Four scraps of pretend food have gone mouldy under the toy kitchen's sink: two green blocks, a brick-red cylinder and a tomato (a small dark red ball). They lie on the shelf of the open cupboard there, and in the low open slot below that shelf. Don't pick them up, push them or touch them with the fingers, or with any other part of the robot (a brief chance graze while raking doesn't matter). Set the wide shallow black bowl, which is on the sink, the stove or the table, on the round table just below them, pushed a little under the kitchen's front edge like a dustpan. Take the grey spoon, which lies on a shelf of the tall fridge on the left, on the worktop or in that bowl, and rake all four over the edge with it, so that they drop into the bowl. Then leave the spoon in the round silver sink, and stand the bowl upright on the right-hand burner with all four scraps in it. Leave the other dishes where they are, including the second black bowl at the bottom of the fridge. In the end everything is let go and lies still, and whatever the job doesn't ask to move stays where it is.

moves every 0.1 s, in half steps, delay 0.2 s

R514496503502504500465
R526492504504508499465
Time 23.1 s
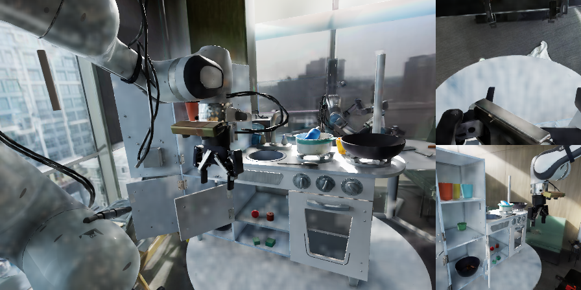C514 R497562394493599490423501563088e430470307

R555484510508518500467
R581476514511526498478
R582476516510528500488
R588474519510530500500
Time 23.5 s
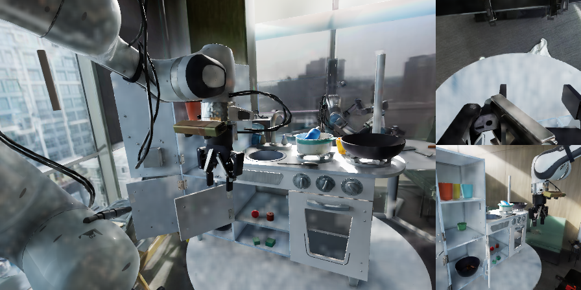C514 R500561394493599492425500566059e431469307

R591474524512532501500
R596472527514534501500
R575478523510526502500
R577478523510526502500
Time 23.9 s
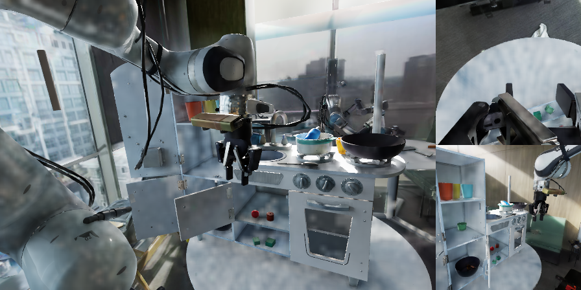C514 R514557395493600499436496577053e434468311

R582476526512528501500
R592472526514532501500
R575476521510526500500
R578476519510528500500
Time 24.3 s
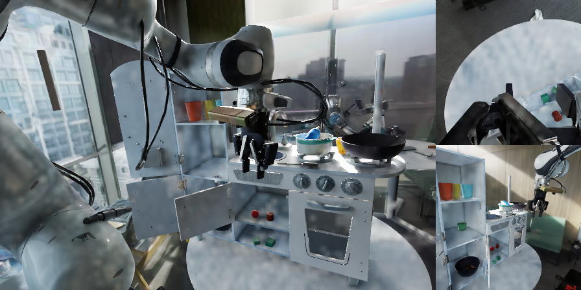C514 R524554398494600505446492583053e439467316

R583476522512530501500
R595472525514534501500
R577478521512526501500
R582478520510526500500
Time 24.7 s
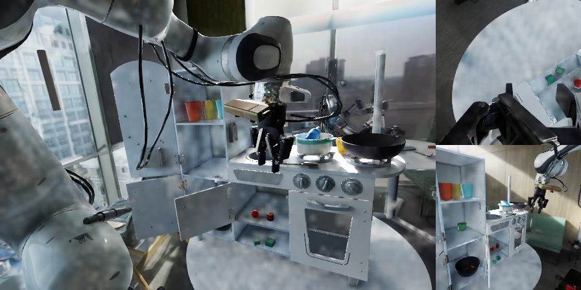C514 R535551399495599511457488589053e443466319

R585476523512528501500
R595470525514532501500
R578476519510526500500
R582478520510526500500
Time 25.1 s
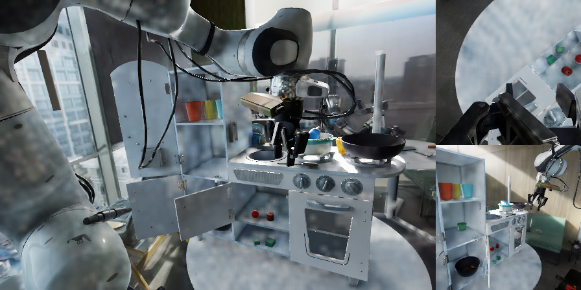C514 R546547401497598517468483593053e448466323

R587476521512530501500
R599472524514532501500
R580478518510526500500
R584478518510526500500
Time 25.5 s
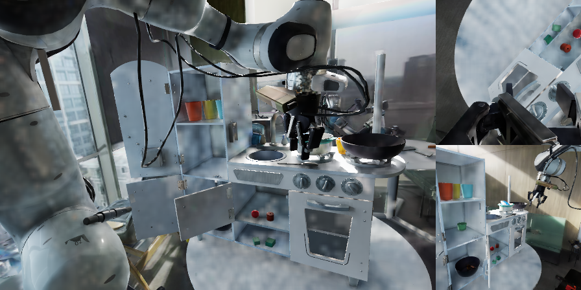C514 R557544403500597523480478595053e453467327

R587476521512528501500
R599470524514532501500
R580478518510526500500
R586478519510526500500
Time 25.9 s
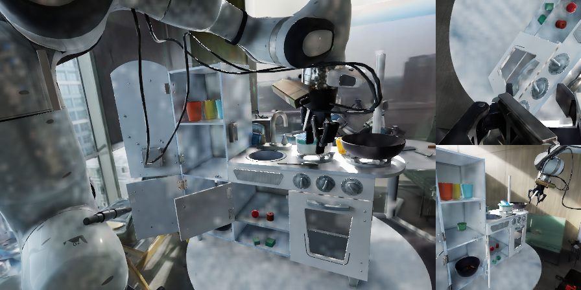C514 R568541405503596528492473596053e459468331

R590476520512530501500
R598472521514532501500
R582478518510526500500
R576480517510524500500
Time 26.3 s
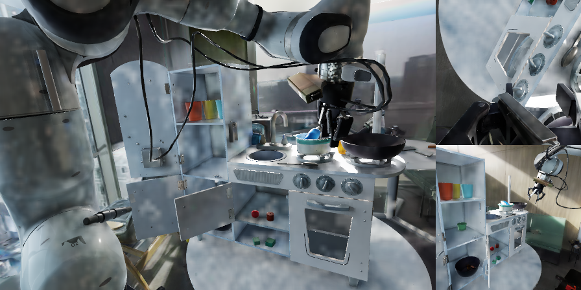C514 R577538406506595531502469595053e463469334

R570482517508522500500
R566480517508520500500
R561482513508518500500
R553484512508516500500
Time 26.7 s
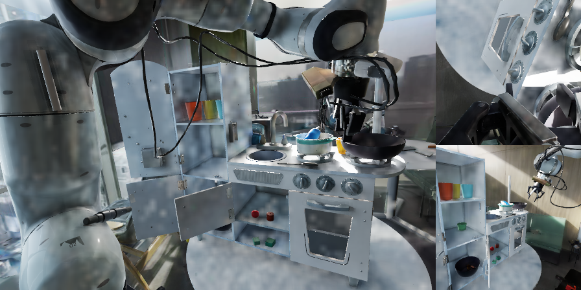C514 R586536408510594534512465593053e469471338

R543488509506514501500
R539490509506512501500
R535490508506510501500
R533490507506510501500
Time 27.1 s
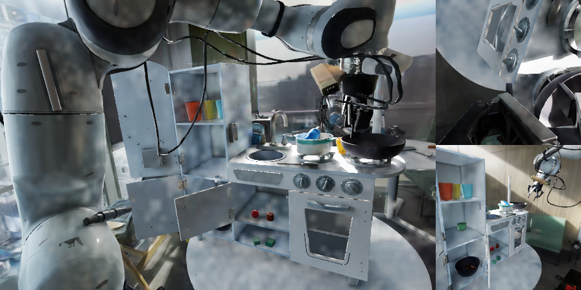C514 R593534409512593536518463591053e472472340

R531490507506510501500
R529490506504510501500
R523492505504508501500
R518494504504506501500
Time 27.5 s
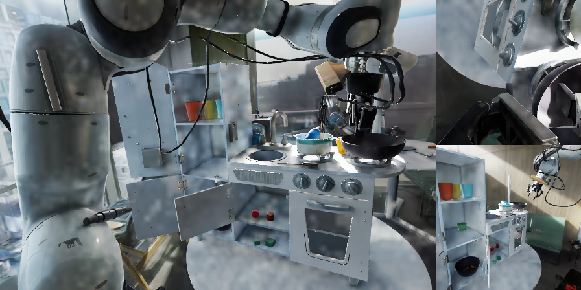C514 R596533410513592537521461590053e474473341

R514496503504506501500
R512496503
R512496503
R512496503
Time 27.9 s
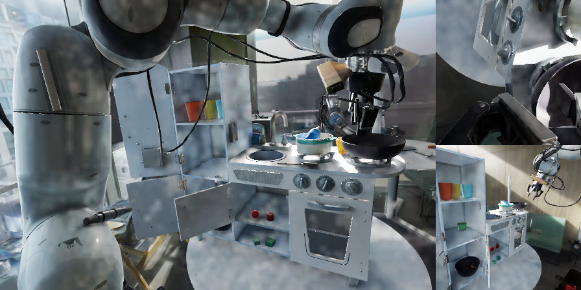C514 R597533410514592537522461589053e475474341

R510496502
R508498502
R506500501
hold
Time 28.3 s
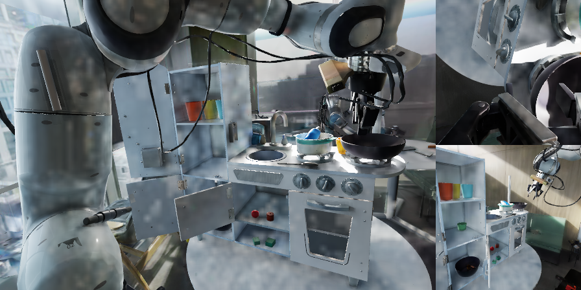C514 R598532410514591538524460588053e475474342

hold
hold
hold
hold
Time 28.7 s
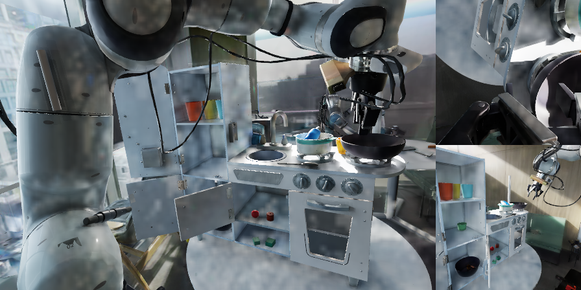C514 R598532410514591538524460588053e476474342

R507506504498502502500
R516514510498506502500
R536532520495514505500
R555546530490520506500
R551542528491518504500
R559550531489520506500
R563550532487520505500
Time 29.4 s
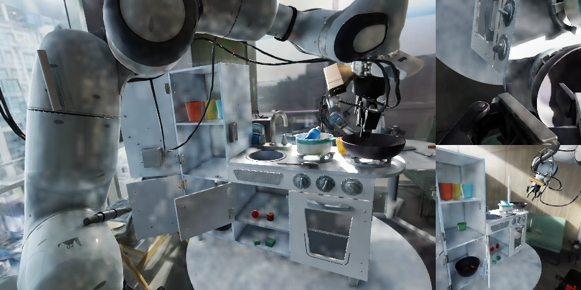C514 R603537414515592536532461586053e481478346

R559546529487520505500
R552546526487516503500
R539544519489512504500
R528536512489510504500
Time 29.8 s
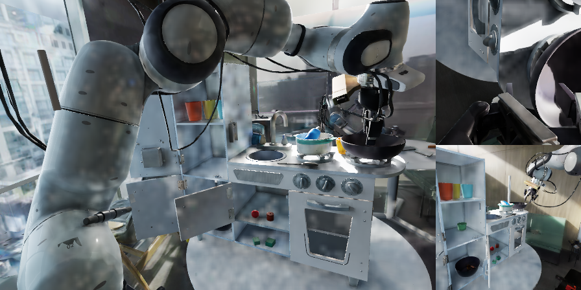C514 R612544419516593532542464583053e489484352

R519526508491506504500
R511520505491504502500
R504518501491502502500
R500518498491500502500
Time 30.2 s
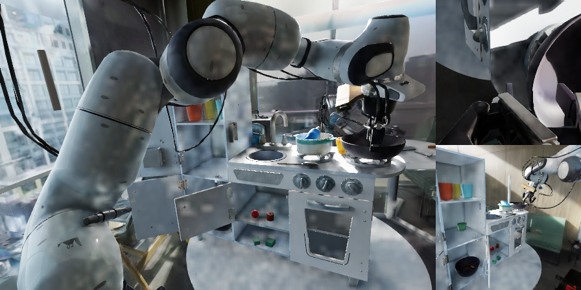C514 R616549421517594530546466582053e493489355

R498518498493500503500
R498516498493500503500
R498516500493500503500
R498516500494500501500
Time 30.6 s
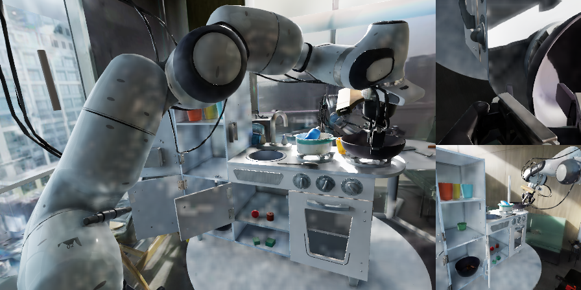C514 R617552422516594529546466582053e495491356

R496512499494500501500
R497506497
R496502499
hold
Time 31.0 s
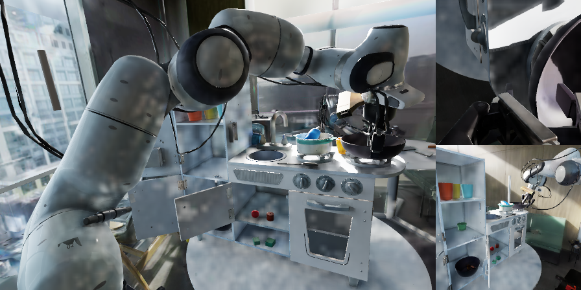C514 R617555422515595529547467582053e495492357

R497500497
R497500497
R497500497
R497500497
R497502497
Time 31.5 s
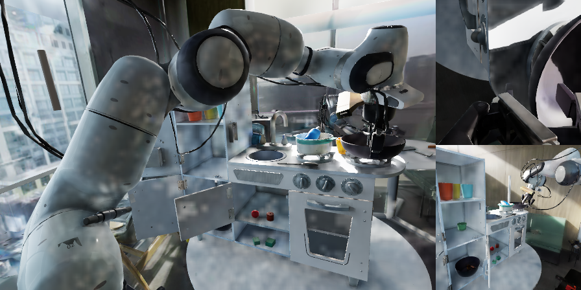C514 R617554422516595528547468582053e495492357

R497502497
R497502497
R497500497
hold
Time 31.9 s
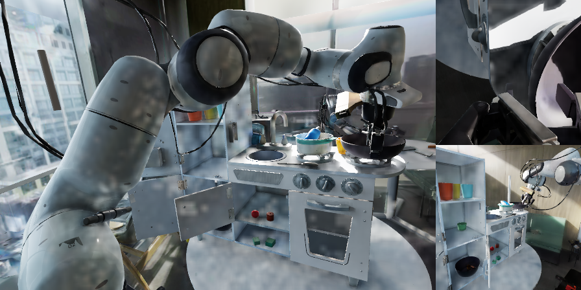C514 R617555422516595527547469583053e495492357

hold
hold
hold
hold
R500498500500498500460
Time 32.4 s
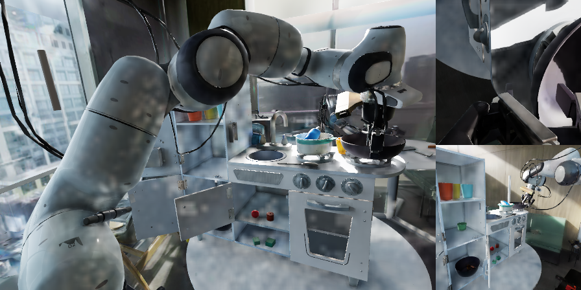C514 R617555422516595526547469583053e495492357

R500500500500498500460
R500500500500500500460
R500500500500500500461
R500500500500500500471
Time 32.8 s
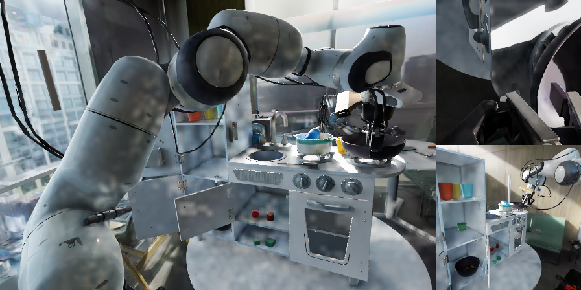C514 R617554422516595526547469583029e495492357

R500500500500500500481
R500500500500500500492
R502500500500500500494
R502500500500500500494
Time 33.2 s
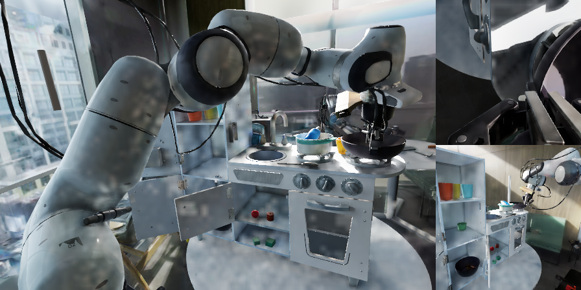C514 R616555422515595526547470583006e495492357

R502500500500500500494
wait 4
R502492498
R503486497
R500474484
R494466470502498500494
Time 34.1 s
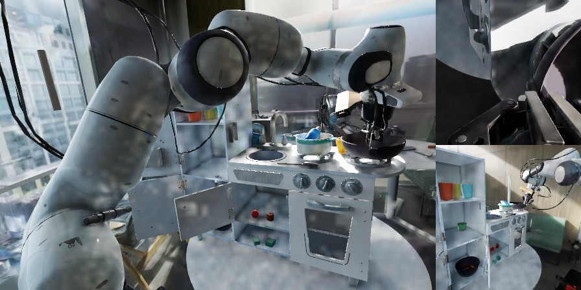C514 R616554422515595526546470583006e495492357

R481466445502496500494
R467468425502494500494
R461474426502492500494
R448482419502490500494
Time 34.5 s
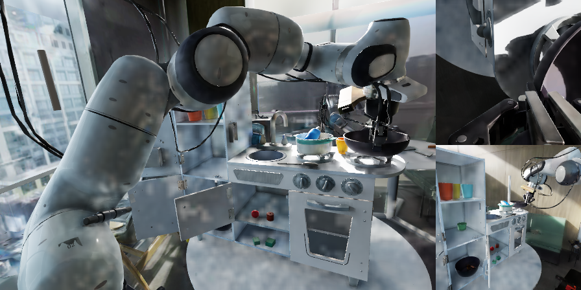C514 R617551419516595526547470583006e495491356

R439490415502488500494
R434496408502488500494
R444498430504488499494
R446498429505490497494
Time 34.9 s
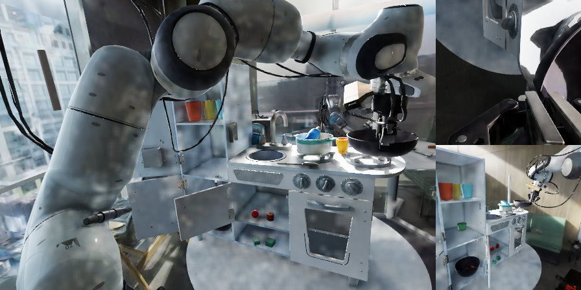C514 R614548407514596525545471584006e490485351

R444498426505488495494
R442498418505488495494
R451498434503490495494
R449496432503490495494
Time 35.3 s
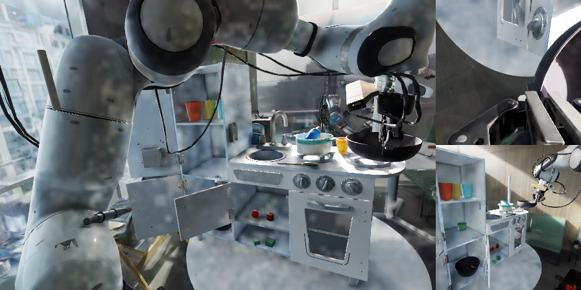C514 R608548396512596526543472586006e484479345

R448498429503490495494
R446500419504488493494
R454500437506490493494
R448506437506488493494
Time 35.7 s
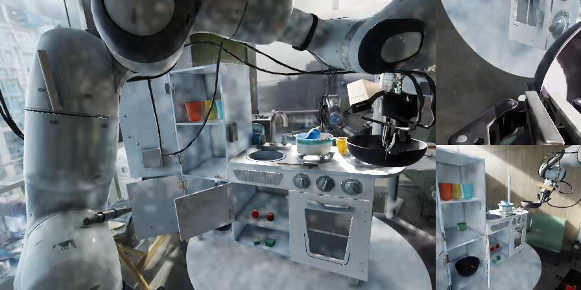C514 R603547384510596526540472587006e478475339

R440514440506486493494
R440516446504486493494
R431534458504482493494
R424548475504478493494
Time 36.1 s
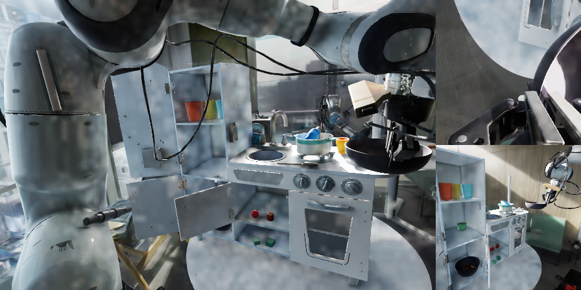C514 R598548376509596527538471588006e474472335

R427552488504478493494
R426560500504478493494
R426566512504478493494
R422570522504476493494
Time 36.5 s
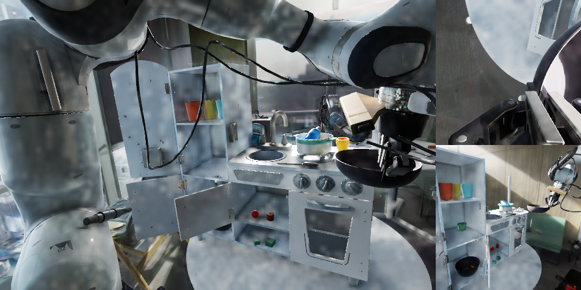C514 R589556371507596528530472591006e468470331

R438550521506480493494
R438550521506480491494
R436552521506480491494
R427562525508478492494
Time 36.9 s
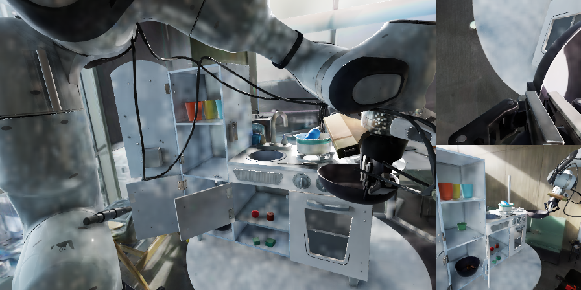C514 R581565373503596527521473594006e465469330

R440548522508482492494
R438550523508482493494
R436552523508480492494
R429560525508478492494
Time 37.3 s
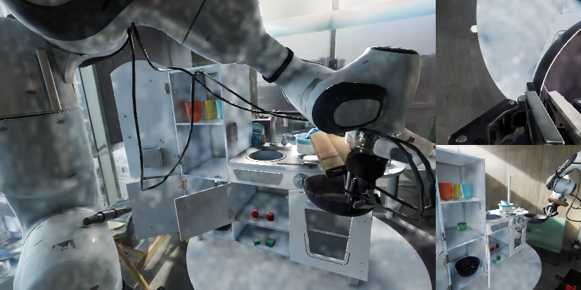C514 R574574375501596527513473595006e464469330

R442546520508482492494
R440548520508482493494
R438552521508482493494
R431562524508480492494
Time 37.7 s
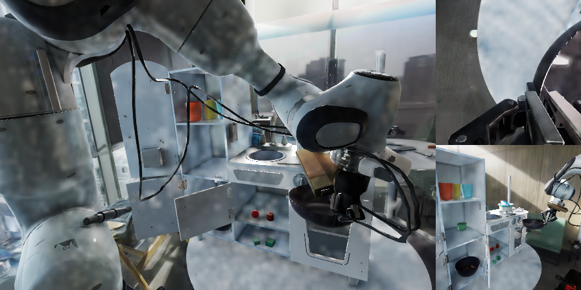C514 R567583377498596528505472596006e463468330

R444548521506484491494
R446552523506484493494
R447558525506484493494
R444570531506482493494
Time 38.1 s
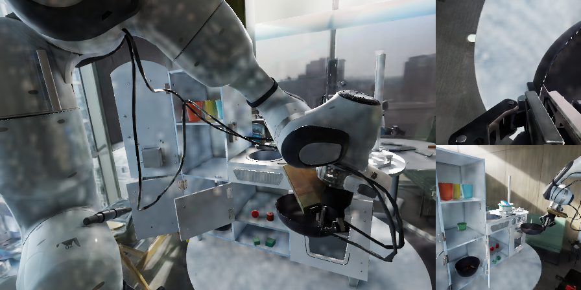C514 R560590379496596529498471596006e463468331

R458558522504486493494
R460562524504488493494
R461566528504488493494
R456576533504486493494
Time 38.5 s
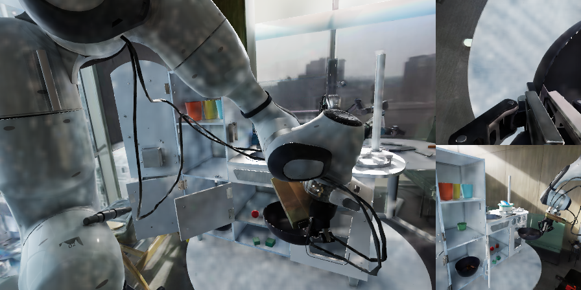C514 R553600384494595529491470595006e465469334

R466560523502490492494
R466566523502490492494
R466568525502488492494
R459576528502486492494
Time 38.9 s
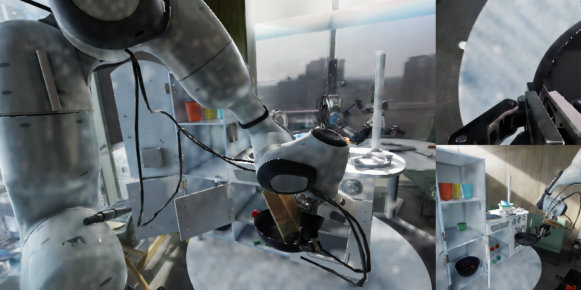C514 R548608388492595530486469594006e468471338

R468562517500490492494
R466566517499490494494
R465568519500488492494
R462576524500488492494
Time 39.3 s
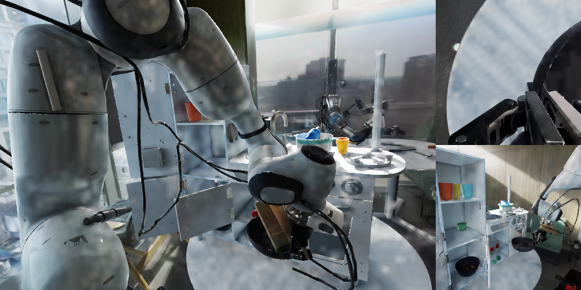C514 R543617393491595531481468593006e472473344

R472560516500490492494
R471564518497490493494
R473566521500488492494
R470574526500488492494
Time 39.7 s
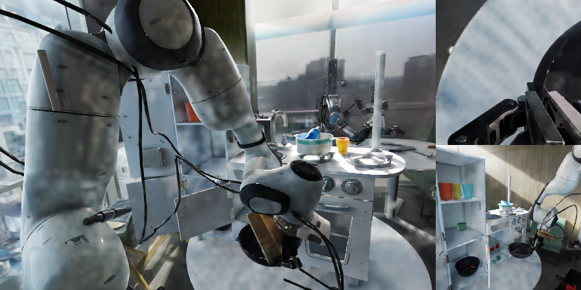C514 R537627397489595531477468592006e476477350

R478560516498490491494
R477566513497490493494
R476570515498490491494
R473578521498488491494
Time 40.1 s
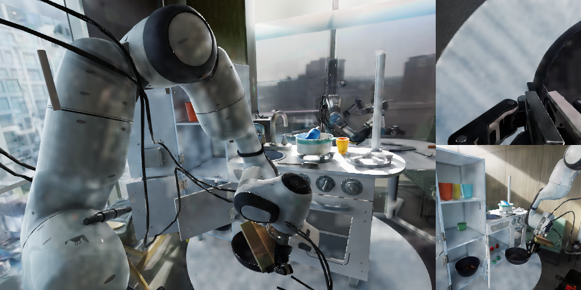C514 R532636402488594530472467590006e481481356

R481560512498490491494
R486568509497490493494
R492574508497492493494
R492580510497492493494
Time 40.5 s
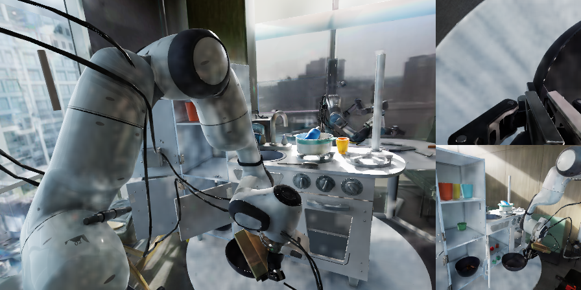C514 R528646407486594530467467589006e485488362

R495564505497494493494
R500562502497494493494
R504554499498496491494
R507550497498496491494
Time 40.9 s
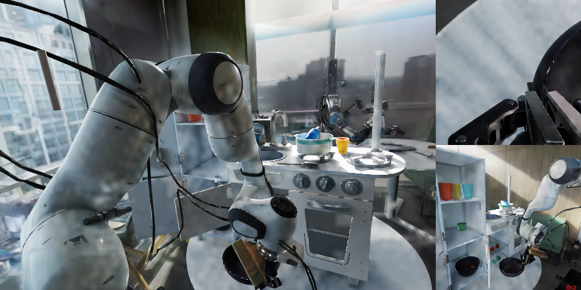C514 R525657411485594529464467587006e491496368

R507544495497498493494
R506538493497498493494
R506528489497498493494
R505522489497498493494
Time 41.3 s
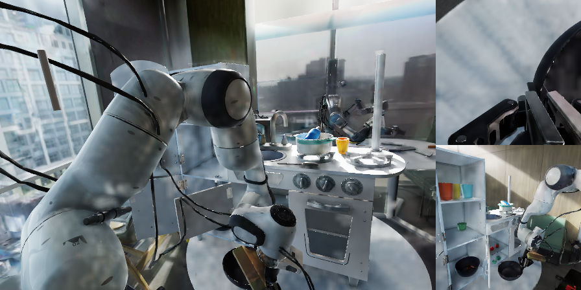C514 R525663413485594529462467587006e494501370

R503518486497498493494
R503518486497498493494
R501518486497498493494
R501516486497498493494
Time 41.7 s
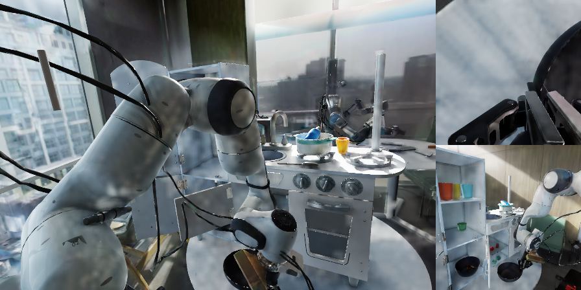C514 R526667414484594530462467586006e496505372

R501512484497500493494
R501506484497500493494
R502502482497500493494
R500498480495500493494
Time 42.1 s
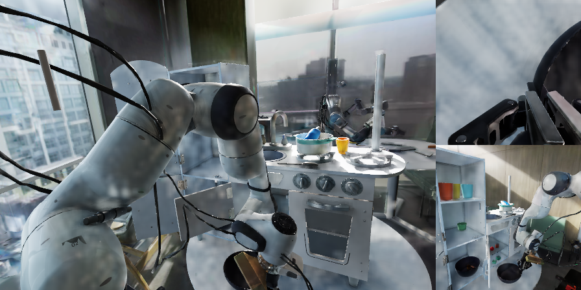C514 R526669415484594530461466586006e497507372

R500498480495500493494
R498496479495500493494
R496496483
R493496484
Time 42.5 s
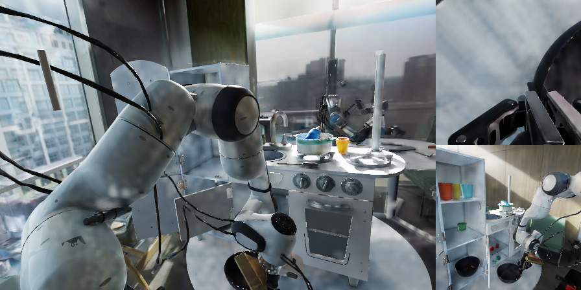C514 R527669415486595529461467586006e498507372

R494496489
R495494493
R498494498
R500492500
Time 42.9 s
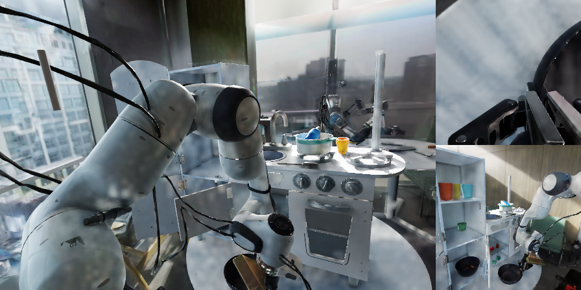C514 R526670413487595528460469587006e498507372

R500492502
R500492502
R500494502
hold
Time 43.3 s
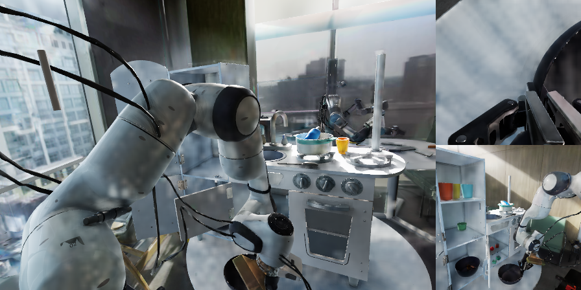C514 R526669413488595528460470587006e498507372

hold
hold
hold
hold
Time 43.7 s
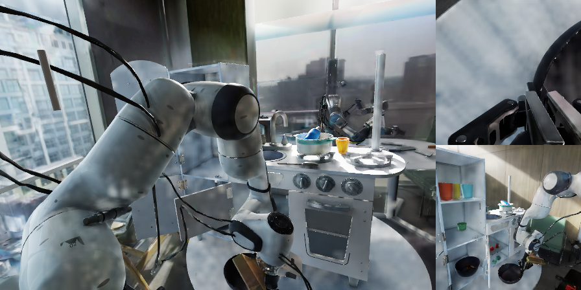C514 R526669413488595528460469586006e497506372

R500504502
R501508504
R503514507498500500494
R504520509496500499494
R508526518
R514532528493502496494
R523532544493504496494
R533532554493506496494
R539530558493506496494
R539526556495508497494
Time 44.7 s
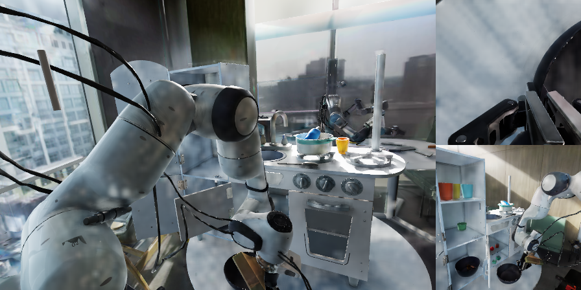C514 R527670416488595528461470587006e497508374

R534526549494506499494
R527524535496506499494
R522524529
R519522525
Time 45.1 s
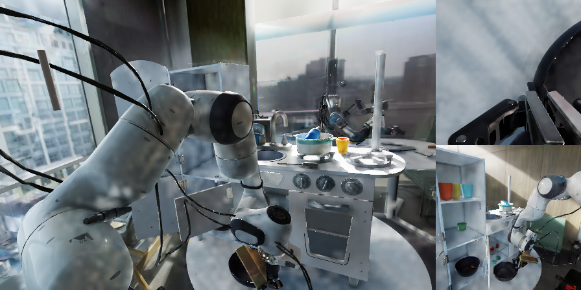C514 R531670424491596527463472588006e495511378

R518522522
R518522522497504503494
R515522524
R514522521
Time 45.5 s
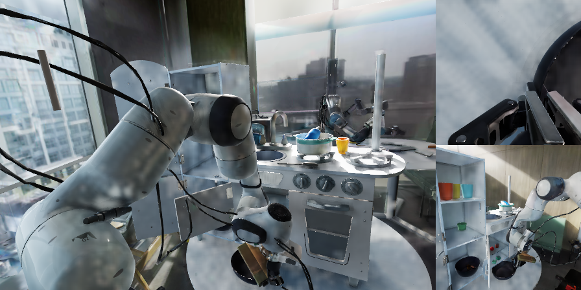C514 R533671427491596527464472589006e494512380

R514522521
R511522515
R508520510
R507520508
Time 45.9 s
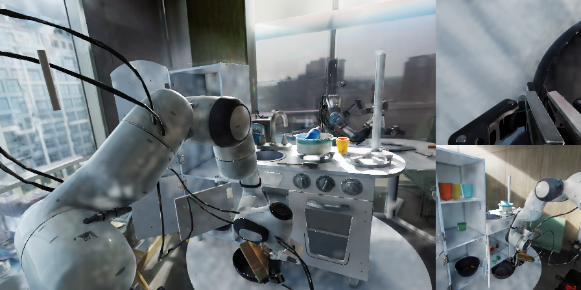C514 R534671430491596527465471589006e494513381

R505520505
R505518505
R505518503
R505516503
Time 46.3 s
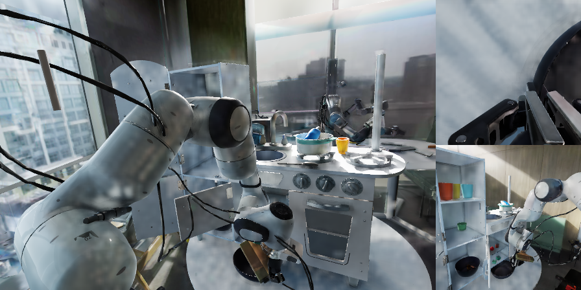C514 R535672430491596527465472589006e493514381

R503514503
R502508502
R500506500
R498506498
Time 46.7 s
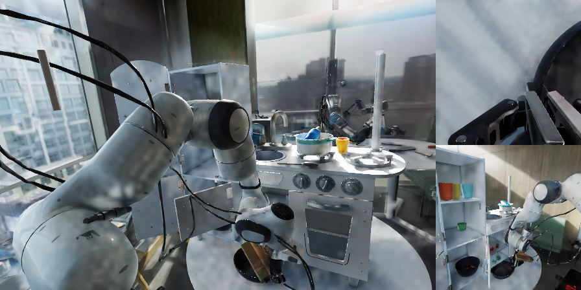C514 R535673431491596526465472590006e493515382

R498506498
R497506497
R498506498498500500529
R498506498498500500529
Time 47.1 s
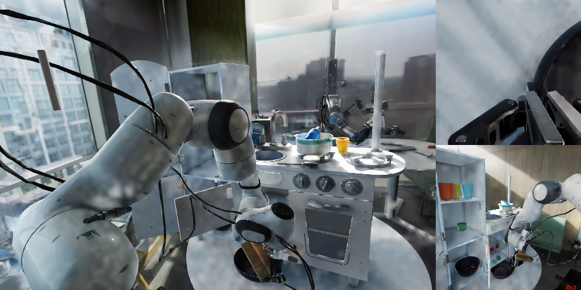C514 R535673431490596526466472590006e493516383

R498506498498500500528
R500500498500500498518
R504492501500500498508
R506488501
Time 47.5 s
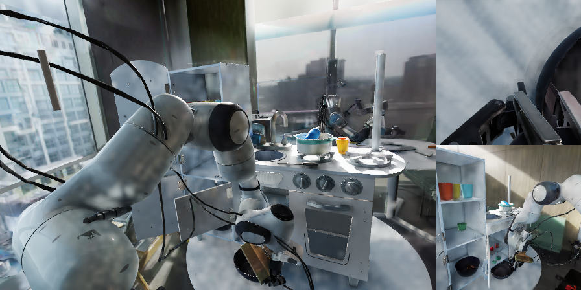C514 R535675431490596525466473590036e493517383

R504488501
R502490498
R500490498
R498492498
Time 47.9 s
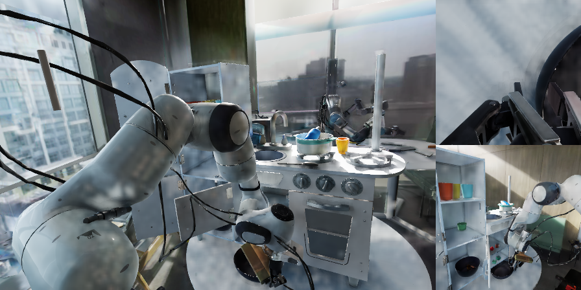C514 R535675431490596525465473590035e493517383

R499494496
R497496495
R496488491
R496478489
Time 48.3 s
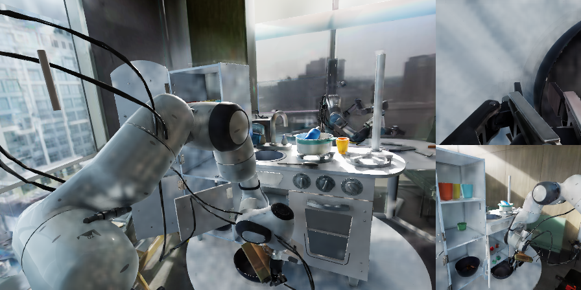C514 R536674431491596525465473590035e493516383

R501452486
R504430480
R505402477500502498500
R499382475498504498500
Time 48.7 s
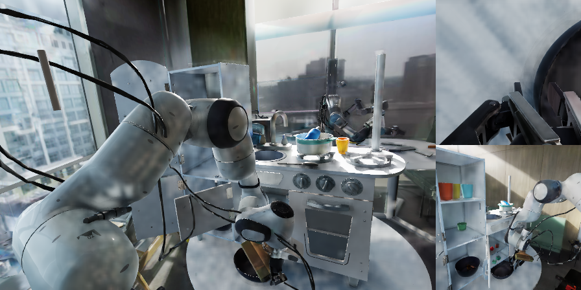C514 R536671430492596525465473590035e492513382

R493364478497508493500
R486352479498510491500
R483344482497512487500
R484342480495514485500
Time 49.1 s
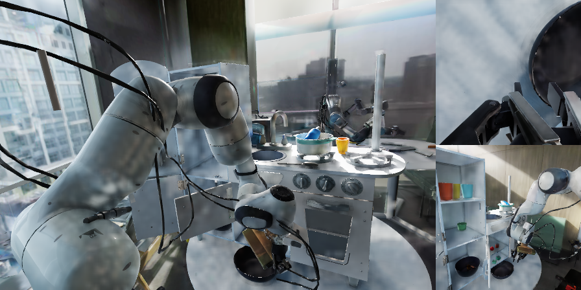C514 R540655427497597525467475591035e486501377

R486342479496514483500
R486342479496514483500
R488344479496516481500
R490344481496518479500
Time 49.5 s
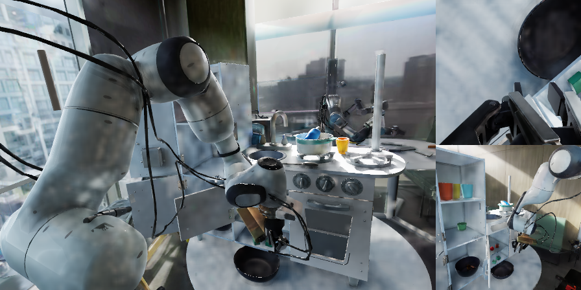C514 R540630426509597522471481594035e471485369

R490354488496518479500
R485394493499514485500
R486408497501514488500
R493430496500512490500
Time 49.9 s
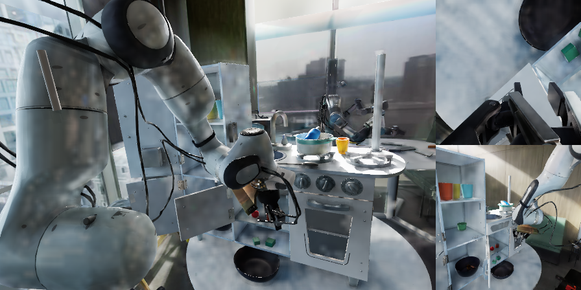C514 R541610424521596518475487596035e461475358

R500424502499512487500
R504428501498512489500
R510406502497516485500
R514416501497514487500
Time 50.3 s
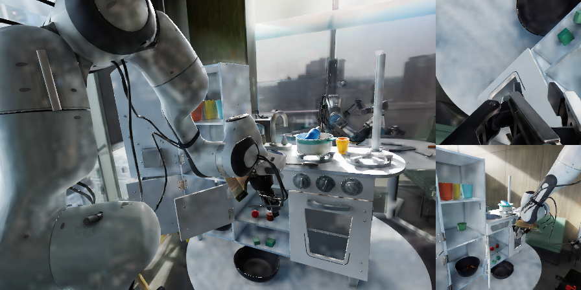C514 R540598424531594517480489597035e459470345

R526386504496518481500
R534362505495522474500
R541346517493524466500
R551338528494528462500
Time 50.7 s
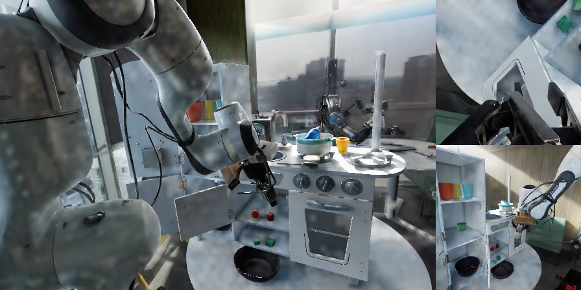C514 R540587425539591513486492599035e461468333

R566352545491530457500
R576368564489532455500
R574400565489528459500
R569430560487524464500
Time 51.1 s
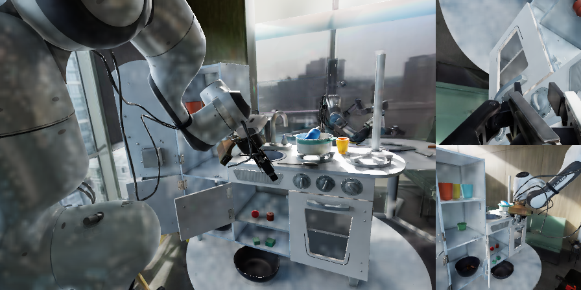C514 R544566431554584506497494600035e461468329

R561452550488520471500
R555462541489518475500
R548466535490514479500
R539468527492512482500
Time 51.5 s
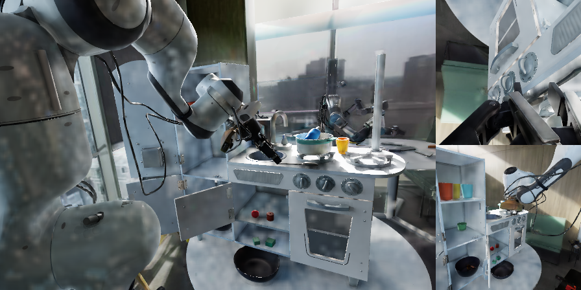C514 R549559438563578500504496600035e458468337

R534470524491510484500
R530472521493510486500
R528472521493510486500
R526472520492510488500
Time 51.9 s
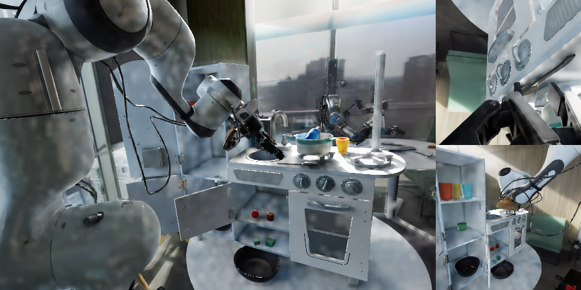C514 R552557441568574497508498600035e457469343

R524474520492510488500
R521478515494508490500
R518482512495506493500
R515486507495506495500
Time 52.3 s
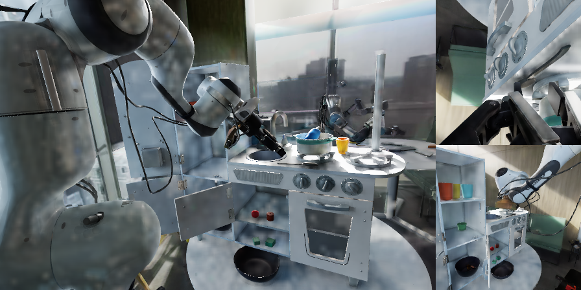C514 R554555443570571494510498600035e456470347

R513486507495506495500
R513486505495506495500
R513486505495506495500
R511488506497504497500
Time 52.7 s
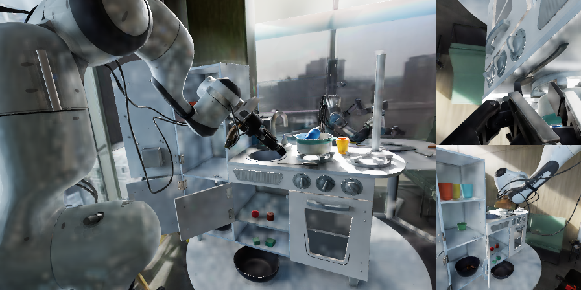C514 R554555443571571494510498599035e455470348

R509494506
R505498503
hold
hold
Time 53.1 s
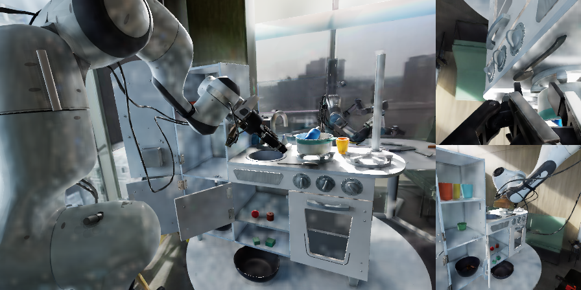C514 R556553444572569491513499599035e455471350

hold
hold
hold
hold
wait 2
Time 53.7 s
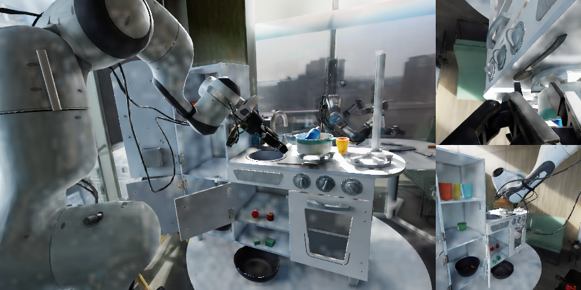C514 R556553445572569491513500599035e455471351

hold
hold
hold
hold
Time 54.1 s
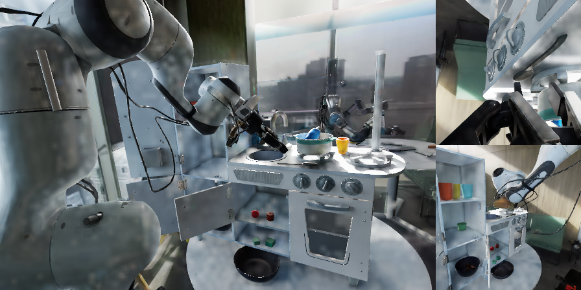C514 R556553445572569491512500599035e455471351

hold
hold
R498504498
R498504498
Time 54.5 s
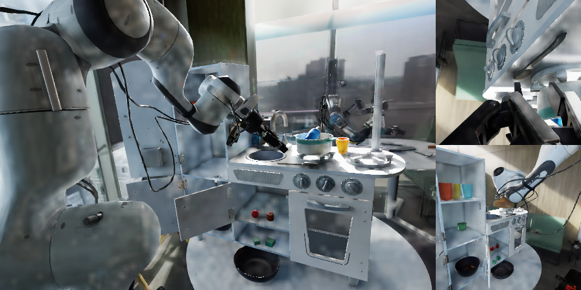C514 R556553444572569491512500599035e455471351

R505510507498500498509
R511516517499500496509
R525530534500500492507
R538542551498500489500
R539552554501502488500
R538556551501502488500
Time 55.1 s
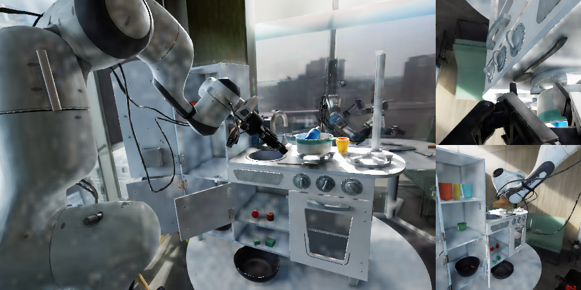C514 R557556446572569491512501599044e455472354

R528556539502502490500
R522552531504502493500
R517540524506502493500
R516528520508502493500
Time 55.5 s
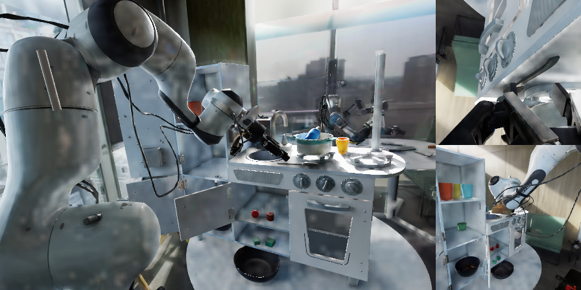C514 R559563449574567489512503599044e454475361

R513516515507502495500
R510510510507500495500
R507506497507500495500
R503504486507500495500
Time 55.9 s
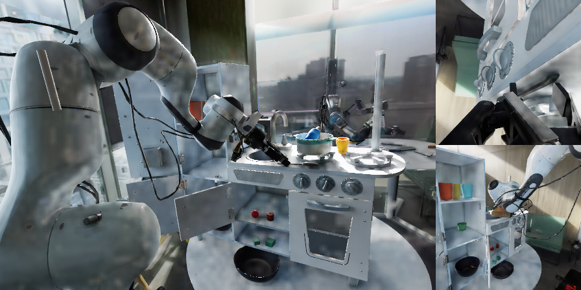C514 R560567449574566489512503599044e454476364

R501504484505500495500
R499504477505500497500
R497504477505500497500
R495504474505500497500
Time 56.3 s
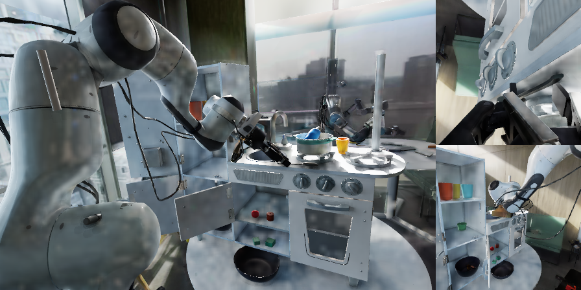C514 R560567448574566489513503599044e454476363

R495504474505500497500
R495504478505500497500
R494504480505500497500
R494504480505500495500
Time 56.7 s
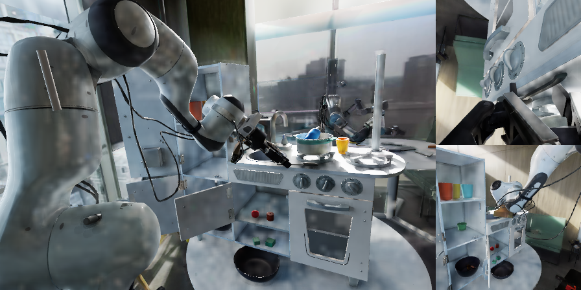C514 R559567445574566489512503599044e454475360

R496504483505500495500
R497504487505500495500
R497504493505502497500
R497504495505502497500
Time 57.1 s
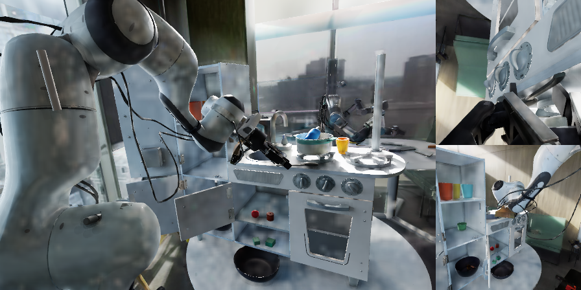C514 R559567442574566489512502599044e455474358

R498504498
R498504500
R498504500
R500504500
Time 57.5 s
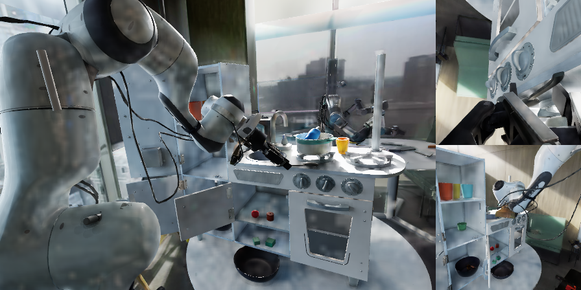C514 R558567442575566489513501599044e455473357

hold
hold
hold
hold
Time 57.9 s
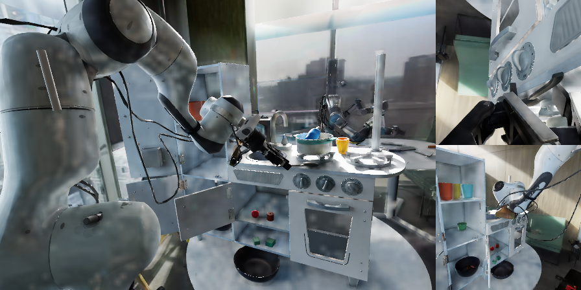C514 R558567442575565490513500599044e454473357

hold
hold
hold
R498504498499492496477
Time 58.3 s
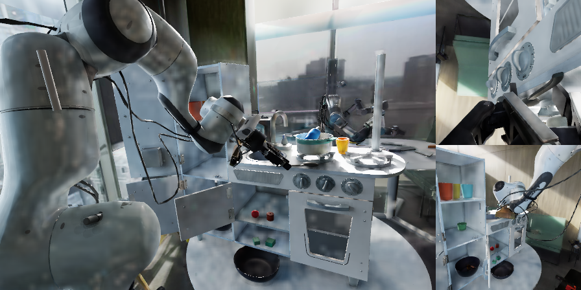C514 R558567442575565490513500599044e454473357

R497504493499486494477
R497504485498480489480
R493506474499478487490
R493506474500482492500
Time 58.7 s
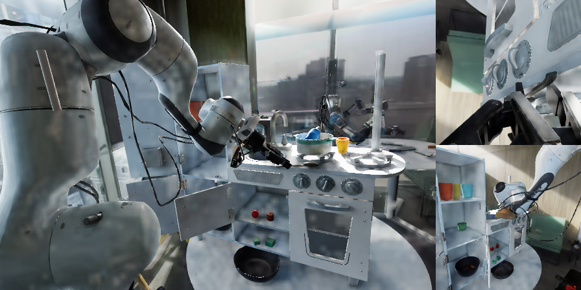C514 R559567443579562495506500600021e455473355

R491508477501488496500
R492508482
R493512486
R494516490
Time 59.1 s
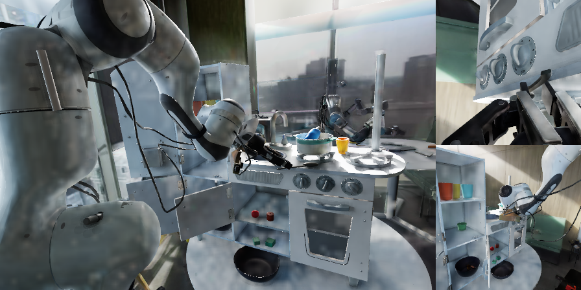C514 R558567441581558502498499600021e456471351

R500508500
R507498508
R510490510
R512488511
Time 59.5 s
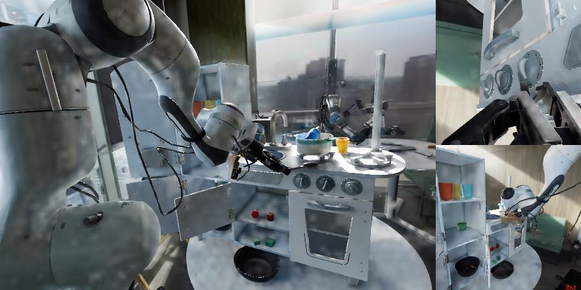C514 R556571438580560502498500600021e456471350

R514486511
R514486511
R514486511
R514486511
R514486509
R512486509
R511490506
R505494503
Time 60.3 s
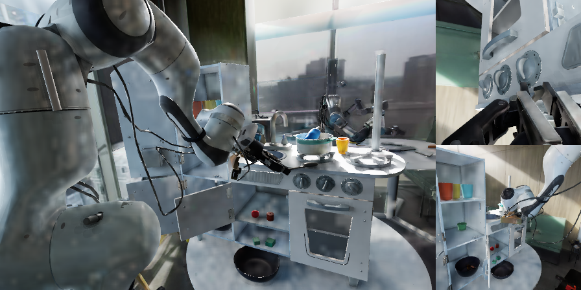C514 R557570439581559503497499600021e456471350

R504498499
R504498499
R504498499498500498479
R504498499498500498479
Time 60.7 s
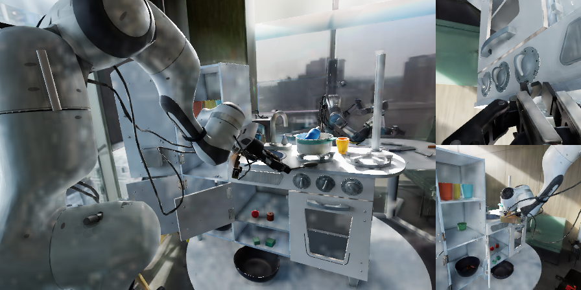C514 R557570440581559503497499600021e456471351

R502498498498500500481
R498500498498502500488
R497500495500502502488
R497500495500502502488
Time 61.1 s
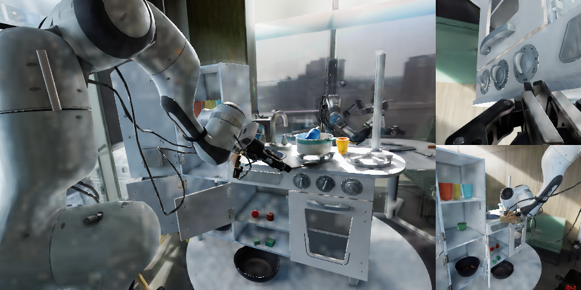C514 R558569440582558502497500600013e456471352

R497500495
R495500497
R495502497
R495502497
R493494496
R493484494
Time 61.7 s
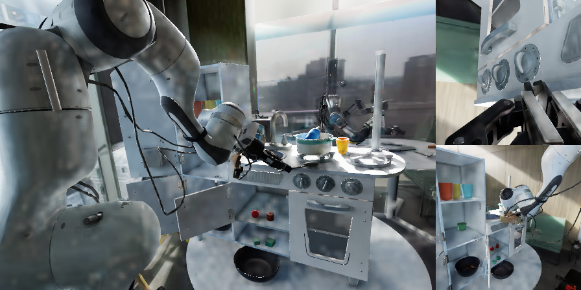C514 R558569440582558502498500600013e455471352

R487472485499502504490
R483462476501504506490
R472466459499512512490
R463474447500520518490
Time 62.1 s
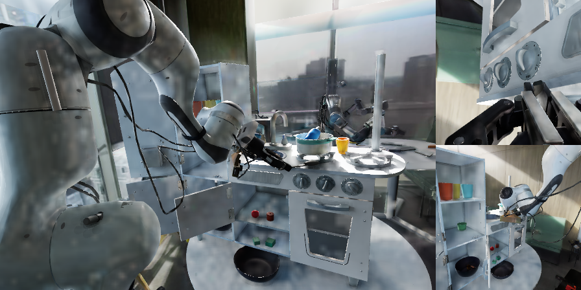C514 R558567439582558500500499600013e456471350

R451490434501528525490
R446504431502534529490
R443518432503534533490
R446528437502534535490
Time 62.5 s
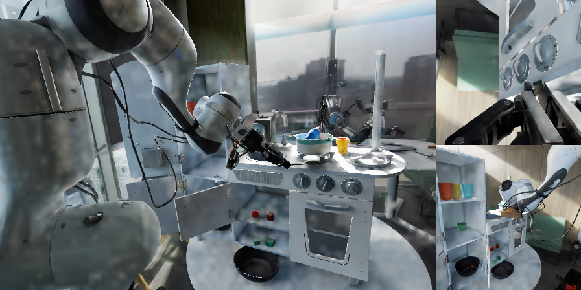C514 R555564432576564490514498599013e457469344

R450544450506528538490
R453558461507526541490
R459574471511522543490
R469584475513522544490
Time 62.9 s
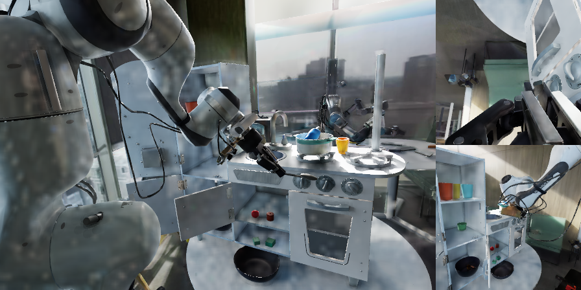C514 R547568423561577479533499594013e457469340

R475592482517520545490
R481596492519518543490
R485598495520518541490
R487598495518518539490
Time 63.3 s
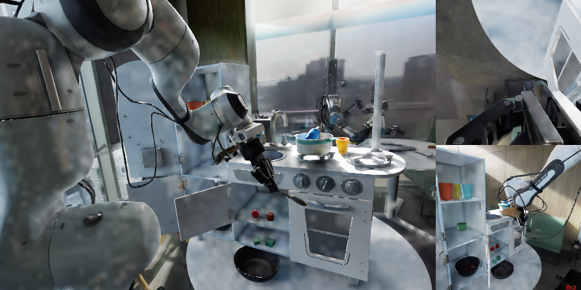C514 R540580419537590478546503589013e458469342

R489598494518518539490
R489596494518520539490
R493594496521520535490
R496590501523518534490
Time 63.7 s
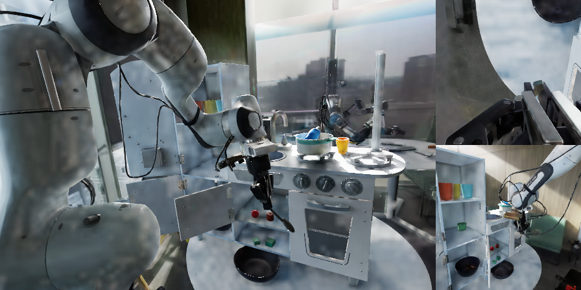C514 R534594417511598484555508583013e458471349

R500584510528518529490
R504578517531518525490
R509572524536520522490
R510568527538520521490
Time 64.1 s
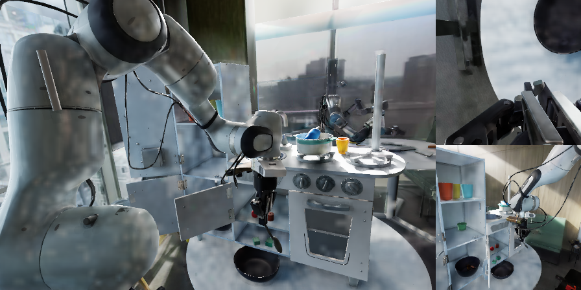C514 R530608418486599499563510577013e461475358

R514566528539520519490
R514564528539520519490
R516558528540522515490
R516552528538524512490
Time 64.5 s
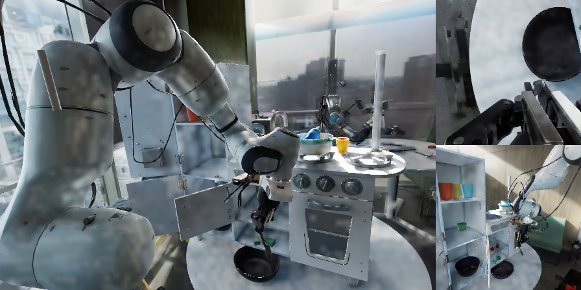C514 R527617423472594522570504571013e466479363

R515542526539526511490
R511532525537528508490
R505524522538528506490
R500518518539530507490
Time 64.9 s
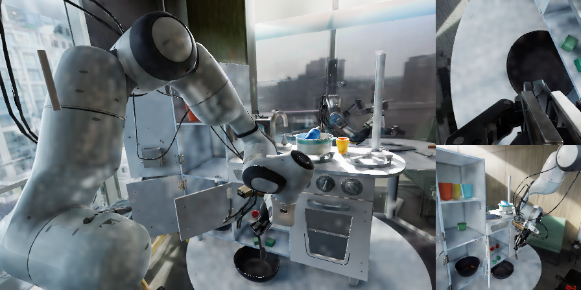C514 R527622429470585543578497562013e471482365

R497516514540530505490
R498514510540532505490
R496516507538532506490
R496518507538532506490
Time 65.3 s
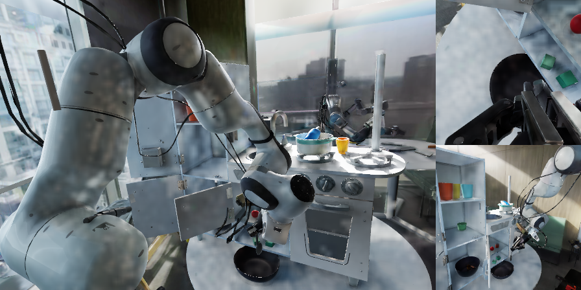C514 R526624435476570568588487545013e476484365

R496520507538532506490
R494522507536532506490
R495524505536532506490
R495526505535532508490
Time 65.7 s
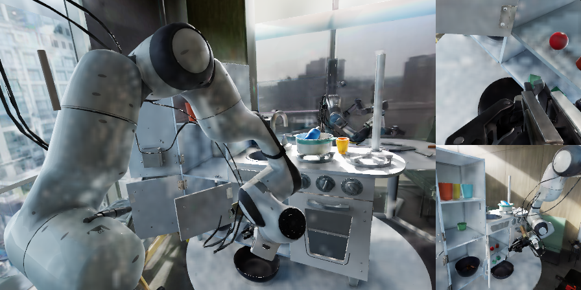C514 R525624440484554583594483529013e479486366

R498530508535532508490
R502536509535532510490
R509544514534532512490
R513552517534532512490
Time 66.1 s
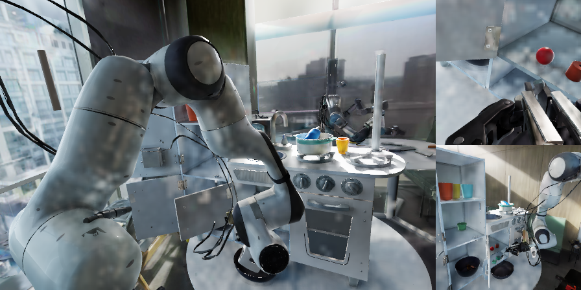C514 R523624445499531595598483507013e484492369

R518558520532532513490
R520560521526528512490
R520558519520524511490
R517552514516520510490
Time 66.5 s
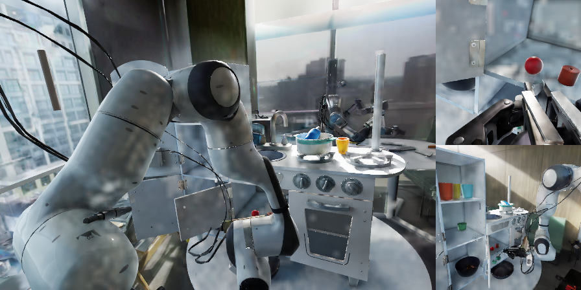C514 R525627449512514598599489490013e490500373

R516544510513516507490
R513540505511514506490
R512540503509512506490
R508538500507510506490e537544492
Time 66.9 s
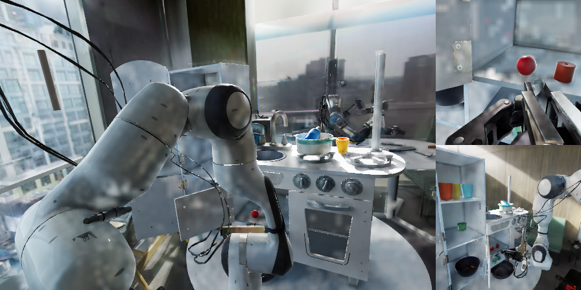C514 R527631454522502597597495478013e495510377

R506538499507510506490e539544488
R506538499507510506490
R507536495503508505490
R502534492499504504490
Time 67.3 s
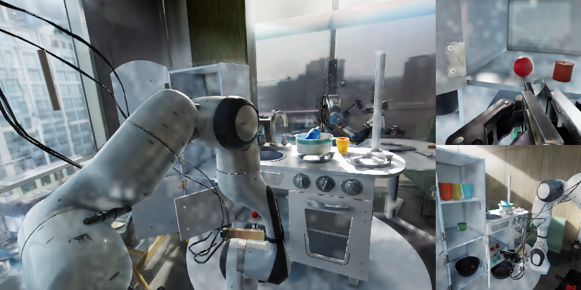C514 R528632456527496596596498473013e499515377

R498530491
R496526491
R496526489
R494526489495502503490
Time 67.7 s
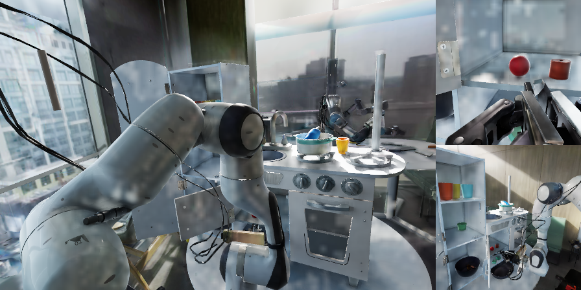C514 R529633456528495596596499471013e501517376

R496524489
R496518491
R497510495
hold
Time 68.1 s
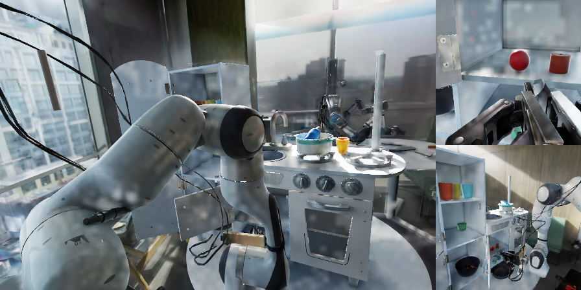C514 R529636455529496596596500471013e501518376

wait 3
R503504507
R503510513
R506522528
R508534539e519536498
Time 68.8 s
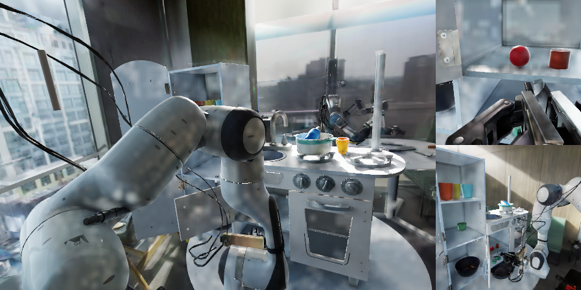C514 R528636455530497595596500470012e501519376

R508544547e523548499
R512550550
R512546539
R510540531
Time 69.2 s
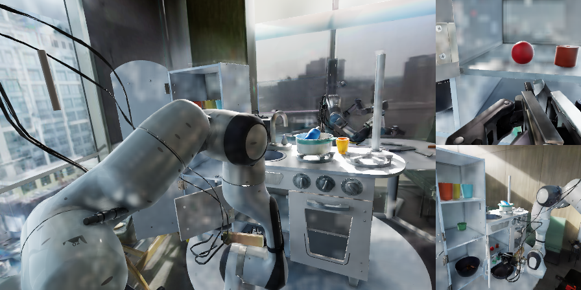C514 R529639460530497595595500470012e502522377

R504528519e521534488
R501520513e522522482
R497510497496496501490
R491506484493496503490
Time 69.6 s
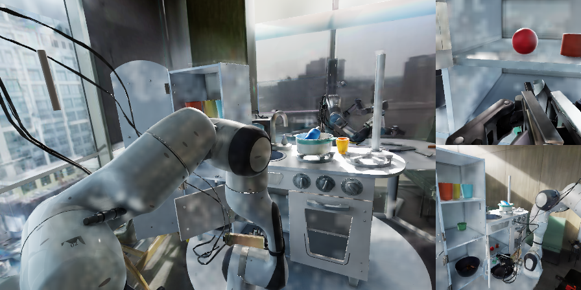C514 R531643464531497595595500469012e505527376

R483500468491494502490
R471494457489494504490e509462469
R465486447485494505490e508448465
R463480443483494504490
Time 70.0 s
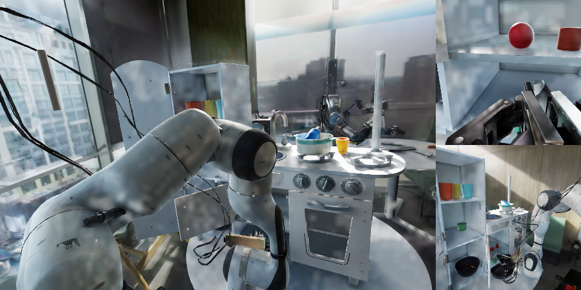C514 R530645462531500595595500469012e507526374

R464474439483494504490
R464472439485494505490
R473456445487494503490
R484444451491494502490
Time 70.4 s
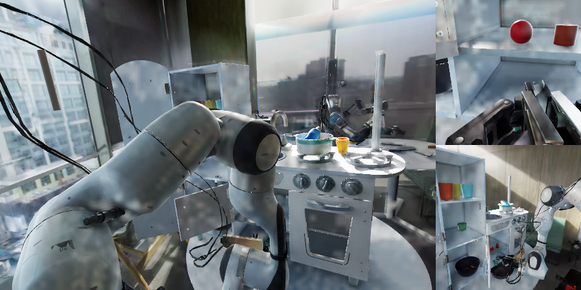C514 R528644455531506595595501468012e508521370

R501438459496494501490e489428457
R514438464500494500490e493440457
R529460472506494499490
R538480478513494499490
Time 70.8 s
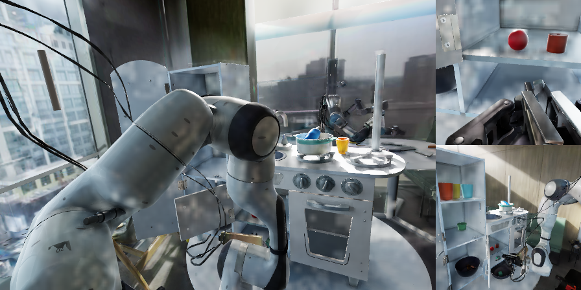C514 R528638450531509595595500469012e507514366

R540500484519494498490
R543510491523496497490
R533518497522496501490
R527522500520494500490
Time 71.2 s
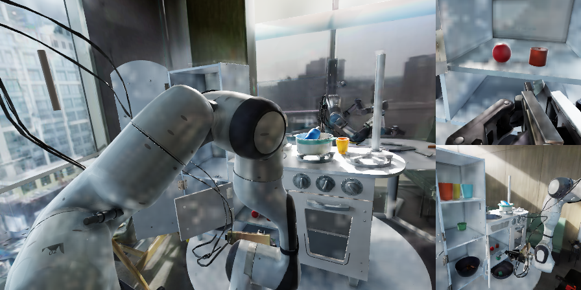C514 R535634447531503595595497469012e509514362

R522520501518494502490
R522516501518494502490
R520512500516494501490
R517510498516494503490
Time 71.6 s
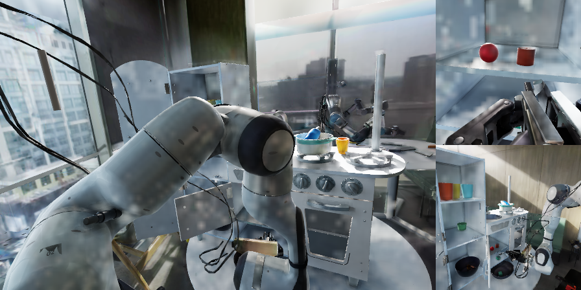C514 R539636447531496595595497468012e512520361

R513508497514492503490
R513508497514492503490
R511508496514492503490
R505506495512494503490
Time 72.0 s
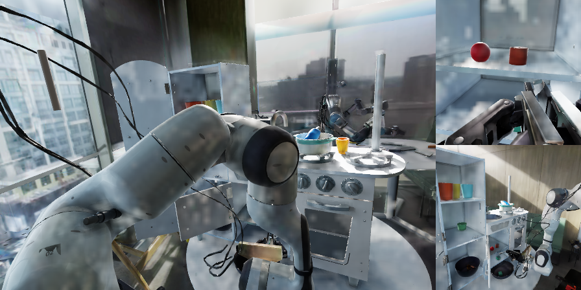C514 R543638447531491595595497468012e514525361

R499504496509494504490
R495502495507494504490
R493500496507492506490
R493498496507492506490
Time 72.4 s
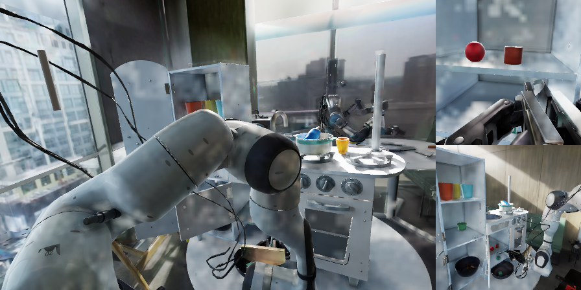C514 R545638447532489594595498468012e515528361

R495500497505494503490
R497502497
R496502499
R495502503
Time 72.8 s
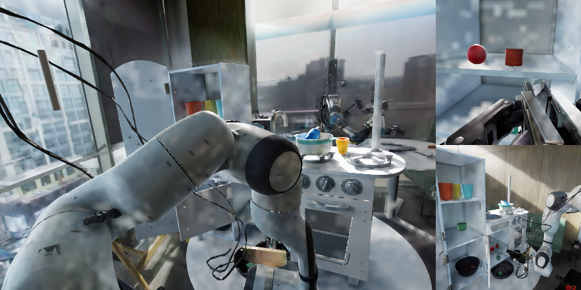C514 R544638446530487595595500470012e516529361

R497500503
R497500503
hold
hold
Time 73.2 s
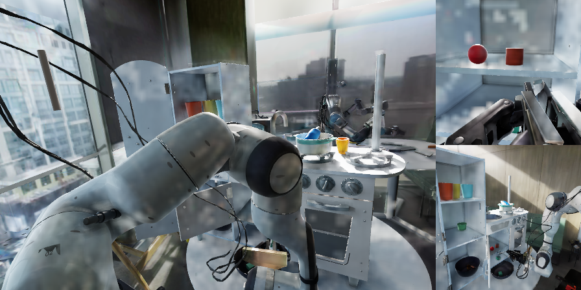C514 R544639446529486595596500471012e516529361

hold
hold
hold
hold
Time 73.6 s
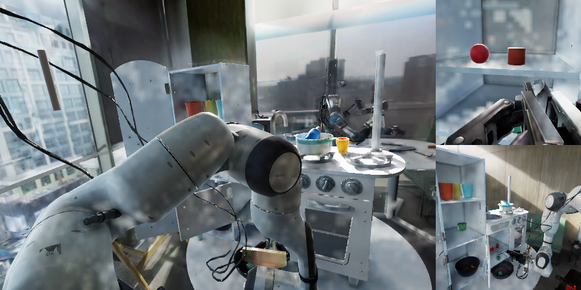C514 R544639446528486595596500471012e515530362

R503502507
R505508513
R508518528
R511530541
R515542552
R518550557
R517550555
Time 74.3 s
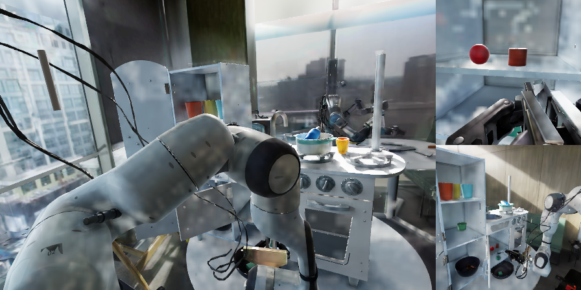C514 R544639449527485595596500472012e515531363

R518546549495504503490
R517536534495504503490
R516526522495504503490
R510518508495504505490
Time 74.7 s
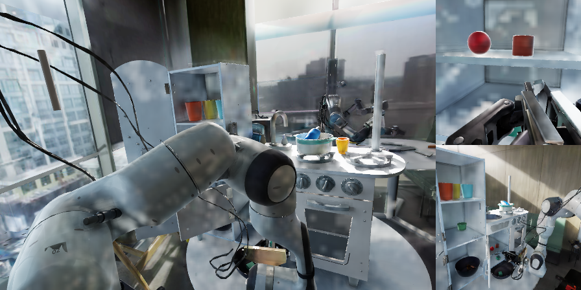C514 R545644456527485595596499473012e514536366

R504514499493506505490
R495508485486506507490
R486502472480506508490
R476492460476506509490
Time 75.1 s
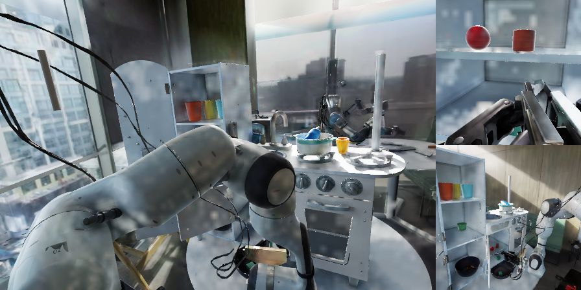C514 R545645457526485595596500473012e514537367

R471482453474504509490
R471476446472504508490
R470474442470504508490
R467472437470504506490
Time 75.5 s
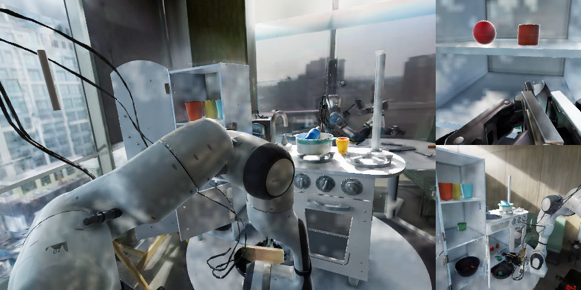C514 R542646454527493596596501473012e513532367

R465472435472504506490
R461466424476502505490
R459462415479498504490
R457446415483496502490
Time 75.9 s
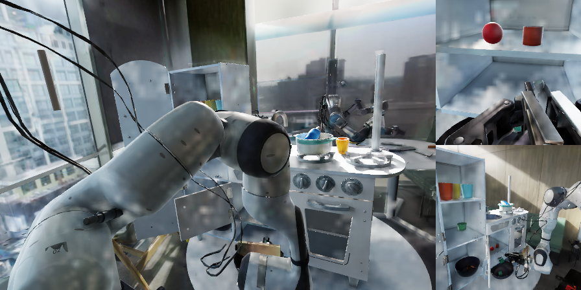C514 R538643447527504596596501473012e511521365

R454432420485492501490
R455398445487492501490
R456370468487492501490
R454348486489492502490
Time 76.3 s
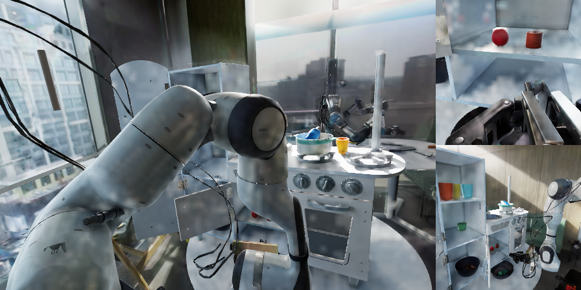C514 R533637437525510596597501475012e507510361

R452334496489492502490
R449334499489492502490
R449340499487494501490
R462376514488496499490
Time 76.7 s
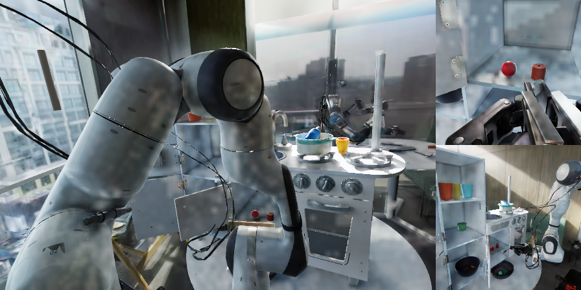C514 R529614438521511597598501479012e494491354

R477412530488498499490
R497460551490500500490
R510496566492502500490
R515516552494502501490
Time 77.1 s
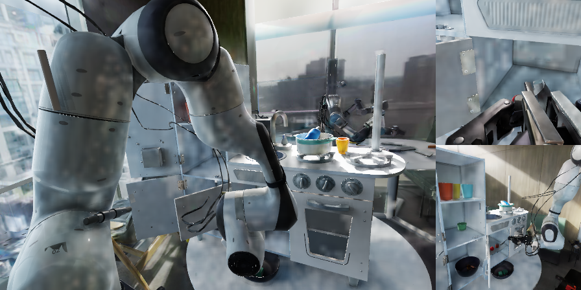C514 R525597443518513598598500482012e481479349

R524528560493502503490
R532536570493502503490
R528534559491502502490
R530536570493502503490
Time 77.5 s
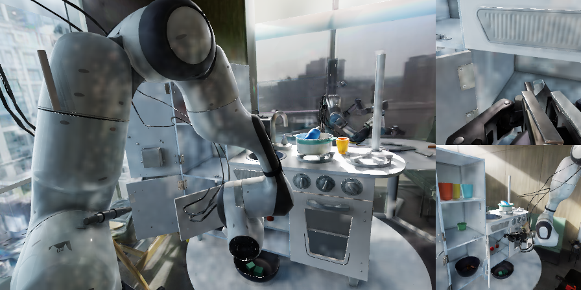C514 R527596450518513598598500482012e480479351

R532536577494502501490
R527532561494504501490
R526542561494504501490
R524550559492504500490
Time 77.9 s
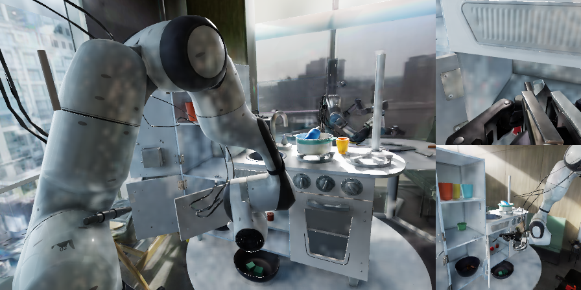C514 R531599461517513598598500483012e484484356

R521566554492502500490
R516578549492502500490
R512578537494502499490
R512572527492504498490
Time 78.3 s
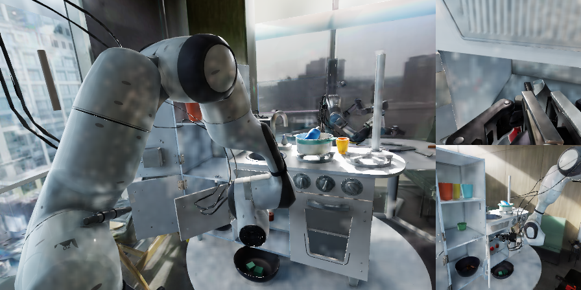C514 R533604468517514598598502483012e488489361

R509552514493504496490
R507532506495504495490
R497516487495504495490
R488508471495502493490
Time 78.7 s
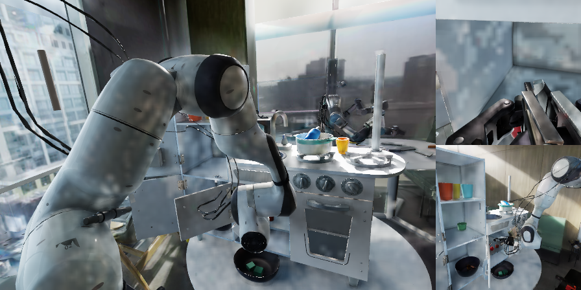C514 R534612471517515597598503482012e492494365

R478504452495502493490
R471498436497502493490
R467490425497504493490
R470486424497504493490
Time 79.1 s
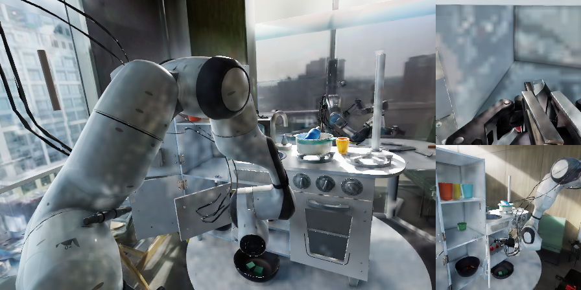C514 R532614468517516597598503483012e492494364

R475484435497502493490
R478482442497502493490
R480482451497502493490
R479484454497500493490
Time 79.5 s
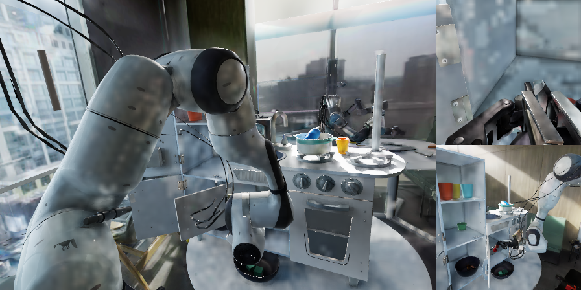C514 R529614461518516597598504482012e491492362

R483486457499500494490
R484488462500500492490
R486490468500500492490
R488490469498500491490
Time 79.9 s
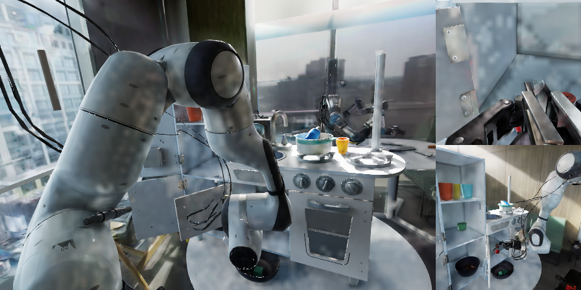C514 R526613456518516597598504481012e490490360

R488490469497500493490
R487488466497500493490
R490488471497500493490
R491488476497498493490
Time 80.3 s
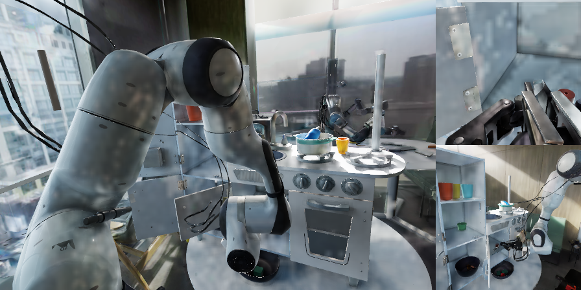C514 R525613454519516597598504481012e490489359

R494490480498498491490
R496490483500498492490
R496492483499498494490
R496494483497500493490
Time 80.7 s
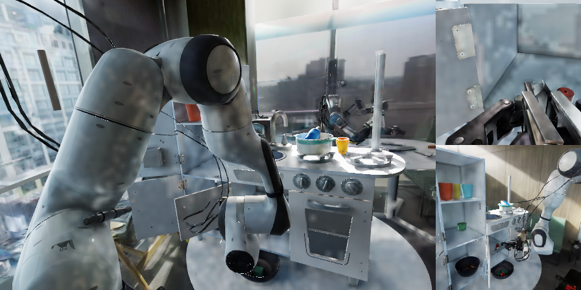C514 R525612453518516597598503481012e489488359

R495494485499500494490
R496492491
R494494499
R495496503
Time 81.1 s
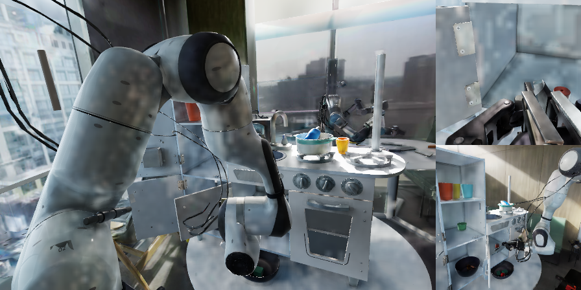C514 R525612451519516597598501481012e489488358

R497500503
hold
hold
R502504500
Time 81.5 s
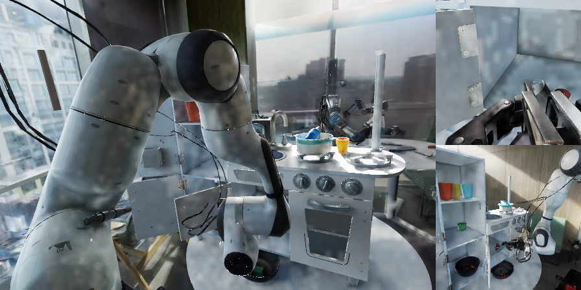C514 R524611451519516597598500481012e489487357

hold
hold
hold
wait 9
R503498503
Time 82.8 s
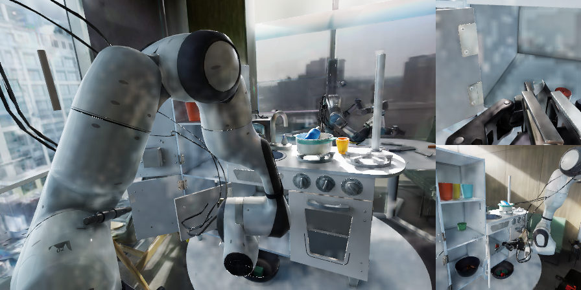C514 R524611451519516597598500481012e489487357

R503498503
R505486495502504500490
R508474490502508498490
R523460489507516497490
R537446492509522498490
R552456507509522496490
R562468524507520495490
R557482529505514497490
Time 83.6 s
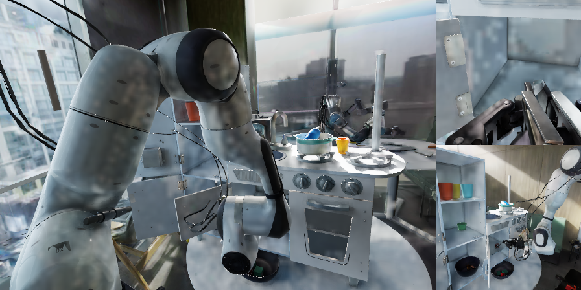C514 R529607451527512596596501473012e489487357

R564496543505512497490
R571510550504514499490
R563518549502512500490
R554536551500510500490
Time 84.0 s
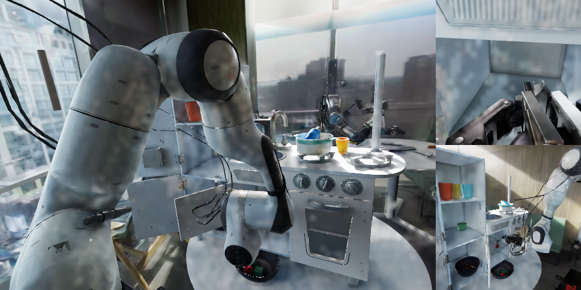C514 R539603455534507594594500466012e490488357

R546550553500508500490e548558525
R534564550e550564523
R525572546
R520562531496502501490
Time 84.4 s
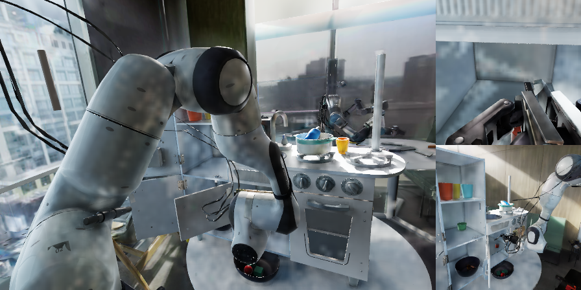C514 R545606461538504593593501462012e494493360

R516548522494502501490
R505528507
R495514495e514504485
R483506476e510492474
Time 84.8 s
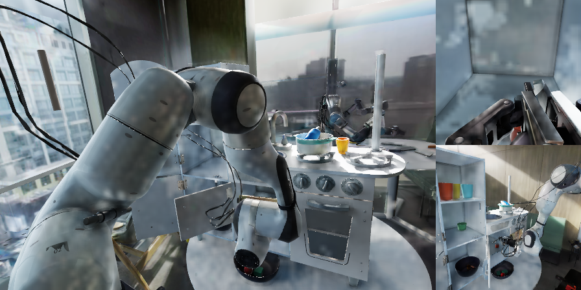C514 R548614465538504592592501462012e500501362

R473504457
R461506442
R453500436
R449490435
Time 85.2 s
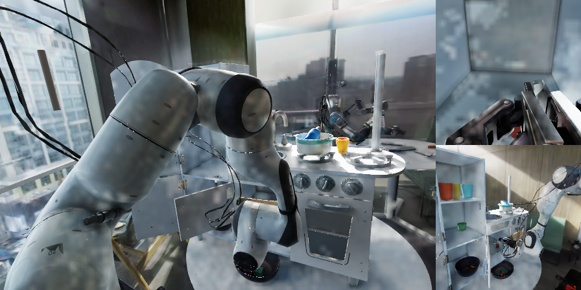C514 R547616461540505592592501460012e502501360

R448484437
R456482449e491468467
R460482456e493472468
R467482462
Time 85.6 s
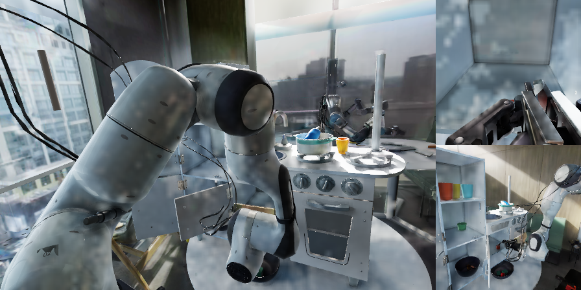C514 R541617454540506591592501460012e502500357

R471484465
R472484469
R471484473
R476484480
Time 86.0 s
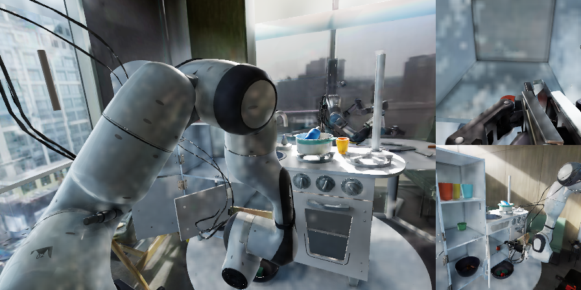C514 R539617450540506591592501460012e503498354

R476484480e494482480
R478484479e495484478
R477486476
R480488479
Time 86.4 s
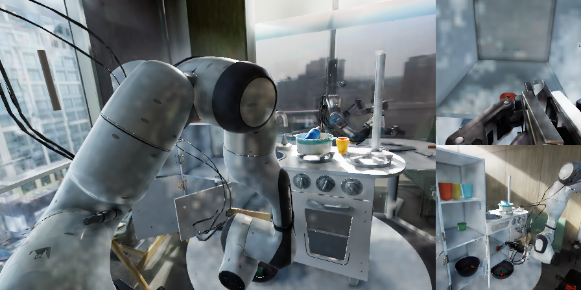C514 R537616447540506592592501460012e503497353

R483488484
R484486490
R485486493
R485486493
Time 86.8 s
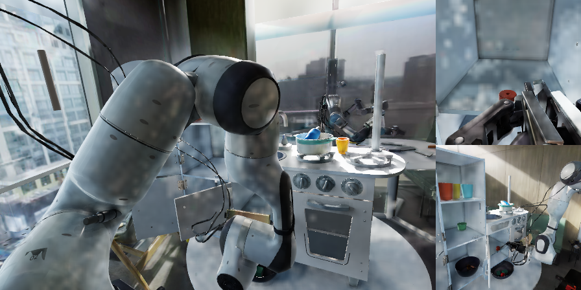C514 R537616446540506591592501460012e503497351

R485486493
R489488494
R493490494
R497494497
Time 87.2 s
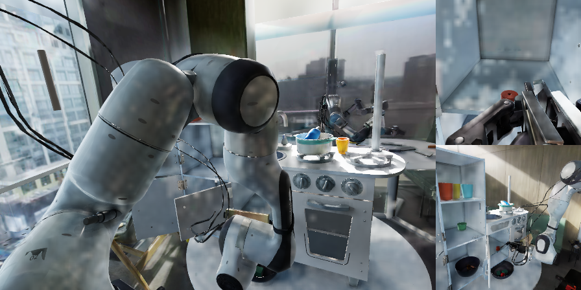C514 R535616445539506592592500461012e503496351

hold
hold
R502504500
R502504502
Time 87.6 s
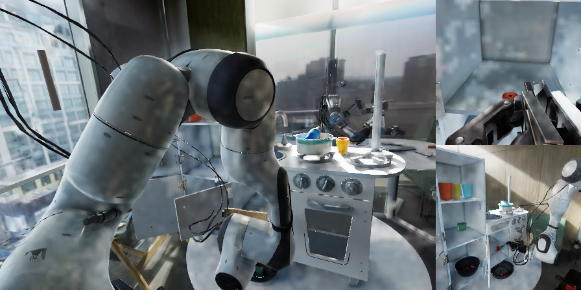C514 R535614445539506592592499461012e502495350

R502504502
R502504502
R502504502
R502504502
R502504502
R502504502
R502504502
R502504502
R502504502
R502504502
R502502502
R502502502
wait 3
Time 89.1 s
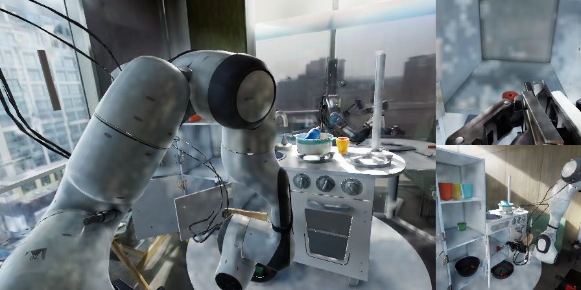C514 R535615445539506592592500461012e502495350

hold
R500486500500498502490
R502474500497498503490
R503448505491494504490
R505426507487490505490
R506424530483488504490
R504432548480488506490
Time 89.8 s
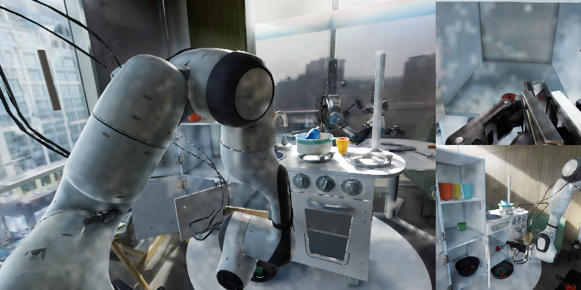C514 R535612446537508593593501463012e499492350

R500458566480488506490
R497482577482488506490
R498512567487492505490
R498536555491494504490
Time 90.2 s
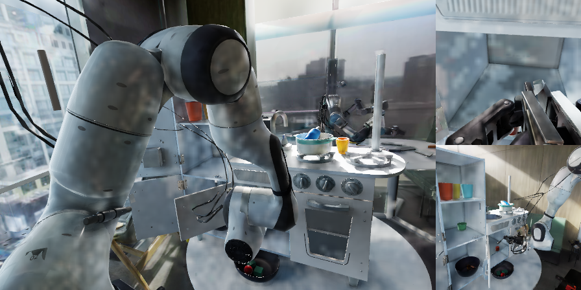C514 R537604453532516594595500468012e492486349

R502552537493498505490
R507564526495500503490
R506554518
R508540512
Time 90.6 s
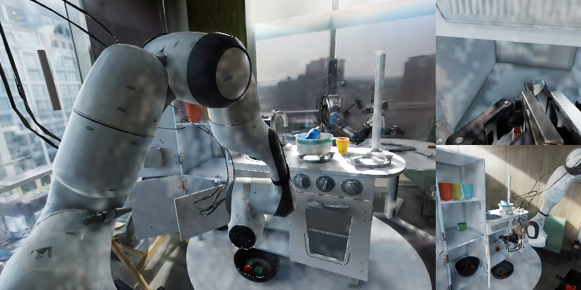C514 R536607461528520594596502471012e494489353

R503524505495500497490
R500512500495500495490
R493506484495498495490e499496494
R488504471495498495490e494490489
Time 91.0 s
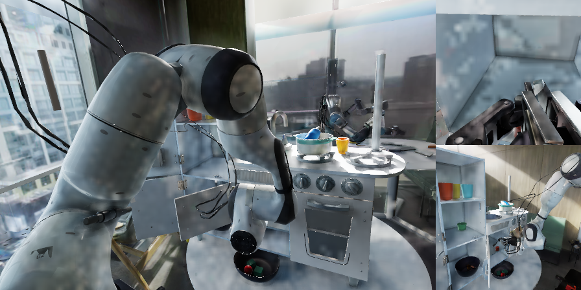C514 R537612462528520594595503470012e497492354

R481504455495498495490
R479502446497500495490
R480494451497500493490
R479486454499498494490
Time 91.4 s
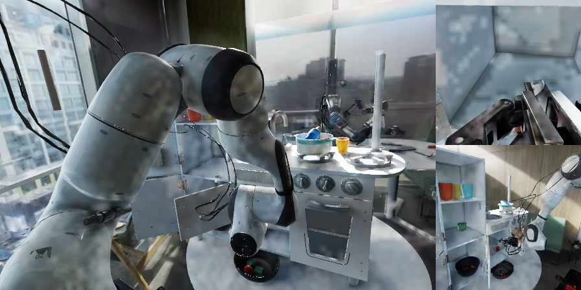C514 R536614460528522593595503470012e497492353

R478482460500498492490
R480482463499498494490
R481482465501498494490
R482482469501498494490
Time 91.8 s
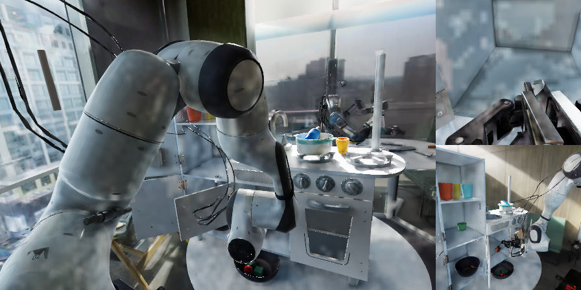C514 R534614454528523593595503470012e497491351

R484482470501498494490
R484484470501500494490
R486482472501500494490
R489482477501500494490
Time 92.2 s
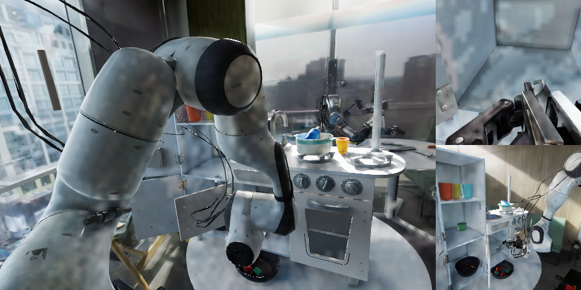C514 R533614452528523593596503471012e496490350

R492482482500498492490
R493482484500498492490
R493484486500498492490
R495486487
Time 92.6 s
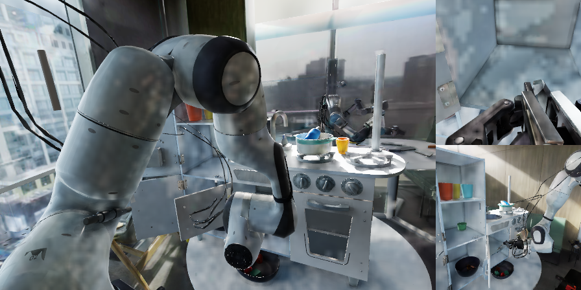C514 R532614450528522593595503470012e496489350

R496490491
R499494494
hold
hold
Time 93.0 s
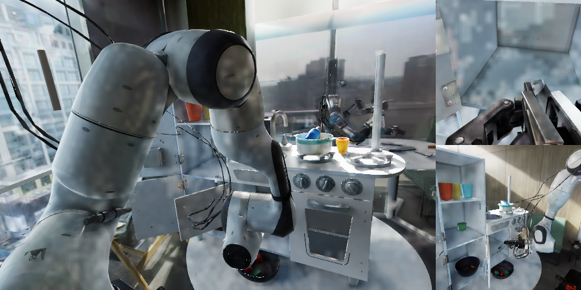C514 R531612449528522593596500471012e494487349

R502504502
R502504502
R499504504
R499504504
R499504504
R499504504
R499504504
R499504504
R499504504
R501504504
R501504504
R502502502
R502502502
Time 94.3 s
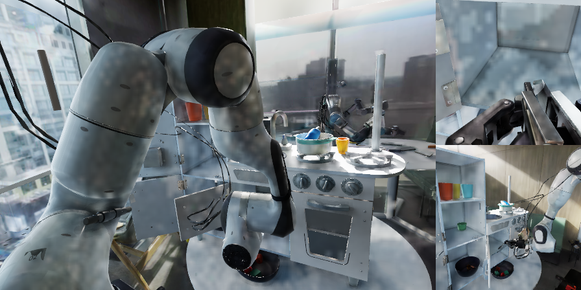C514 R531612448528522593596500471012e494487349

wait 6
R495492493498502502490
R488484487
R472464469491504504490
R457442454487506505490
R450410440484506507490
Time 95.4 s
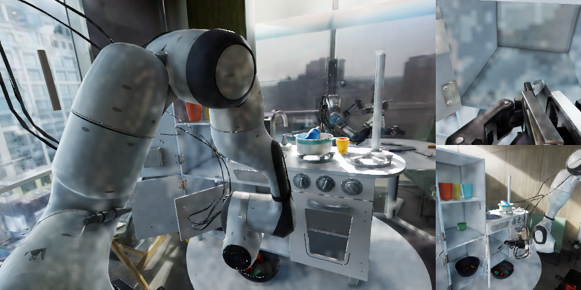C514 R531612448528522594596500471012e493486349

R448382431484506507490
R461356428489506506490
R473340427491506504490
R485332429495506503490
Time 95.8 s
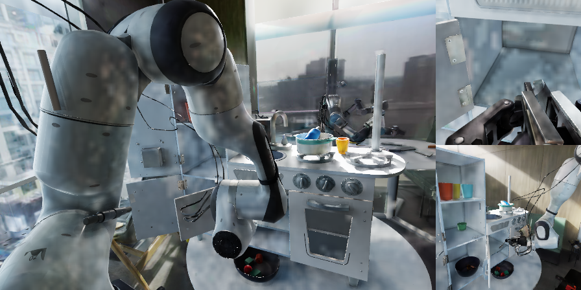C514 R525600444528527592596500471012e476476345

R487332430498504502490
R488334434
R487338436500502502490
R488340442500502502490
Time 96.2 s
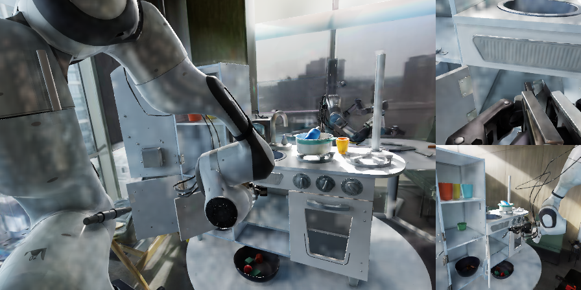C514 R525579439528526592596500471012e452468338

R492342445502504500490
R501356469504506501490
R508368493506506501490e421518450
R520404523506506501490e478506479
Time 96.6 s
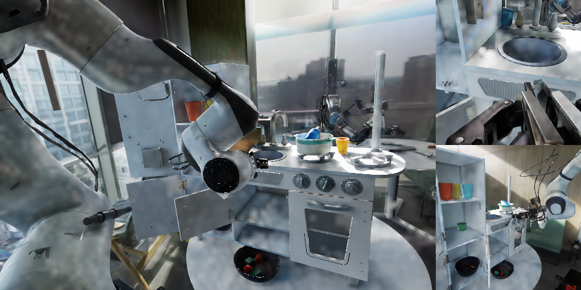C514 R525555434527524593596499473012e429468329

R532434548506508501490
R540462560505508503490
R552492571507508506490
R556516582505508503490
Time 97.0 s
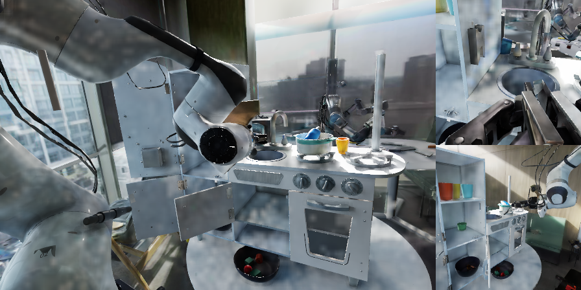C514 R526538438527518594596498473012e422469325

R560530581506508501490
R564546580504508501490
R567556578502508500490
R564558571502508500490
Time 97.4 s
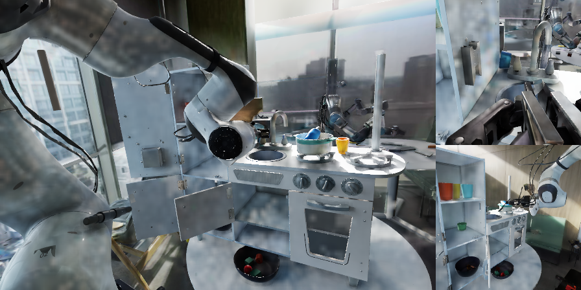C514 R531537451528513595596500472012e434467331

R561564569502508500490
R559568568502508502490
R553564559500508502490
R549562556500506502490
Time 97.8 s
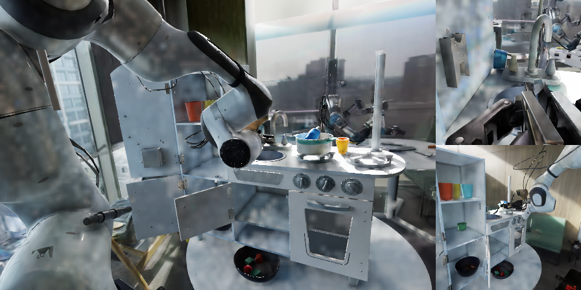C514 R536544460529511595596500471012e448467337

R545558549500506502490
R542552542500506502490
R534540532500506500490
R529534525
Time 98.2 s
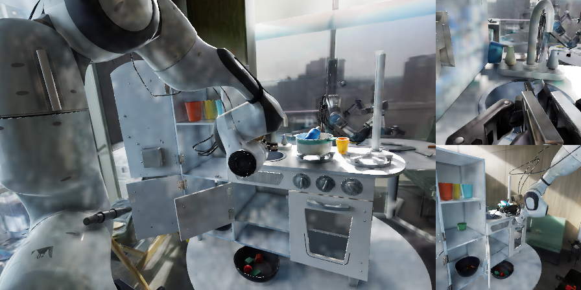C514 R541553467530511595595500470012e461470343

R522528519
R519522516
R515520514
R513518513
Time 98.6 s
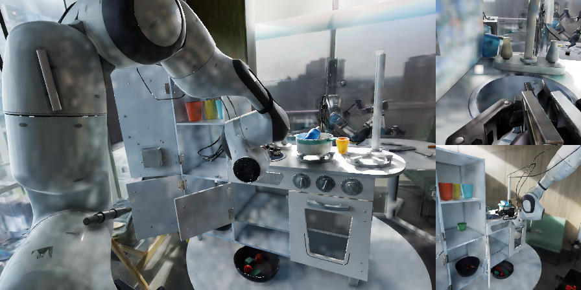C514 R544558471530511595595499470012e469473346

R512512511
R510512510
R510512510
R508512510
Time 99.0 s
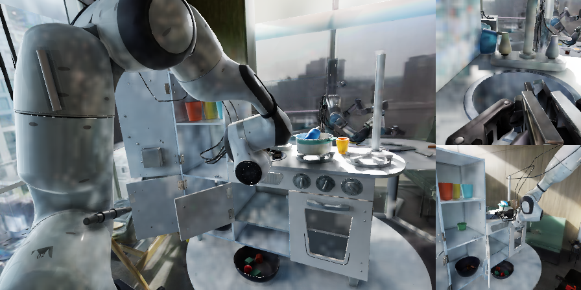C514 R546561473531511595595499469012e472474347

R507508508
R505504505
R505500503
R503498503
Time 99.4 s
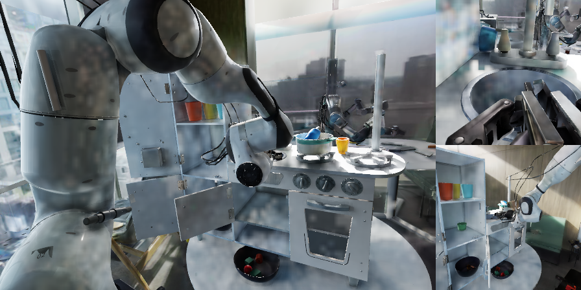C514 R546563474531512595595499469012e474475348

hold
hold
hold
R505502497
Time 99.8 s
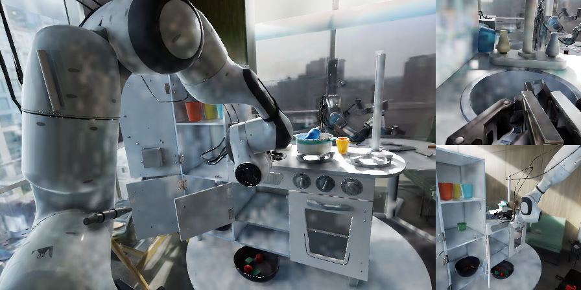C514 R546562474532511594595500468012e474475348

R505502497
R505500497
hold
hold
hold
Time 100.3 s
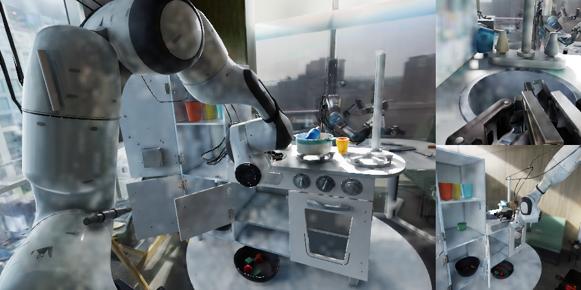C514 R547562474532511594595500468012e475475348

hold
hold
R498502500500500502514
R498502500500500502514
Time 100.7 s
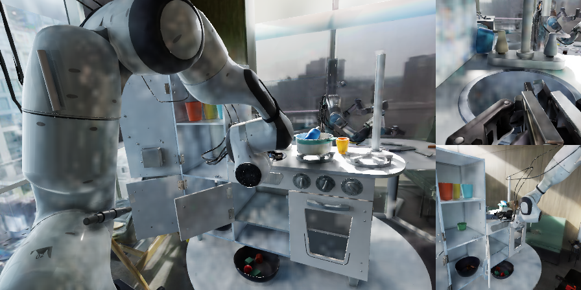C514 R547562474532511594595500468012e475475348

R498502500500500502514
R500502498500500502506
hold
hold
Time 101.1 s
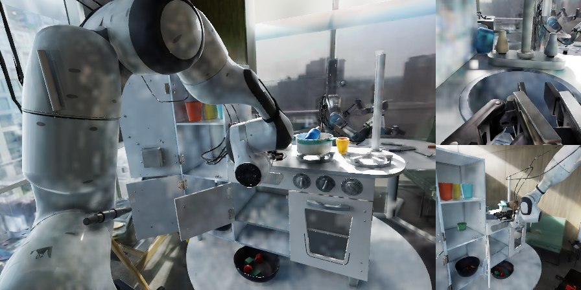C514 R547562474532511594595500468027e475475348

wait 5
R497494495498500500500
R494486490496498501500
R487476477493494496500
R479462465489492494500
R468458450485486484500
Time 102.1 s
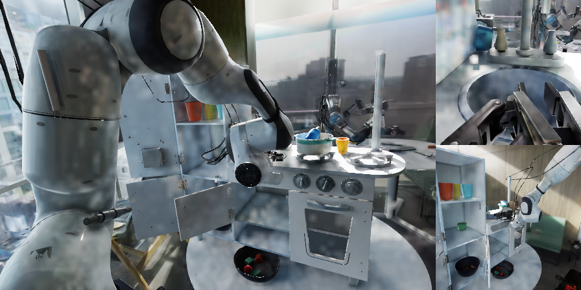C514 R547563473532513594595500468027e473475347

R454462437480480477500
R444472430478474471500
R438482427477472466500
R434488426478470462500
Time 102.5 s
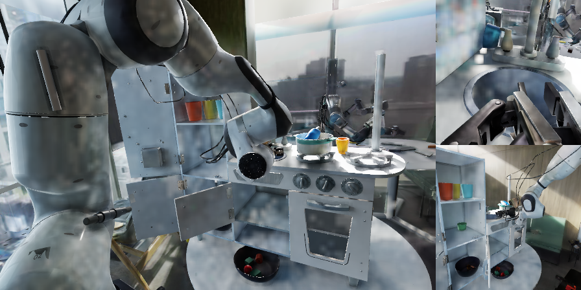C514 R544558468525518595597488477027e467472344

R432490428480468461500
R432490428480466461500
R432490428482464459500
R440506429482464459500
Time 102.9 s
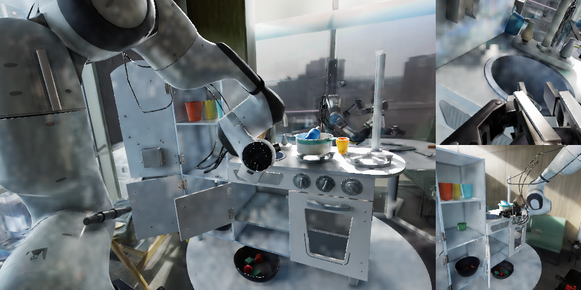C514 R538558460516526595595471492027e459469341

R448524431482462459500
R462550438481464463500
R475568445483464468500
R483568457487468475500
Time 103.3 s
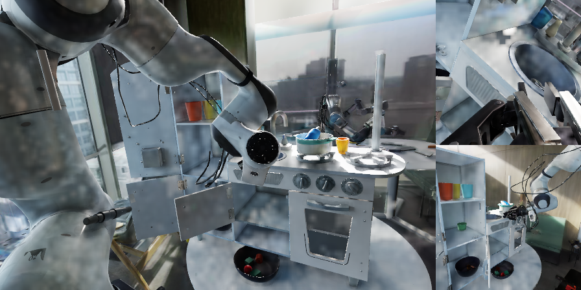C514 R531561452507536593588454511027e451467338

R489576465487468477500
R495582468486468479500
R496584471488468479500
R500588471486470479500
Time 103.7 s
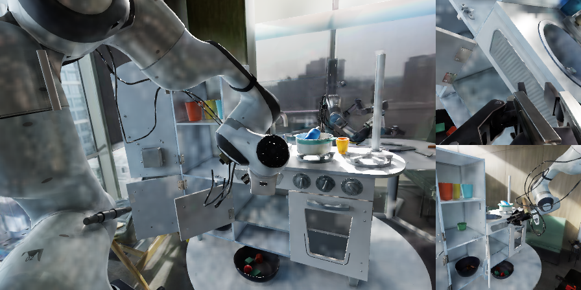C514 R530571445500546589579445528027e454468338

R506590475487470477500
R507588477487470477500
R509590475485470476500
R512594474483470476500
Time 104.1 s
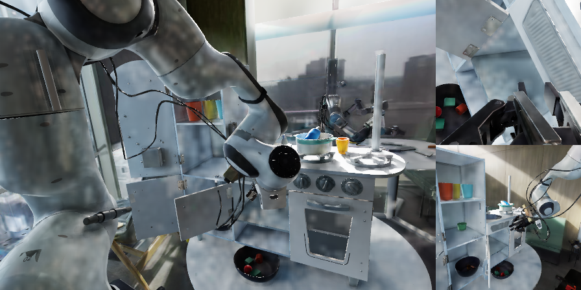C514 R530584440493554584569441543027e462469340

R511590476484470478500
R509592475484470478500
R509596475483468476500
R507592477484470478500
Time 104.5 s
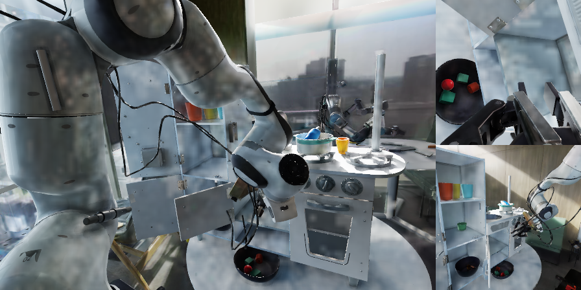C514 R532597435489563577556440557027e471472341

R506594481482468478500
R506598483481464475500
R502582490484468478500
R503586495482464478500
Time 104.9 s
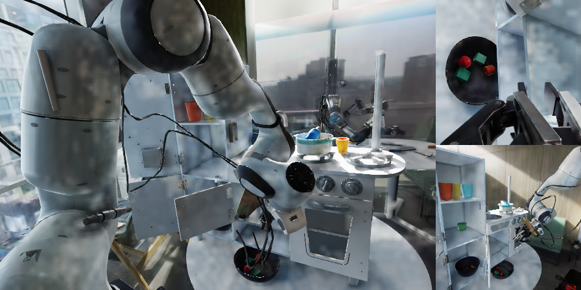C514 R534609431487571569542441569027e479476343

R503592495480460477500
R506600493477456474500
R506606493475454474500e544552559
R506610493475452472500
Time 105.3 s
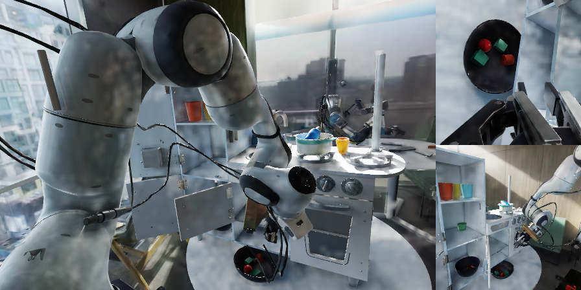C514 R535621429485579559524445580027e486481347

R506612493475450472500
R506606493475452474500
R506598491477456476500
R506582491480462481500
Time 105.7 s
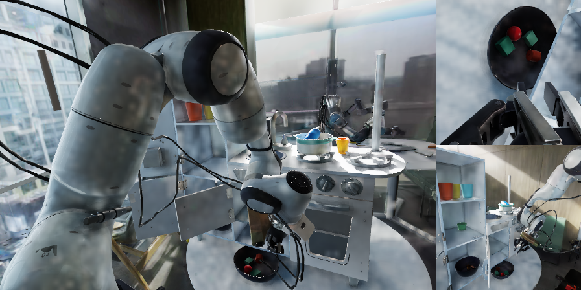C514 R537636428486589544497455589027e492489355

R504570491483468484500
R502558490487474487500
R502548490488476489500
R500540490490478492500
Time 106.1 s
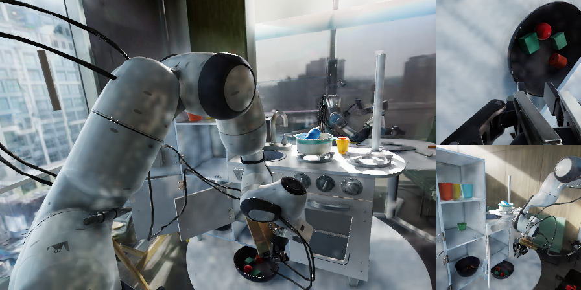C514 R538646427488593535482463591027e495494361

R498536489490480492500
R498530489491484494500
R496530489491484494500
R496530489491484494500
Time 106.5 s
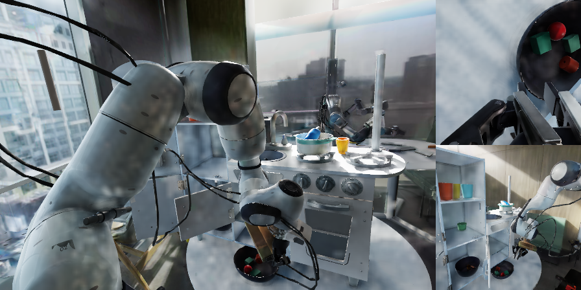C514 R539650427490595531475468591027e496497364

R496530489491484494500
R494526489493486496500
R494520490495488497500
R494516490496490499500
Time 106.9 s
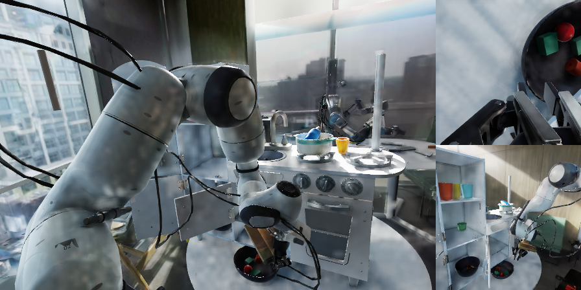C514 R539653427491596528470471591027e496499366

R494512489496490499500
R494512489496490499500
R492512488496490499500
R492510490496492499500
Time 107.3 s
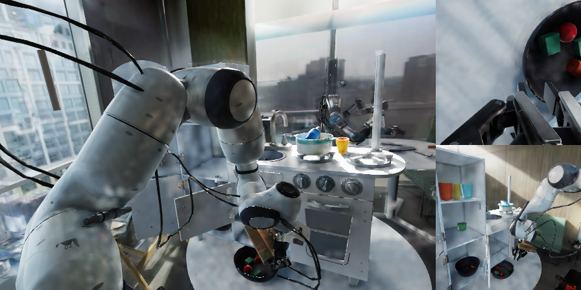C514 R539653427492596528469471591027e496500367

R493508494498494502500
R495504497
R496500499
hold
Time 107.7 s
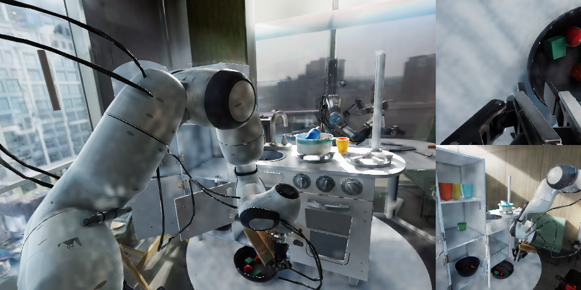C514 R539655426492596526466473590027e495500368

R498496500
R498496502
R498496502
R500496502
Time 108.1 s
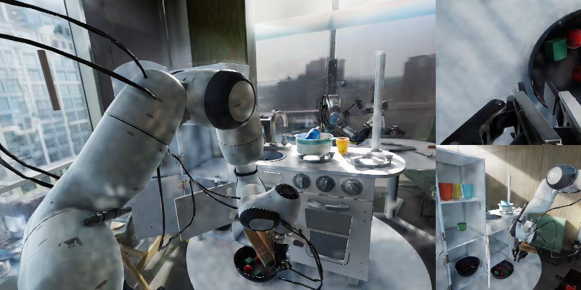C514 R538655426491596525465473590027e495500368

hold
hold
hold
hold
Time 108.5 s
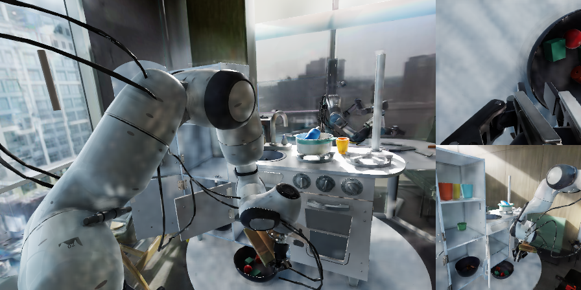C514 R538655426490596526465473590027e496501368

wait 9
R496512499
R495522503
R492546510
R490568518
R493566521
R501570525
R507566526501502494500
R509562526501502494500
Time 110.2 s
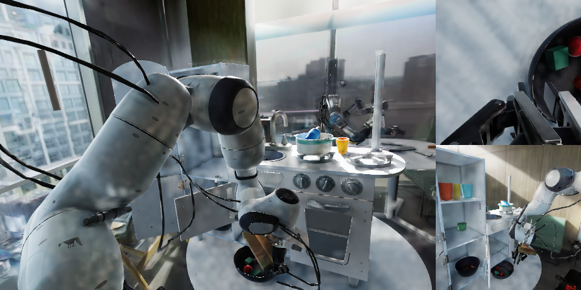C514 R536660426488596525466473590027e497504370

R509552523502502492500
R510548521502502492500
R508542520502502492500
R506540520503500495500
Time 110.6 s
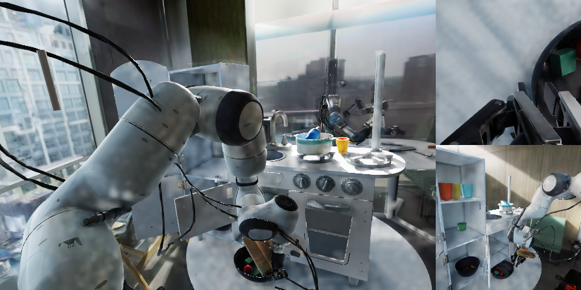C514 R535667428488596524466473590027e499510372

R506538518503500495500
R509534516501500494500
R509534514501502494500
R509534514501502494500
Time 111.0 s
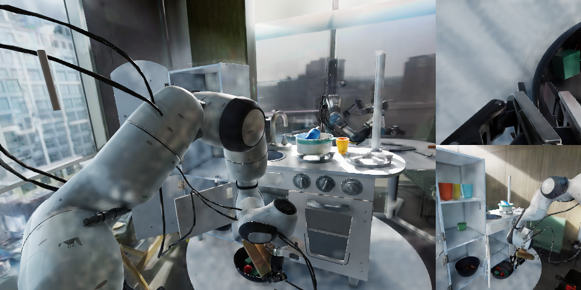C514 R535670429488596525466473590027e500512373

R507530514502502492500
R508526512502502492500
R506522511502502492500
R506518511501500494500
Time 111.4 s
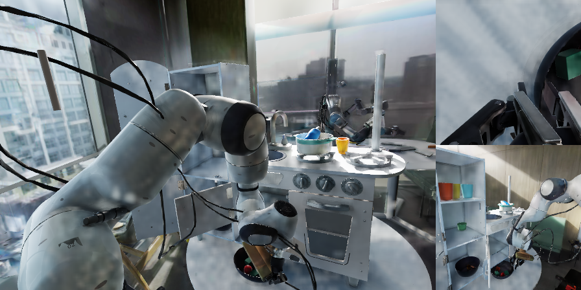C514 R535672430488596525466473590027e501514374

R506516510501500494500
R506516510501500494500
R505516507
R503514507
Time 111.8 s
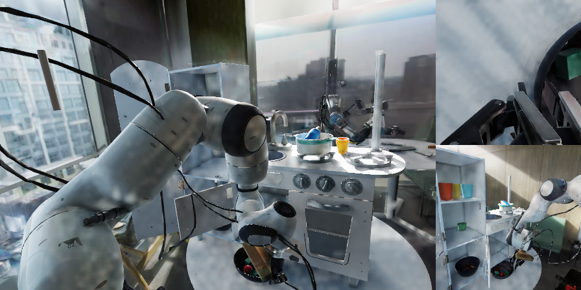C514 R535672430489596525466473590027e501515374

R501508504
hold
hold
R500496500
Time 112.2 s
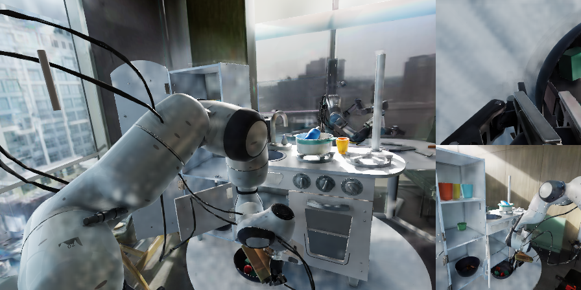C514 R536675431491596525465473590027e502517375

R498496500
R498496498
R498496498
R498496498
R498496498
R498496498
R498496498
R498496498
R498496498
R498496498
R498496498
R497498497
R497498497
R497500497
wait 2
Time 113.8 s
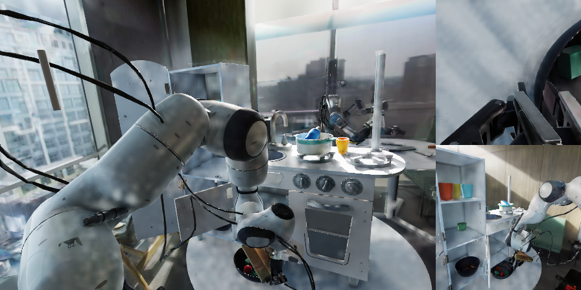C514 R536674431491596525465473590027e502517375

hold
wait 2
R500500498500502500474
R500500498500502500474
R500500500500500500476
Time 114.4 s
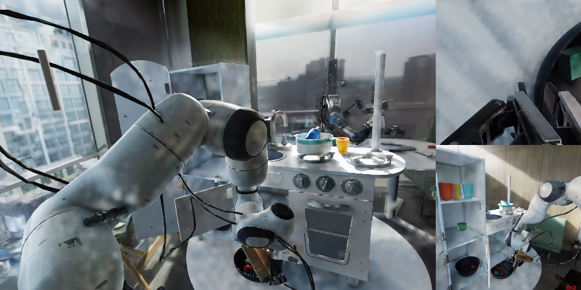C514 R536674431491596525465473590025e502517375

R502500500500500500487
R500500500500500500494
R500502498500500500494
R500502498500500500494
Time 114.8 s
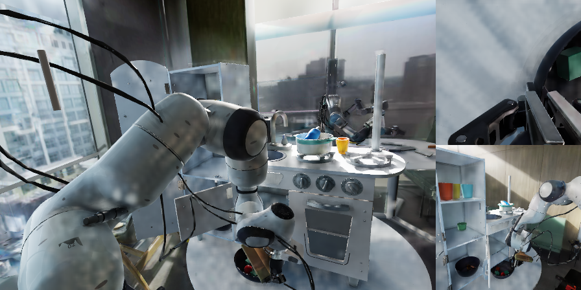C514 R536674431491596525466473590007e502516374

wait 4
R497500493
R495500487
R485496466
R479496448
R469492428
R464490414
R472490432
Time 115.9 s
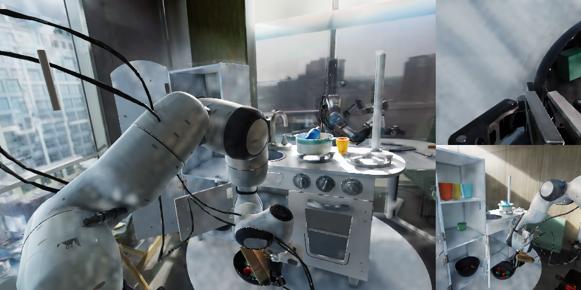C514 R534674426491597525466474590007e503515371

R476472431
R480454434502496500494
R486418433502494500494
R495384438504492499494
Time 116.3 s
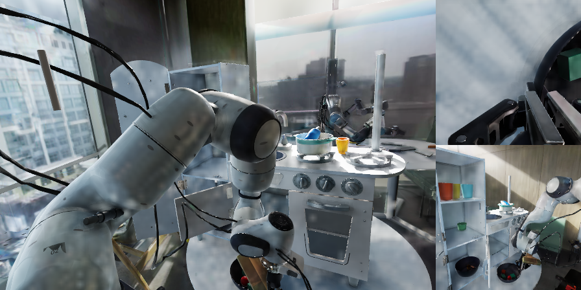C514 R530673415491597524466474590007e506512365

R509354442504496499494
R514336446506498501494
R524328448506504501494
R533328444503510503494
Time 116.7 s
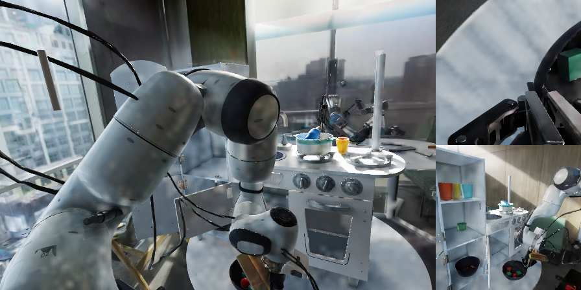C514 R531662405491597523464475590007e503501357

R537332445503518503494
R541338445501520504494
R540342447501522504494
R540344449500522502494
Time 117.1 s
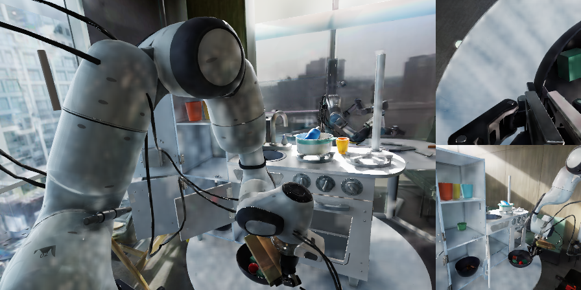C514 R538639396493596526469473591007e489484349

R541346452500524502494
R541346452500524502494
R547348455500524502494
R555350457500526502494
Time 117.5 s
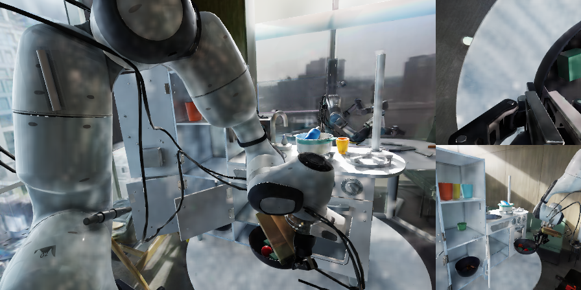C514 R547616386496596527480473594007e473473339

R570354462500528502494
R583356469499528504494
R594360474497530503494
R601362477497530503494
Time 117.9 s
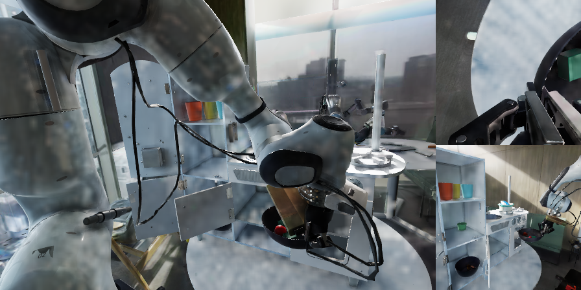C514 R554598381499596528490472596007e463469333

R605366478497530503494
R606366476497530503494
R608368475497532503494
R608368475495532503494
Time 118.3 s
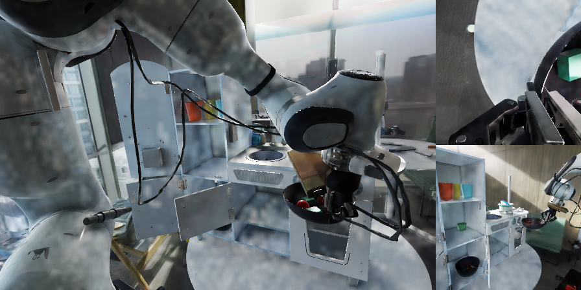C514 R569576377504596529506471596007e460468330

R611374481495532503494
R616384486495532505494
R615412507495530505494
R614438523495530505494
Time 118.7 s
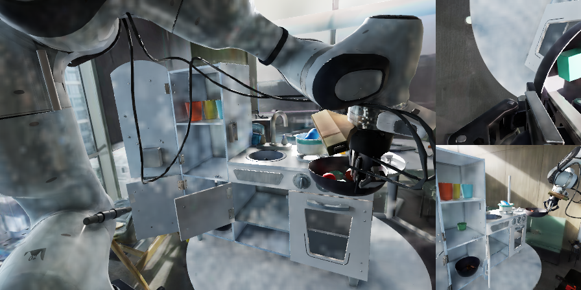C514 R582556374508595529520470593007e462468330

R602462531495526505494
R596482546495524505494
R593492559495524505494
R593496570495524505494
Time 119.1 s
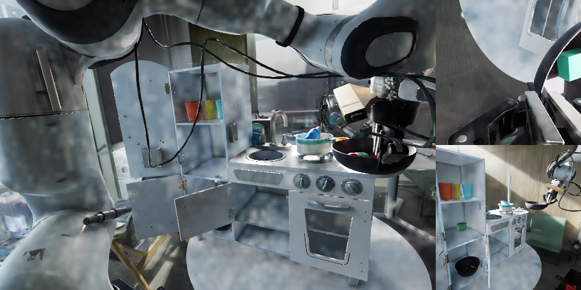C514 R594548377511595528532470590007e470471332

R575498558495518505494
R573498559495516503494
R574496563495518503494
R572494565495518503494
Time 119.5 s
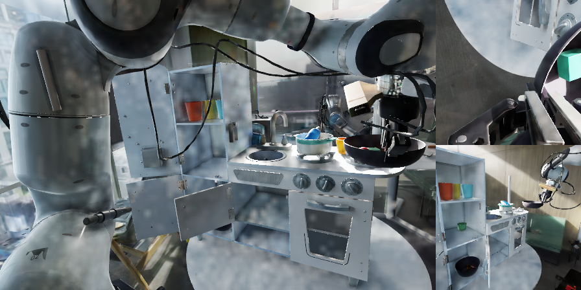C514 R602548386512596527539471587007e478474336

R567496576495516503494
R563498586496514501494
R552498569496512501494
R550498572496512501494
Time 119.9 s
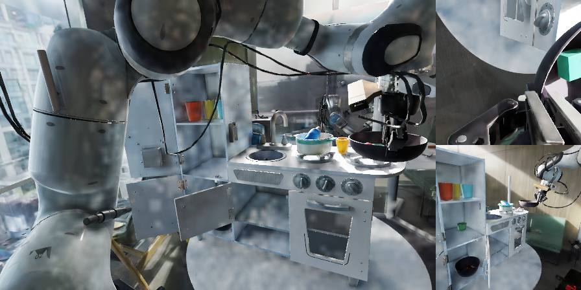C514 R610547397514596525545471585007e486479341

R547498576496510501494
R540498560496510501494
R539502566496508501494
R537504563496510501494
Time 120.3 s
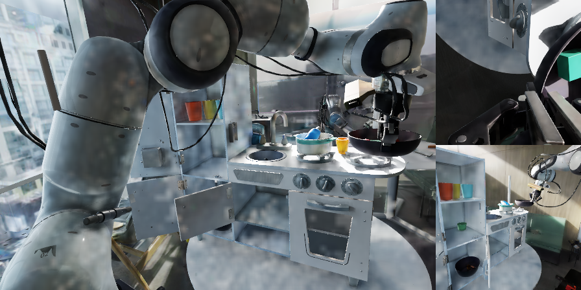C514 R614547408514596525547471583007e492484345

R534502550498508502494
R529510543498508502494
R525516534496508501494
R522514523496508501494
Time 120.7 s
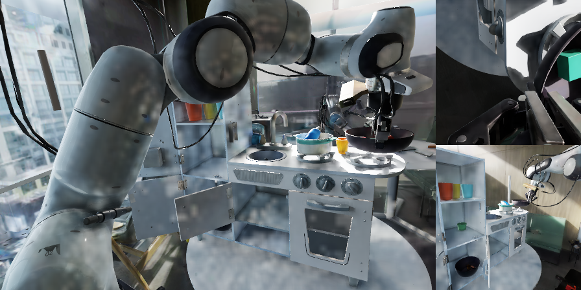C514 R616548416514596525549471583007e496489349

R515518516496506501494
R508518510496506501494
R507518506496506499494
R505518503498506500494
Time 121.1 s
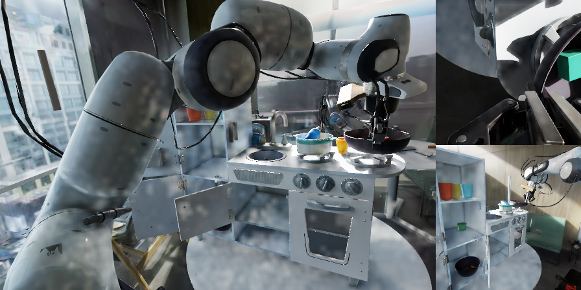C514 R616551419514596524549472582007e498491351

R505520503498506500494
R505522503498506498494
R507518504498506498494
R507516504499506496494
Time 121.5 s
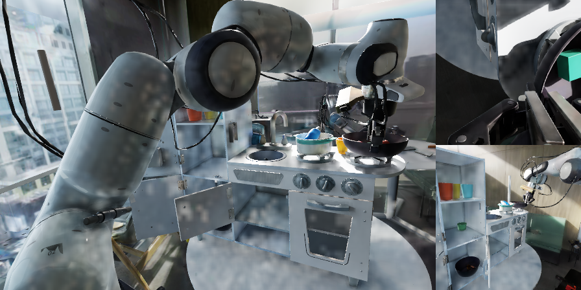C514 R615553420513596523550473583007e498492352

R505512503499506496494
R505508503498506498494
R504506501498506498494
R504506499498506498494
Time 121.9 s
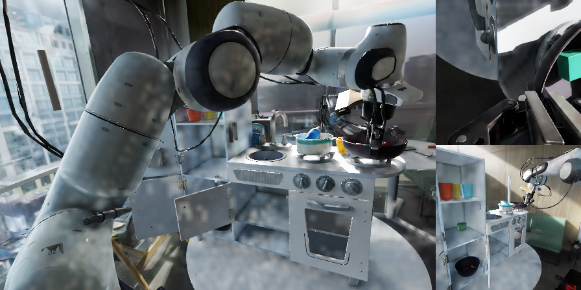C514 R616554420513596524549473583007e498492352

R504506499498506498494
R504506499498506498494
R502506498498506500494
R502506498
R503504497
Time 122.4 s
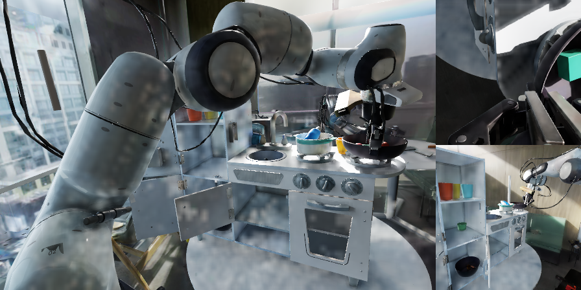C514 R616555421514596524550472582007e498492352

R503504497
R503504495
R503504495
R503504495
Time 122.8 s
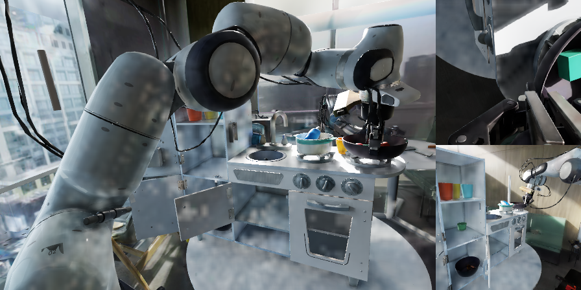C514 R616555421515596523551473581007e498492352

R501504496
R501504496
R501504496
R500504498
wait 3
R500502500500498500520
R500502500500498500520
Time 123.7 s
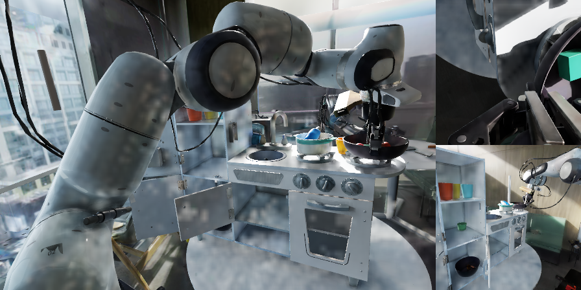C514 R616555420515596523552473581007e498492352

R500502500500498500519
R501496504500498498509
R502490509
R502488509
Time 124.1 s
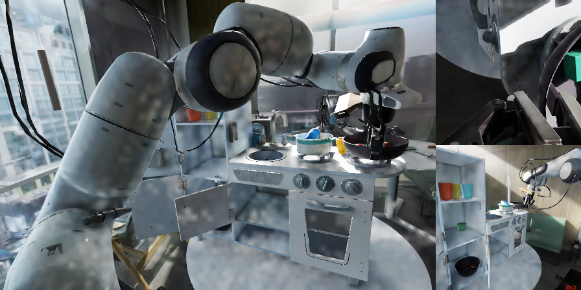C514 R616557419514597522552474581027e498492352

R503488507
R503490505
R502492502
R500494502
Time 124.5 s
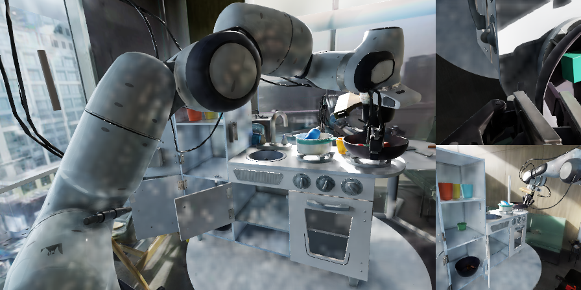C514 R616556420515596522552473581027e498492352

hold
R498492500
R497486497
R494468490
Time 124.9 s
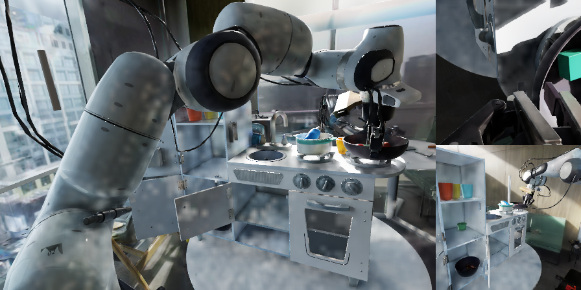C514 R616555420515596523551473581027e498492352

R491454486
R484438478
R478430469
R471430455
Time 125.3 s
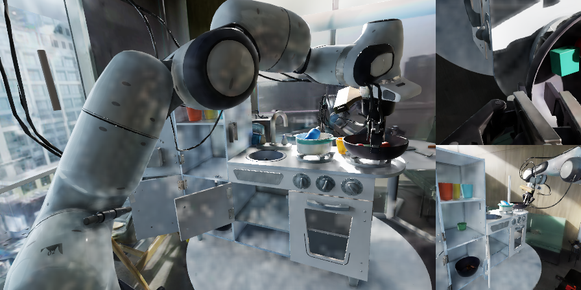C514 R616550421517596523551471581027e497491351

R465434443499500506500
R461444434499500506500
R455456427498500508500
R454472437498500508500
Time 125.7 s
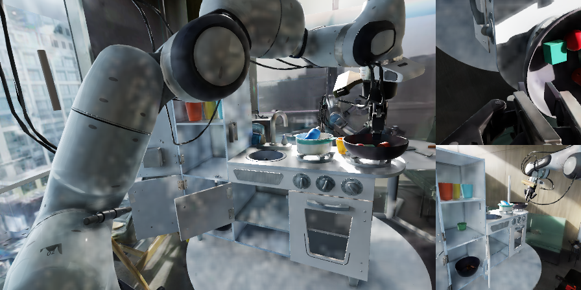C514 R614539416518596523550471581027e494487349

R456484447498500508500
R465496466500498508500
R470506479500498508500
R477510485500498508500
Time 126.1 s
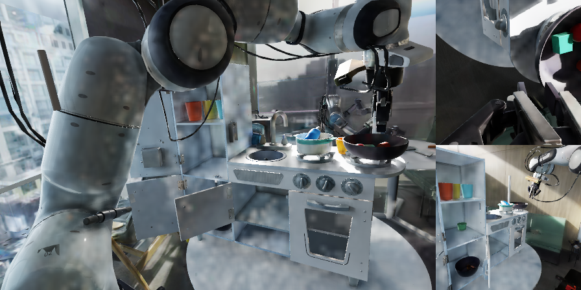C514 R611533409518596522551471581027e489483346

R480510489501500506500
R482510490501500506500
R484506490501500506500
R486504491
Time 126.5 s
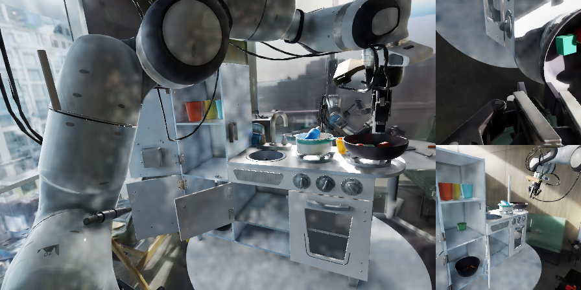C514 R610533407517596522551472582027e488481345

R489502494
R495500497
hold
hold
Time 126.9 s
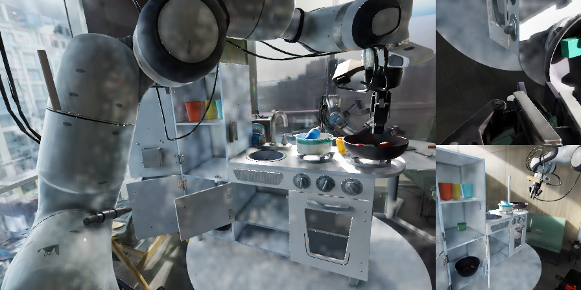C514 R608534406515596522551473582027e487481344

hold
hold
hold
hold
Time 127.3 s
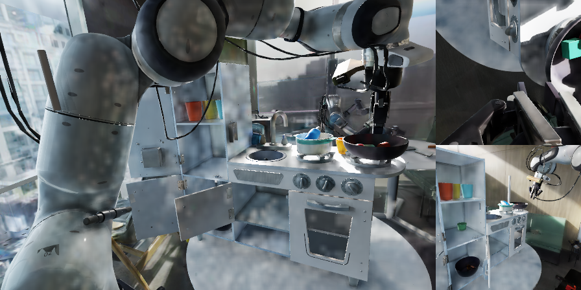C514 R608533406515596522551473582027e487481344

hold
hold
hold
hold
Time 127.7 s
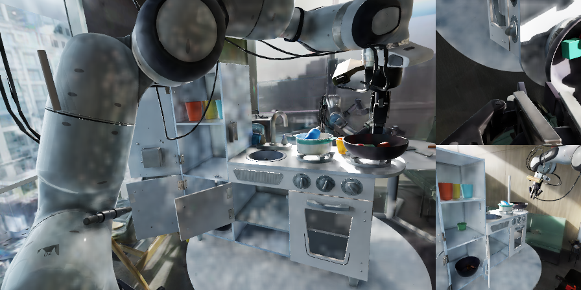C514 R608533406515596522551473582027e487481344

hold
hold
hold
hold
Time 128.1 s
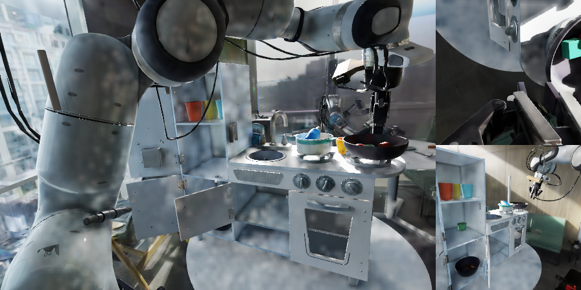C514 R608533406515596522551473582027e487481344

done
